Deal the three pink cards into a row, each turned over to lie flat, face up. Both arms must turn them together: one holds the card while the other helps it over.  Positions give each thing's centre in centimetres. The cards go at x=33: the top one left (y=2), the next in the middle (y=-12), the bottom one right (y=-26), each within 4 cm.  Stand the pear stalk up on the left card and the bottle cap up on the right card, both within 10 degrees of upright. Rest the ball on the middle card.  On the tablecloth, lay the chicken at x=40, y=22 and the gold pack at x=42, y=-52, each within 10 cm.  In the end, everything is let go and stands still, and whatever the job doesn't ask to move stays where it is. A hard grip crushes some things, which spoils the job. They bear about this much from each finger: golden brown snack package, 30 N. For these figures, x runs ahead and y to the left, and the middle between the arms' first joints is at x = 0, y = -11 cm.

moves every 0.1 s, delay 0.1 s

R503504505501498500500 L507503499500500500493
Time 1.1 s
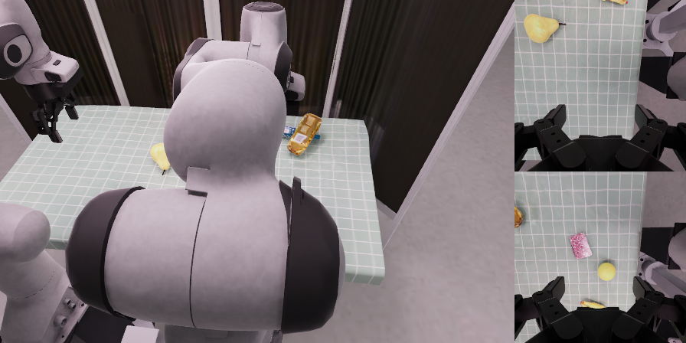C549 R502646401500600499489499401085e488561284 L377647416500600496492496400085e365560301

R506507511502495499500 L513506498500500500493
R513515521503490499500 L526513495500500500494
R518523528504487499500 L537520493
R523531533504484498500 L545525492
R525535535503483497500 L547528491
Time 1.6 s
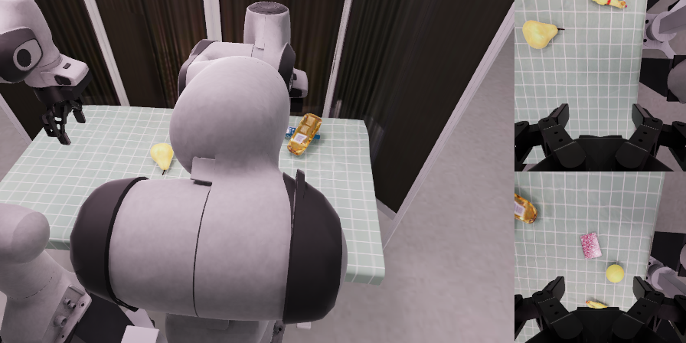C549 R504647407500600505497505400085e489559287 L383649415499600497490497401078e365560301

R525536535503482496500 L546528491
R524536535503482496500 L546528492500499498500
R523534536504482496500 L545527492
R523532536504482496500 L545527492
R523531537504482496500 L545527491
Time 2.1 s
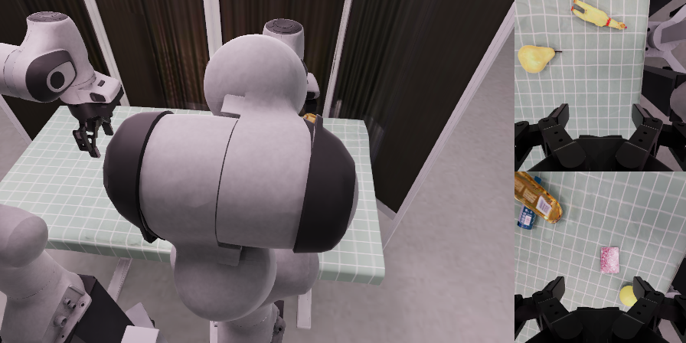C549 R513658420501599514518514403085e493555301 L399657412499600498489498401078e365559304

R524530538504481496500 L546528492
R524530540504481496500 L546528492
R524530541504481497500 L546528492
R523531541504482497500 L546528491499498498500
R521532542504482498500 L546527492
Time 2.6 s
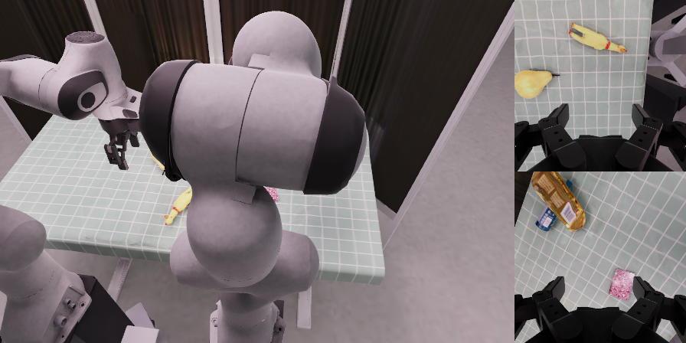C549 R521666432501597523541520411085e497553317 L416665409499600499488499401078e367556311

R521532543505483498500 L547526492
R521532543505483498500 L547526492
R522532543505483498500 L548525493499498499500
R522532543505483497500 L549525493
R523532543505483497500 L550526493
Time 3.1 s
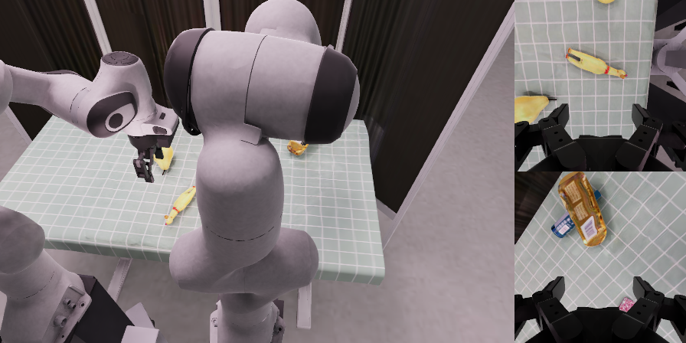C549 R529675446496595531560527425085e499554335 L431674405499600500488500401078e372554320

R523532543505483496500 L549526493
R524533544505483496500 L548526494
R524533544505484497500 L547527495498499499500
R525534544506484497500 L546527496
R525534543506484498500 L546527496
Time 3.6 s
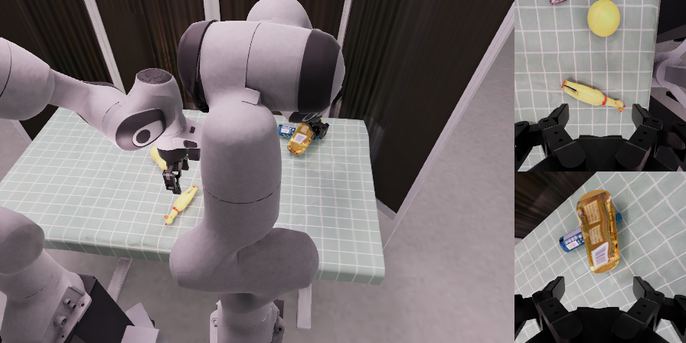C549 R536684459492593537576529442085e500560353 L448682402500600500489500401078e379553332

R521530538505487499500 L547527495500500500500
R516526532504489500500 L548527495
R508519523502493501500 L548527494
R503512515501496502500 L546526494
R499507510501498502500 L535521497
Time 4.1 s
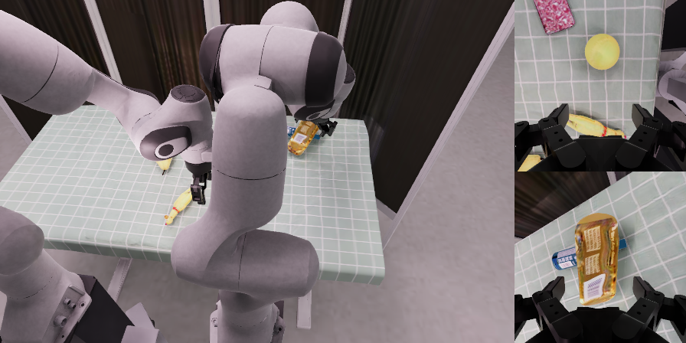C549 R543692469490591540584529455085e504567365 L464689399500600501488501401078e386555347

R497505506 L530519498
R498505505 L526517499
R498505504 L523515500
R500505503 L521513500
R501504502 L517512500
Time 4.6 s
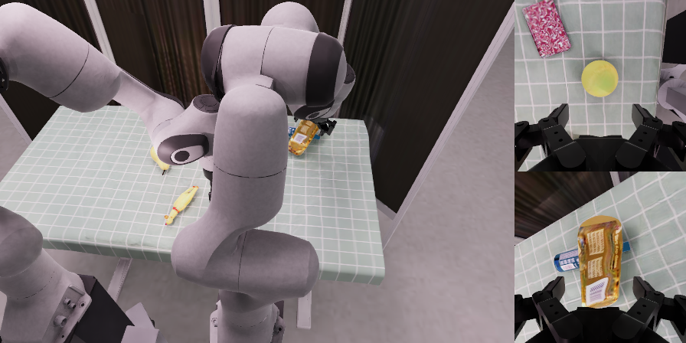C549 R543692471489591541585530456085e504568366 L474695397500600500488500401078e392559357

R501503502 L514511501
R500502501 L512510502
L511510502
L511510502
L511510502
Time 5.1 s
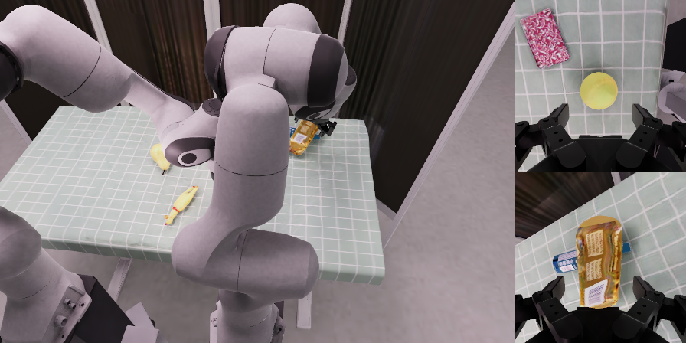C549 R543694471488591541585531457085e505569367 L478697396500600499488499401078e394561360

L509509502
L507507502
L504506503
L503505503
L502505503
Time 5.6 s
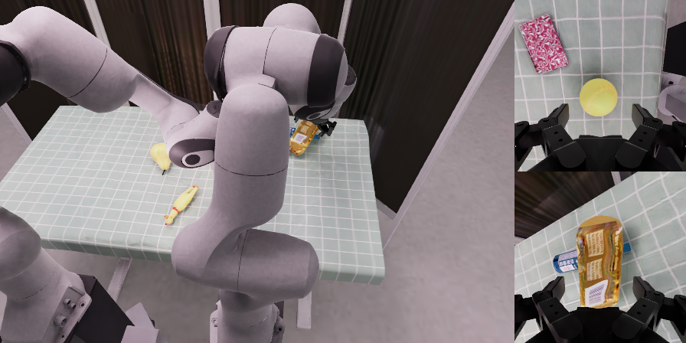C549 R543694471488591541585531457085e505569367 L480698396500600499488499401078e396562362

L502505503
L502505502
L502504501
L501502501
hold
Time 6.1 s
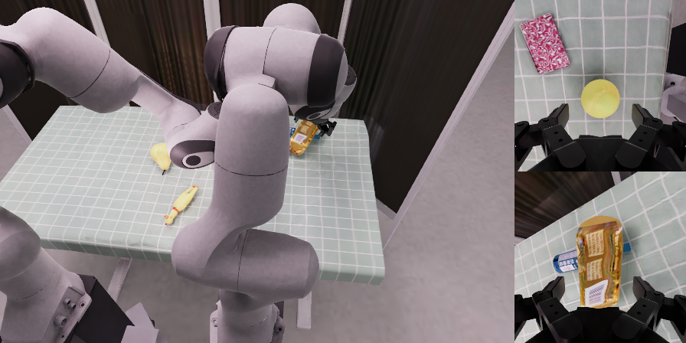C549 R543694471488591541585531457085e505569367 L481699396500600500489500401078e396562363

hold
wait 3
R499505502502501500500 L499506500
R498511505504502499500 L498512500
R497521510506503498500 L498523499
R496532512506504498500 L497533498
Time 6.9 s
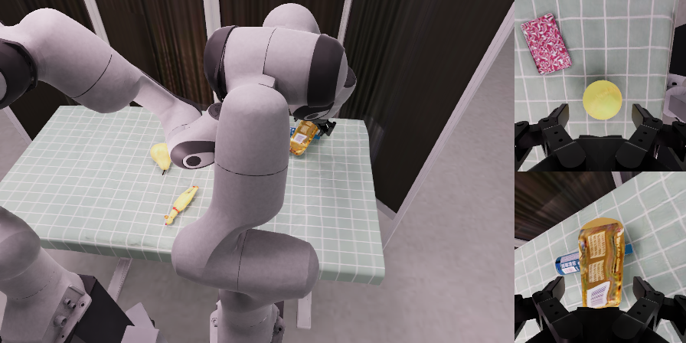C549 R543694472488589544584533457085e505569368 L481700397500600501489501401078e397563364

R497537513504503498500 L498535497
R500536515 L498534497
R503529517 L499527497
R505523518 L500520499
R505516515 L502512500
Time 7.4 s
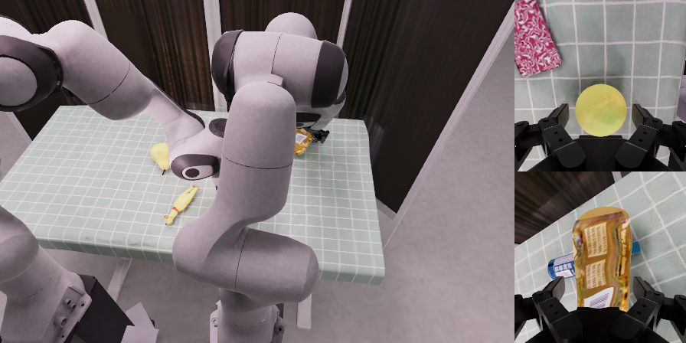C549 R540704475490587548583534456085e507574374 L480712396500600500488500401078e402568370

R504513513 L502507501
R504509510501500499477 L502503502500500500460
R503507508500500499477 L502501501500500500460
R503506507500500499478 L502501501500500500460
R503506506500500499493 L501501501500500500460
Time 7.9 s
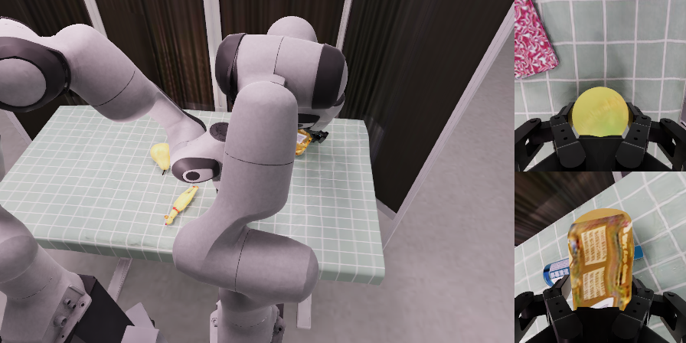C549 R540706477490587548583534456062e508577376 L480714396500600500488500401049e403569371

R503506506 L501502501500500500460
R503505506 L500502501500500500460
R503505505 L500502501500500500460
R502505504 L500502501
R502499502 L500497501
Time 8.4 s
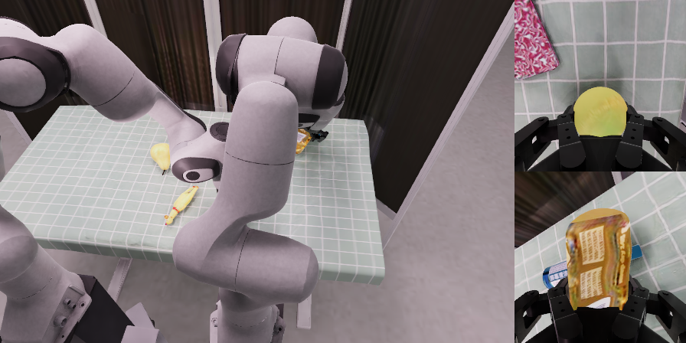C549 R541706478491587549583534456062e508577376 L480714396500600500488500401050e403569371

R501493500 L500491501
R501480499 L500480501
R501468499 L500469500
R500462498 L498465499
R498459495 L495465498
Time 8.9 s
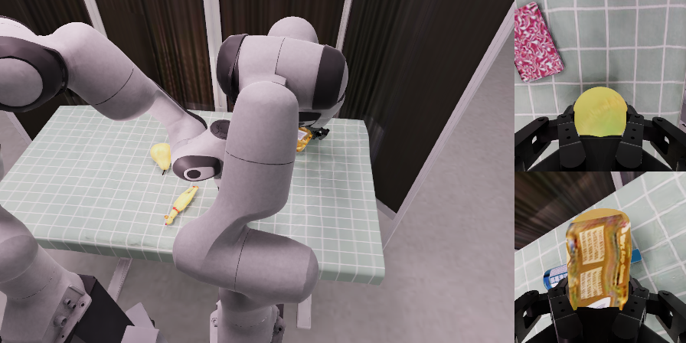C549 R542704480492587548584532456062e508577376 L482711397501600501489501401050e402568370

R494466492 L492473498
R492476489 L490482497
R492484487 L490490496497501502490
R492488485497500502500 L489494494497501502490
R492489485497500502500 L490495494497501502490
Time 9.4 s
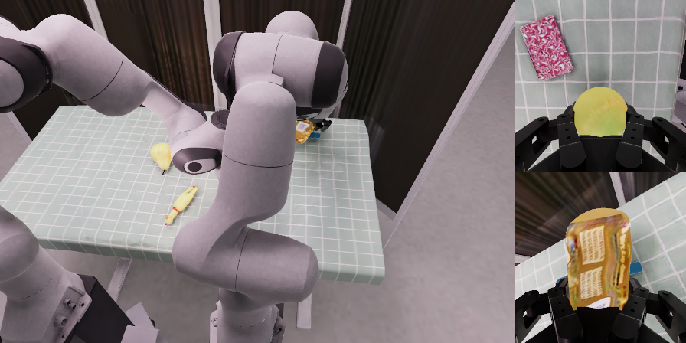C549 R543698482492586550584533457062e507574374 L483704398501600503489503401050e400565367

R492489485498500502500 L490495494497501501490
R493489486 L491494495
R494489488 L493494497
R496492492 L495495499
R499495496 L498497499
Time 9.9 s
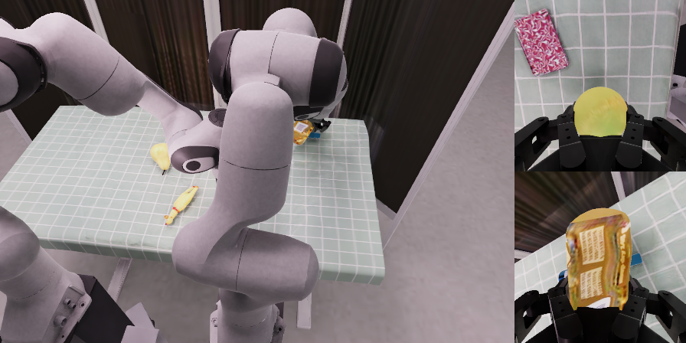C549 R541696479491587548583533456062e506572372 L480704397500600500489500401050e398564366

hold
R501502502
R501504503 L502502500
R501504503 L502502500
R501503503 L502502500
R501503503 L502502500
R501503503 L502502500
R501503503 L502502500
R501503503 L502502500
R501503504 L502502500
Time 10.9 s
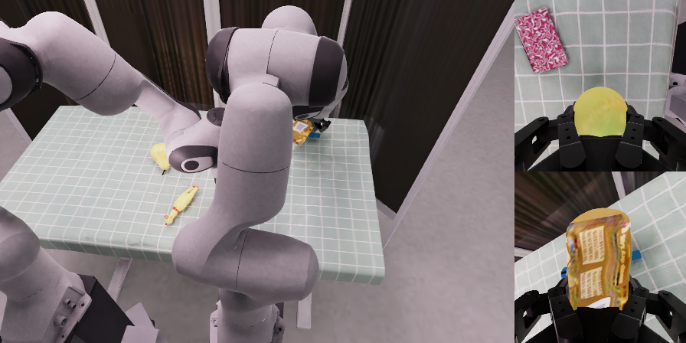C549 R541694477490587548583534456062e506571370 L480703397500600500488500401050e398563365

R502502504 L502502500
R502500504 L502502500
R502499505 L502502500
R502499504 L502502501
R501499503 L502501501
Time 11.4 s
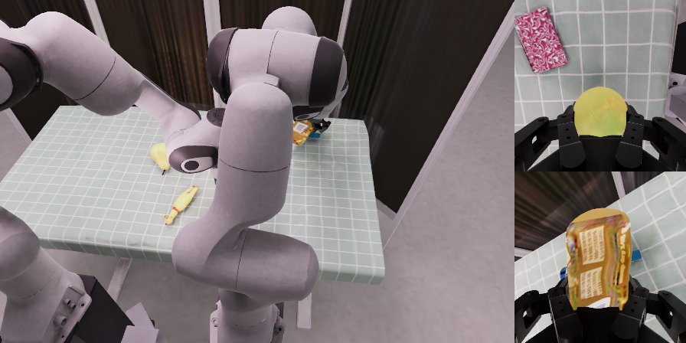C549 R541695478490587548583534456062e506571371 L480703396500600500488500401050e398564365

L502500501
L503500502
L502500502
L502500501
hold
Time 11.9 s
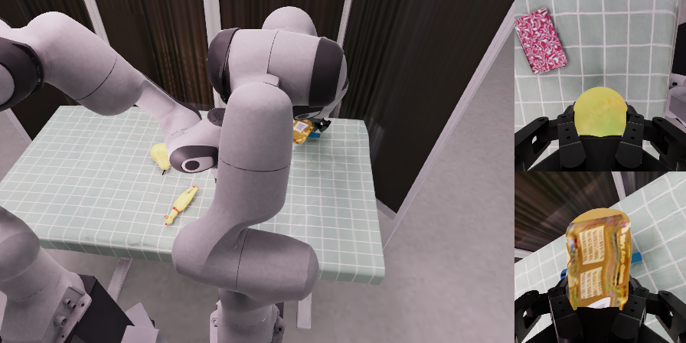C549 R541695478490587548583534456062e506571371 L480703397500600500489500401050e398564365

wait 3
R501500492 L496500506
R502501485 L492500512
R502502471498500499500 L485500523500498500490
R502502458497500499500 L480500532500496500490
R501501447495499499500 L476500538500492500490
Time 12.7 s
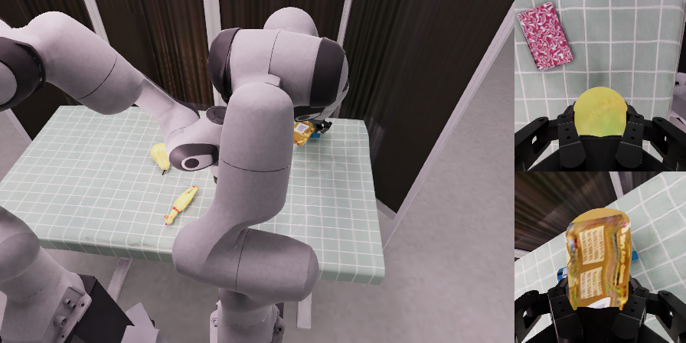C549 R542696476491587548583533455062e506571370 L478703400500600500490500401050e398564366

R499498441494498499500 L474500540500489500490
R498496439492498498500 L475501539500486499490
R498495438491497497500 L476501538499483499490
R498497438489498497500 L477502536499479499490
R496499438487499497500 L479503535500476499490
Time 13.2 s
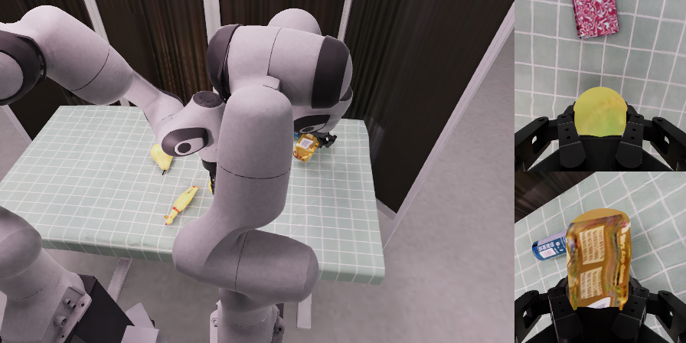C549 R545700459494592538586524454062e506567365 L467704417500600500508500400050e395564369

R494502439485499497500 L480504533500474500490
R492503439485500498500 L482504531500473499490
R492504440484500498500 L483505530500472499490
R493504440484500499500 L482505531500472499490
R493504440484500499500 L483508530500473499490
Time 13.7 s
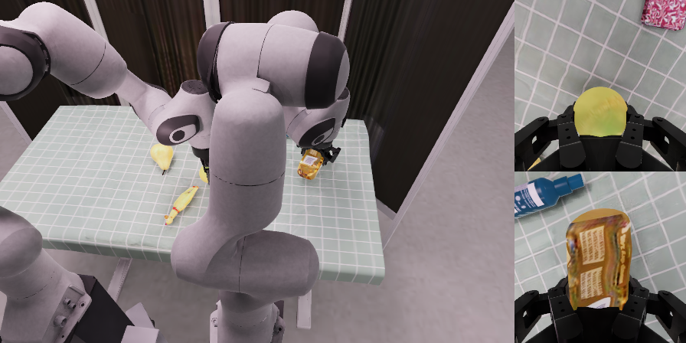C549 R547704443500598521588510453062e503564361 L460705428499600500536500407050e394566372

R493503440485500499500 L484510529500475499490
R493505443486500499500 L489515522500480499490
R492507446487500499500 L493518516499485499490
R491511456489500500500 L498518508499490499490
R491514465492501500500 L501517504500493499490
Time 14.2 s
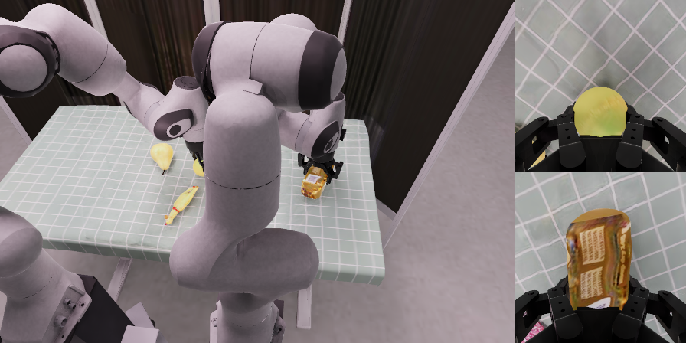C549 R548708426505600502589497454062e502563359 L454710438499600500558501419050e394568377

R492514475495501501500 L502513502500495499490
R494516482496501501500 L502510501500496500490
R496514487 L502506501
R497512490 L502504501
R497509492499501500523 L502504501501498500529
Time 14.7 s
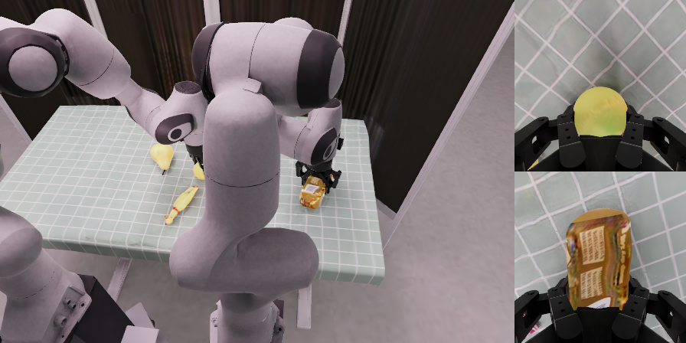C549 R546713420505600496589494455062e502563360 L454714438500600499561499421050e395571380

R497505494500502501523 L502504501501498500529
R497505494500502501522 L502504501501498500529
R497505493500502501510 L502504501501498500521
R497498493 L502502501501498500509
R497490494
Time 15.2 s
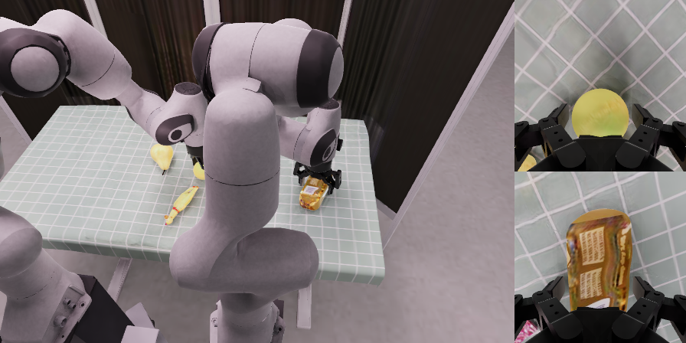C549 R546714420505600496589494455085e501563360 L454715438500600499562499421078e395571380

R495475495500503501500 L500493501
R493461496500504501500 L499485501
R485456497500511502460 L498472501
R476456497501517502460 L497460499
R471467496502522503460 L494451492500499502500
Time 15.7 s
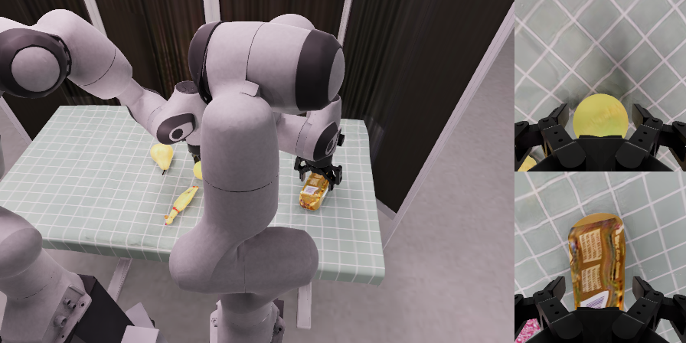C549 R546707421506600496586493449076e501561356 L456713440501600501562500422078e395571379

R468480493501525503460 L491447485499497502500
R467491490501526503460 L486456472498492501488
R469497489500527502467 L480468461498487500488
R469499490500527502481 L474483451497484501490
R470499492501527502495 L471494445497483501500
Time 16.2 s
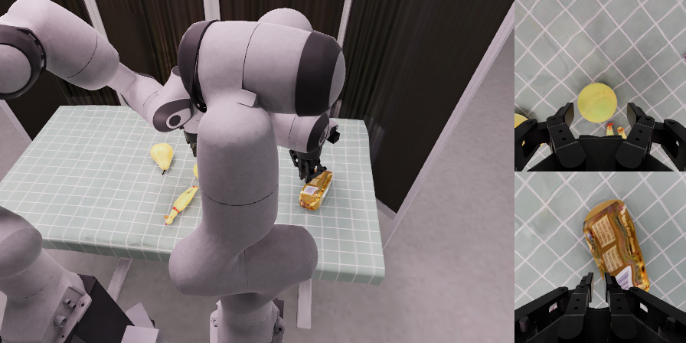C549 R536703423504600497564496424012e499558350 L455700437501600502568501427066e391564370

R470498493502527502500 L472499444498482500500
R471498494503526503500 L475499448499483500500
R476497494502519503500 L480497459500487499500
R477496494502517503500 L483495465500489499500
R478495495502516503500 L485495470500490499500
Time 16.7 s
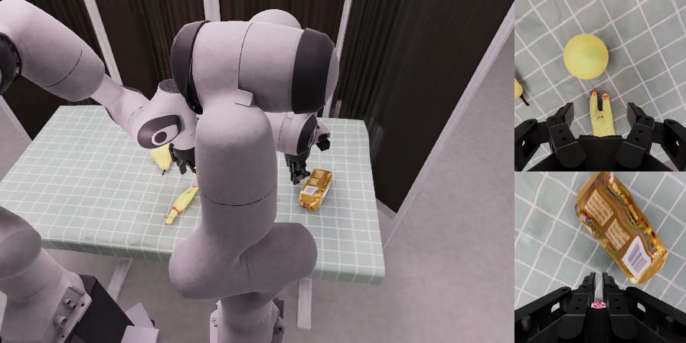C549 R529705423504600497539496408010e497558350 L448701421499600500582500442066e389559362

R479495495503515503500 L486495473500491499500
R480495495503513504500 L487495475500492499500
R481495494502511504500 L488495477500493499500
R483495493502509504500 L489495480501494499500
R483495494502509504500 L489495481501495500500
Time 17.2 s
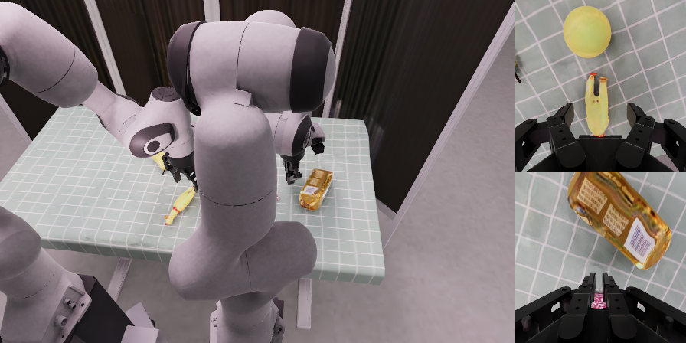C549 R525705423503600498524497403010e496558351 L446702415500600500587500451066e387558358

R483495494502508504500 L490495481500495500500
R483495494502508503500 L490495482500495500500
R484494494502507503500 L490494483500496499500
R486494494502506503500 L491494486500497499500
R488494493502504503500 L492493488
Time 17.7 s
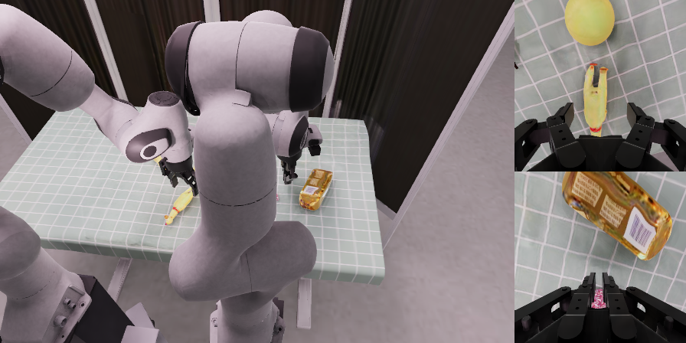C549 R523706423503600499517498401010e496558351 L444702411499600499589500455066e387557356

R489494493501503503500 L493493490
R490494493501502503500 L494493491
R490493493501502503500 L494494491
R491494494501502503500 L494494491
R493494495501501503500 L494495492
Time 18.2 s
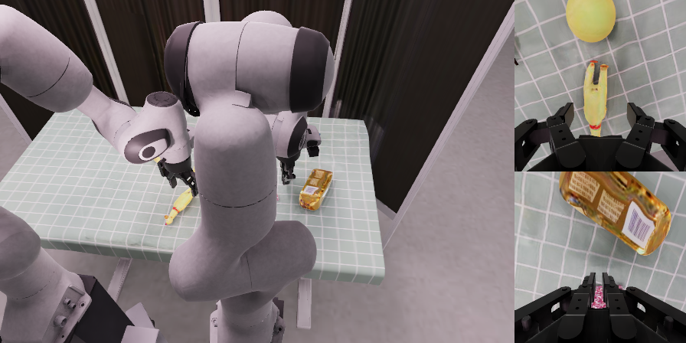C549 R521705423502600499514499401010e496558349 L444702410500600499590500456066e386557354

R496496496 L495495495
R500498498 L496497498
R502500499 L498499501
R503502500 L499501502
R502502500 L500502502
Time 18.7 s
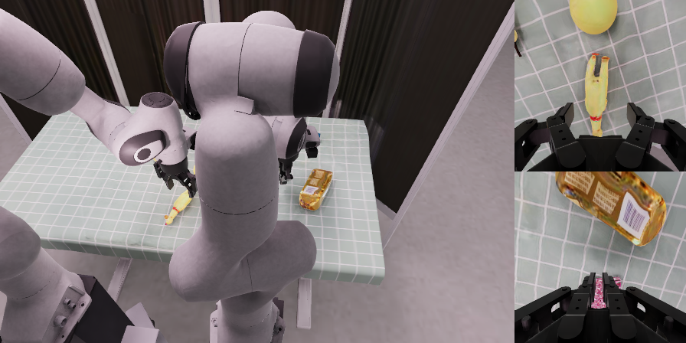C549 R520703422500600501513501401010e496557346 L442700408500600500590500457066e384555351

R502502501 L501502502
R502502501 L501502502
R502502501 L501502502
R502502502 L502502501
R501502502 L502502501
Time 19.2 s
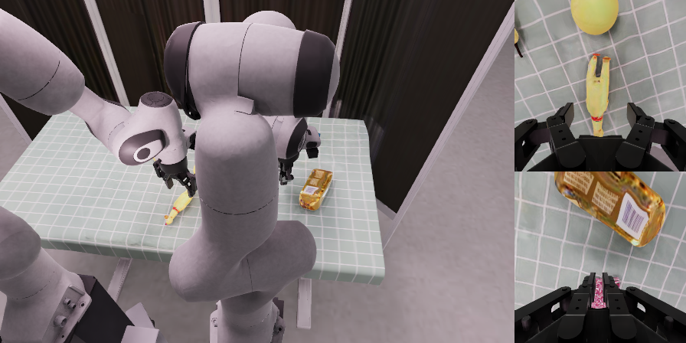C549 R520704421499600500514500401010e496557346 L442700409500600500590500457066e384556351

R501502502 L502502501
R501502502 L502502501
R502502502 L500508500
R502502502 L498514500
R502502502 L496524500500501500500
R502502502 L494532500
R501506502 L494533500
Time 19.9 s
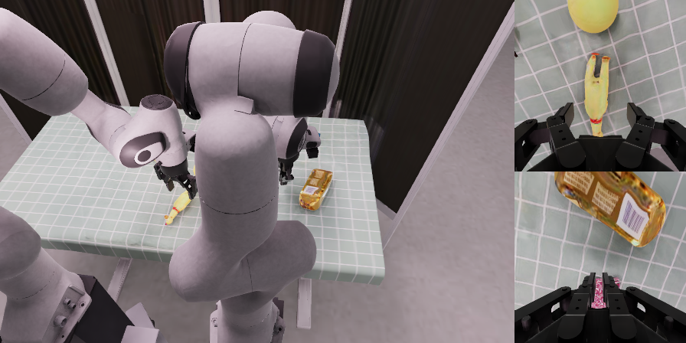C549 R520704421499600500514500401010e496557347 L442703408501600499590499456066e386556354

R501510502 L493532501
R500517501 L495526501
R500522502 L497520502
R500522503 L499513502
R501521503 L501508502
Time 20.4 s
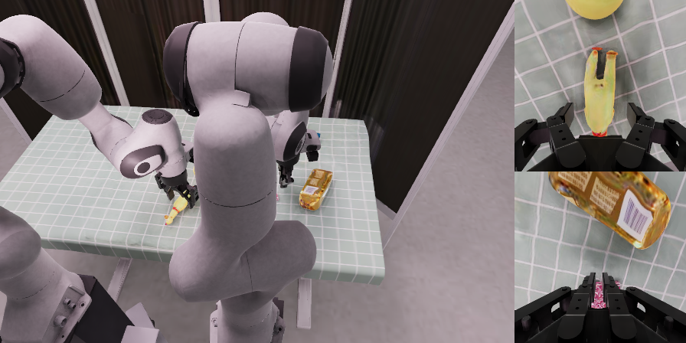C549 R520708421498600499514499401010e495559351 L440714408501600498589498455066e389560363

R502517503 L501504503502500501460
R503513503 L502502502502500501460
R504508503 L501501502502500502460
R503505503 L501501502502500502460
R503503503 L501501502502500502466
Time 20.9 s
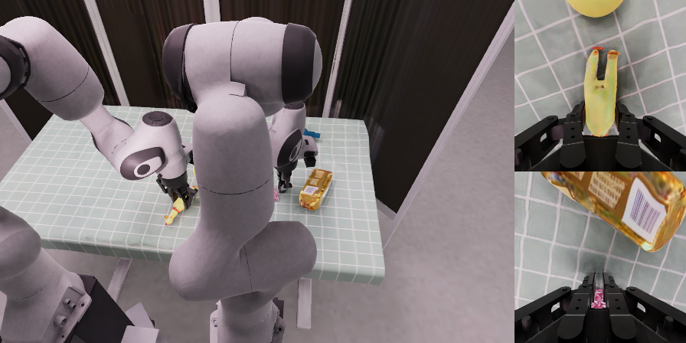C549 R520714421499600498514498401010e493561357 L440715408501600498589498455031e390561364

R502503503 L501501502502499502472
R502503503 L501501502502499501472
R502504503 L501501501501499501472
R503504503 L500495501
R503505503 L500489501
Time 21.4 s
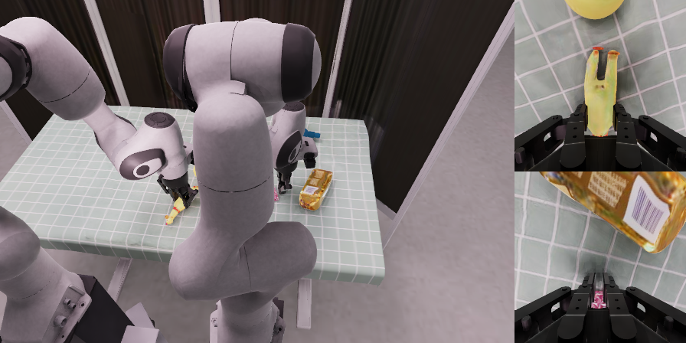C549 R519715421499600498514498401010e493562359 L440715408500600500589500455028e391561364

R503504503 L500481500
R503505503 L499476499
R503505502 L497472497
R503506502 L496472496
R503506502 L494474495
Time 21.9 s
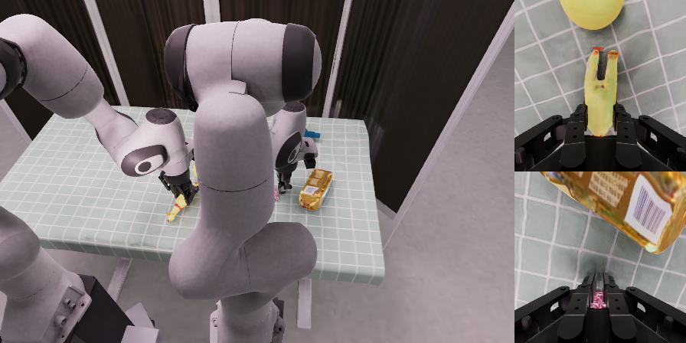C549 R519715421499600499514499401010e493562359 L442712409500600501589500455028e390560362

R503506502 L493477495
R503507502 L492479494
R503507502 L492481494
R503508502 L492481493
R503508502 L492484493
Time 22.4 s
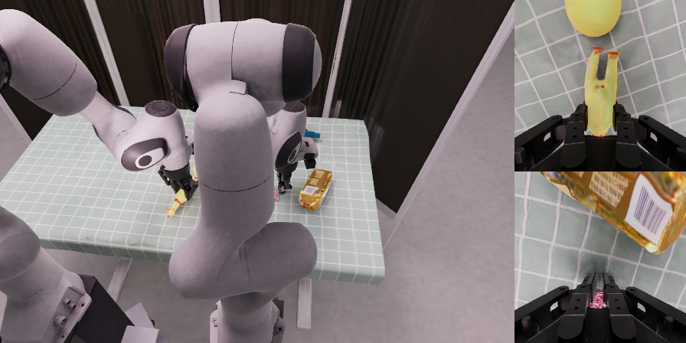C549 R519715421498600499514499401010e493562359 L443706410500600501590501456028e388558358

R503508502 L492486493
R503508502 L491489493
R503508502 L491490493
R503508502 L491491492
R503508502 L491491492
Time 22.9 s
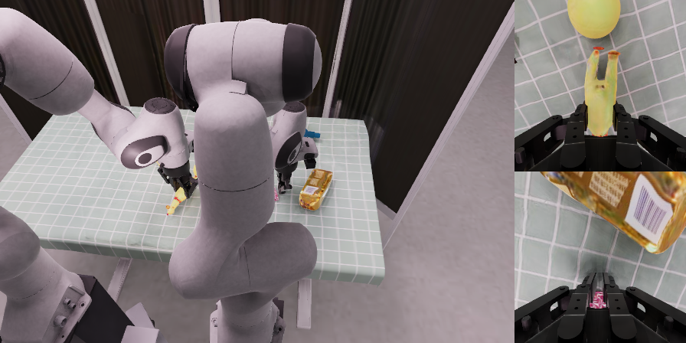C549 R519715421498600499514499401010e493562359 L442705410500600501590501456028e386557356

R503508502 L492492493
R503508502 L494493495
R503508502 L496496497
R503508502 L499499499
R503508502
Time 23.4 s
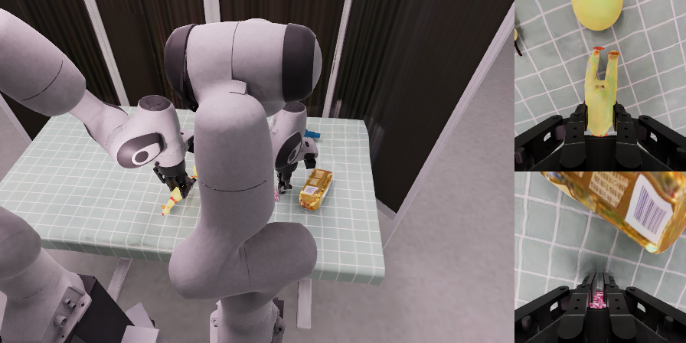C549 R519715421498600499514499401010e493562359 L440702408500600500589500455028e385556353

R503508502 L502502501
R503508502 L502502501
R503508502 L502502501
R503508502 L502502501
R503508502 L502502501
R503508502 L502502501
R503508502 L502502501
R503508502 L502502501
R503498502 L496502503
R503488502 L489502506
R503490501501500498540 L477502511
R503492501501500498540 L465502514
R501496500501500499540 L456502515
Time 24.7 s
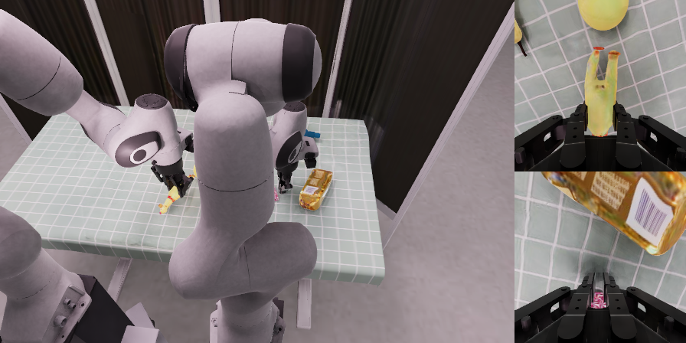C549 R520715422499600499514499401023e493562359 L436703410500600499589500455028e384556353

R500499499501500499535 L453502515
R500500499501500499523 L453500514
R500501499501500499512 L455498514
L456496514503500499490
L456496514504500499490
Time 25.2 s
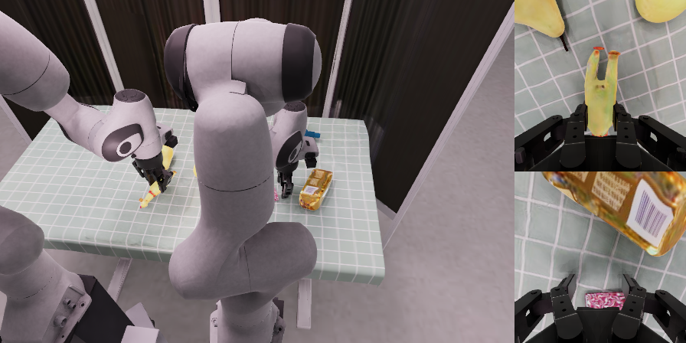C549 R520715422499600499514499401058e493562359 L419705417499600497589500455028e380556355

L455495514504500499490
L455496513504500499490
L455496513503500499490
R502500499 L456497513503500499490
R502500498 L456497513503500499490
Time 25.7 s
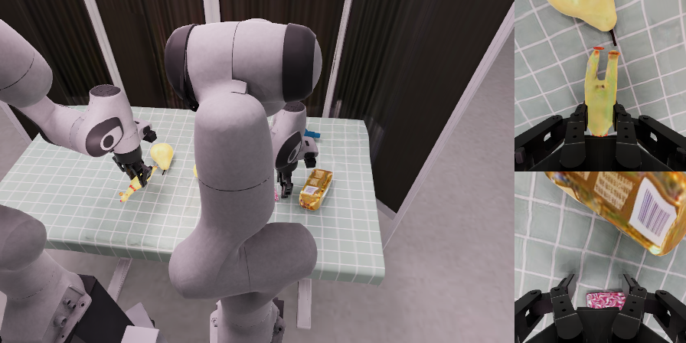C549 R520715422499600500514500401058e493562359 L405706422499600497589499455028e377555356

R501500497 L457497513504500499490
R500500497 L457498513504500499490
R499500498 L457499513503500499490
L457500514
L458501515
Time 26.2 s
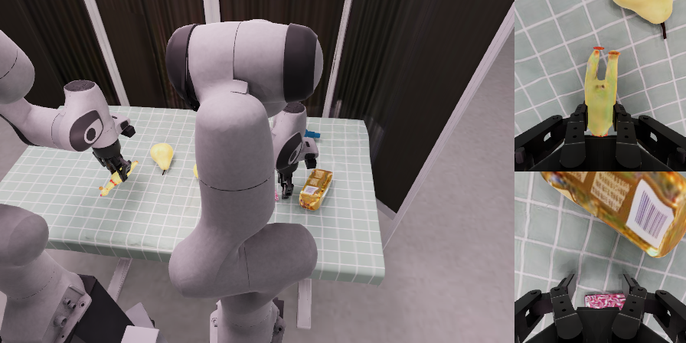C549 R520716422500600500514500401058e494562359 L388706428500600498589499455028e373555357

L458502517
L459503519
L460506520
L461509520
L468515517
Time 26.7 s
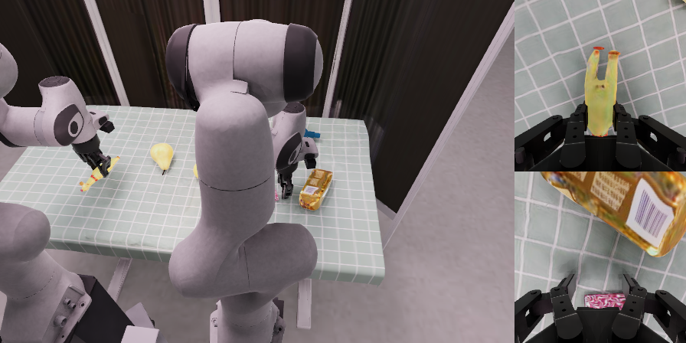C549 R520716422500600500514500401058e494562359 L372706432501600498589499455028e370556359

L474521515
L484524511
L491524509
L496520507
L498514506
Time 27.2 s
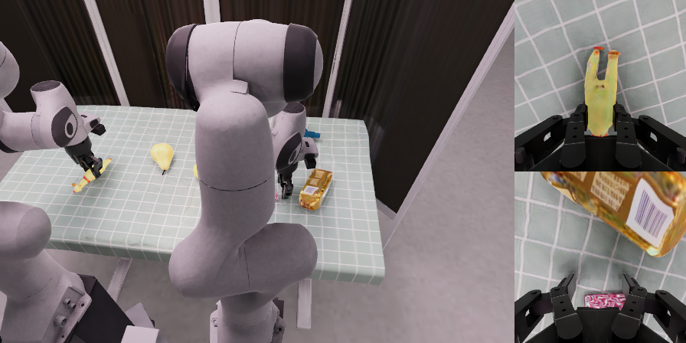C549 R520716422500600500514500401058e494562359 L364712435501600498589498455028e369559367

L499508506502500501532
L499503506503500501532
L500501506503500501532
L500501505503500501523
L500501505502500501511
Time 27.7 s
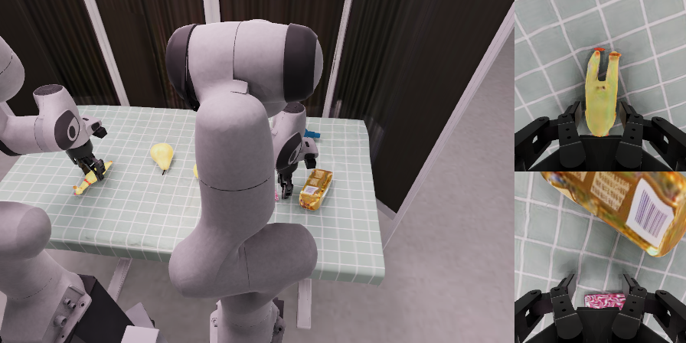C549 R520716422500600500514500401058e494562359 L364714436501600498589499455054e369560370

L500502503
L500502501
hold
hold
hold
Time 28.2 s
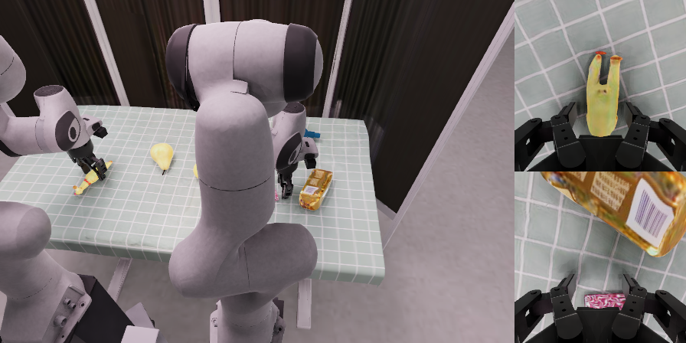C549 R520716422500600500514500401058e494562359 L364715437500600500589500455060e369561371

hold
hold
L500499500
hold
hold
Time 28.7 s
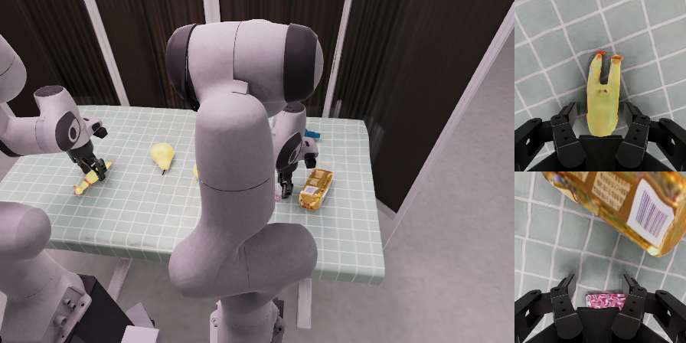C549 R520715422500600500514500401058e494562359 L364715437500600500589500455060e369561371

hold
L500492500
L499485500
L501472500500503500500
L502459498500505499500
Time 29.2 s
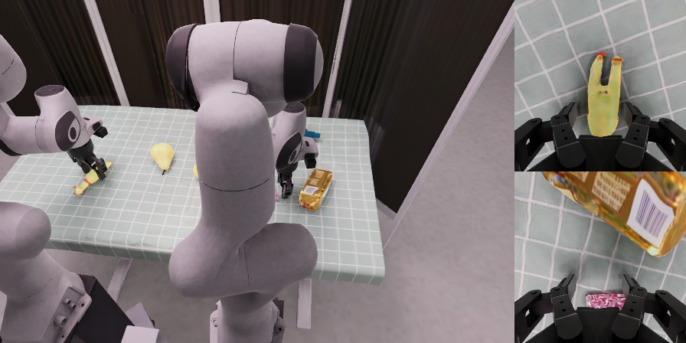C549 R520715422500600500514500401058e494562359 L364714437499600500589501455060e369560370

L505454496499512499514
L507453494499519499514
L507460492499525499513
L508469490499527499500
L508477489499528499500
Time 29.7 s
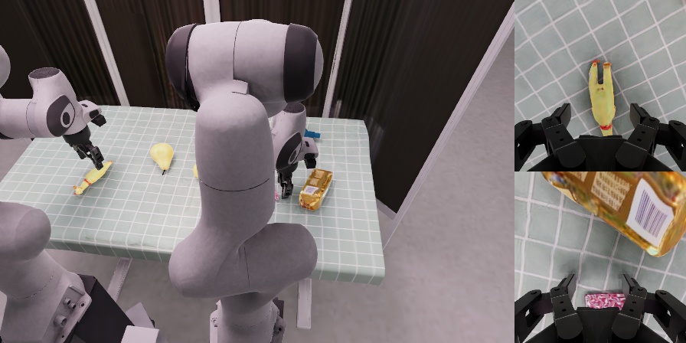C549 R520715422500600500514500401058e494562359 L366701439499600501578501438074e369556359

L508481488498529499500
L508484487498529500500
L508484488498529500500
L509483488499529499500
L509483488499530499500
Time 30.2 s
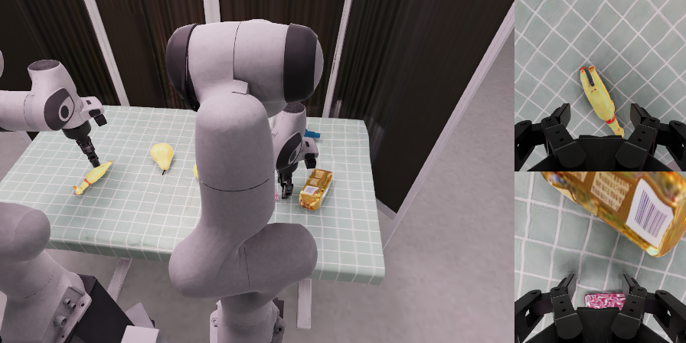C549 R520715422500600500514500401058e494562359 L368697439499600501556501417074e369555354

L509483488499530499500
L508483488499529499500
L508483488498529499500
L508484487498528500500
L506486488499522500500
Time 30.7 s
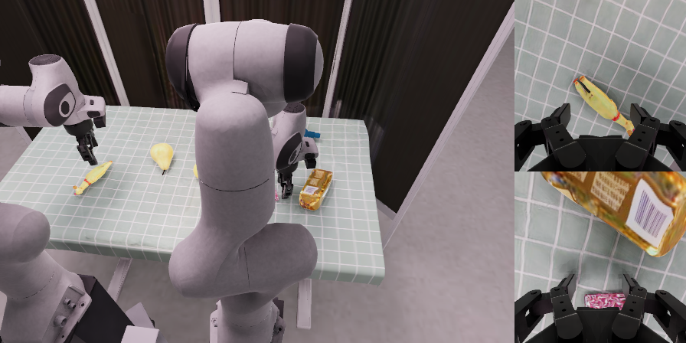C549 R520715422500600500514500401058e494562359 L371693438499600501521501402074e369554350

L505486489499520499500
L505487489499520499500
L504487488498520499500
L504488488498518499500
L504488489498517499500
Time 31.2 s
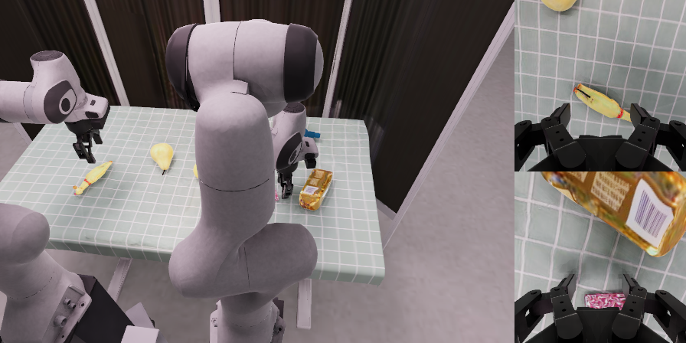C549 R520715422500600500514500401058e494562359 L373690438499600501499501400074e369553347

L502489490499513499500
L501491490499509499500
L499492490499506499500
L499493489499505499500
L499494489498504499500
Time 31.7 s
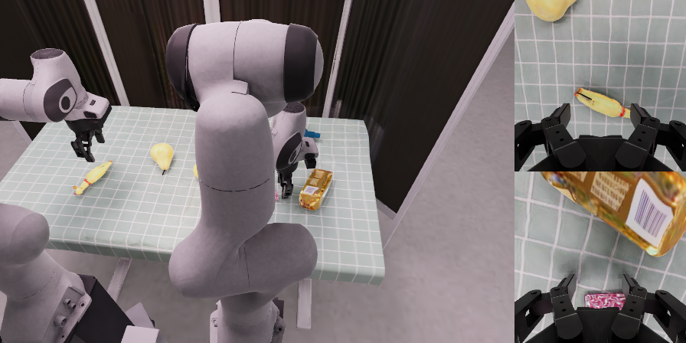C549 R520715422500600500514500401058e494562359 L374689438499600501491501400074e368553346

L499494491499503499500
L500495493
L501497496
L501500498
hold
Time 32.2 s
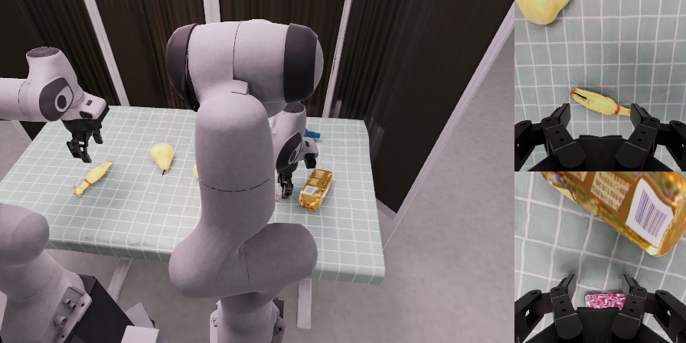C549 R520715422500600500514500401058e494562359 L374687435500600500488500401074e368553342

L501502501
L501502502
L501502502
L501502502
L501502502
L501502502
L501502502
L501502502
R497500501500500500477 L501502502
R494500501500500500477 L501502502
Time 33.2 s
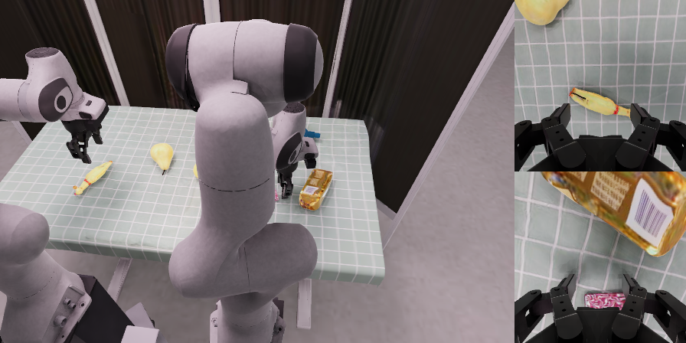C549 R520715422500600500514500401058e494562359 L374687435500600500488500401074e368553342

R488500503500500500478 L500502503
R483500504500501500493 L500501503
R480500504 L500500503
R478500504 L500500503
R477500504500500500505 L500499502
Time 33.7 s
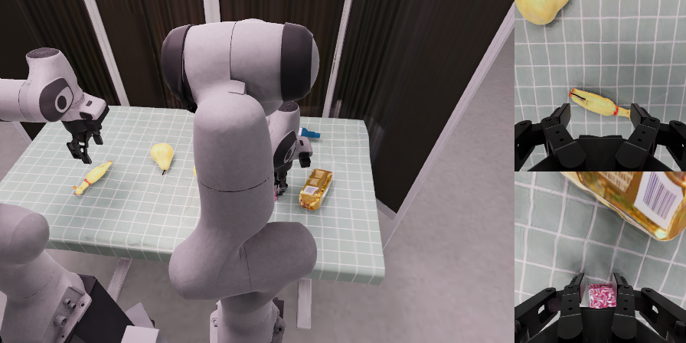C549 R516715423500600500514500401035e492562359 L374687435500600500488500401074e368553343

R476500504500500500505
R474500504500500500510
R472501504500501500505
R469501503500501500510
R467501503500500500505
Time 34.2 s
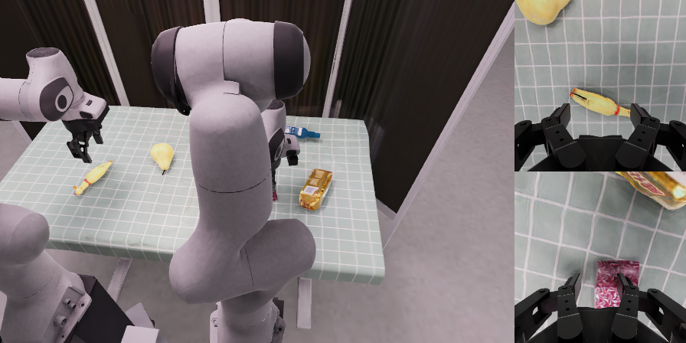C549 R506715425501600500514500401046e488562358 L374687436500600500488500401074e368553343

R464501502500500501510
R462501501500500501505
R469500501500501501510
R477500500500501500505
R486489500500501500505
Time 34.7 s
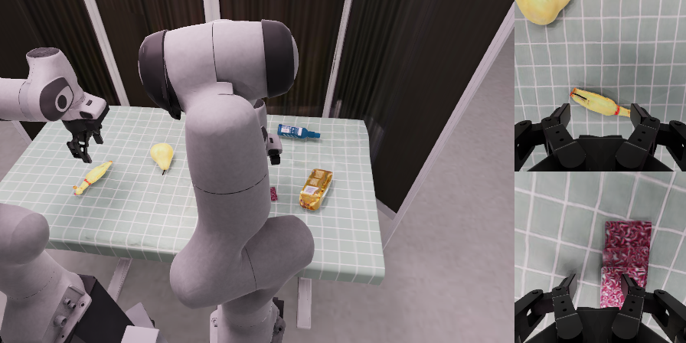C549 R494715425500600500514500401058e485562357 L374687436500600500488500401074e368553343

R492478500
R493480496500500501524
R492485492501500501524
R486494484501498501524
R483500479500498500511
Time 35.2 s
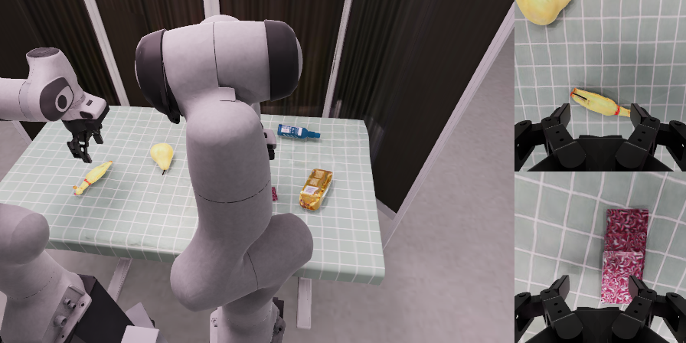C549 R491710425500600499515499401079e486560353 L374687436500600500488500401074e368553343

R485503483
R486503486501498500500
R488502491
R489501492
R490501494
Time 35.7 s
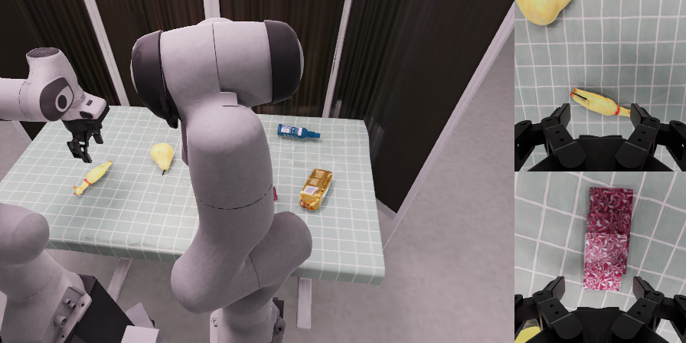C549 R485711418500600497518497402084e486558349 L374687436500600500488500401074e368553343

R491501495503499500500
R491501496503499500500
R491501496
R490500496
R491500497
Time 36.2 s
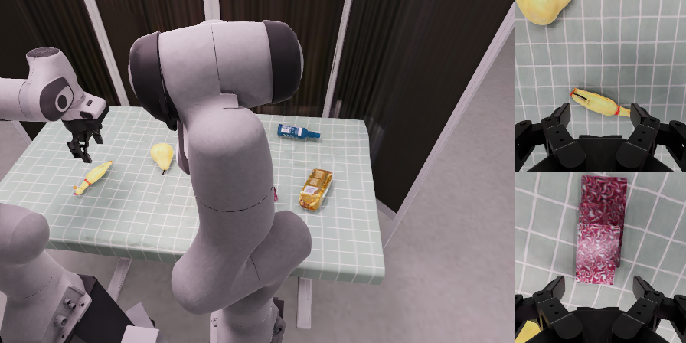C549 R483711415501600498519498402084e486558348 L374687436500600500488500401074e368553343

R493500499
R495500501
R497500503
R497500504
R497500504
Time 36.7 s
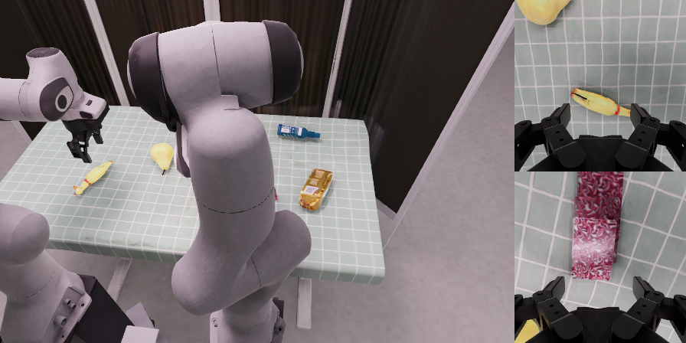C549 R482711414501600498519498402084e486557347 L374687436500600500488500401074e368553343

R498500502
hold
hold
R502500501
R502500501
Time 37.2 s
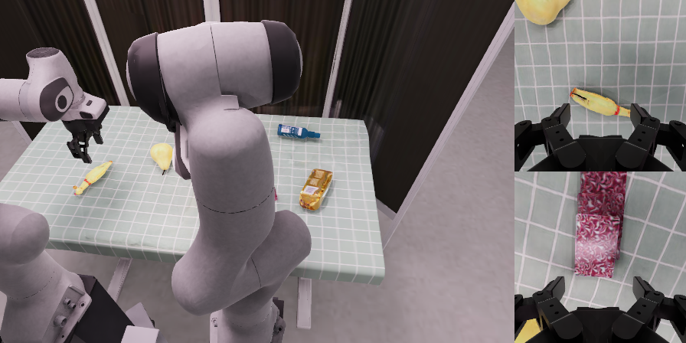C549 R481711414500600500519500402084e486557347 L374687436500600500488500401074e368553343

R502500501
hold
hold
hold
hold
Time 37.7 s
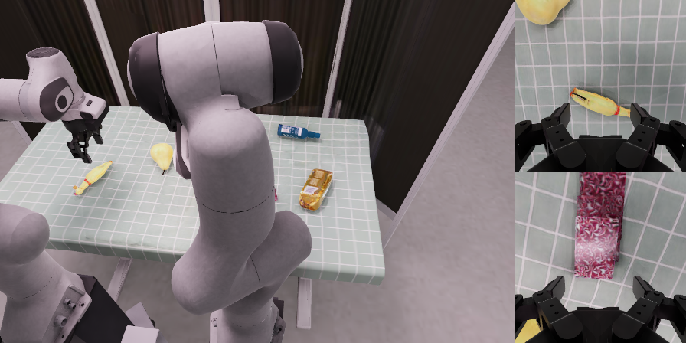C549 R481711414500600500519500402084e486557348 L374687436500600500488500401074e368553343

R500503502
R500507503500502500500
R500510504500504500500
R500513504500505500500
R500516505499507500500
R500516504499506500500
R500518505499506499500
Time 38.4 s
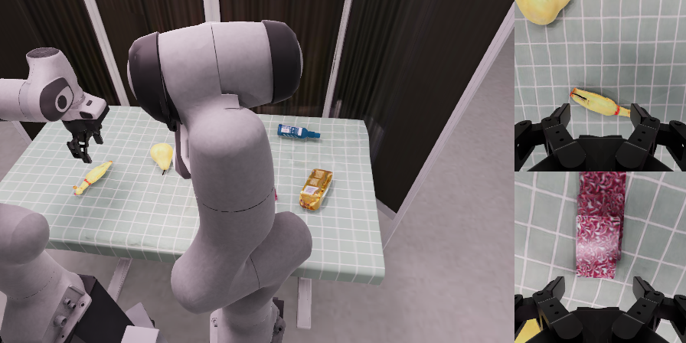C549 R481712414499600501516501401084e485558348 L374687436500600500488500401074e368553343

R500519506499506499500
R500517507499505499500
R500516507499505499500
R500515508499504499500
R500513508499504500500
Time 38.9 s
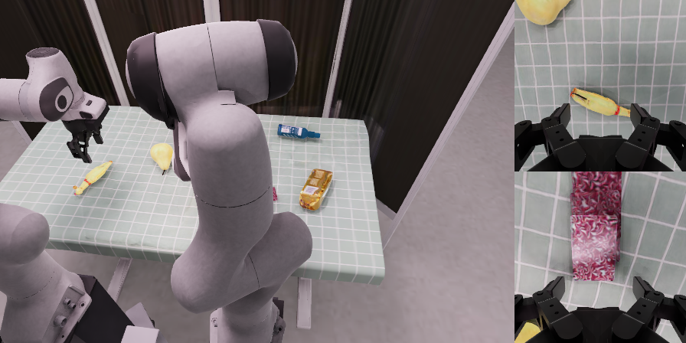C549 R481714414500600501512501401084e484559350 L374687436500600500488500401074e368553343

R500512508499503500500
R500511508499503500500
R500511508
R500511508
R501511507
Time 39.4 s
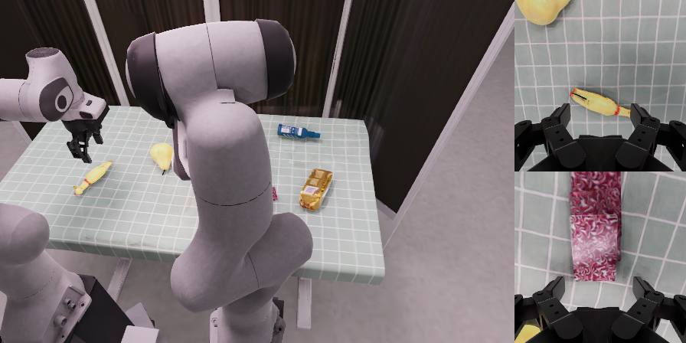C549 R480715415499600501509501400084e484559352 L374687435500600500488500401074e368553343

R501509504
R502506502
R501502500
hold
R499496499
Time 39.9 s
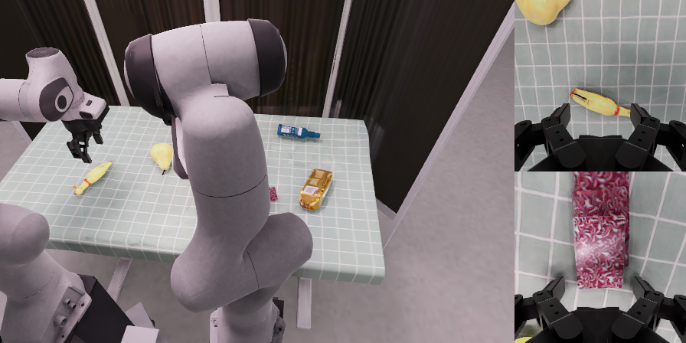C549 R481718416500600500509500400084e481562356 L374687435500600500488500401074e368553343

R499496499
R498496499
R498496499
R498496499
R499496499
R499496499
R499496498
R499497498
R499498497
R500499496
R500500495
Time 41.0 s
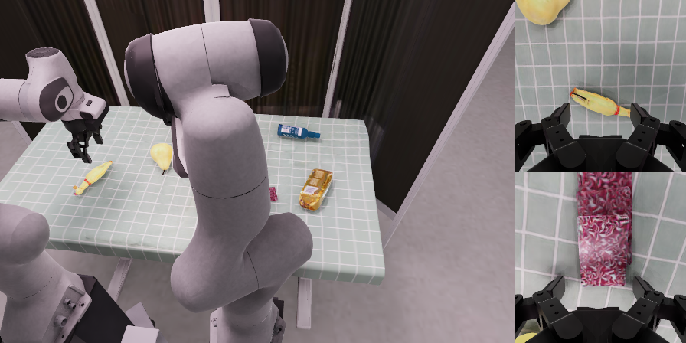C549 R481717417500600501509501400084e482561355 L374687435500600500488500401074e368553343

R500501495
R500500496
R500500497
hold
hold
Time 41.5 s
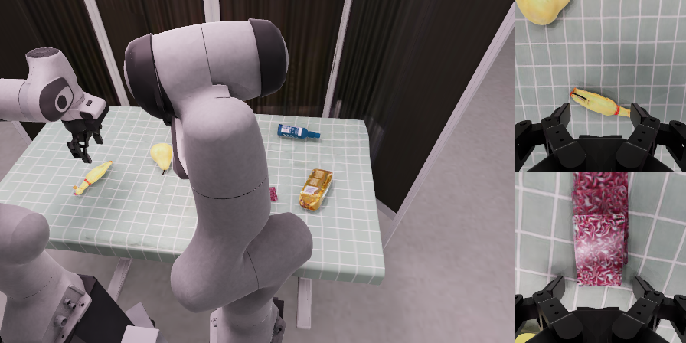C549 R481718416500600500509500400084e482561355 L374687435500600500488500401074e368553343

hold
R500500501500500500491
R501500501500500500491
R501500501500500500486
R501500501500500500494
R501500501500500500489
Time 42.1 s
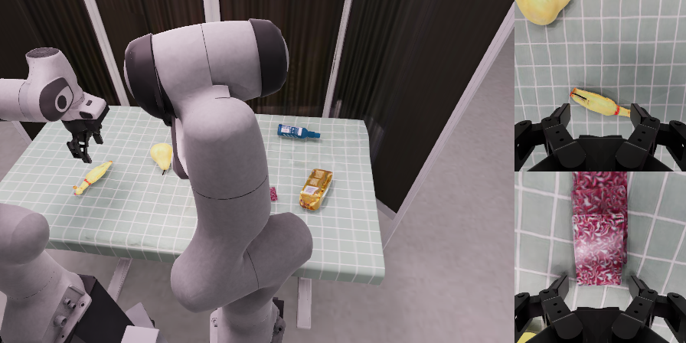C549 R481717416500600500509500400070e482561355 L374687435500600500488500401074e368553343

R501500501500500499494
R501501501500500499489
R501502500500500499495
R500502500499500499490
R500503501500500499494
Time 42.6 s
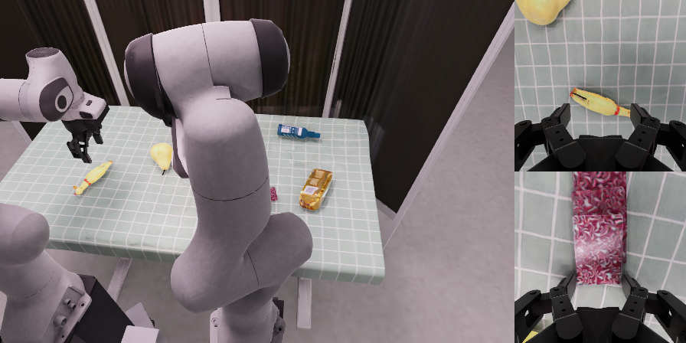C549 R481717416499600500509500400059e482561354 L374687435500600500488500401074e368553343

R500503500500500499494
R500504501
R500504500
R500504501
R500504501
R500504501
R500504501
R500504501
R501504501
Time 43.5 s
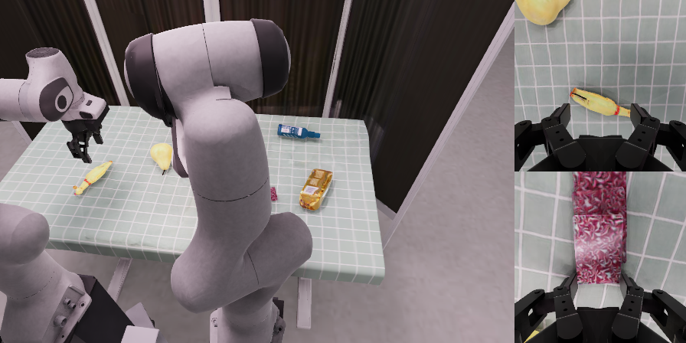C549 R481716416499600500509500400053e482560354 L374687435500600500488500401074e368553343

R501503501
R501503501
R501502501
R501501501 L506500500499500497506
R501501501 L512499499499500493506
R501500501 L522497498498500485505
R501499501 L530495496497500480500
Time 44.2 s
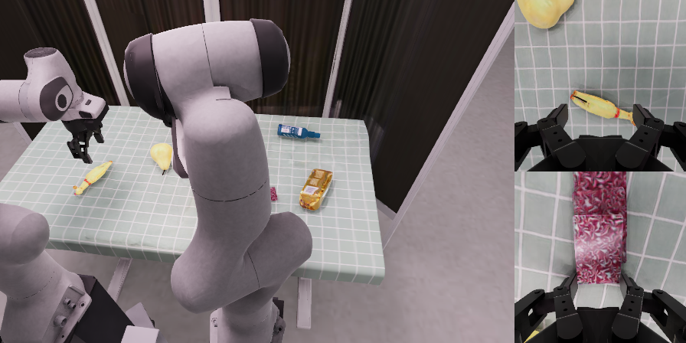C549 R481716416500600500509500400053e482560354 L376687435507600500489501401080e368553343

R501497501 L534494495497501477500
R501495501 L535492496496501476500
R501488501 L535491497496501475500
R501481501500500502500 L535491498496501474500
R497468502500501506500 L534492499496501474500
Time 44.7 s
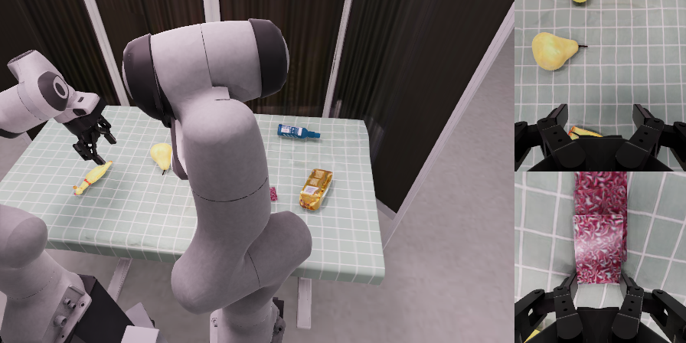C549 R480716416501600500510500400053e482560353 L388685433535594497489501401080e367553343

R493455503500502511500 L533494500496501475500
R487446505500502518500 L532496501496501475500
R483442506501503524500 L532499502495501476500
R480444507501503528500 L531501503495501476500
R479449508502503530500 L530502503495502476500
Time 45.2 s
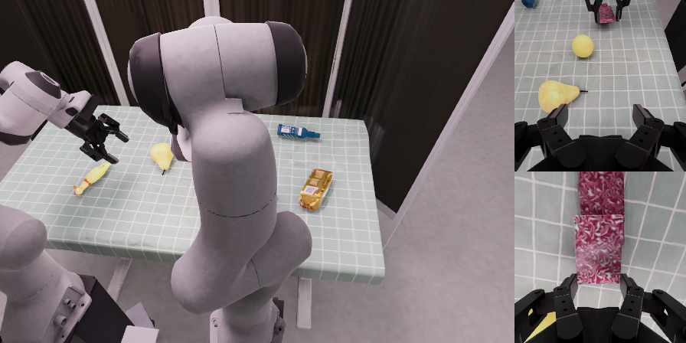C549 R475704417484599499506500400053e488556344 L401680430568574494489502401080e366553347

R478453509502503531500 L530502504495502476500
R478456511503503531500 L529503504495502476500
R478456512503503531500 L529503504494501475500
R477456513504503531500 L528503503494501475500
R477455513504503531500 L527504503495501475500
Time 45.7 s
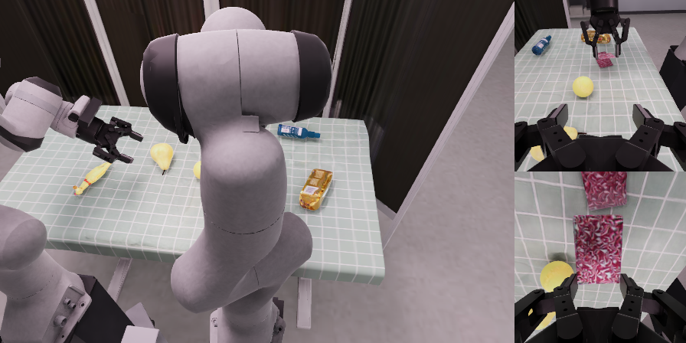C549 R468693418452588499501499400053e493554337 L414677429588547491489502401080e368556358

R477453514505503531500 L526504503495501475500
R477452515506503532500 L527504503495501475500
R477451515506504532500 L528504502494501475500
R478452516506504532500 L531505501494502475500
R479453517506505531500 L533505501494502475500
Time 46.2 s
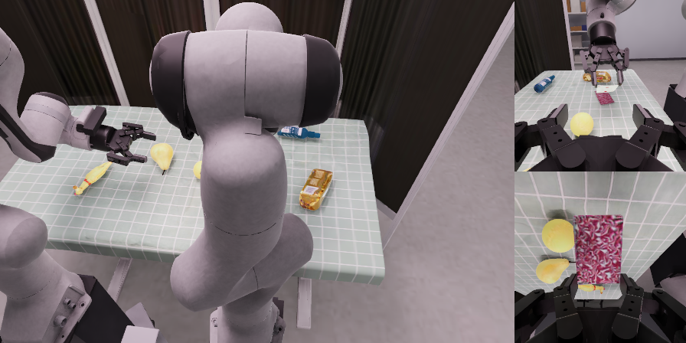C549 R459682419425566501496498400053e496554337 L425674428598515490489502401080e372562373

R479454518507505531500 L536505500495502476500
R481457519507505529500 L537505500495502479500
R488467519507504523500 L528506500496502485500
R491471519507504520500 L525505500496502489500
R492473519507504518500 L521503501496501492500
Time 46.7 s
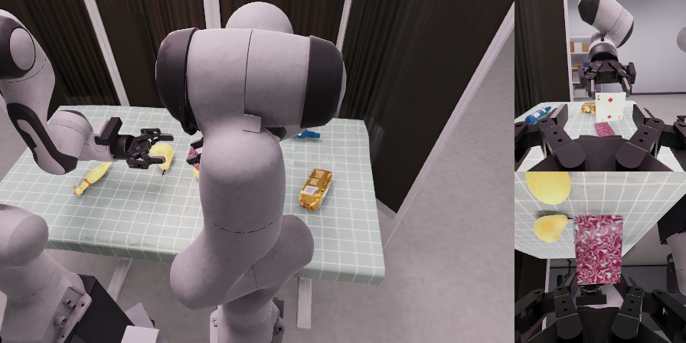C549 R452671420410543505493497400053e496554338 L437673427599491489489502401080e375570385

R492474519507503517500 L519502501497501494500
R494475519507503515500 L517502499497501495500
R496476519507503513500 L515503499497502496500
R498478519507504512500 L513505498497502497500
R499478518507504512500 L512506499497502498500
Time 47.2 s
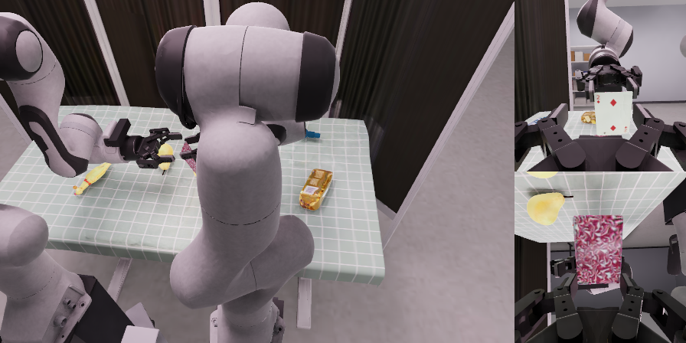C549 R448667422405531506492495400053e495555342 L443672427598485489489502401080e377572387

R499478517507504512500 L512507499497502498500
R500478517508504511500 L513507498497502498500
R500479517508504511500 L513508498497502499500
R502481517508504509500 L510509498497502499500
R503483517508503507500 L508509498497502499500
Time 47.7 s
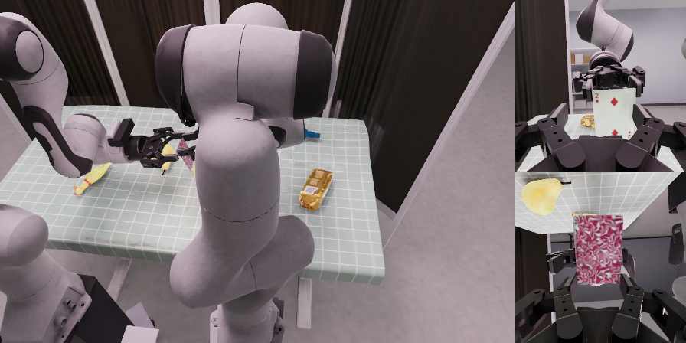C549 R446664422403524508491494401053e495556343 L446670426598483489489502401080e377572387

R504484517508503506500 L506510499497502500500
R504484517507503506500 L505510499497502500500
R504484516507503506500 L505510499497502500500
R504484516507503506500 L505510499497502500500
R504487513506503505500 L505509500497501500500
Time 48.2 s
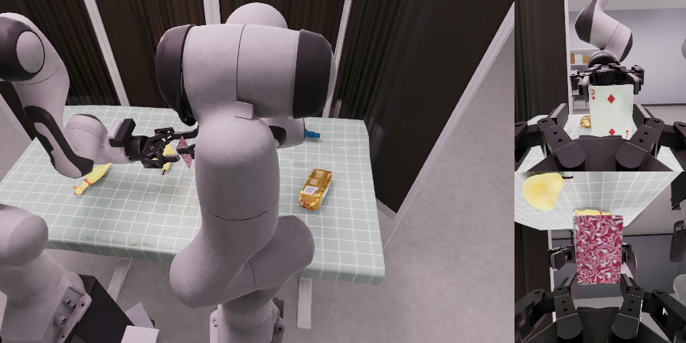C549 R446663423403521509490496401053e495556344 L447671426598483489489502401080e378572387

R502492509504502503500 L503507500
R500497504 L501503501
R498500500
R497501499 L498497502
R497500499 L498496501
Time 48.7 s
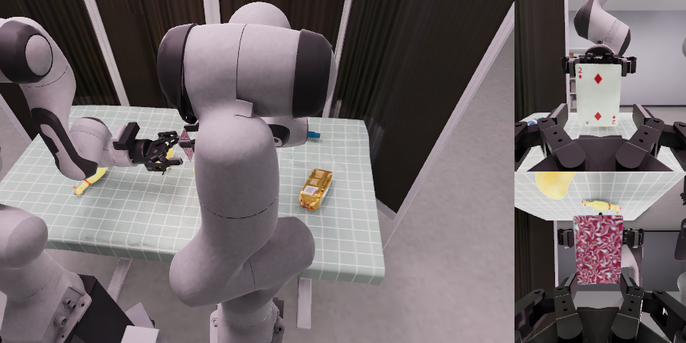C549 R448660427402517512488500401053e495556345 L448674426598483488488500401080e379574390

L499497500
L500497499
L500498499
L500498499
L500498499
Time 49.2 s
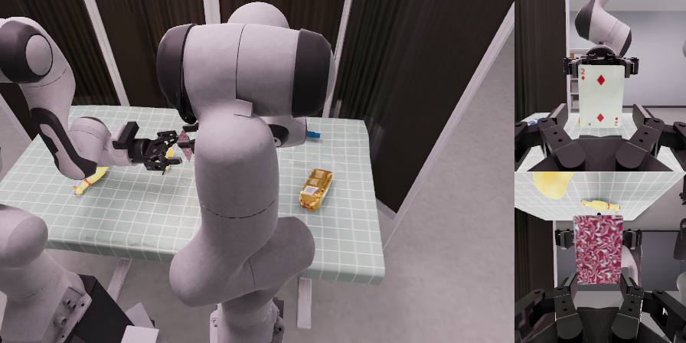C549 R447660426402517512488500401053e495556345 L448674426598483489488500401080e379574390

L500498499
L500498499
L500498499
L500498499
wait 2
L499501498
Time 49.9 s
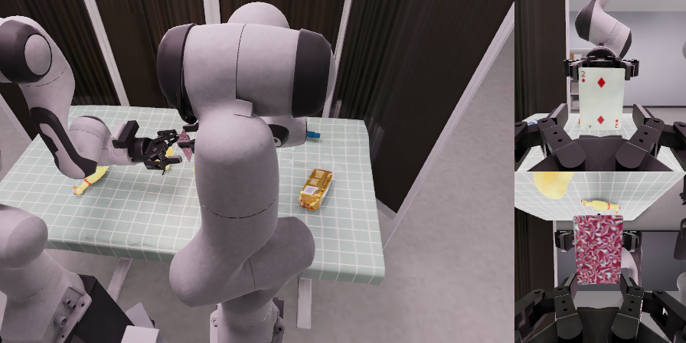C549 R447660426402517512488500401053e495556345 L448673427598482488488500401080e379574389

L499501498
L499501499
hold
hold
hold
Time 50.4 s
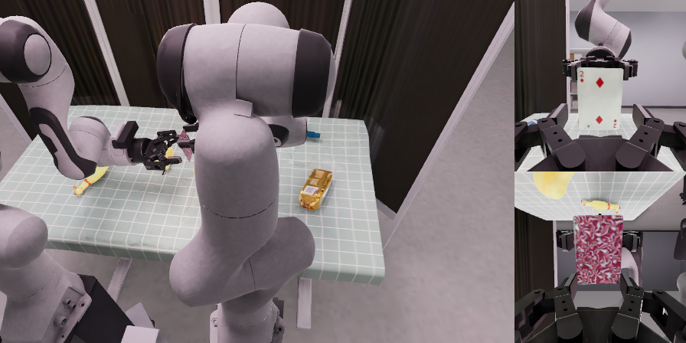C549 R447660426402517512488500401053e495556345 L448673426598482489488499401080e379574389

L508501500502500500500
L516501500
L517501500
L517501499
R500499499 L511502500
L505502502
L502503503502499501460
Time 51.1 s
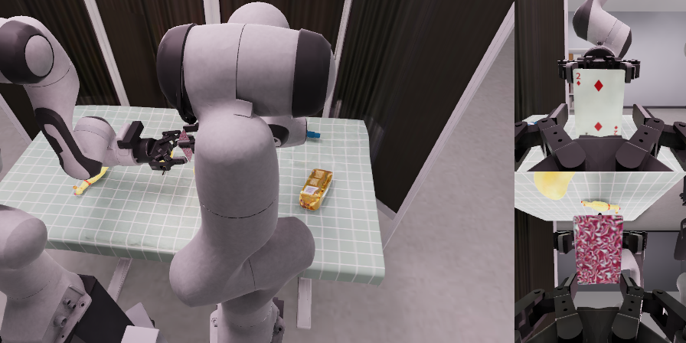C549 R447661426402517512488500401053e495556345 L452672425598482488488500401080e381573388

R500499499500500501500 L502503503502499501460
R501499499501500502500 L502502503502499502460
L502502503502499503460
R502499499501500506500 L501502501502500506460
R503499499502500510500 L501502501502500509460
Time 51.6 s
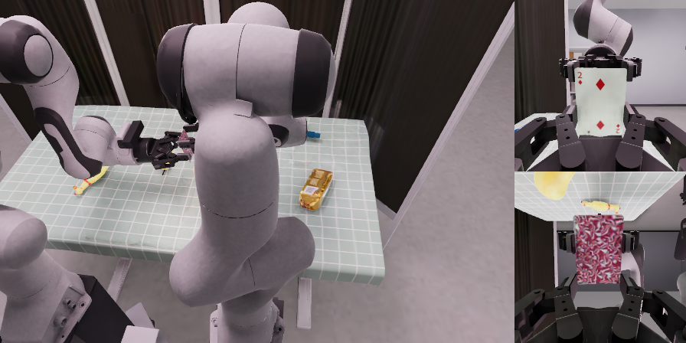C549 R447660427402517512488499401053e495556346 L452673426598484488488501401052e381572387

R505500498502499515500 L500503500502500514460
R506502497503499519500 L499505500502500518490
R506503498503498521500 L498506500502501520490
R504504499503498521500 L496505500502501520490
R502504499503498518531 L495505501501501518490
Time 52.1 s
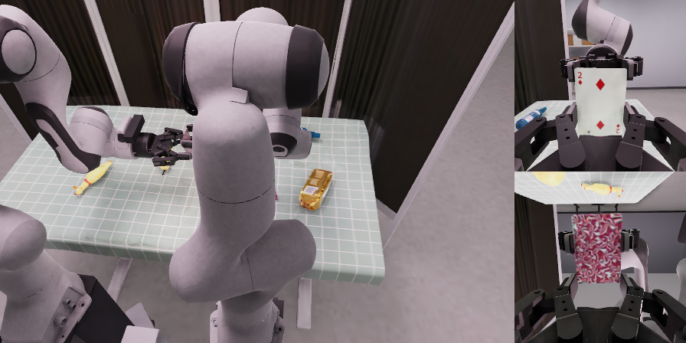C549 R450659426401500514486499401053e494560353 L453672426599500489489502401052e380566379

R501505499503498515531 L494505501501501515490
R499505499503498510531 L495505500500501511490
R501506502503498507519 L495504498500502508490
R509507503503499503507 L496503495499503505490
R516509503 L496503494499504503490
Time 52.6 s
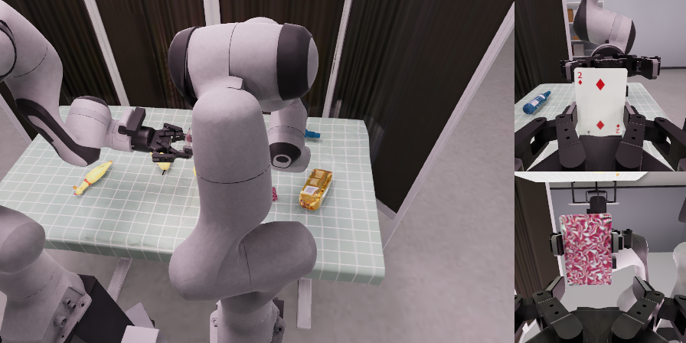C549 R450659425402485512488498401085e493565364 L452673428598516492491502400052e379561371

R525517500502498493500 L490504494499504504490
R531524496502497487500 L483505494500504506490
R531530492503495479500 L474509494501502513490
R528531491503494475500 L468513492501502519490
R523527489503493472500 L467515489502501523490
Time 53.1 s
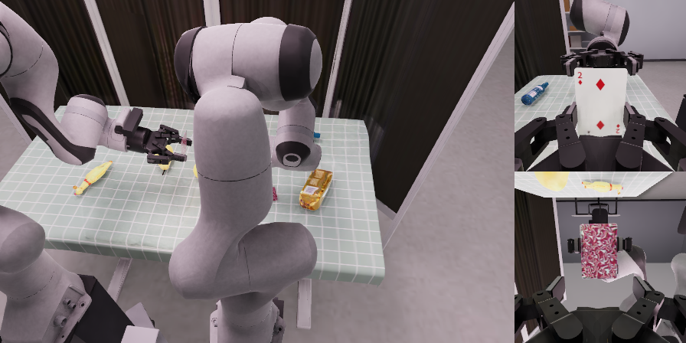C549 R459668425401500513487500401085e495565363 L446677427596527490489501401052e377560367

R518523489503492472500 L469514487502501525490
R515520488503492471500 L472515486503501526490
R514519487502492472500 L473516485503502527490
R514519485501493472500 L474517485503502527490
R515519484500494473500 L475517485503502527490
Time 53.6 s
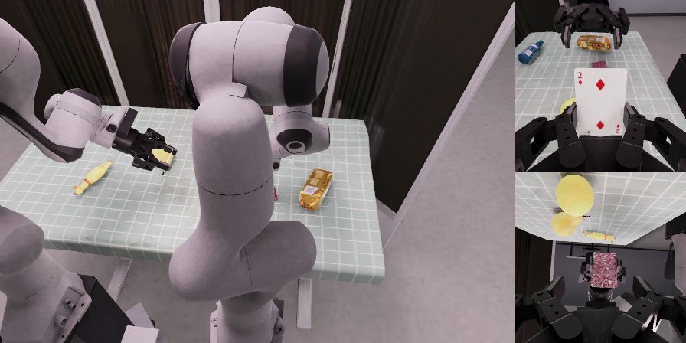C549 R465677425406532508494506400085e495560355 L435684424583555492490501401052e375556357

R516519483500494473500 L475518486502502527490
R516519482500494473500 L475518486502502527490
R516520483500494473500 L475519487502502527490
R515520483501494472500 L475519487503502527490
R514520484501494472500 L475519487503502527490
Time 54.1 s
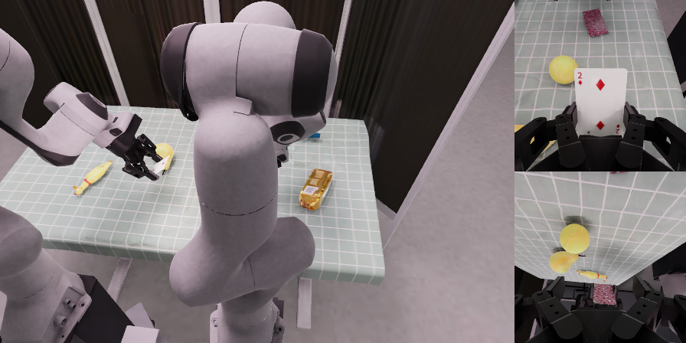C549 R472685423422563504500507400085e495556345 L424692420558581494489500401052e374554348

R513520484501494472500 L474519487503501527490
R514520485500494473500 L474520488503501527490
R515520485500494473500 L474520488503501526490
R516521486500494473500 L474523488502501525490
R516522486501494473500 L472527488502501525490
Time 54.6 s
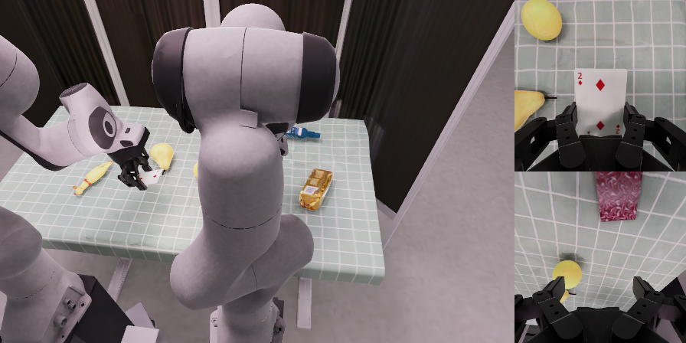C549 R479694420452588501507505400085e495555340 L413700416522598498489501401052e375553346

R516523487501494473500 L475531491501501521490
R516523487501494473500 L479535494501501516490
R516527488501494473500 L487536497499501510490
R516531489500494475500 L493535499498501506490
R512527491500495482500 L498528500498501503490
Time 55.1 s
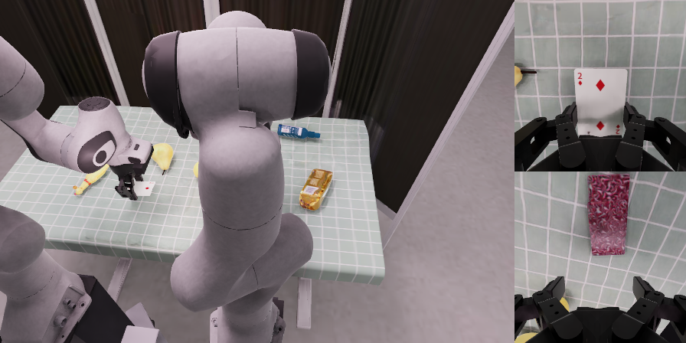C549 R484701418481598501512503401085e492555340 L406707413502600502489502401052e377554350

R510530493499495486500 L500523501498501502490
R510530496499496488500 L500518503
R509530497499496489500 L499516505
R507524498498496492500 L499513506
R505522498498496494500 L499513506
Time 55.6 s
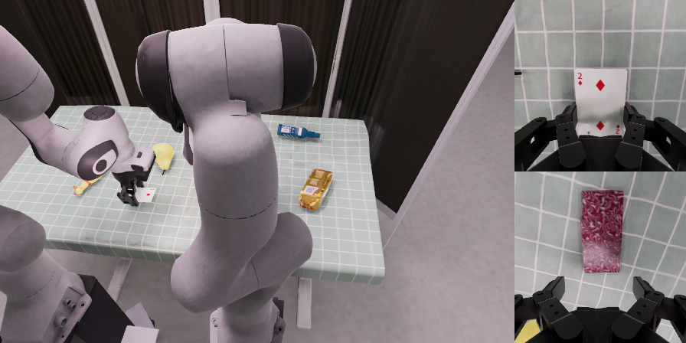C549 R487709416496600501515502401085e489557345 L406712412501600502489502401052e379556356

R504519499499497495500 L499512505
R503518501499497496500 L499512505
R503516501499497496500 L500512505
R503517501499498497500 L500511505
R503518502499498498500 L500511505
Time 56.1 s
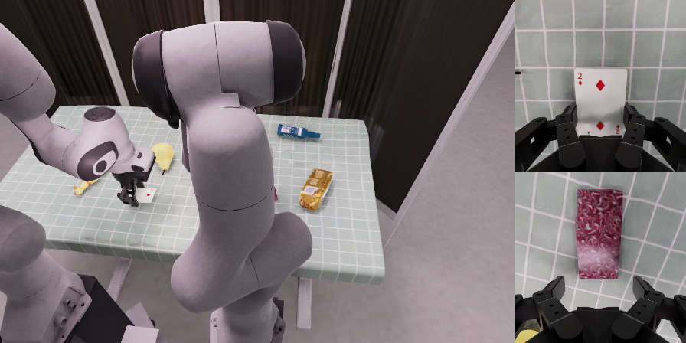C549 R487713415498600501516501401085e486558349 L406713412501600502490502401052e379556358

R503516502 L500510505
R504515502499498498500 L499510504
R505514503499497498500 L499508503
R505512504499497498500 L499505502
R504510504499497499500
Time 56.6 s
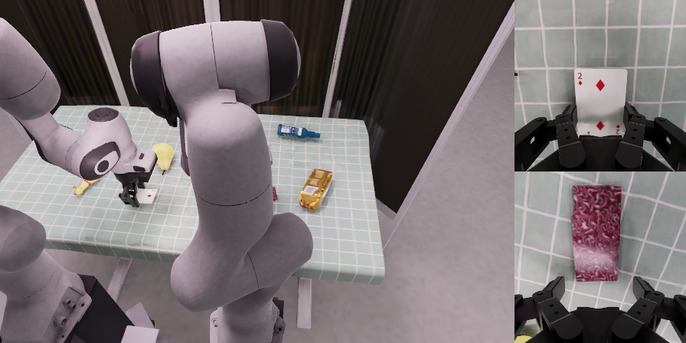C549 R487715414499600501515501401085e485559352 L406716414500600500489500401052e380557361

R504509505499497499500
R504509505499497499500 L500497499
R504509505499497498500 L500496499
R504509504499497498500 L500496499
R503507503 L500496499
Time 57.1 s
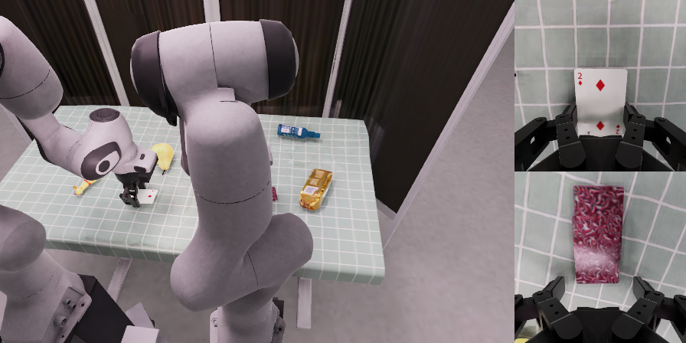C549 R488716415499600500516501401085e485560353 L406716414500600500489500401052e380558363

R502504502 L500496499
L500496499
R499498500 L500497498
R498497499 L500497498
R498497499 L499498497
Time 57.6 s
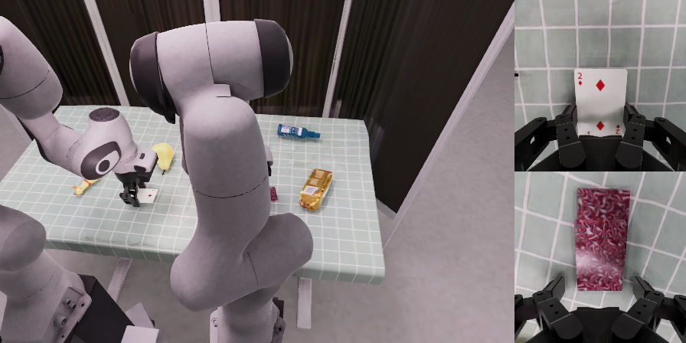C549 R489718416501600500518499402085e483561356 L406715414500600500489500401052e380558362

R498497499 L499499496
R498497498 L499500496
R498497498 L500500497
R499497498
R499497498
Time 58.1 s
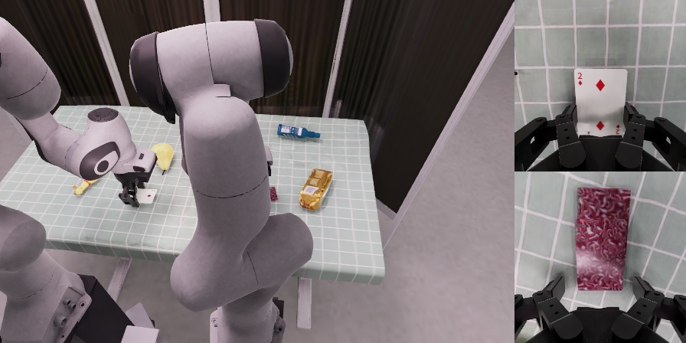C549 R488718416501600500518499402085e483561356 L406715414500600500489500401052e380557361

R500497498
R500497498
R500497498
R500497498
R500498497
R501499497
R501500497
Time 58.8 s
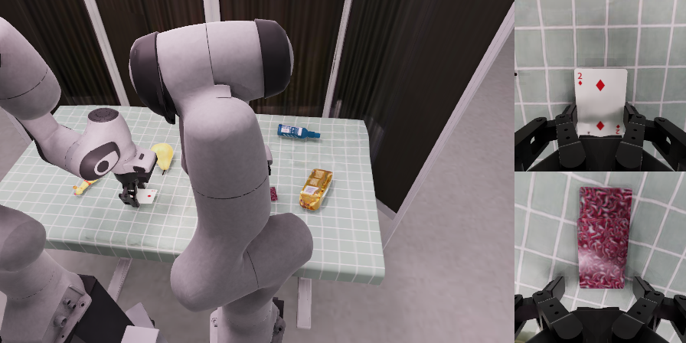C549 R488717416500600500518500402085e483561355 L406715413500600500488500401052e380557361

R500500498
hold
hold
hold
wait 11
R500500500500500500491 L500500500500500500514
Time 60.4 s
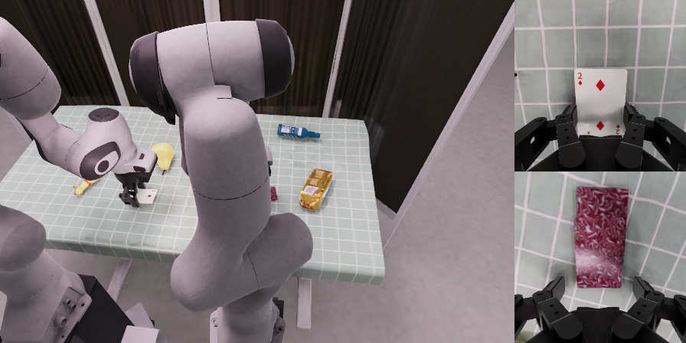C549 R488717415500600500518500402085e484561355 L406715413500600500488500401052e380557361

R500500500500500500491 L500500500500500500514
R500500500500500500486 L500500500500500500514
R500500500500500500494 L500500500500500500508
R500500500500500500489
R500500500500500500494
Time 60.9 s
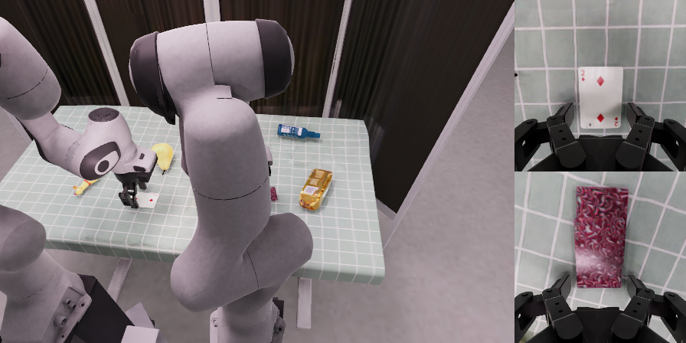C549 R488717415500600500518500402070e484561355 L406715413500600500488500401066e380557361

R500500500500500500489
R500500499500500500495
R500501499500500500490
R500501499500500500494
R500501499500500500494
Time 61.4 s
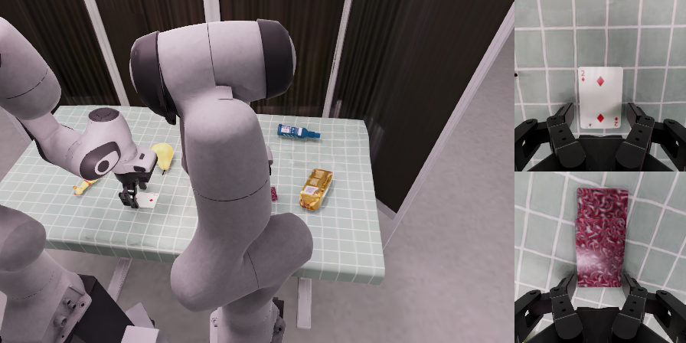C549 R488716415500600500518500402057e484560354 L406715413500600500488500401066e380557361

R500502499
R500503499
R500503499
R500503499
R500503499
R500502500
R500502500
R500502500
hold
R500501500
hold
R500500500
R500499500 L500493500
L500486500
R500497500 L503473502499500495514
R500497500 L506461503499500491514
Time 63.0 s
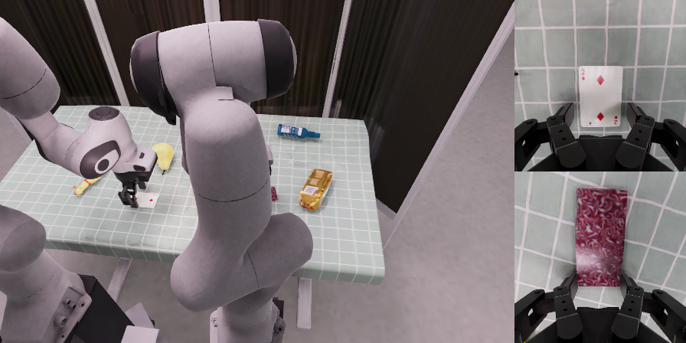C549 R488716415500600500518500402053e484560354 L406713414500600499490499400068e379556358

R500495500 L511458504499503484512
R500493500 L513460506500503479500
R499486500 L514468506500503475500
R499479500500501501500 L514476507499503474500
R494466501500502506500 L514482508499502474500
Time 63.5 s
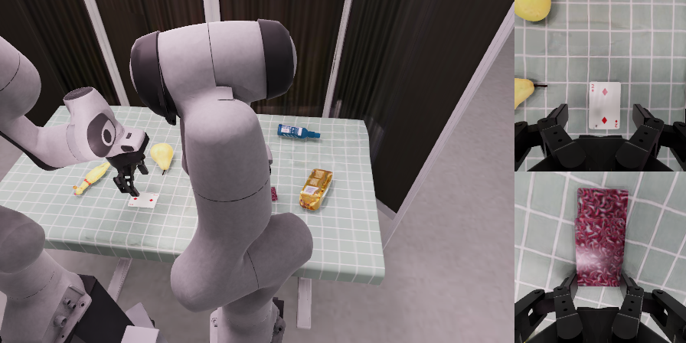C549 R488716415501600500518500402053e485560353 L412700415523597496490499401080e375553346

R490454501499502511500 L513486510499502474500
R483447502499503518500 L513487511499501474500
R478445504500504523500 L513488512499501474500
R476448506500504527500 L512489513499501474500
R475453508500504529500 L510492514499500474500
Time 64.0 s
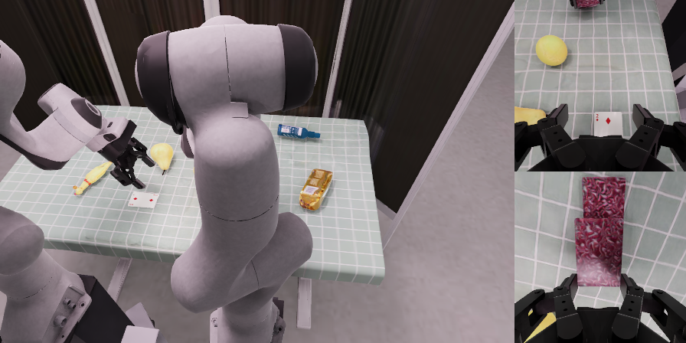C549 R482703416484599499514501401053e491555342 L420691417559580492488498401080e372553346

R474457510500504530500 L508495515499500475500
R473459512501504530500 L507498515499499475500
R473459514501504530500 L507500516498499475500
R472459514501504531500 L507501516498499475500
R472458515502505531500 L507502516498499475500
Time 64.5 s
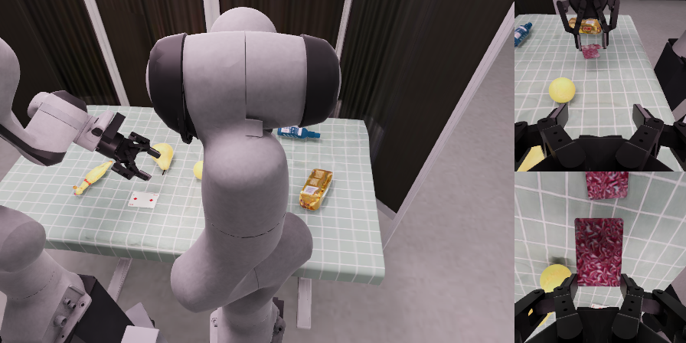C549 R473693417455589499507502400053e495554336 L425684419581557488487499401080e371554353

R473457516502505531500 L507502517498498475500
R473456516503505531500 L508503517498498474500
R474455516503505531500 L508503517499498474500
R474456517503505531500 L509503517499497474500
R475457518504505531500 L510503517498497475500
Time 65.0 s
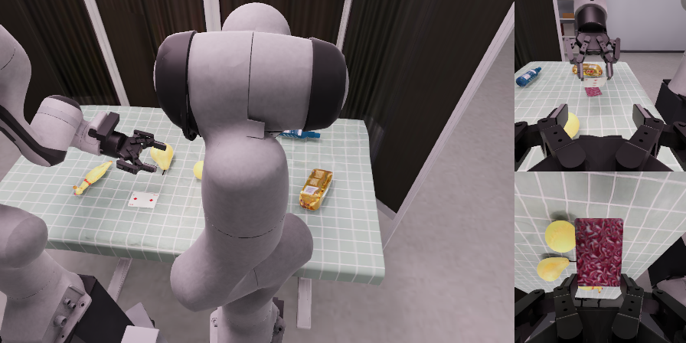C549 R462682419427569501499501400053e497554336 L431678421596525486485499401080e372559368

R476458519504505531500 L515502516498497475500
R478461520504505529500 L520502515498497475500
R486472519504503521500 L516506513499497482500
R489476519504503518500 L517509510499497487500
R490477520504503517500 L516509509500497490500
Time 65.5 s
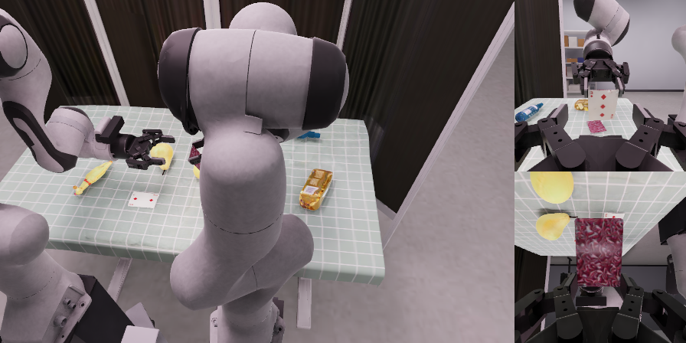C549 R453670420409541506493499400053e497554338 L438673424599493485485499401080e374568383

R490476519504503517500 L516506508500496492500
R493478519505503515500 L514506507501496493500
R495480518505503513500 L511507507501496494500
R497481518505503511500 L508509506501496496500
R498481517505503511500 L507511506500495497500
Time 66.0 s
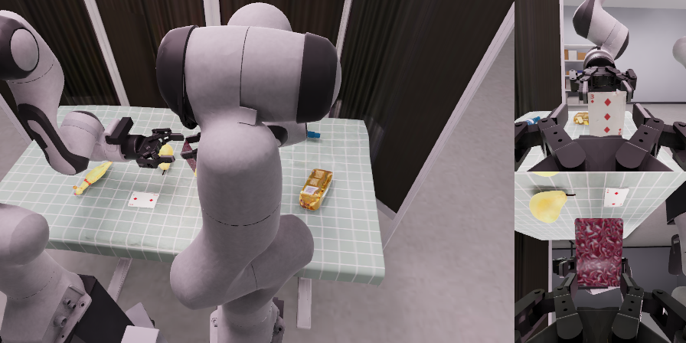C549 R449667422405530508491497400053e496555341 L444670425598485484484499401080e376571387

R498481517505503510500 L507512506500495498500
R498481517506502510500 L507512505500496499500
R498482517506502510500 L507513504501496499500
R500484517506502508500 L505513505501496499500
R502487516505502507500 L503514505501496500500
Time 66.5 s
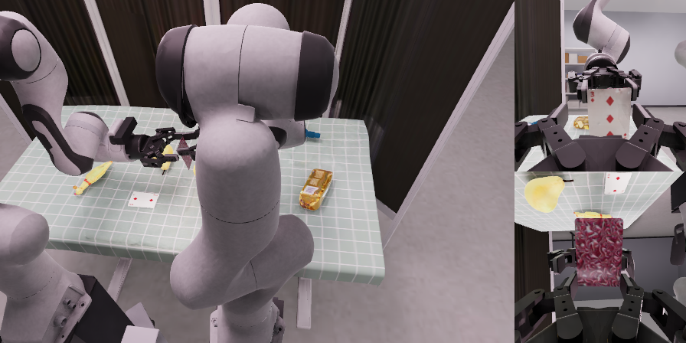C549 R446664422403523509490496401053e495556342 L447669425597483485484499401080e376571387

R503488516505502506500 L501515505501496500500
R503488516506502505500 L501515505501496500500
R503488516506502505500 L501515505501496500500
R503490513505501504500 L501515505501496500500
R503494508503501503500 L500515504500497500500
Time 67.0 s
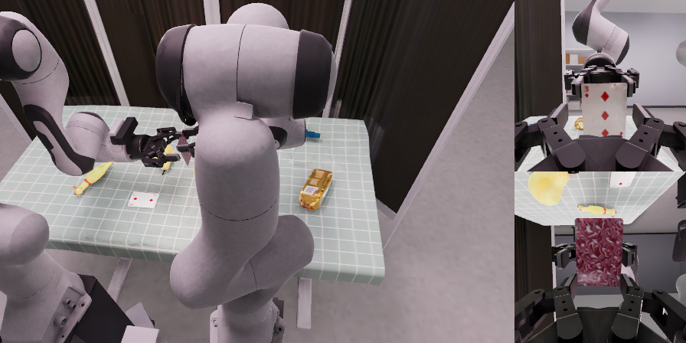C549 R447662425402519511488498401053e495556344 L448670425597482486485500401080e376572387

R502498504 L500512503
L499507503
L499502503
R499499498 L499499502
R499498499 L499498501
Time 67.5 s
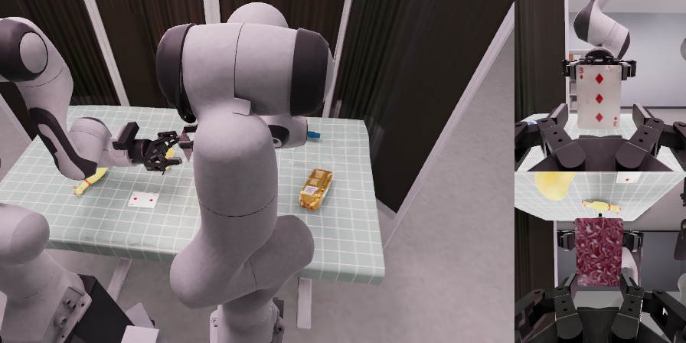C549 R447661426402517512488500401053e494556346 L448673426598482488488500401080e377575390

R499498499 L500498499
R499498499 L500498498
R499498499 L500497498
R499498499 L500497498
R499498499 L500497498
R499498499 L500497498
R499499499 L500498498
R499499499 L499498498
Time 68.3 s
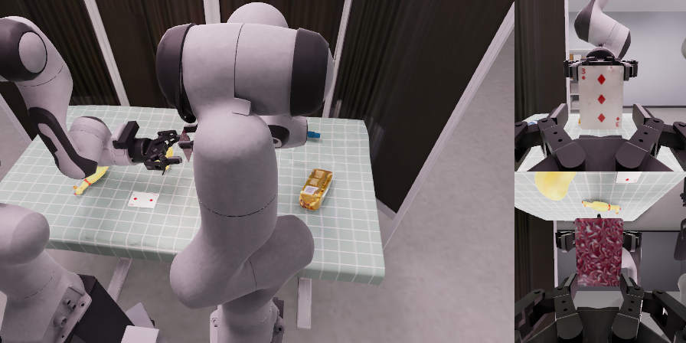C549 R447661426402517512488500401053e494556346 L448673427598482488488501401080e376574390

R499499499 L499499498
R499498499 L499500497
R499499499 L499500498
R499499499
R499499499
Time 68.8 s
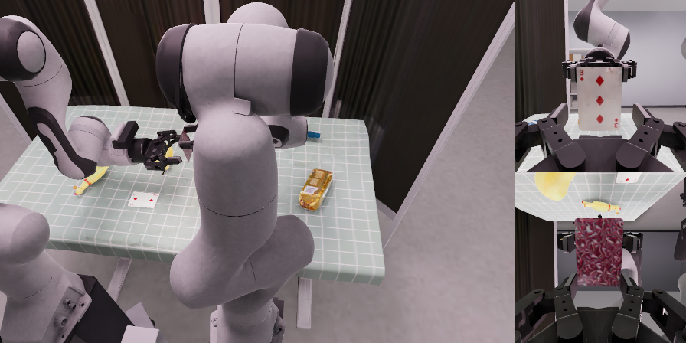C549 R447661426402517512488500401053e494556346 L448673426598482488488500401080e376574390

R499499499
R499499499
R499499499 L505499501
R499499499 L511498500
L513498500
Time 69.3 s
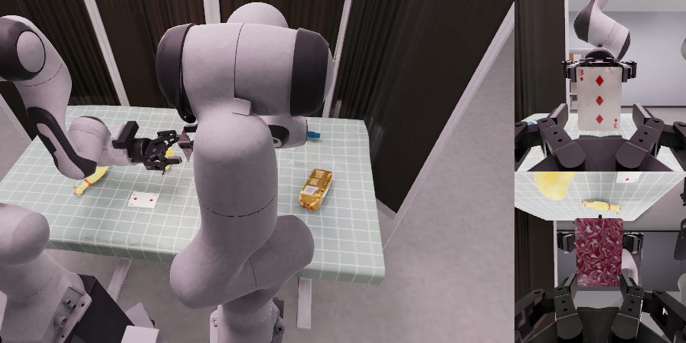C549 R447661426402517512488500401053e494556345 L448673426598482488488500401080e376574389

L514498500
L510499502
L507500502500499501500
L504501503500498501460
L504501503500498501460
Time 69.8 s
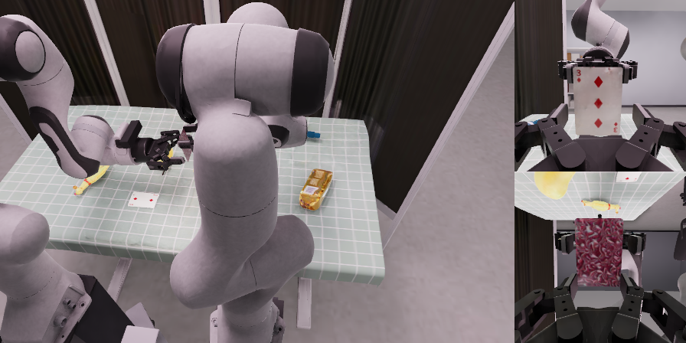C549 R447661426402517512488500401053e494556345 L450672425598483487487500401078e377573389

R501500500500500501500 L504500503500498501460
R501500500500500502500 L504500502500499502460
R502500500500500506500 L504500501500499505460
R503500500501500509500 L503500501501499508460
R505501499502499514500 L503501501502499513460
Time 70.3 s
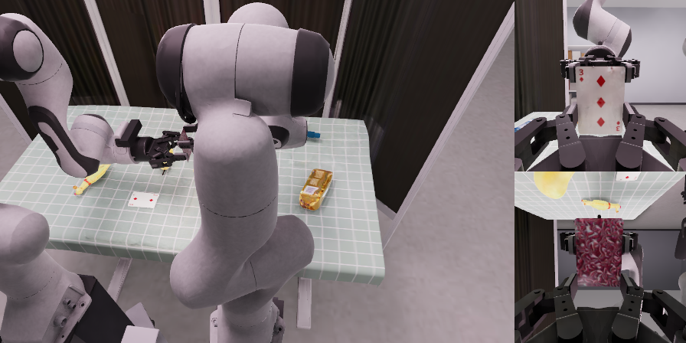C549 R447660426402514513487499401053e494557347 L450672426598486487487500401052e377571386

R506502499503499518500 L502504501502499518490
R506504499504498520500 L501505501502499520490
R505506500504497520500 L499506502502499520490
R503506501504496517531 L498506503502499517490
R501507502504496514531 L497506503502500515490
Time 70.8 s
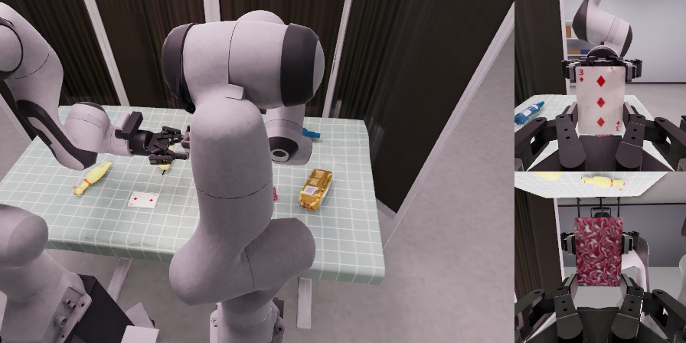C549 R450659425401495516484498401054e493561356 L451672425599505488488500401052e377564376

R499507502503496510531 L497506503501500511490
R501509504503497507519 L497504500501501507490
R511511505502498503507 L497503498501502503490
R519513505 L497503497
R530520503502498494500 L492504497501502504490
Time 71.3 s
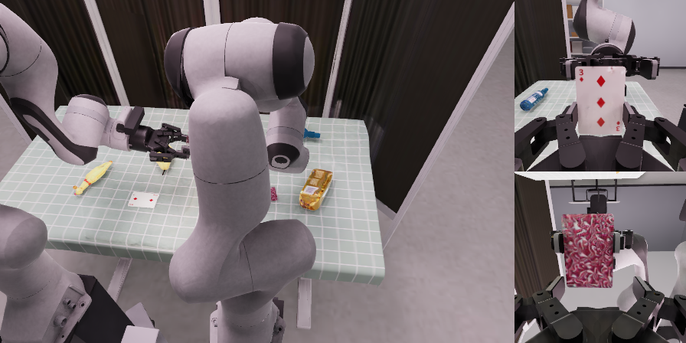C549 R449659424402484513487498401085e492565363 L451673427598517490490499400052e377560370

R537527499502497487500 L487506496501502506490
R538533495502494479500 L485511492502503514490
R536535494502493474500 L485514488503503520490
R531531493503492472500 L490516485503503524490
R527527493503492471500 L494515483503503526490
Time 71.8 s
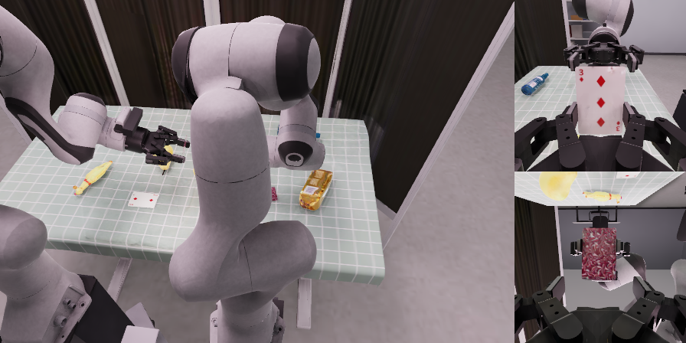C549 R460668425401502514486500401085e494564362 L446678426595531491491499400052e377559366

R524523492502492471500 L496515481504504526490
R524522492501492471500 L497517482504504526490
R524522490500493471500 L497518483504504526490
R524522488500493471500 L496519484503503527490
R524522487500494472500 L496519484503503527490
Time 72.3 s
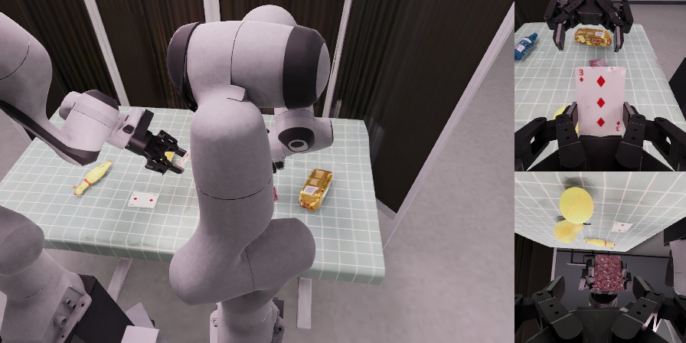C549 R469678424408537508493505400085e495559353 L445685422578562493491500400052e377555354

R524522487500494472500 L497519485503504526490
R525522487500494472500 L497519485503504526490
R525522487500494472500 L497520486503504526490
R525521488500494471500 L497521486503503526490
R524521489499494471500 L498521486503503526490
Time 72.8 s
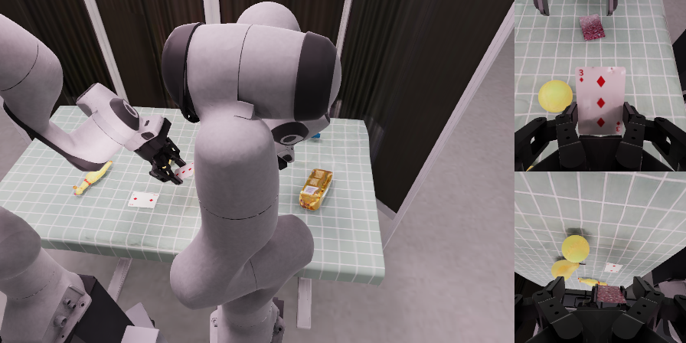C549 R477687422426567505499506400085e496556343 L443692417552585495491500400052e380554349

R524521491500493471500 L498523486502503526490
R524521492500493472500 L498526486502503526490
R525522492500493472500 L498532487502503526490
R525523492500494471500 L498537488502503525490
R526523493500494471500 L499542490501503521490
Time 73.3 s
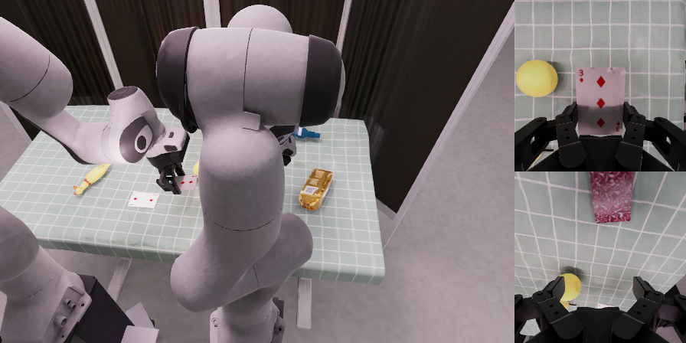C549 R485695420454589502505505400085e496555339 L441698412519598499490501400052e383555349

R525523493500494471500 L499544493500502517490
R525527494500494473500 L500541498499502512490
R524530495500494474500 L502536503499503508490
R520527497499494481500 L502528506499503505490
R517530499498495485500 L502523506499503503490
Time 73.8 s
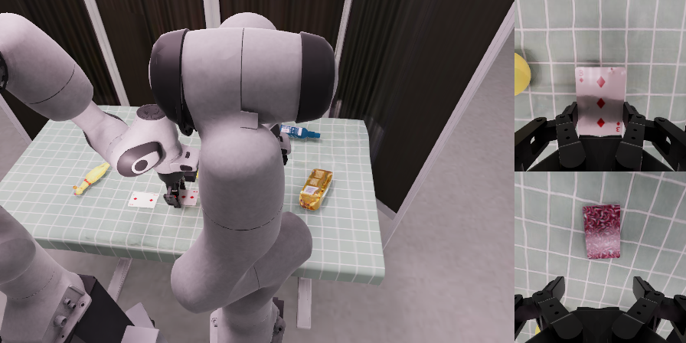C549 R493703416487599502510503401085e494555340 L440709408502600501490501400052e388558357

R515530501498495487500 L502519506499503502490
R515530503498496488500 L502517505499503502490
R512525503498496490500 L502515505499503502490
R510523503498496492500 L501514505499503502490
R508521504498496493500 L501514505499503502490
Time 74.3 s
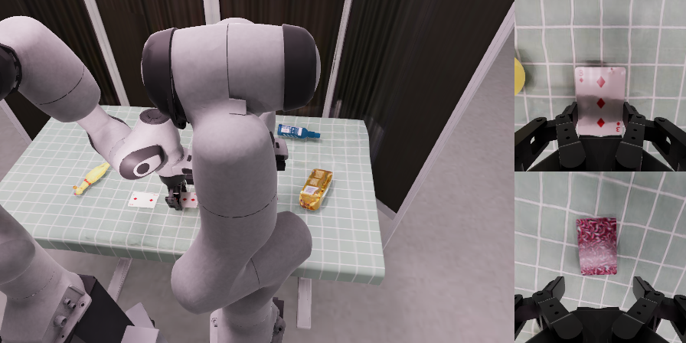C549 R496709416495600502511502401085e490557346 L440712408502600501491501400052e390559359

R507520504498496495500 L501514505499503502490
R507518505498497495500 L501514505499503502490
R507519505499497496500 L501513505499503502490
R508519506499498497500 L502512505499503502490
R508518506499497497500 L502512505499503502490
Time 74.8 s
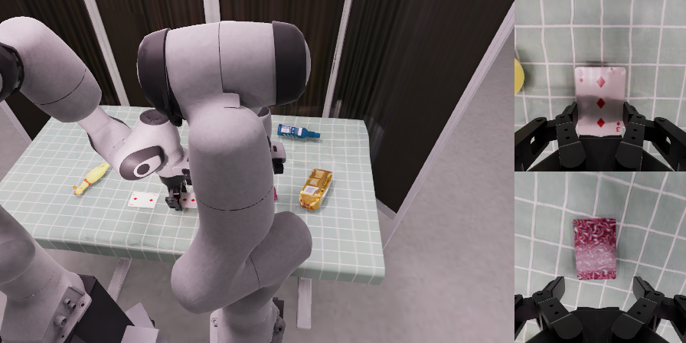C549 R496712415497600501512502401085e488558349 L440712408502600501491501400052e391559360

R509517506498497497500 L502512505499503502490
R509515507498496497500 L501511504499503502490
R509513508498496497500 L501509503
R508512509499496498500 L500505501
R508511509499496498500
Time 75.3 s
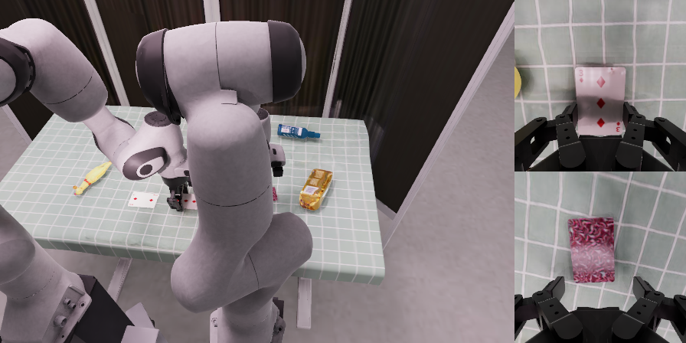C549 R496714414498600501511501401085e487559352 L441716409500600500488500401052e393561363

R508511509499496498500 L500498500
R508511508498496498500 L499496499
R507511507498497498500 L499496499
R505510504498498498500 L499496499
R503507501 L499496499
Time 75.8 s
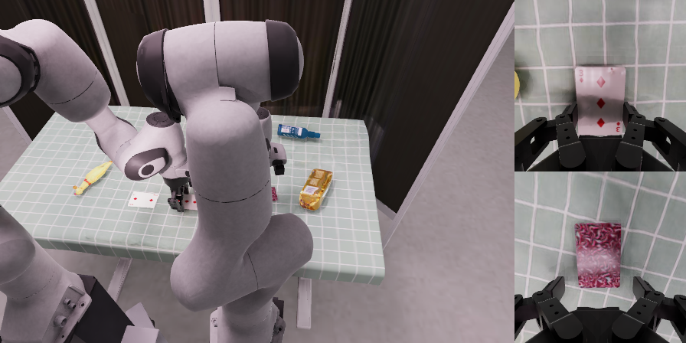C549 R497716417499600501514501401085e486560354 L441716410500600500488500401052e393562364

R501504499 L499496499
R499500499 L499496499
R499497499 L499497499
R498496499 L498498498
R499496499 L498499497
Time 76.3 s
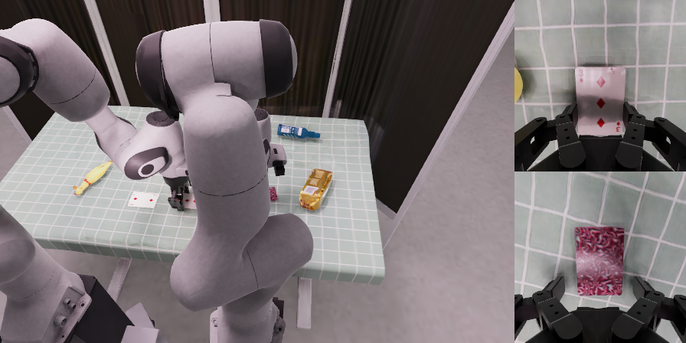C549 R498718417501600499515499401085e485562357 L441715410500600500488500401052e393562364

R499496499 L497500497
R499496499 L498500497
R499496499 L498500498
R499496499
R499496499
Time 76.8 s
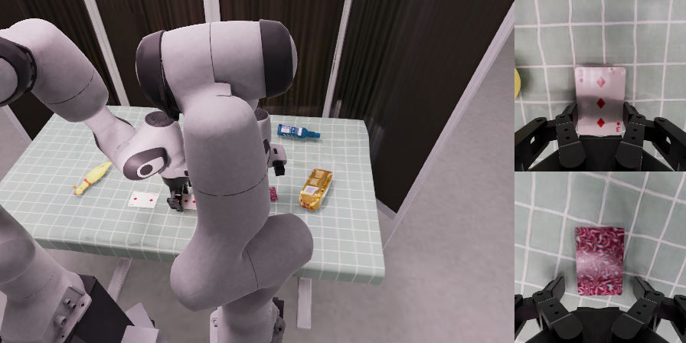C549 R498718417501600499515499401085e485562357 L440715409500600500488500401052e393561363

R499496499
R499497498
R500499497
R500500495
R500501495
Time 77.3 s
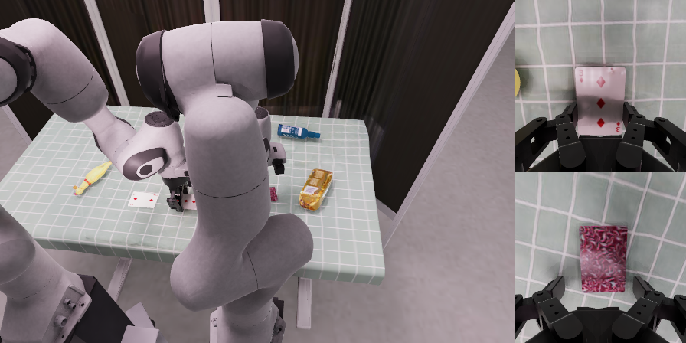C549 R498717418500600500515500401085e485561356 L440715409500600500488500401052e393561363

R501500496
R500500498
hold
hold
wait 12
R500501500500500500491 L501500500500500500514
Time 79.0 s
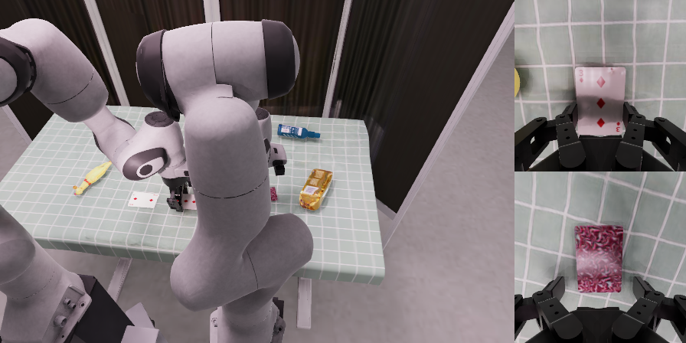C549 R498717417500600500514500401085e485561356 L440715409500600500488500401052e393561363

R500502500500500500491 L501500500500500500514
R500502500500500500486 L501500500500500500514
R500502500500500500494 L501500501500500500508
R500502500500500500489
R500502500500500500494
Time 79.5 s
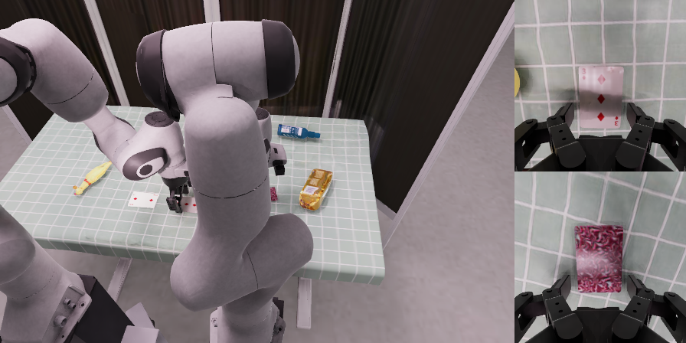C549 R498717417500600500514500401070e485561356 L440715409500600500488500401066e393561363

R500502500500500500489
R500502500500500500494
R500502500500500500489
R500501500500500500494
R500501501500500500495
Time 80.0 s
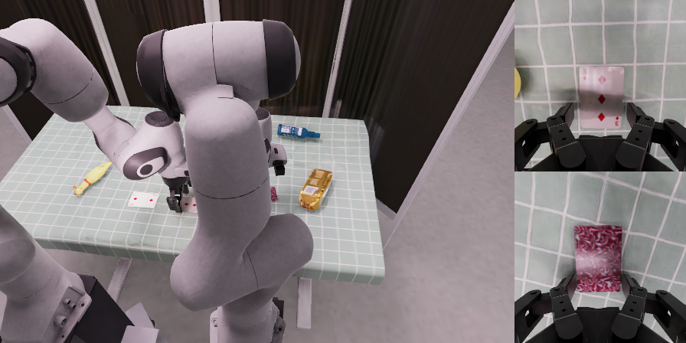C549 R498716416499600500514500401056e486561355 L441715409500600500488500401066e393561363

R501500500
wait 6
R501499500
hold
R501498500
R501498500
R501497500 L500493499
R500496500 L500486500
R499495500 L500473501499500495500
R499494500 L499461504499499491500
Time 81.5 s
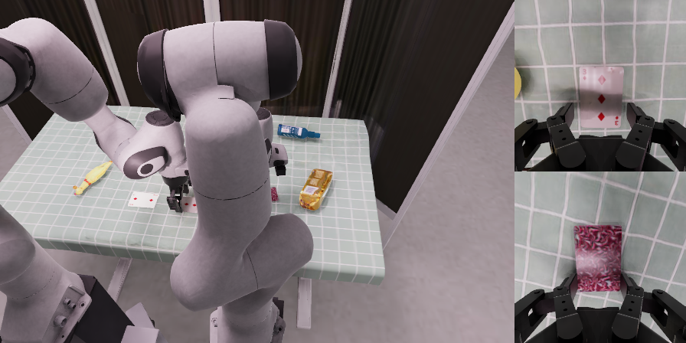C549 R498716416499600500514500401053e486560355 L441714409500600500488500401066e392561362

R498493500 L497457506498500483514
R497492500 L491459508499501478514
R496485500 L487466507499501475513
R495479500 L486473506499501474500
R489467500500502506500 L487478506499501474500
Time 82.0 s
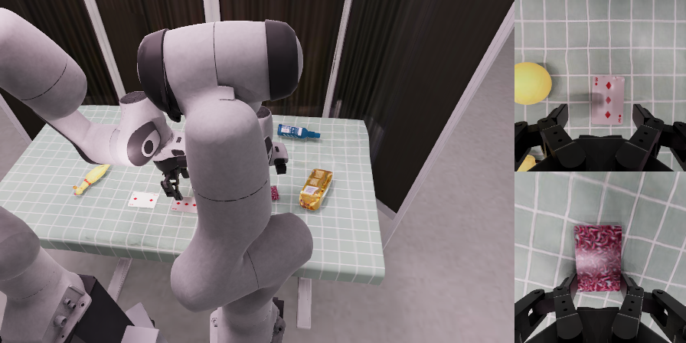C549 R499715417500600499515499401053e487560353 L443702413522597496489498401080e385556354

R483458500501502510500 L490480507499501473500
R476454501501503516500 L492481509499501473500
R471453503501503521500 L493481511499500473500
R467457503501504525500 L494481514500499472500
R466462506501504527500 L495481515500499472500
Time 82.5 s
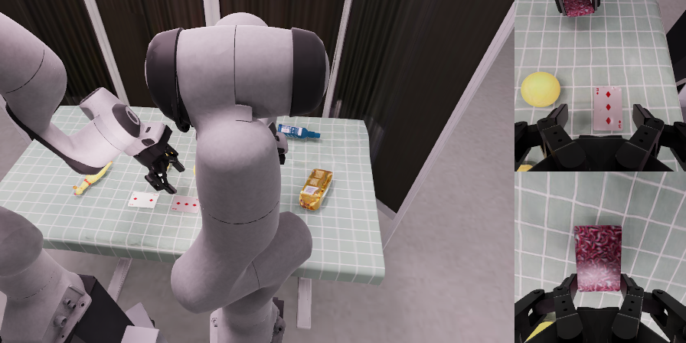C549 R492702417486599499512500401053e493555341 L441695414553584490487497401080e380555351

R467465509501504528500 L495482515500498472500
R467467511501504528500 L495483515500498472500
R468468512501504527500 L496486516501497473500
R468468513501504527500 L496489517500497473500
R467467514502505527500 L497492519500497473500
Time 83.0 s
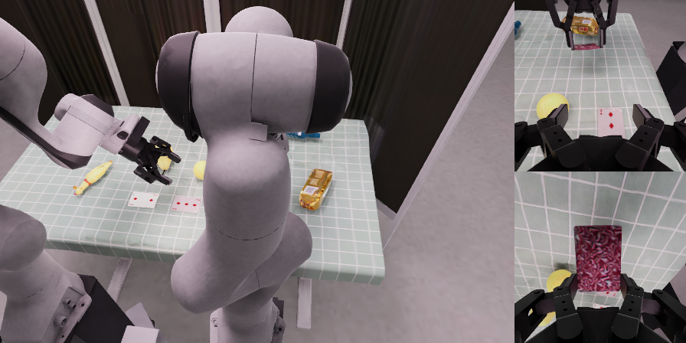C549 R478690418450586499505502400053e498554334 L439686417581557486486497401080e376556356

R467467514502505528500 L496493520500497473500
R468467514502505528500 L496495522500496472500
R469467514502505528500 L496495522500496472500
R471469515502505527500 L498495523500495472500
R472471516502505526500 L499495523500495473500
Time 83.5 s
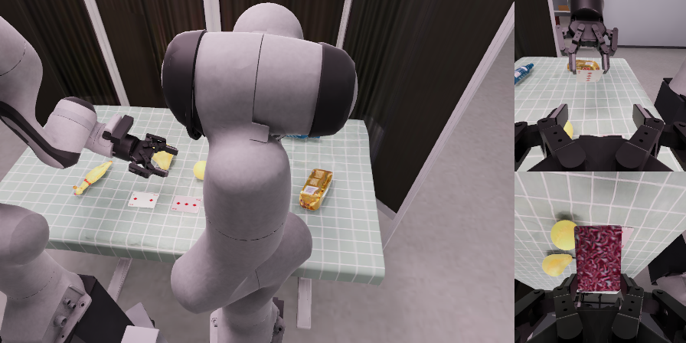C549 R465678420422563503498503400053e499554334 L439680419595525483484497401080e373560369

R472473516501505526500 L502494523500495473500
R475477517501505524500 L504494523500495474500
R483487516501504517500 L503499521501494481500
R487491516501503514500 L508500519501494485500
R488492516500503513500 L511500516501494487500
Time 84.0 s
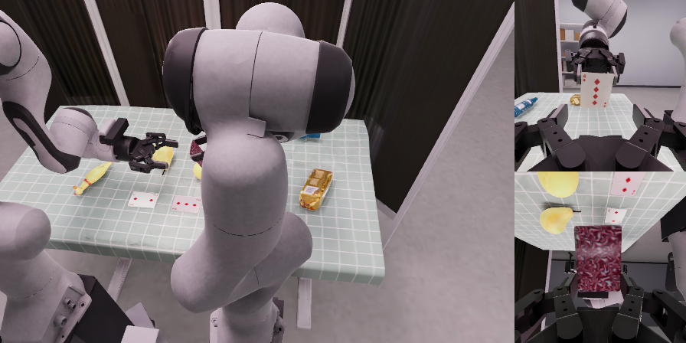C549 R455668421408540507493502400053e498554336 L439675422599499483483497402080e372567382

R489492516501503513500 L514497514502494488500
R491494516501503511500 L513498513502494490500
R493497515501503509500 L510500513502494492500
R495498514501503507500 L508502513503493494500
R495499514501503507500 L507503513503493495500
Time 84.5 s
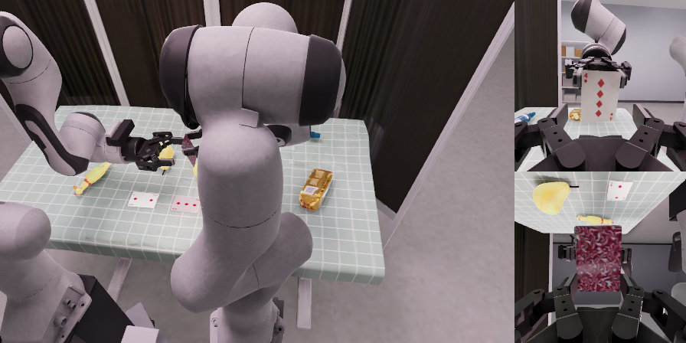C549 R450663422404525509490500400053e497555340 L444672423597486483482497402080e373572387

R495498514501502506500 L508503512503493496500
R495499513501502506500 L508503511503493497500
R495500513501502506500 L508504511503493497500
R497502513502502504500 L506505511503493498500
R499504513502502503500 L503506510503493498500
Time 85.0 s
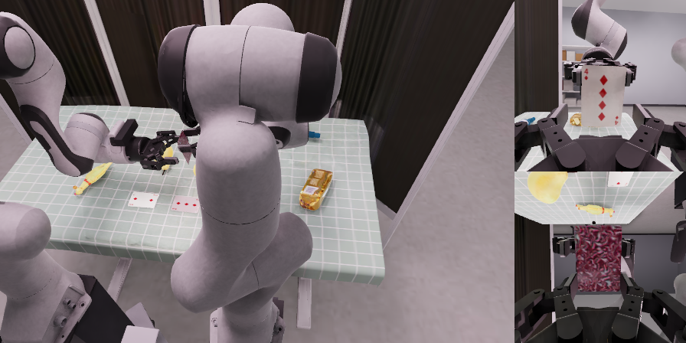C549 R448661423402519510489499401053e496555342 L447671424597484483482497402080e373572388

R500505512 L502507510503494498500
R500505512 L501507510502494498500
R501505512 L501507511502494498500
R501505512 L501507511502494499500
R501505510 L501506509502495499500
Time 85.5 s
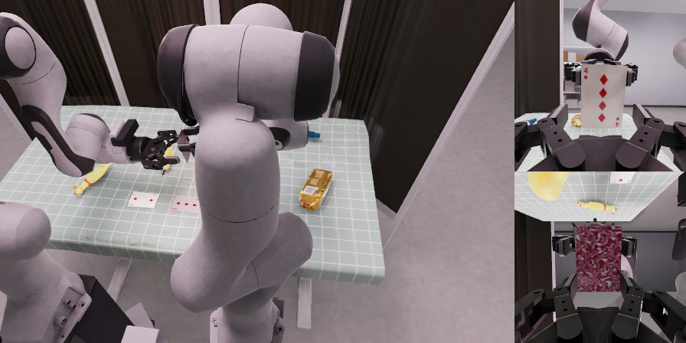C549 R448661424402517511488500401053e495556343 L447671424597483485484498401080e373573389

R500505507 L500505506502496499500
R499503504 L500503503
hold
hold
R500497499
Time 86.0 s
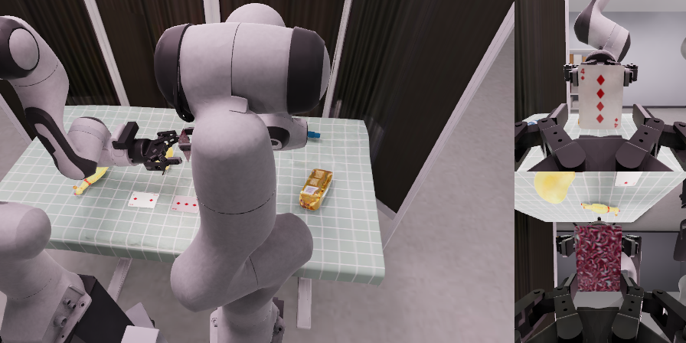C549 R448663426402517512488500401053e493557347 L448673426598482488488500401080e373574390

R500497499
R500497499
R500497499
R500497499
R500497499
R500497499
R500497498
R500497498 L505498499
R500497498 L510498499502500501500
R500497498 L511498499
R501498498 L511498499
R501500498 L507499499
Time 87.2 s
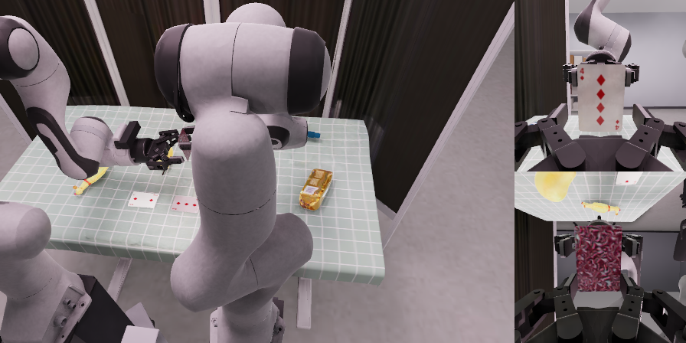C549 R447662426402517512488501401053e494557346 L450672426598481489489501401080e373574390

R501502498 L504500499
R501503498 L502501499501500503460
R501503498 L502502499501500503460
R501502498499500501500 L502501499501500504460
R501502498499500502500 L502500498501500504460
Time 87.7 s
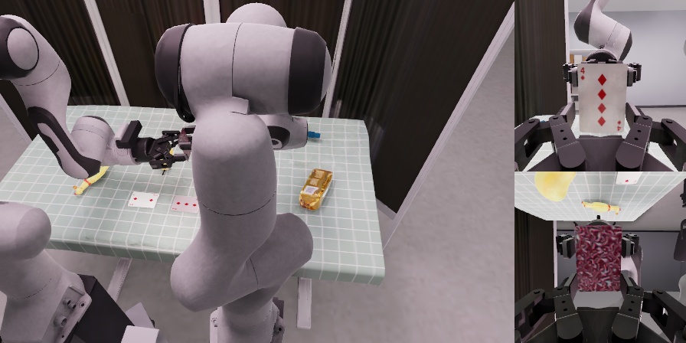C549 R448662426402517512488501401053e494557346 L451672426598482489489502401058e374573389

R500502497500499506500 L500500499501500507460
R500502497500499509500 L499501499501500509460
R501503498501499514500 L498502499500500514460
R501505499501499518500 L497504500500500518490
R501506500501498519500 L497505501500500520490
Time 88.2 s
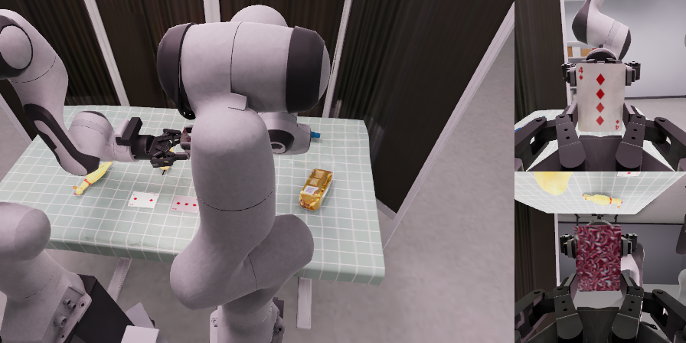C549 R450661425401506514486501401053e493559351 L451672426599493488488503401052e375568383

R500507501501497519500 L495506502500499520490
R498507502501496516531 L494506503500499518490
R496508502501496513531 L493506503500499516490
R495508502501496510531 L493506503499500512490
R497509505501497506519 L494504500498501507490
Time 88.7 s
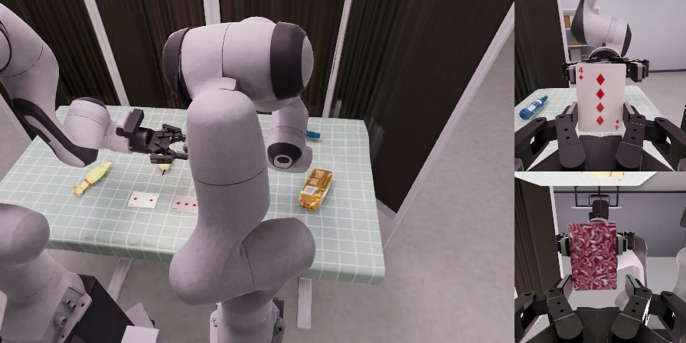C549 R450660424402485513487500401078e491565363 L451672427598514490489504401052e376562373

R506511507501498503494 L495503497497501504490
R514512508500499500487 L495503495497502502490
R526516513500499496488 L493505494497502505490
R535520515499499493500 L490506493498502507490
R540524520498498489500 L495511489499502515490
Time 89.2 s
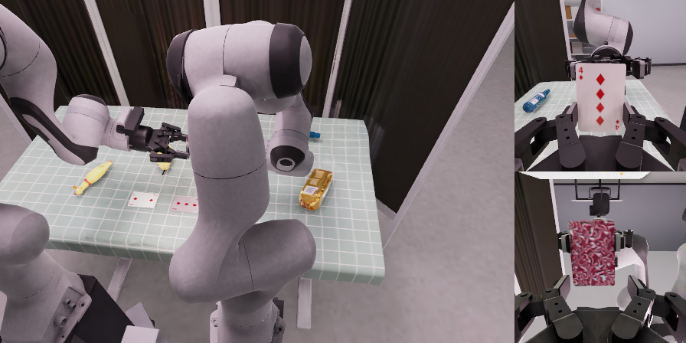C549 R454661425403483515485500401072e492567366 L450673427598518491490503401052e376560370

R541528522496497485500 L502514485500502520490
R540530525494496482500 L511516480501502525490
R538530526494496480500 L517516477501503527490
R537530526494496480500 L519517477502503527490
R537529526493496480500 L519517479502502527490
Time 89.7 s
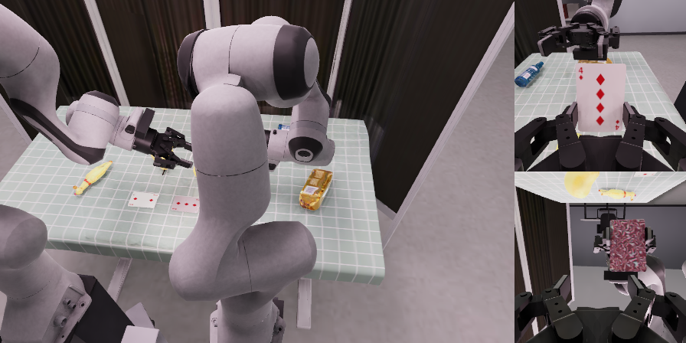C549 R468666434402499520480501402072e495567367 L453681424589544491490502401052e378557361

R538530526493496480500 L517519481502502527490
R539530526492496479500 L517520482501502527490
R540531526492496479500 L517521483501502526490
R540531527492496478500 L518521485502502526490
R540531527492496478500 L520521487502501526490
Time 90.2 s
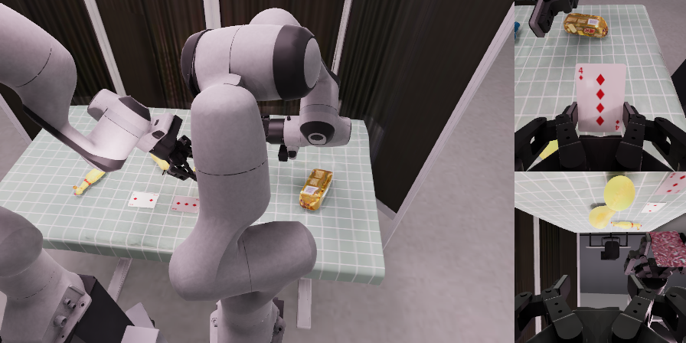C549 R483672445405524521478500402072e495568368 L460689416565576494489501401052e383556353

R540532527492496478500 L522522489502501526490
R539532527492497478500 L524525489501501526490
R540532528492497478500 L525529490501501526490
R540531528492497478500 L525531491500501524490
R529526520493496483500 L519528495500500517490
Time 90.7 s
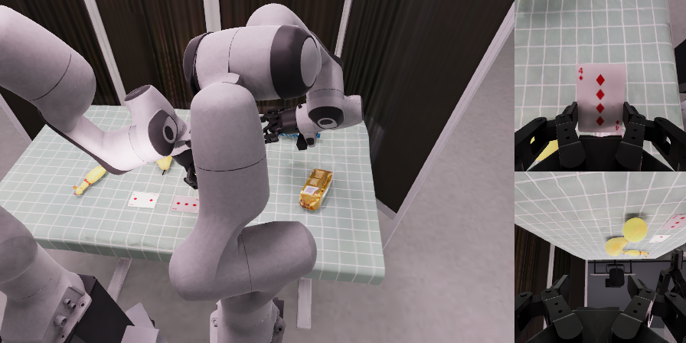C549 R496678453412543522475500403072e495570370 L466693410538593497488502401052e388556352

R529526521492496482500 L518529496500500518490
R531527522492497481500 L517533496501500521490
R536529526492497478500 L519538494501500524490
R539529528492497477500 L519542493500500522490
R540529530491497477500 L516545496499500519490
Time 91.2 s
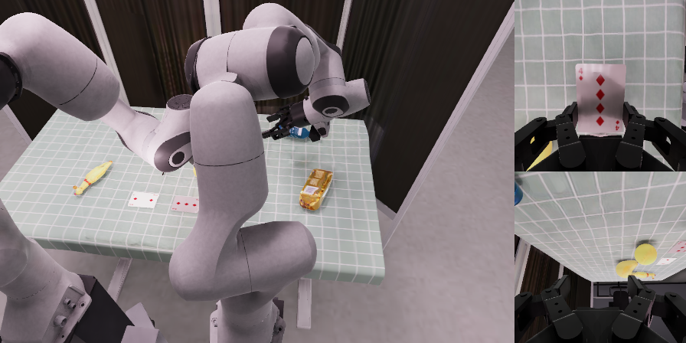C549 R507683461422559521474500404072e495573374 L472700406514599501489502401052e396560356

R541529530491498477500 L508543502499501514490
R541530531491498477500 L502540506499501510490
R541530531491498477500 L497533509499501507490
R541529531491498476500 L496527509499500506490
R541529531491498476500 L497521508500500504490
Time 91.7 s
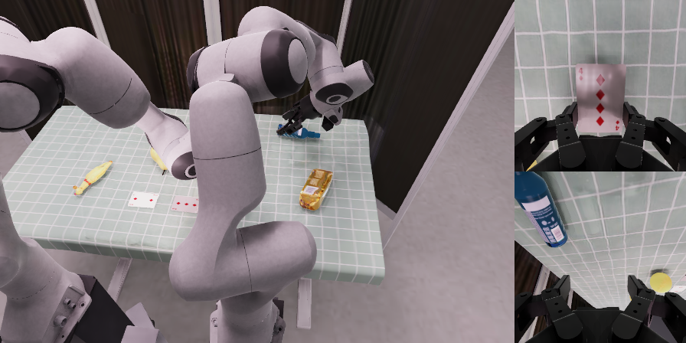C549 R521689470437575519471500404072e493579380 L476710403503600500489500401052e406565360

R539527530492498478500 L498517507500501504490
R530522525493497482500 L499515506501501503490
R526520522493497484500 L499514506501501503490
R524519520493498485500 L499513506501501503490
R524517518494498486500 L499513505500501503490
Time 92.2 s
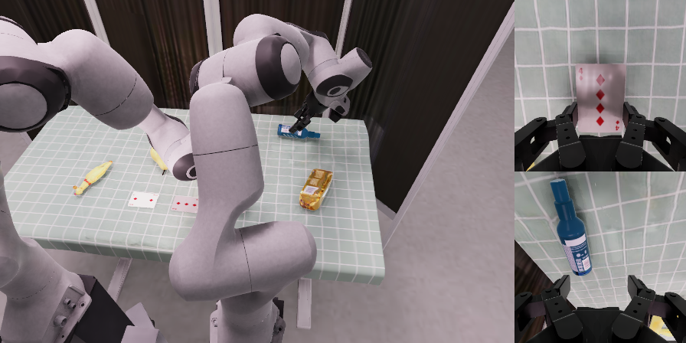C549 R532695478452587516470501405072e492587386 L476712404503600500489500401052e407567361

R522515517494498487500 L499513505500501503490
R519514515495498488500 L499512505
R517513514495498489500 L499510504
R515512513495498490500 L500505503
R515512512495497490500
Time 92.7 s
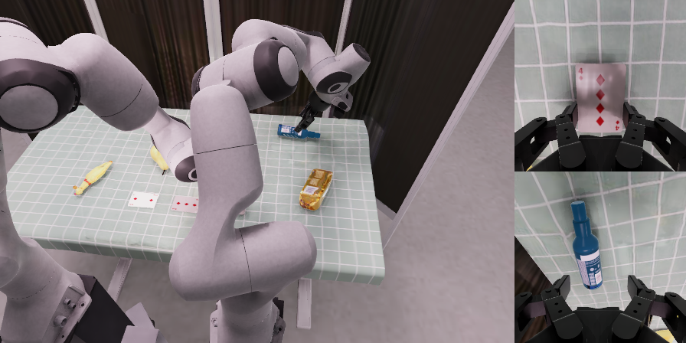C549 R537697481459590514469501405072e492590389 L475715405500600500488500401052e409568362

R515512512495497490500 L499497500
R514511512496498490500 L498496499
R511510511496498492500 L498496499
R509509509496498493500 L498496498
R507508508496498493500 L498496497
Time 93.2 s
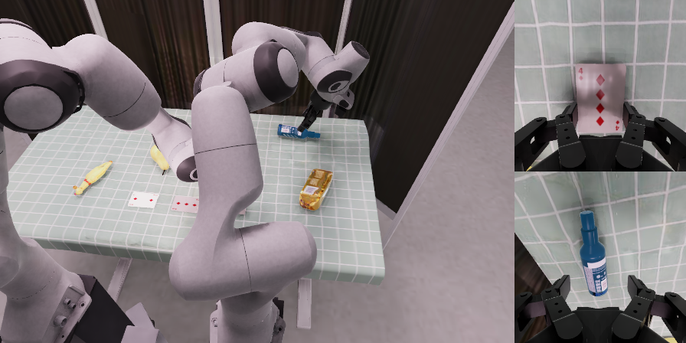C549 R540698483462592514469501405072e492593390 L476716406500600500488500401052e410569363

R506508507496497493500 L498496497
R506508507496497494500 L498497497
R504507507497498495500 L498497498
R503505506498499496500 L498498498
R502503504 L498499499
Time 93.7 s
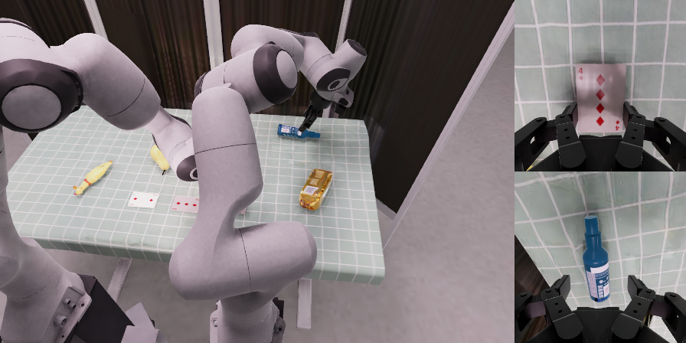C549 R541700484466593510471500404072e492595391 L476715406500600500488500401052e410569363

L498500498
R500498500 L498500498
R500497498 L498501499
R499497498
R498497498
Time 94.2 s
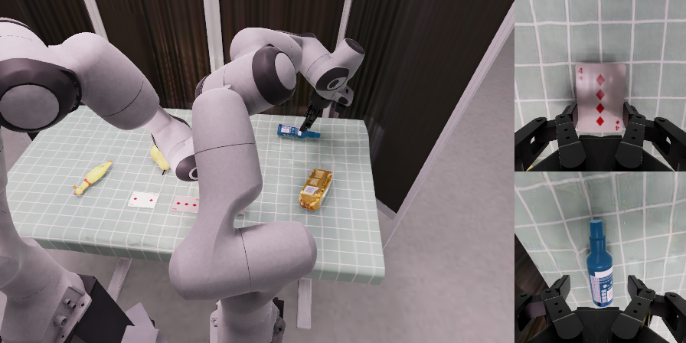C549 R542701485468594509471500404072e492597393 L475715405500600499488499401052e409569363

R497498498
R497498498
R497498498
R497498498
R497498498 L501500501501500500514
R497498498 L501500501501500500514
R498498498 L501500500501500500514
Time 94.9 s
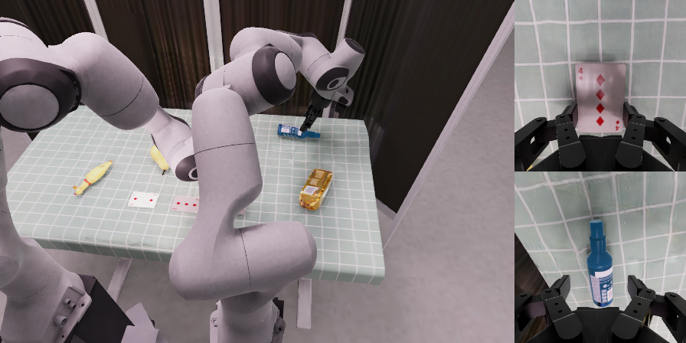C549 R542701485468594509471500404072e492597392 L475715405499600499488499401055e409569363

R498498498 L501500500500500500508
R498499497 L501494500
R498499497 L501487500
R499500498 L497476502500500500512
L492467503500500500512
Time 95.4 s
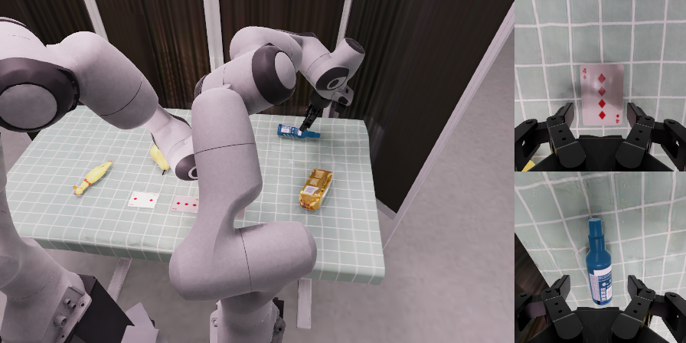C549 R541700485467594510471500404072e492596392 L476714406500600500488500401067e408568362

L480466505499500501511
L470467508
L463473512
L460478516
L463483521
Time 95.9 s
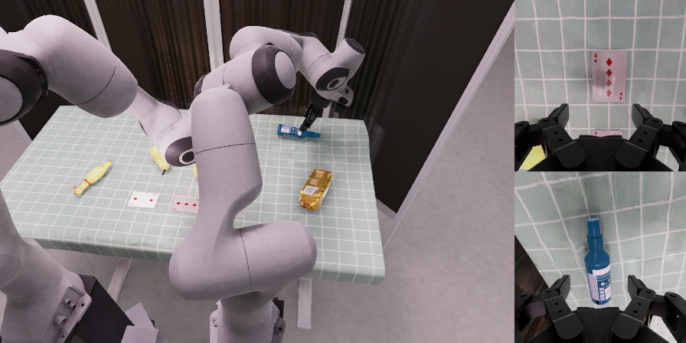C549 R541700484467594509471499404072e492596392 L469703409501600501490501401078e400562358

L467486524
L474490529
L480493532
L485497535
L490499535498502500500
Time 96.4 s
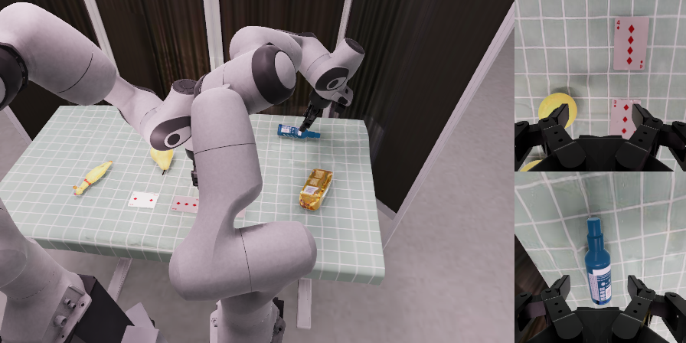C549 R541700484467594510471500404072e492596392 L458698420500600502490502401078e394560358

L496501528497502500500
L500504525497502500500
L502507522496502501500
L503508521496502501500
L503508520496502500500
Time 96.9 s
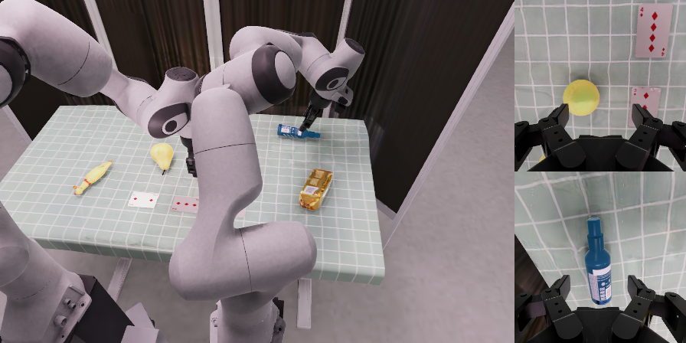C549 R541700485467594510471500404072e492596392 L454696431500600503490503401078e393560361

L503508517497502500500
L503508515496502500500
L503507513496502500500
L503507513496502500500
L503507513496502500500
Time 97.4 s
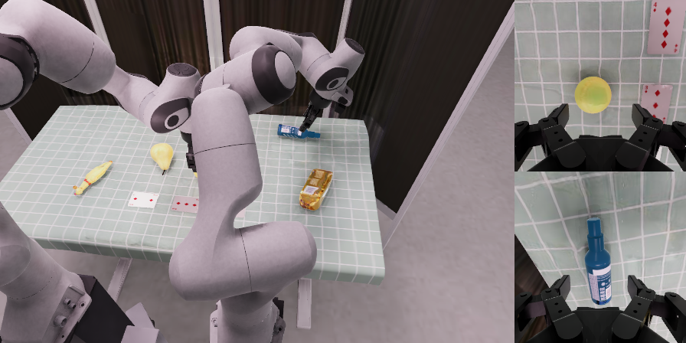C549 R541700484467594510471500404072e492596392 L453696435500600503490503401078e394561363

L503507511496502500500
L504507508496502500500
L505507505496502499500
L505507504496502499500
L505507503496502499500
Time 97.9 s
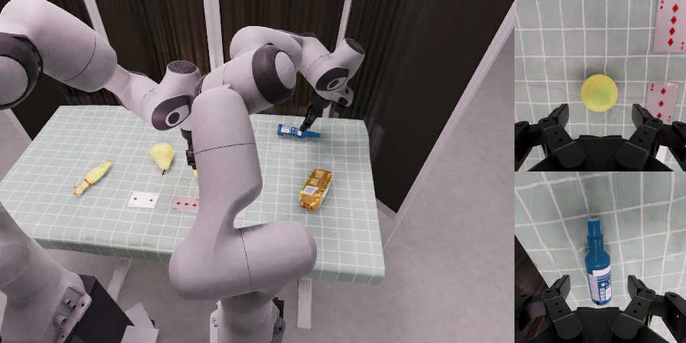C549 R541701484467594510471500404072e492596392 L453696437499600502489502401078e395562365

L505506503497501500500
L504505503
L503503501
hold
L500498499
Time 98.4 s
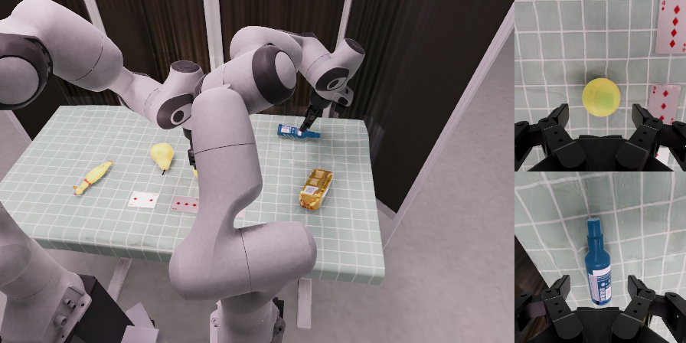C549 R541701484467594510471500404072e492596392 L454699439499600500488500401078e396564366

L500497498
L499497498
L499497498
L499497498
L499497498
L499497498
L499497498
L499504498
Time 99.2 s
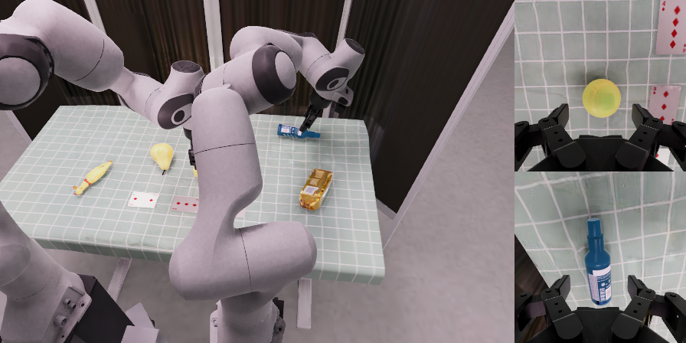C549 R541701484467594510471500404072e492596392 L454698439499600500488500401078e396564367

L499512498
L499524498
L500534499
L501539502
L503540503
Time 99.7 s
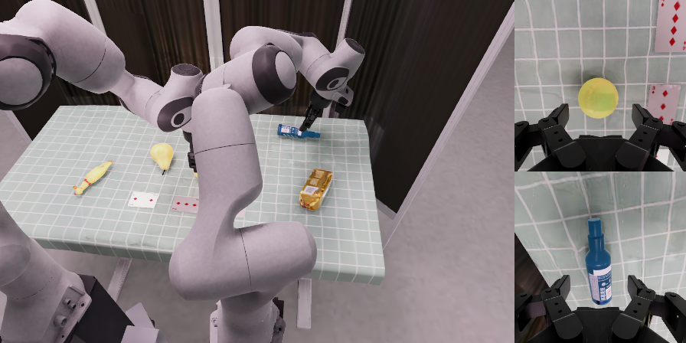C549 R541700485467594510471500404072e492596392 L453702437498600499488499401078e397565367

L504535504
L504529504
L505522505
L506516505
L506512506502500498460
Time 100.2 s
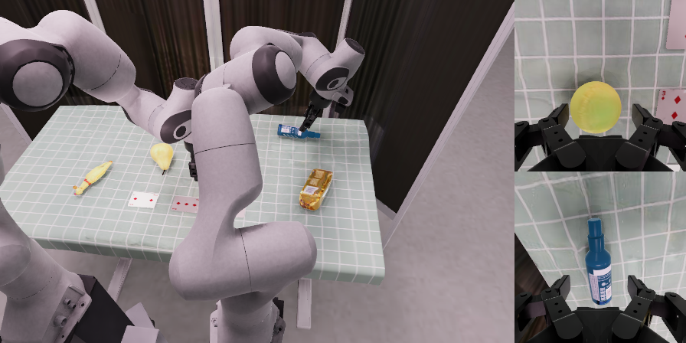C549 R541700485467594510471500404072e492596392 L453711437498600498488498401078e401568371

L507509506502500498460
L507509505501500498460
L506509505501500498460
L506510505501500498460
L505510504501501498460
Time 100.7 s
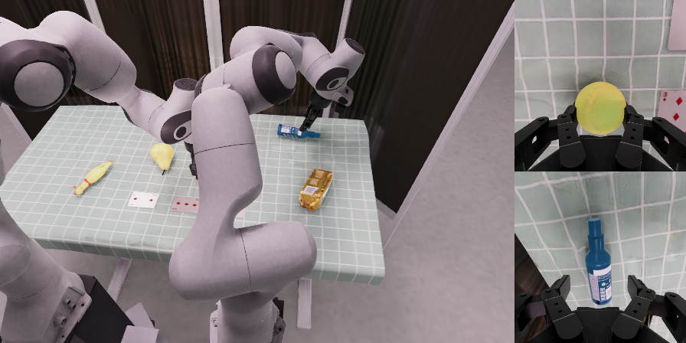C549 R541700485467594510471500404072e492596392 L453711437498600499489499401049e401569372

L505510504501501498460
L505510504
L505504504
L505499504
L505487504
L505476504
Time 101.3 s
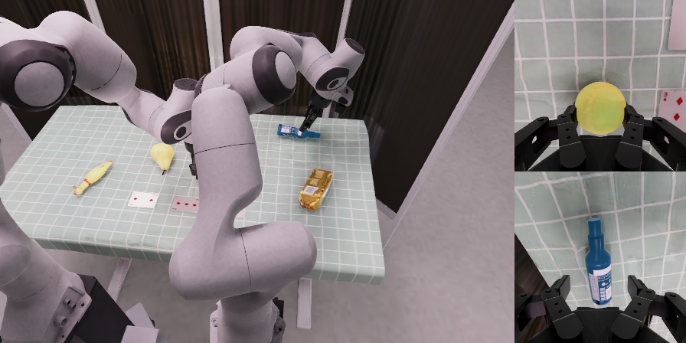C549 R541700485467594510471500404072e492596392 L453711437499600499488499401049e401568371

L504472503
L501470500
L498476497
L497483495
L496490495
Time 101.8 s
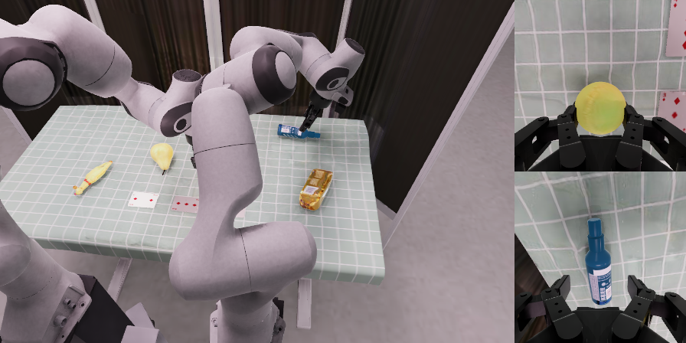C549 R541700485467594510471500404072e492596392 L455704440501600501488501401049e399567370

L496494495
L495495494
L495495495
L496495496
L497495497
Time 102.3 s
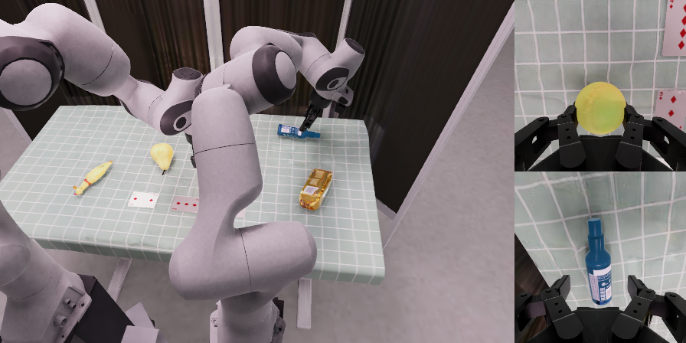C549 R541700485467594510471500404072e492596392 L455703439500600500488500401049e399566369

L497496498
L497498498
L498500499
hold
hold
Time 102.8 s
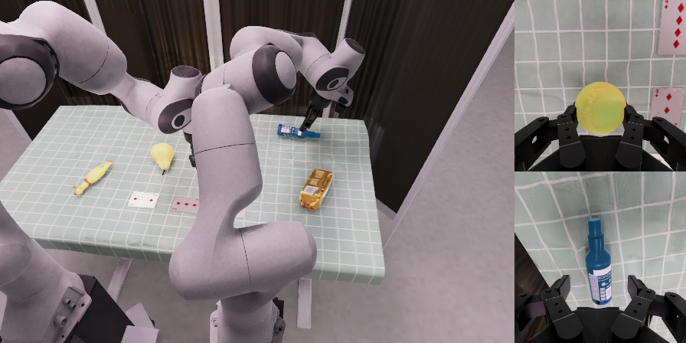C549 R541700485467594510471500404072e492596392 L454702438500600499488499401049e397565368

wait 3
L497500495
L495499488501502500490
L490498475501508500490
L486496465501514500490
L484496462502520500490
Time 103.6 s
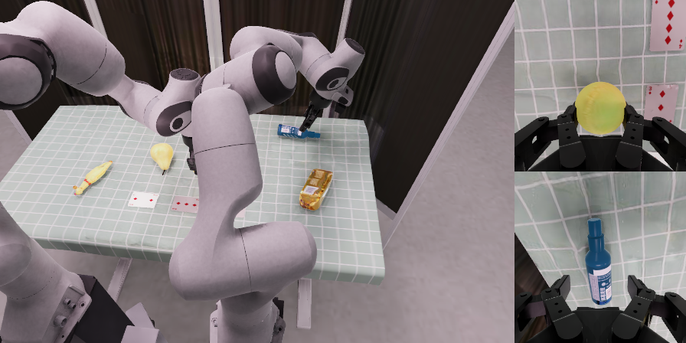C549 R541700485467594510471500404072e492596392 L453703434500600498484498401049e396564367

L483496463502524499490
L484497468503526499490
L485498473503526499490
L486500476503527499490
L487500478503527499490
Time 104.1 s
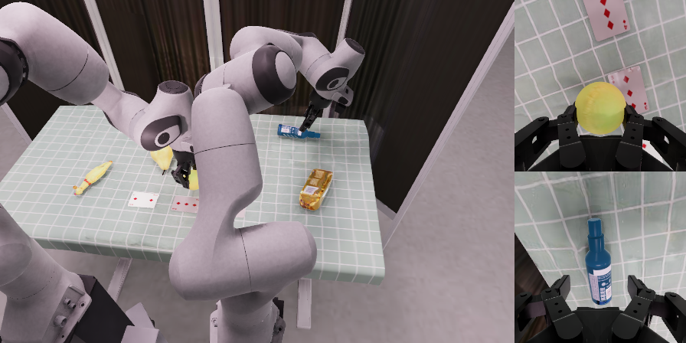C549 R541700485467594510471500404072e492596392 L448703420499600497454497411049e391560360

L488503480503527499490
L489505480503527499490
L491510483502523499490
L492514486502519499490
L495515493502513499490
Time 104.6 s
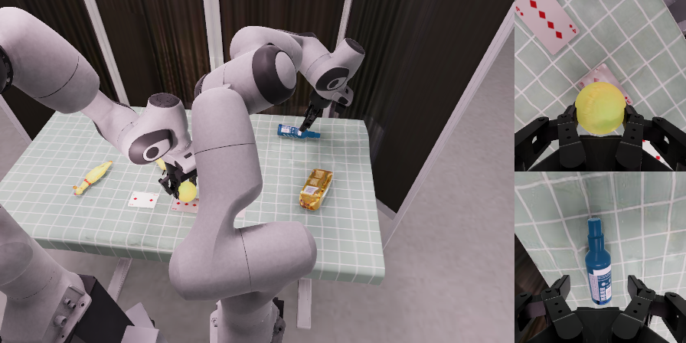C549 R541700485467594510471500404072e492596392 L444705411499600498427498431049e389558357

L497516498502508499490
L500515503502504499490
L502515505502502499490
L503514506
L503513506
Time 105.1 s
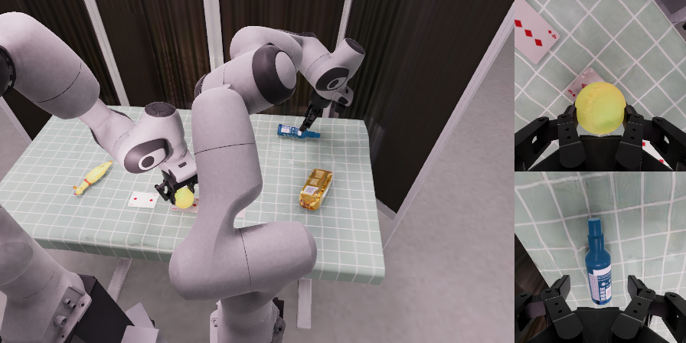C549 R541700485467594510471500404072e492596392 L442709408500600498422499438049e390558357

L503510506502501500529
L503508507502501500529
L503507507502500500529
L503506507502499499521
L503506507501499499510
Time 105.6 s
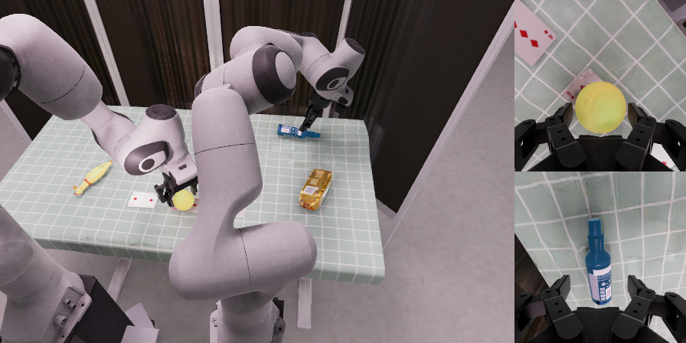C549 R541700485467594510471500404072e492596392 L442710408499600499421499439073e391559359

L502506506
L502505504
L502503504
L503501503
L502499502
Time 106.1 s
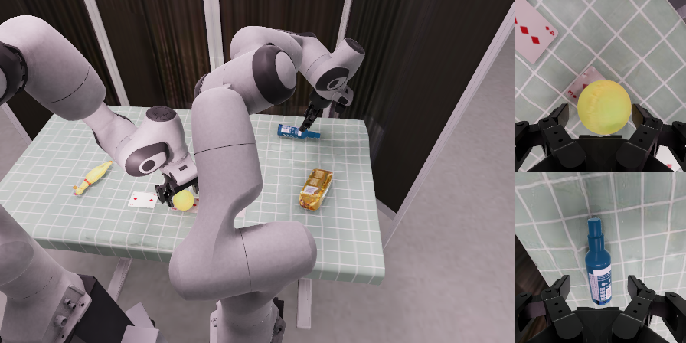C549 R541700485467594510471500404072e492596392 L442712410500600499421500439078e392560360

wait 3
L499499498
L499499498
L499499498
L499492498
L499486498
L499472498
L499459498
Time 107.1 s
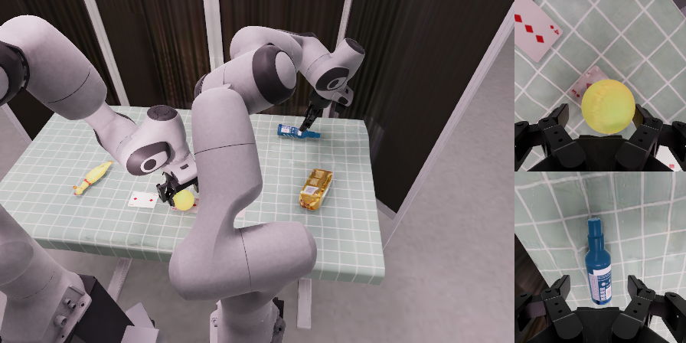C549 R541700485467594510471500404072e492596392 L443711410500600500422500438078e391560360

L497451502502501502500
L495447504504502503500
L488458513509505506507
L483470520513507510507
L478486527515508512506
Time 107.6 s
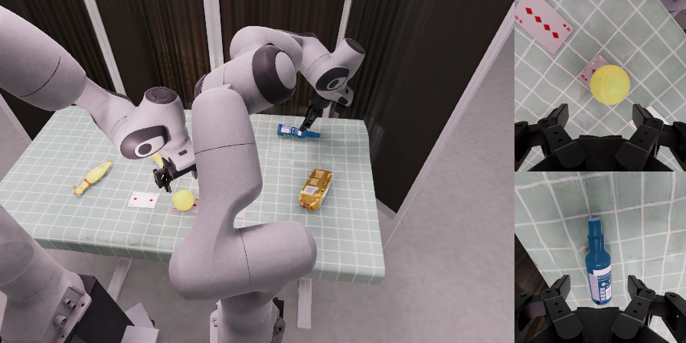C549 R541700485467594510471500404072e492596392 L442697414496600507419501441082e384556352

L477498530515508513500
L477504532516509514500
L479507534516509514500
L482509535516509514500
L484510536515508514500
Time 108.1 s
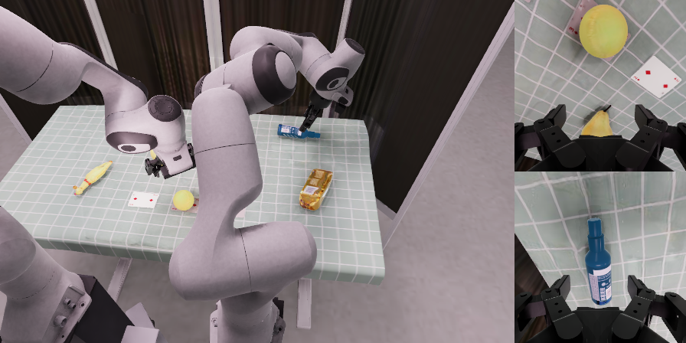C549 R541701485467594510471500404072e492596392 L433695426481593532412499452085e383556352

L484510537516508514500
L486510536515508514500
L491508526511506510500
L494507522509505509500
L495505519508505508500
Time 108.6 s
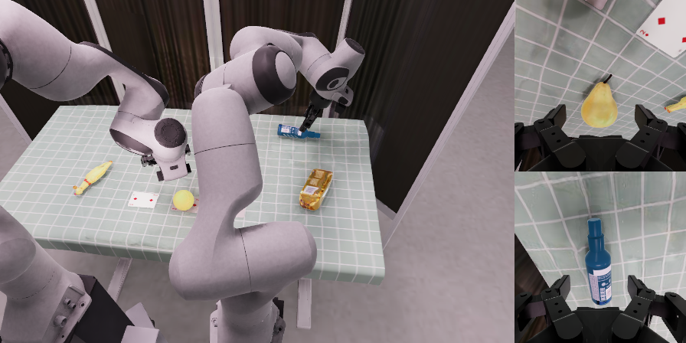C549 R541701485467594510471500404072e492596392 L426698439472581552408493461085e387558359

L495504518508504507500
L496504515507503506500
L497504512506503506500
L498503511505502505500
L499503510505502505500
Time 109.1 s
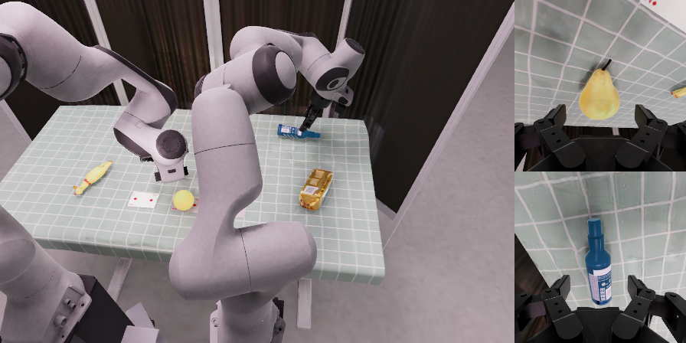C549 R541701485467594510471500404072e492596392 L423699445469573561407490465085e390560363

L499503509505502504500
L499503509505502504500
L500503507504502504500
L501503505502501503500
L502502503
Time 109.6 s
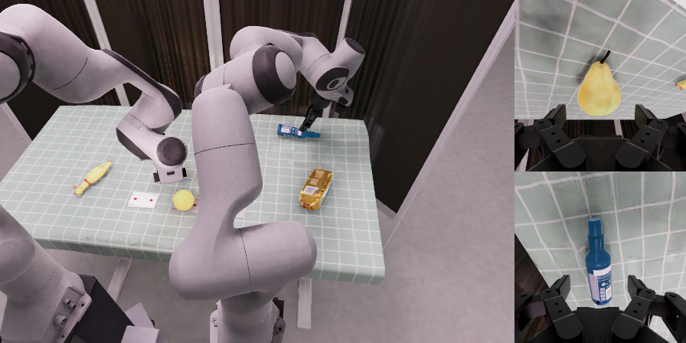C549 R541701485467594510471500404072e492596392 L421699448468569565406488467085e391561364

L502501502
L502501501
L502501500
L502501500
L502501500
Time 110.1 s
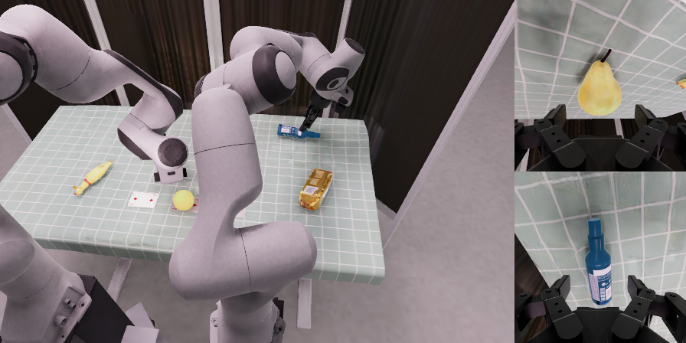C549 R541701485467594510471500404072e492596392 L422700448468568566406487467085e392561365

hold
hold
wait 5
R497506501500498500500 L498505503500498500500
R495511501500496500500 L496509507
R491521503500494500500 L493517513500497500500
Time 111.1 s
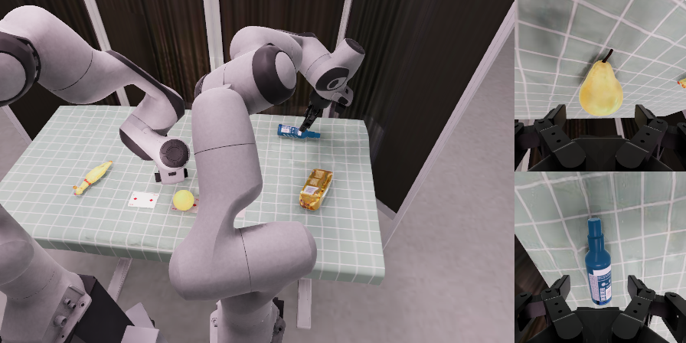C549 R541701485467594509471499404072e492596392 L422700449467567566407487467085e393562366

R489529504501493500500 L490523519500496500500
R490530504501493500500 L490525521
R493528505502495500500 L491524521
R496522506503497499500 L493520519
R497517506503498499500 L495516516
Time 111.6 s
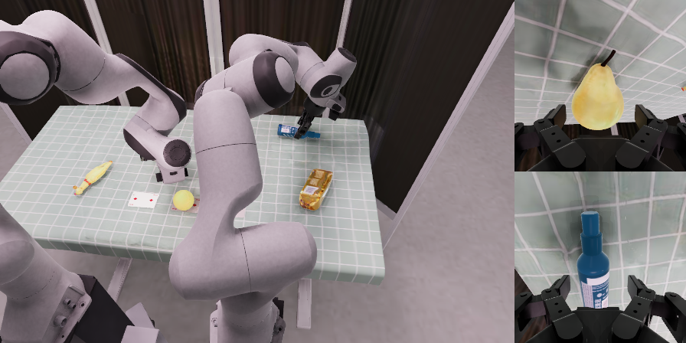C549 R537711484466594505476496403072e492601394 L418707455463567565409486462085e396566372

R498511506504498500500 L498511512
R498508507504498500500 L500508509
R500504507504498500460 L501504505500502498460
R500502507505499500460 L501503503499502497460
R501501506505499500460 L501502502499502497460
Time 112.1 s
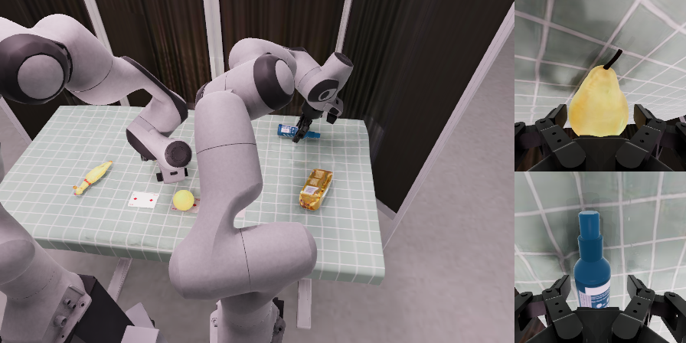C549 R536714484467594504477496403063e492603395 L417710457462566565409485462076e398569375

R500502506504499500460 L501503502499502498460
R499502505504499501460 L501503501499502498460
R499502505504499501461 L501503500499501498460
R499502505504499501461 L501503499499501498460
R499502504504500501461 L501503499
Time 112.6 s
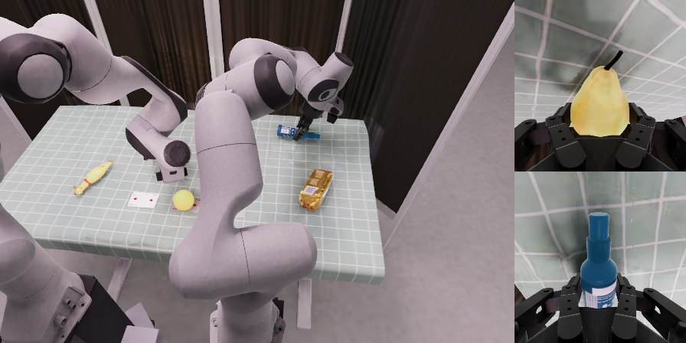C549 R536714485467594505478497403039e492603395 L417710458463566566408486463068e397569375

R499496503 L501497499
R498491502 L501490498
R498479502 L501478498
R497468501 L501466498
R497463500 L500461497
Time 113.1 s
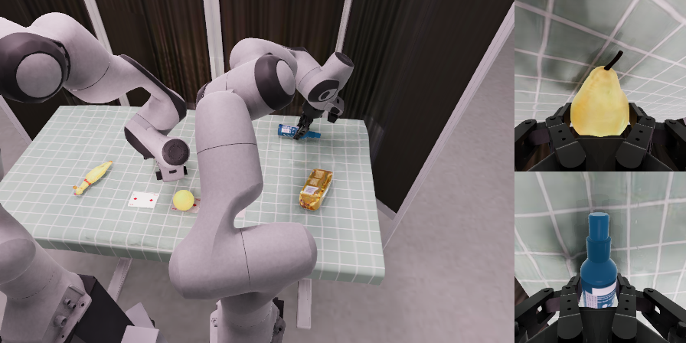C549 R537713486467594507478499402039e492602395 L417709459465567566408488463068e396568375

R497462498 L498460495
R498470494 L496470491
R498479490 L495480489497499501490
R497487487496500500490 L495489488497499501490
R497490486496500500490 L495493488496499502490
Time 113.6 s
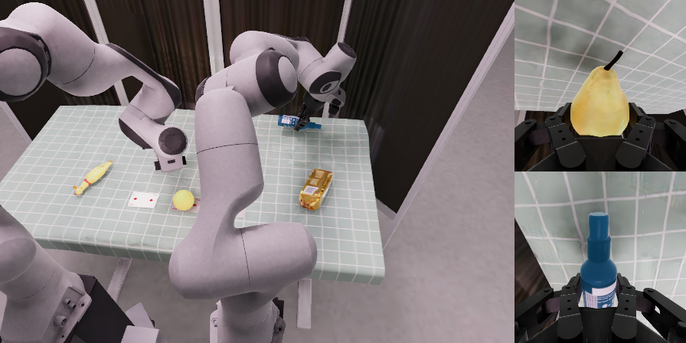C549 R537705489467594511478503403039e493599393 L418699461466566567407490464068e393564370

R497491488496501500490 L496494489496499502490
R497492491 L496494490497499502490
R497494494 L497493492
R497498497 L498493494
R498500499 L498495496
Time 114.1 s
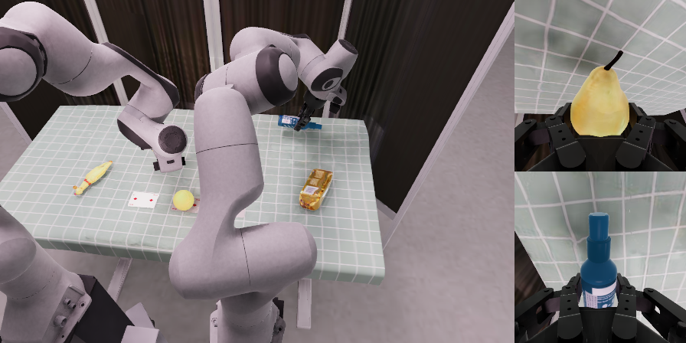C549 R536703486466594507477500403039e492596392 L417699458465567565408488463068e392563369

R499502500 L498497499
R501502501
R502502502
R503501502 L500502501
R503501502 L500502501
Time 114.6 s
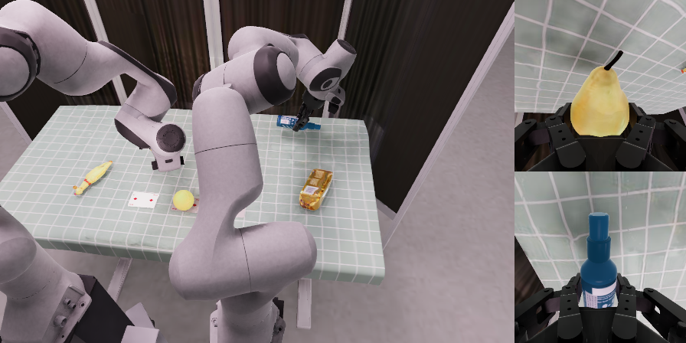C549 R536703485466594507477499403039e492596392 L417697458465568565408487463068e391562367

R502501502 L500502501
R502502502 L500502501
R502502502 L501502501
R502502502 L501502501
R501502502 L501502501
R501502502 L501502501
R501502502 L501502501
R498497498498501498490 L500501497496500498490
R496493494495503495490 L500500494492500497490
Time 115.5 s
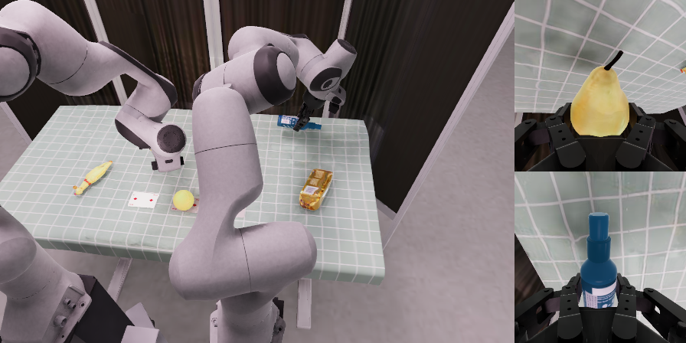C549 R536702486467594507477499403039e491596392 L417698457464567565408487463068e391562367

R490484487490507491490 L499497487486500494490
R484474481487510488490 L498494483481500490490
R478469475485512486490 L496489481478500488490
R474467469484512486490 L494485479478501487490
R472470463483513487490 L493485477478501487490
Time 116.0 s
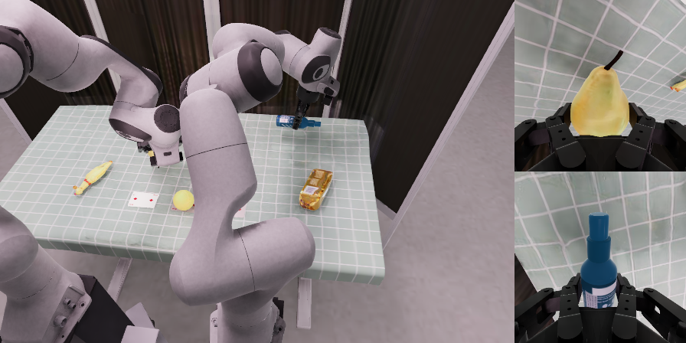C549 R534697482482598496467490406039e484594390 L416700452467582547408484463068e388561367

R473473459483513487490 L494487474479501487490
R473479456483514487490 L496490473479501487490
R472484454483514487490 L497492474479501487490
R471489452484513488490 L497493476480501487490
R471493452484513488490 L495493478480501489490
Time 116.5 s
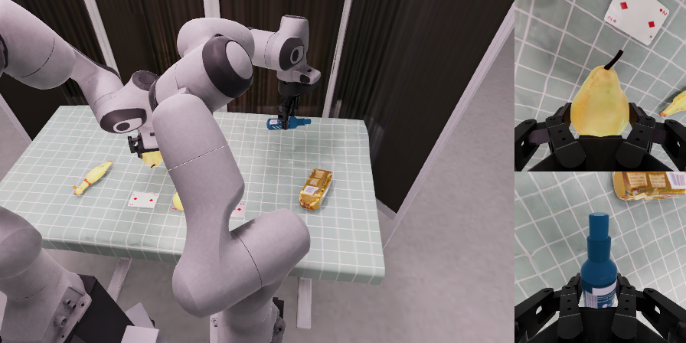C549 R524689470501597475448479417039e471590385 L415698443481597516407487466068e382558362

R471496451485512488490 L493494479480501490490
R471497451485512488490 L493493481480500490490
R471498452485512488490 L494493485480500490490
R472498453484513488490 L495494487479500490490
R473499454484513487490 L496496489479500490490
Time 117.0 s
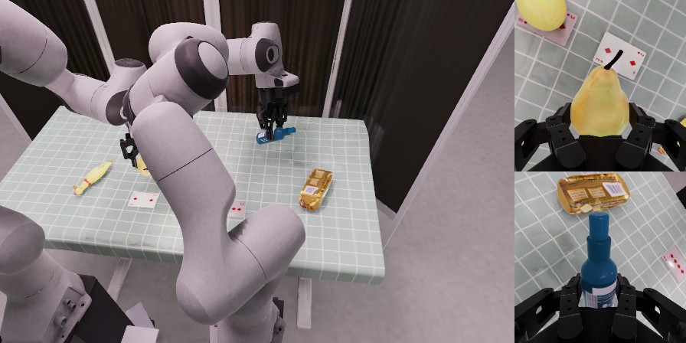C549 R513689454512589456433475431039e461589380 L413698433495599485406491469068e380558362

R475499455484512486490 L496500491478499490490
R476500455483512485490 L497504492478499490490
R477501456483511485490 L497507493478499490490
R476502456483511485490 L496509493477499490490
R476503457483511485490 L496509493477499490490
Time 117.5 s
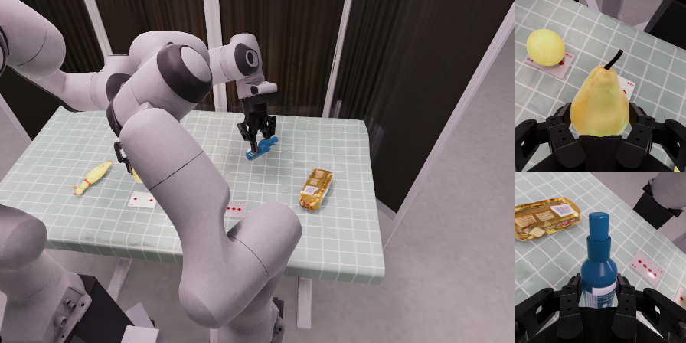C549 R502689439517576437418475448039e454591377 L412697425508589456405494470067e379560368

R475503457482511485490 L495509494477499490490
R475503457482511485490 L495508494477499490490
R475502458482511485490 L494508494477498491490
R474501459483511485490 L494508493477498491490
R474500460483511485490 L494511492477498491490
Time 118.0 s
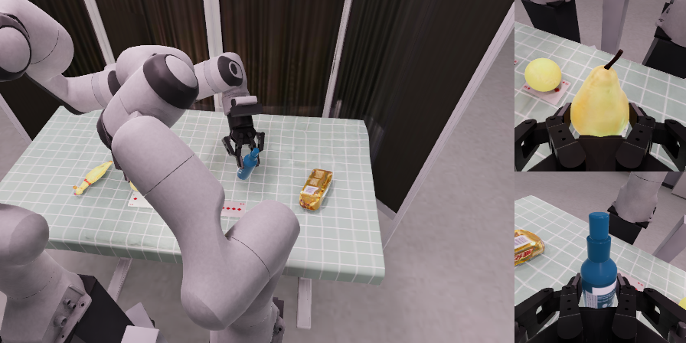C549 R491690422519556419407484468039e447597376 L411699417520567428405497470067e378569383

R473500461483510486490 L493513492477498490490
R473501463484510487490 L493517494479498492490
R475503466486509489490 L494520496483499493490
R480503474489507492490 L495518500488499496490
R483507479491506494490 L496516502492499497490
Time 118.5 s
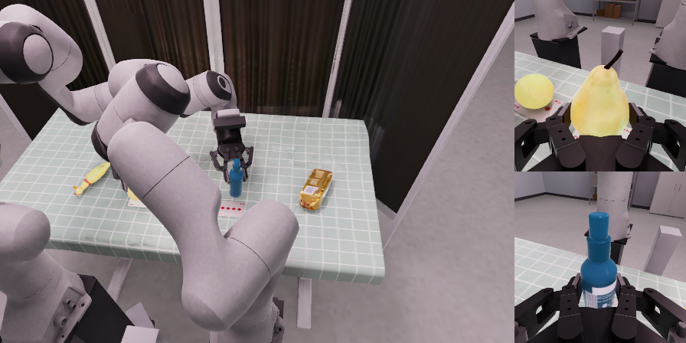C549 R484690410518539409402495479039e444601376 L410703412527545415405500469067e376579395

R485510483493506496490 L496512504496499499490
R486511485494506498490 L496509505498500500490
R487513489496506499490 L495508506
R487513491497506501490 L495507506
R488513493498505502490 L494507506
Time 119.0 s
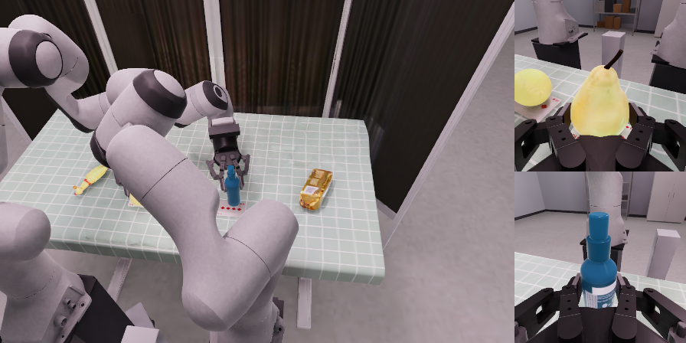C549 R482693405518531407402501481039e442605376 L410708412529539413405500469067e376585400

R489510495498505502490 L493506505
R489511496499505502490 L493506505
R489512497499505503490 L493506505
R490511498499505503490 L493506505
R490511499500505503490 L493505505
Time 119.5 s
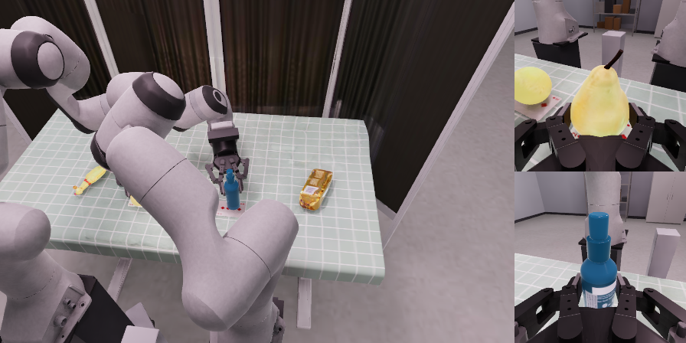C549 R481695404518530406402502482039e441606377 L411709412529539412405500469067e376586401

R491510499500505503490 L493505505
R491509500500505503490 L493504505
R491509500500505503490 L493504505
R491508500500505503490 L493504505
R491508501500504503490 L494504504
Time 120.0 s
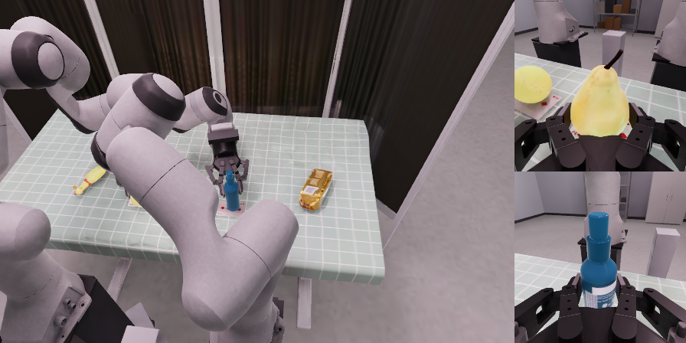C549 R481696403518529406402502482039e441607377 L410709412529539413405501469067e376586401

R491508501500504503490 L495504502
R493506501500503502490 L496504501
R495504501 L496504501
R497501502 L496504501
R498499502 L496504501
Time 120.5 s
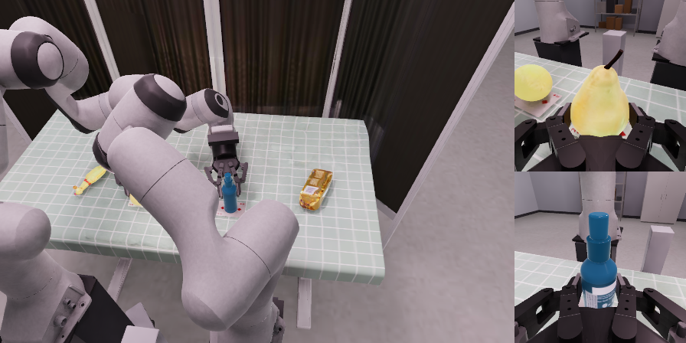C549 R479699403514530406401500485039e441608378 L410709413530539413405501468067e375587401

R498498501 L496504500
R499497500 L496504500
R499498499 L496504500
L497504500
L497504500
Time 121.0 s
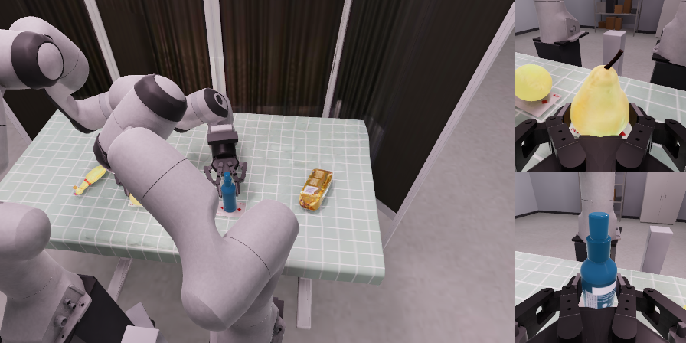C549 R479698404514530406401499485039e442608378 L410709413530539413405501468067e375587401

L497504500
R501500500500500500533 L497504500500501501518
R501500500500500500533 L497504500500501501518
R501500500500500500533 L497504500500501501518
R501500500500500500526 L498503500500500501512
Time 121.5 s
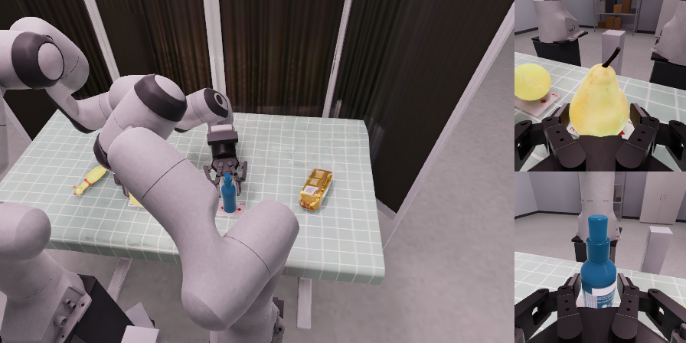C549 R479698404514530405401499486052e442608378 L409710413529539413405500469079e375587401

R501500500500500500514
L503495499
L503494499
L503494499
L503494499
L503494498
L502494498
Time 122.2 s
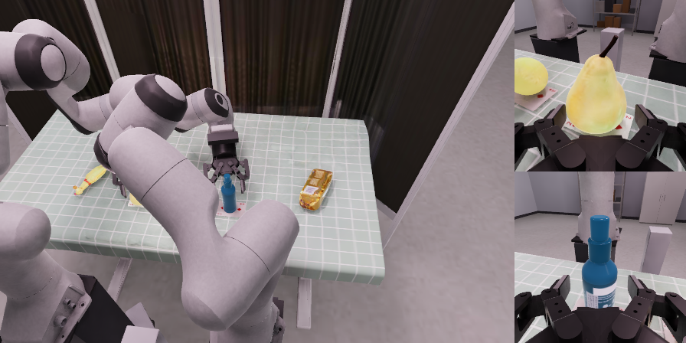C549 R479698404513530405401499486072e442608378 L408711413528539412405500469085e375588402

L502495498
L501496497
L500498496
L500498496
L500499497
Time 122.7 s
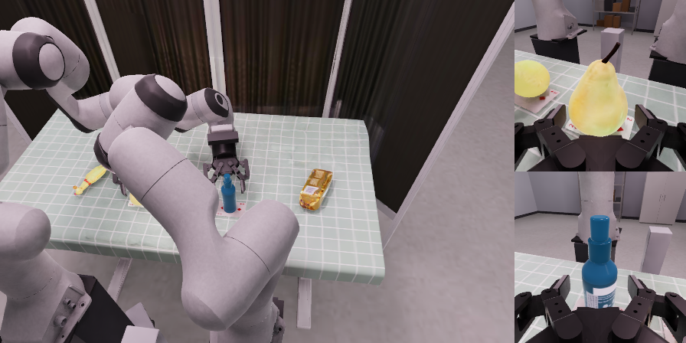C549 R479698404513530405401499486072e442608378 L409710413528540413405500469085e376587402

L501500499
R499498506 L499497506
R498496512 L497495513
R497492524 L493489524
R496489533 L490485534
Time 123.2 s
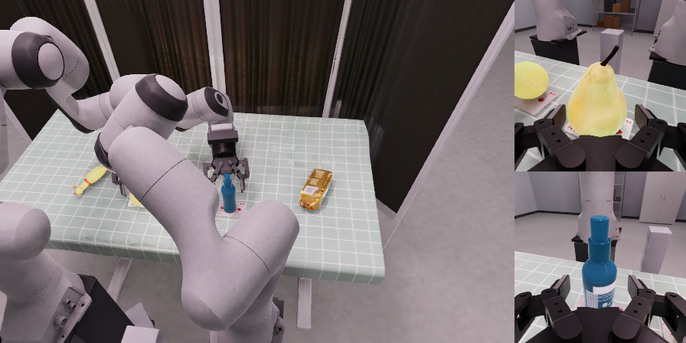C549 R478698405513530406401499486072e443609379 L409709413528539412405499469085e375587401

R496485538 L487480540
R497482540 L485479541
R498478537 L485476538
R499474534 L485475533
R500475527499497498500 L487479526
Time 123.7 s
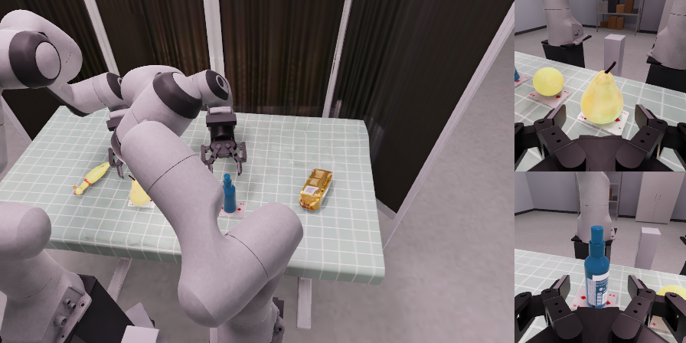C549 R476691417511531406401498488072e448610384 L406700425531540413406500467085e373587402

R501478521499497498500 L488483521
R502486513499497498500 L490491513499503501500
R503493507498497498500 L491497508500503501500
R504497503498497497500 L492502505
R504499501498497497500 L492503503
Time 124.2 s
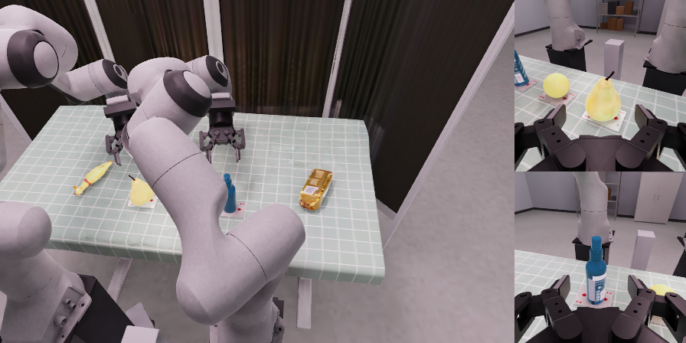C549 R475685423510532406401497489072e452611387 L405693431531539413406501467085e372587402

R504499501498497497500 L492503503
R504498501498497498500 L493503503
R503498502499498498500 L494503503
R502498502 L496503503
R502499501 L498503503
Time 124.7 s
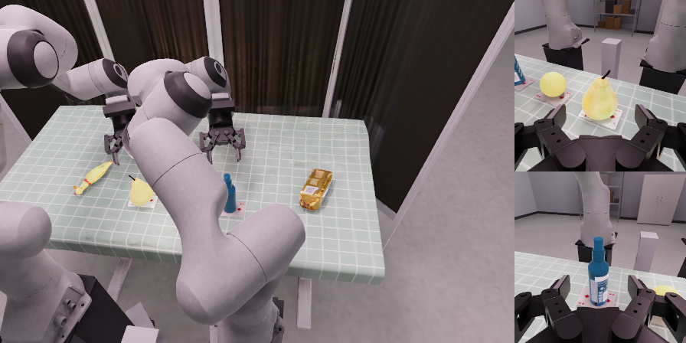C549 R476685424513530405401499486072e452612387 L403693431528540413405500469085e372587402

L500503502
L501503501
L501502500
hold
hold
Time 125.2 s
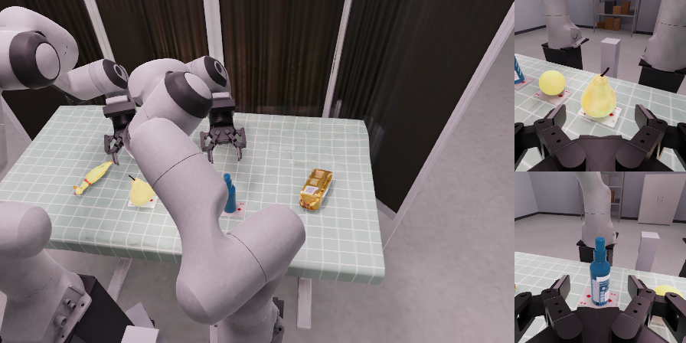C549 R476685424513530406401500486072e453612387 L403694431528539413405499469085e372588403

hold
hold
hold
hold
hold
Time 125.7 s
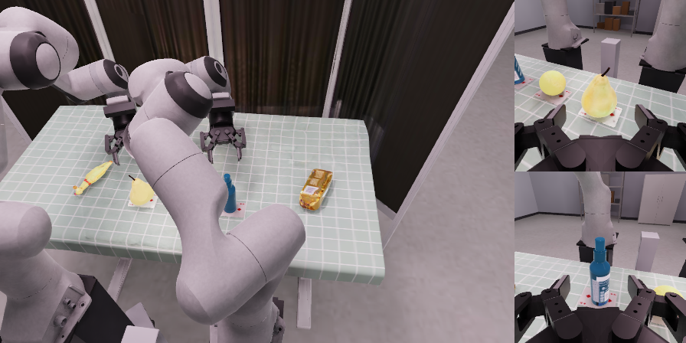C549 R476685424513530405401500486072e453612387 L403694431528539413405500469085e372588403

hold
hold
hold
hold
hold
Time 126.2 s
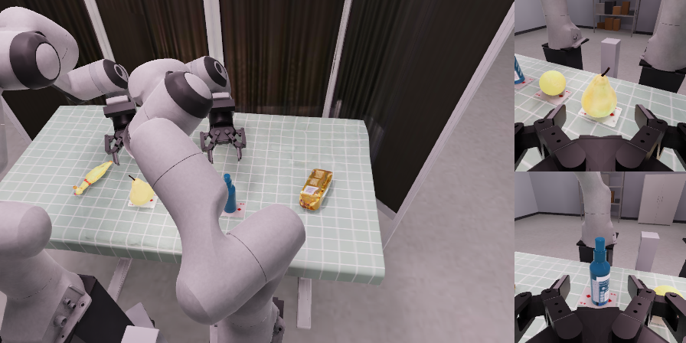C549 R476685424513530405401500486072e453612387 L403694432528539413405500469085e372588403

hold
hold
hold
hold
hold
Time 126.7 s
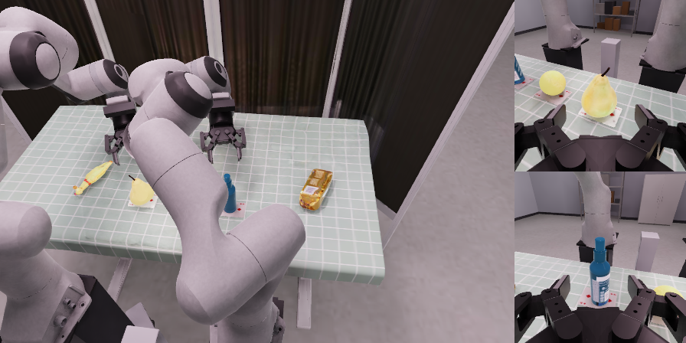C549 R476685424513530405401500486072e453612387 L403694432528539413405500469085e372588403

done
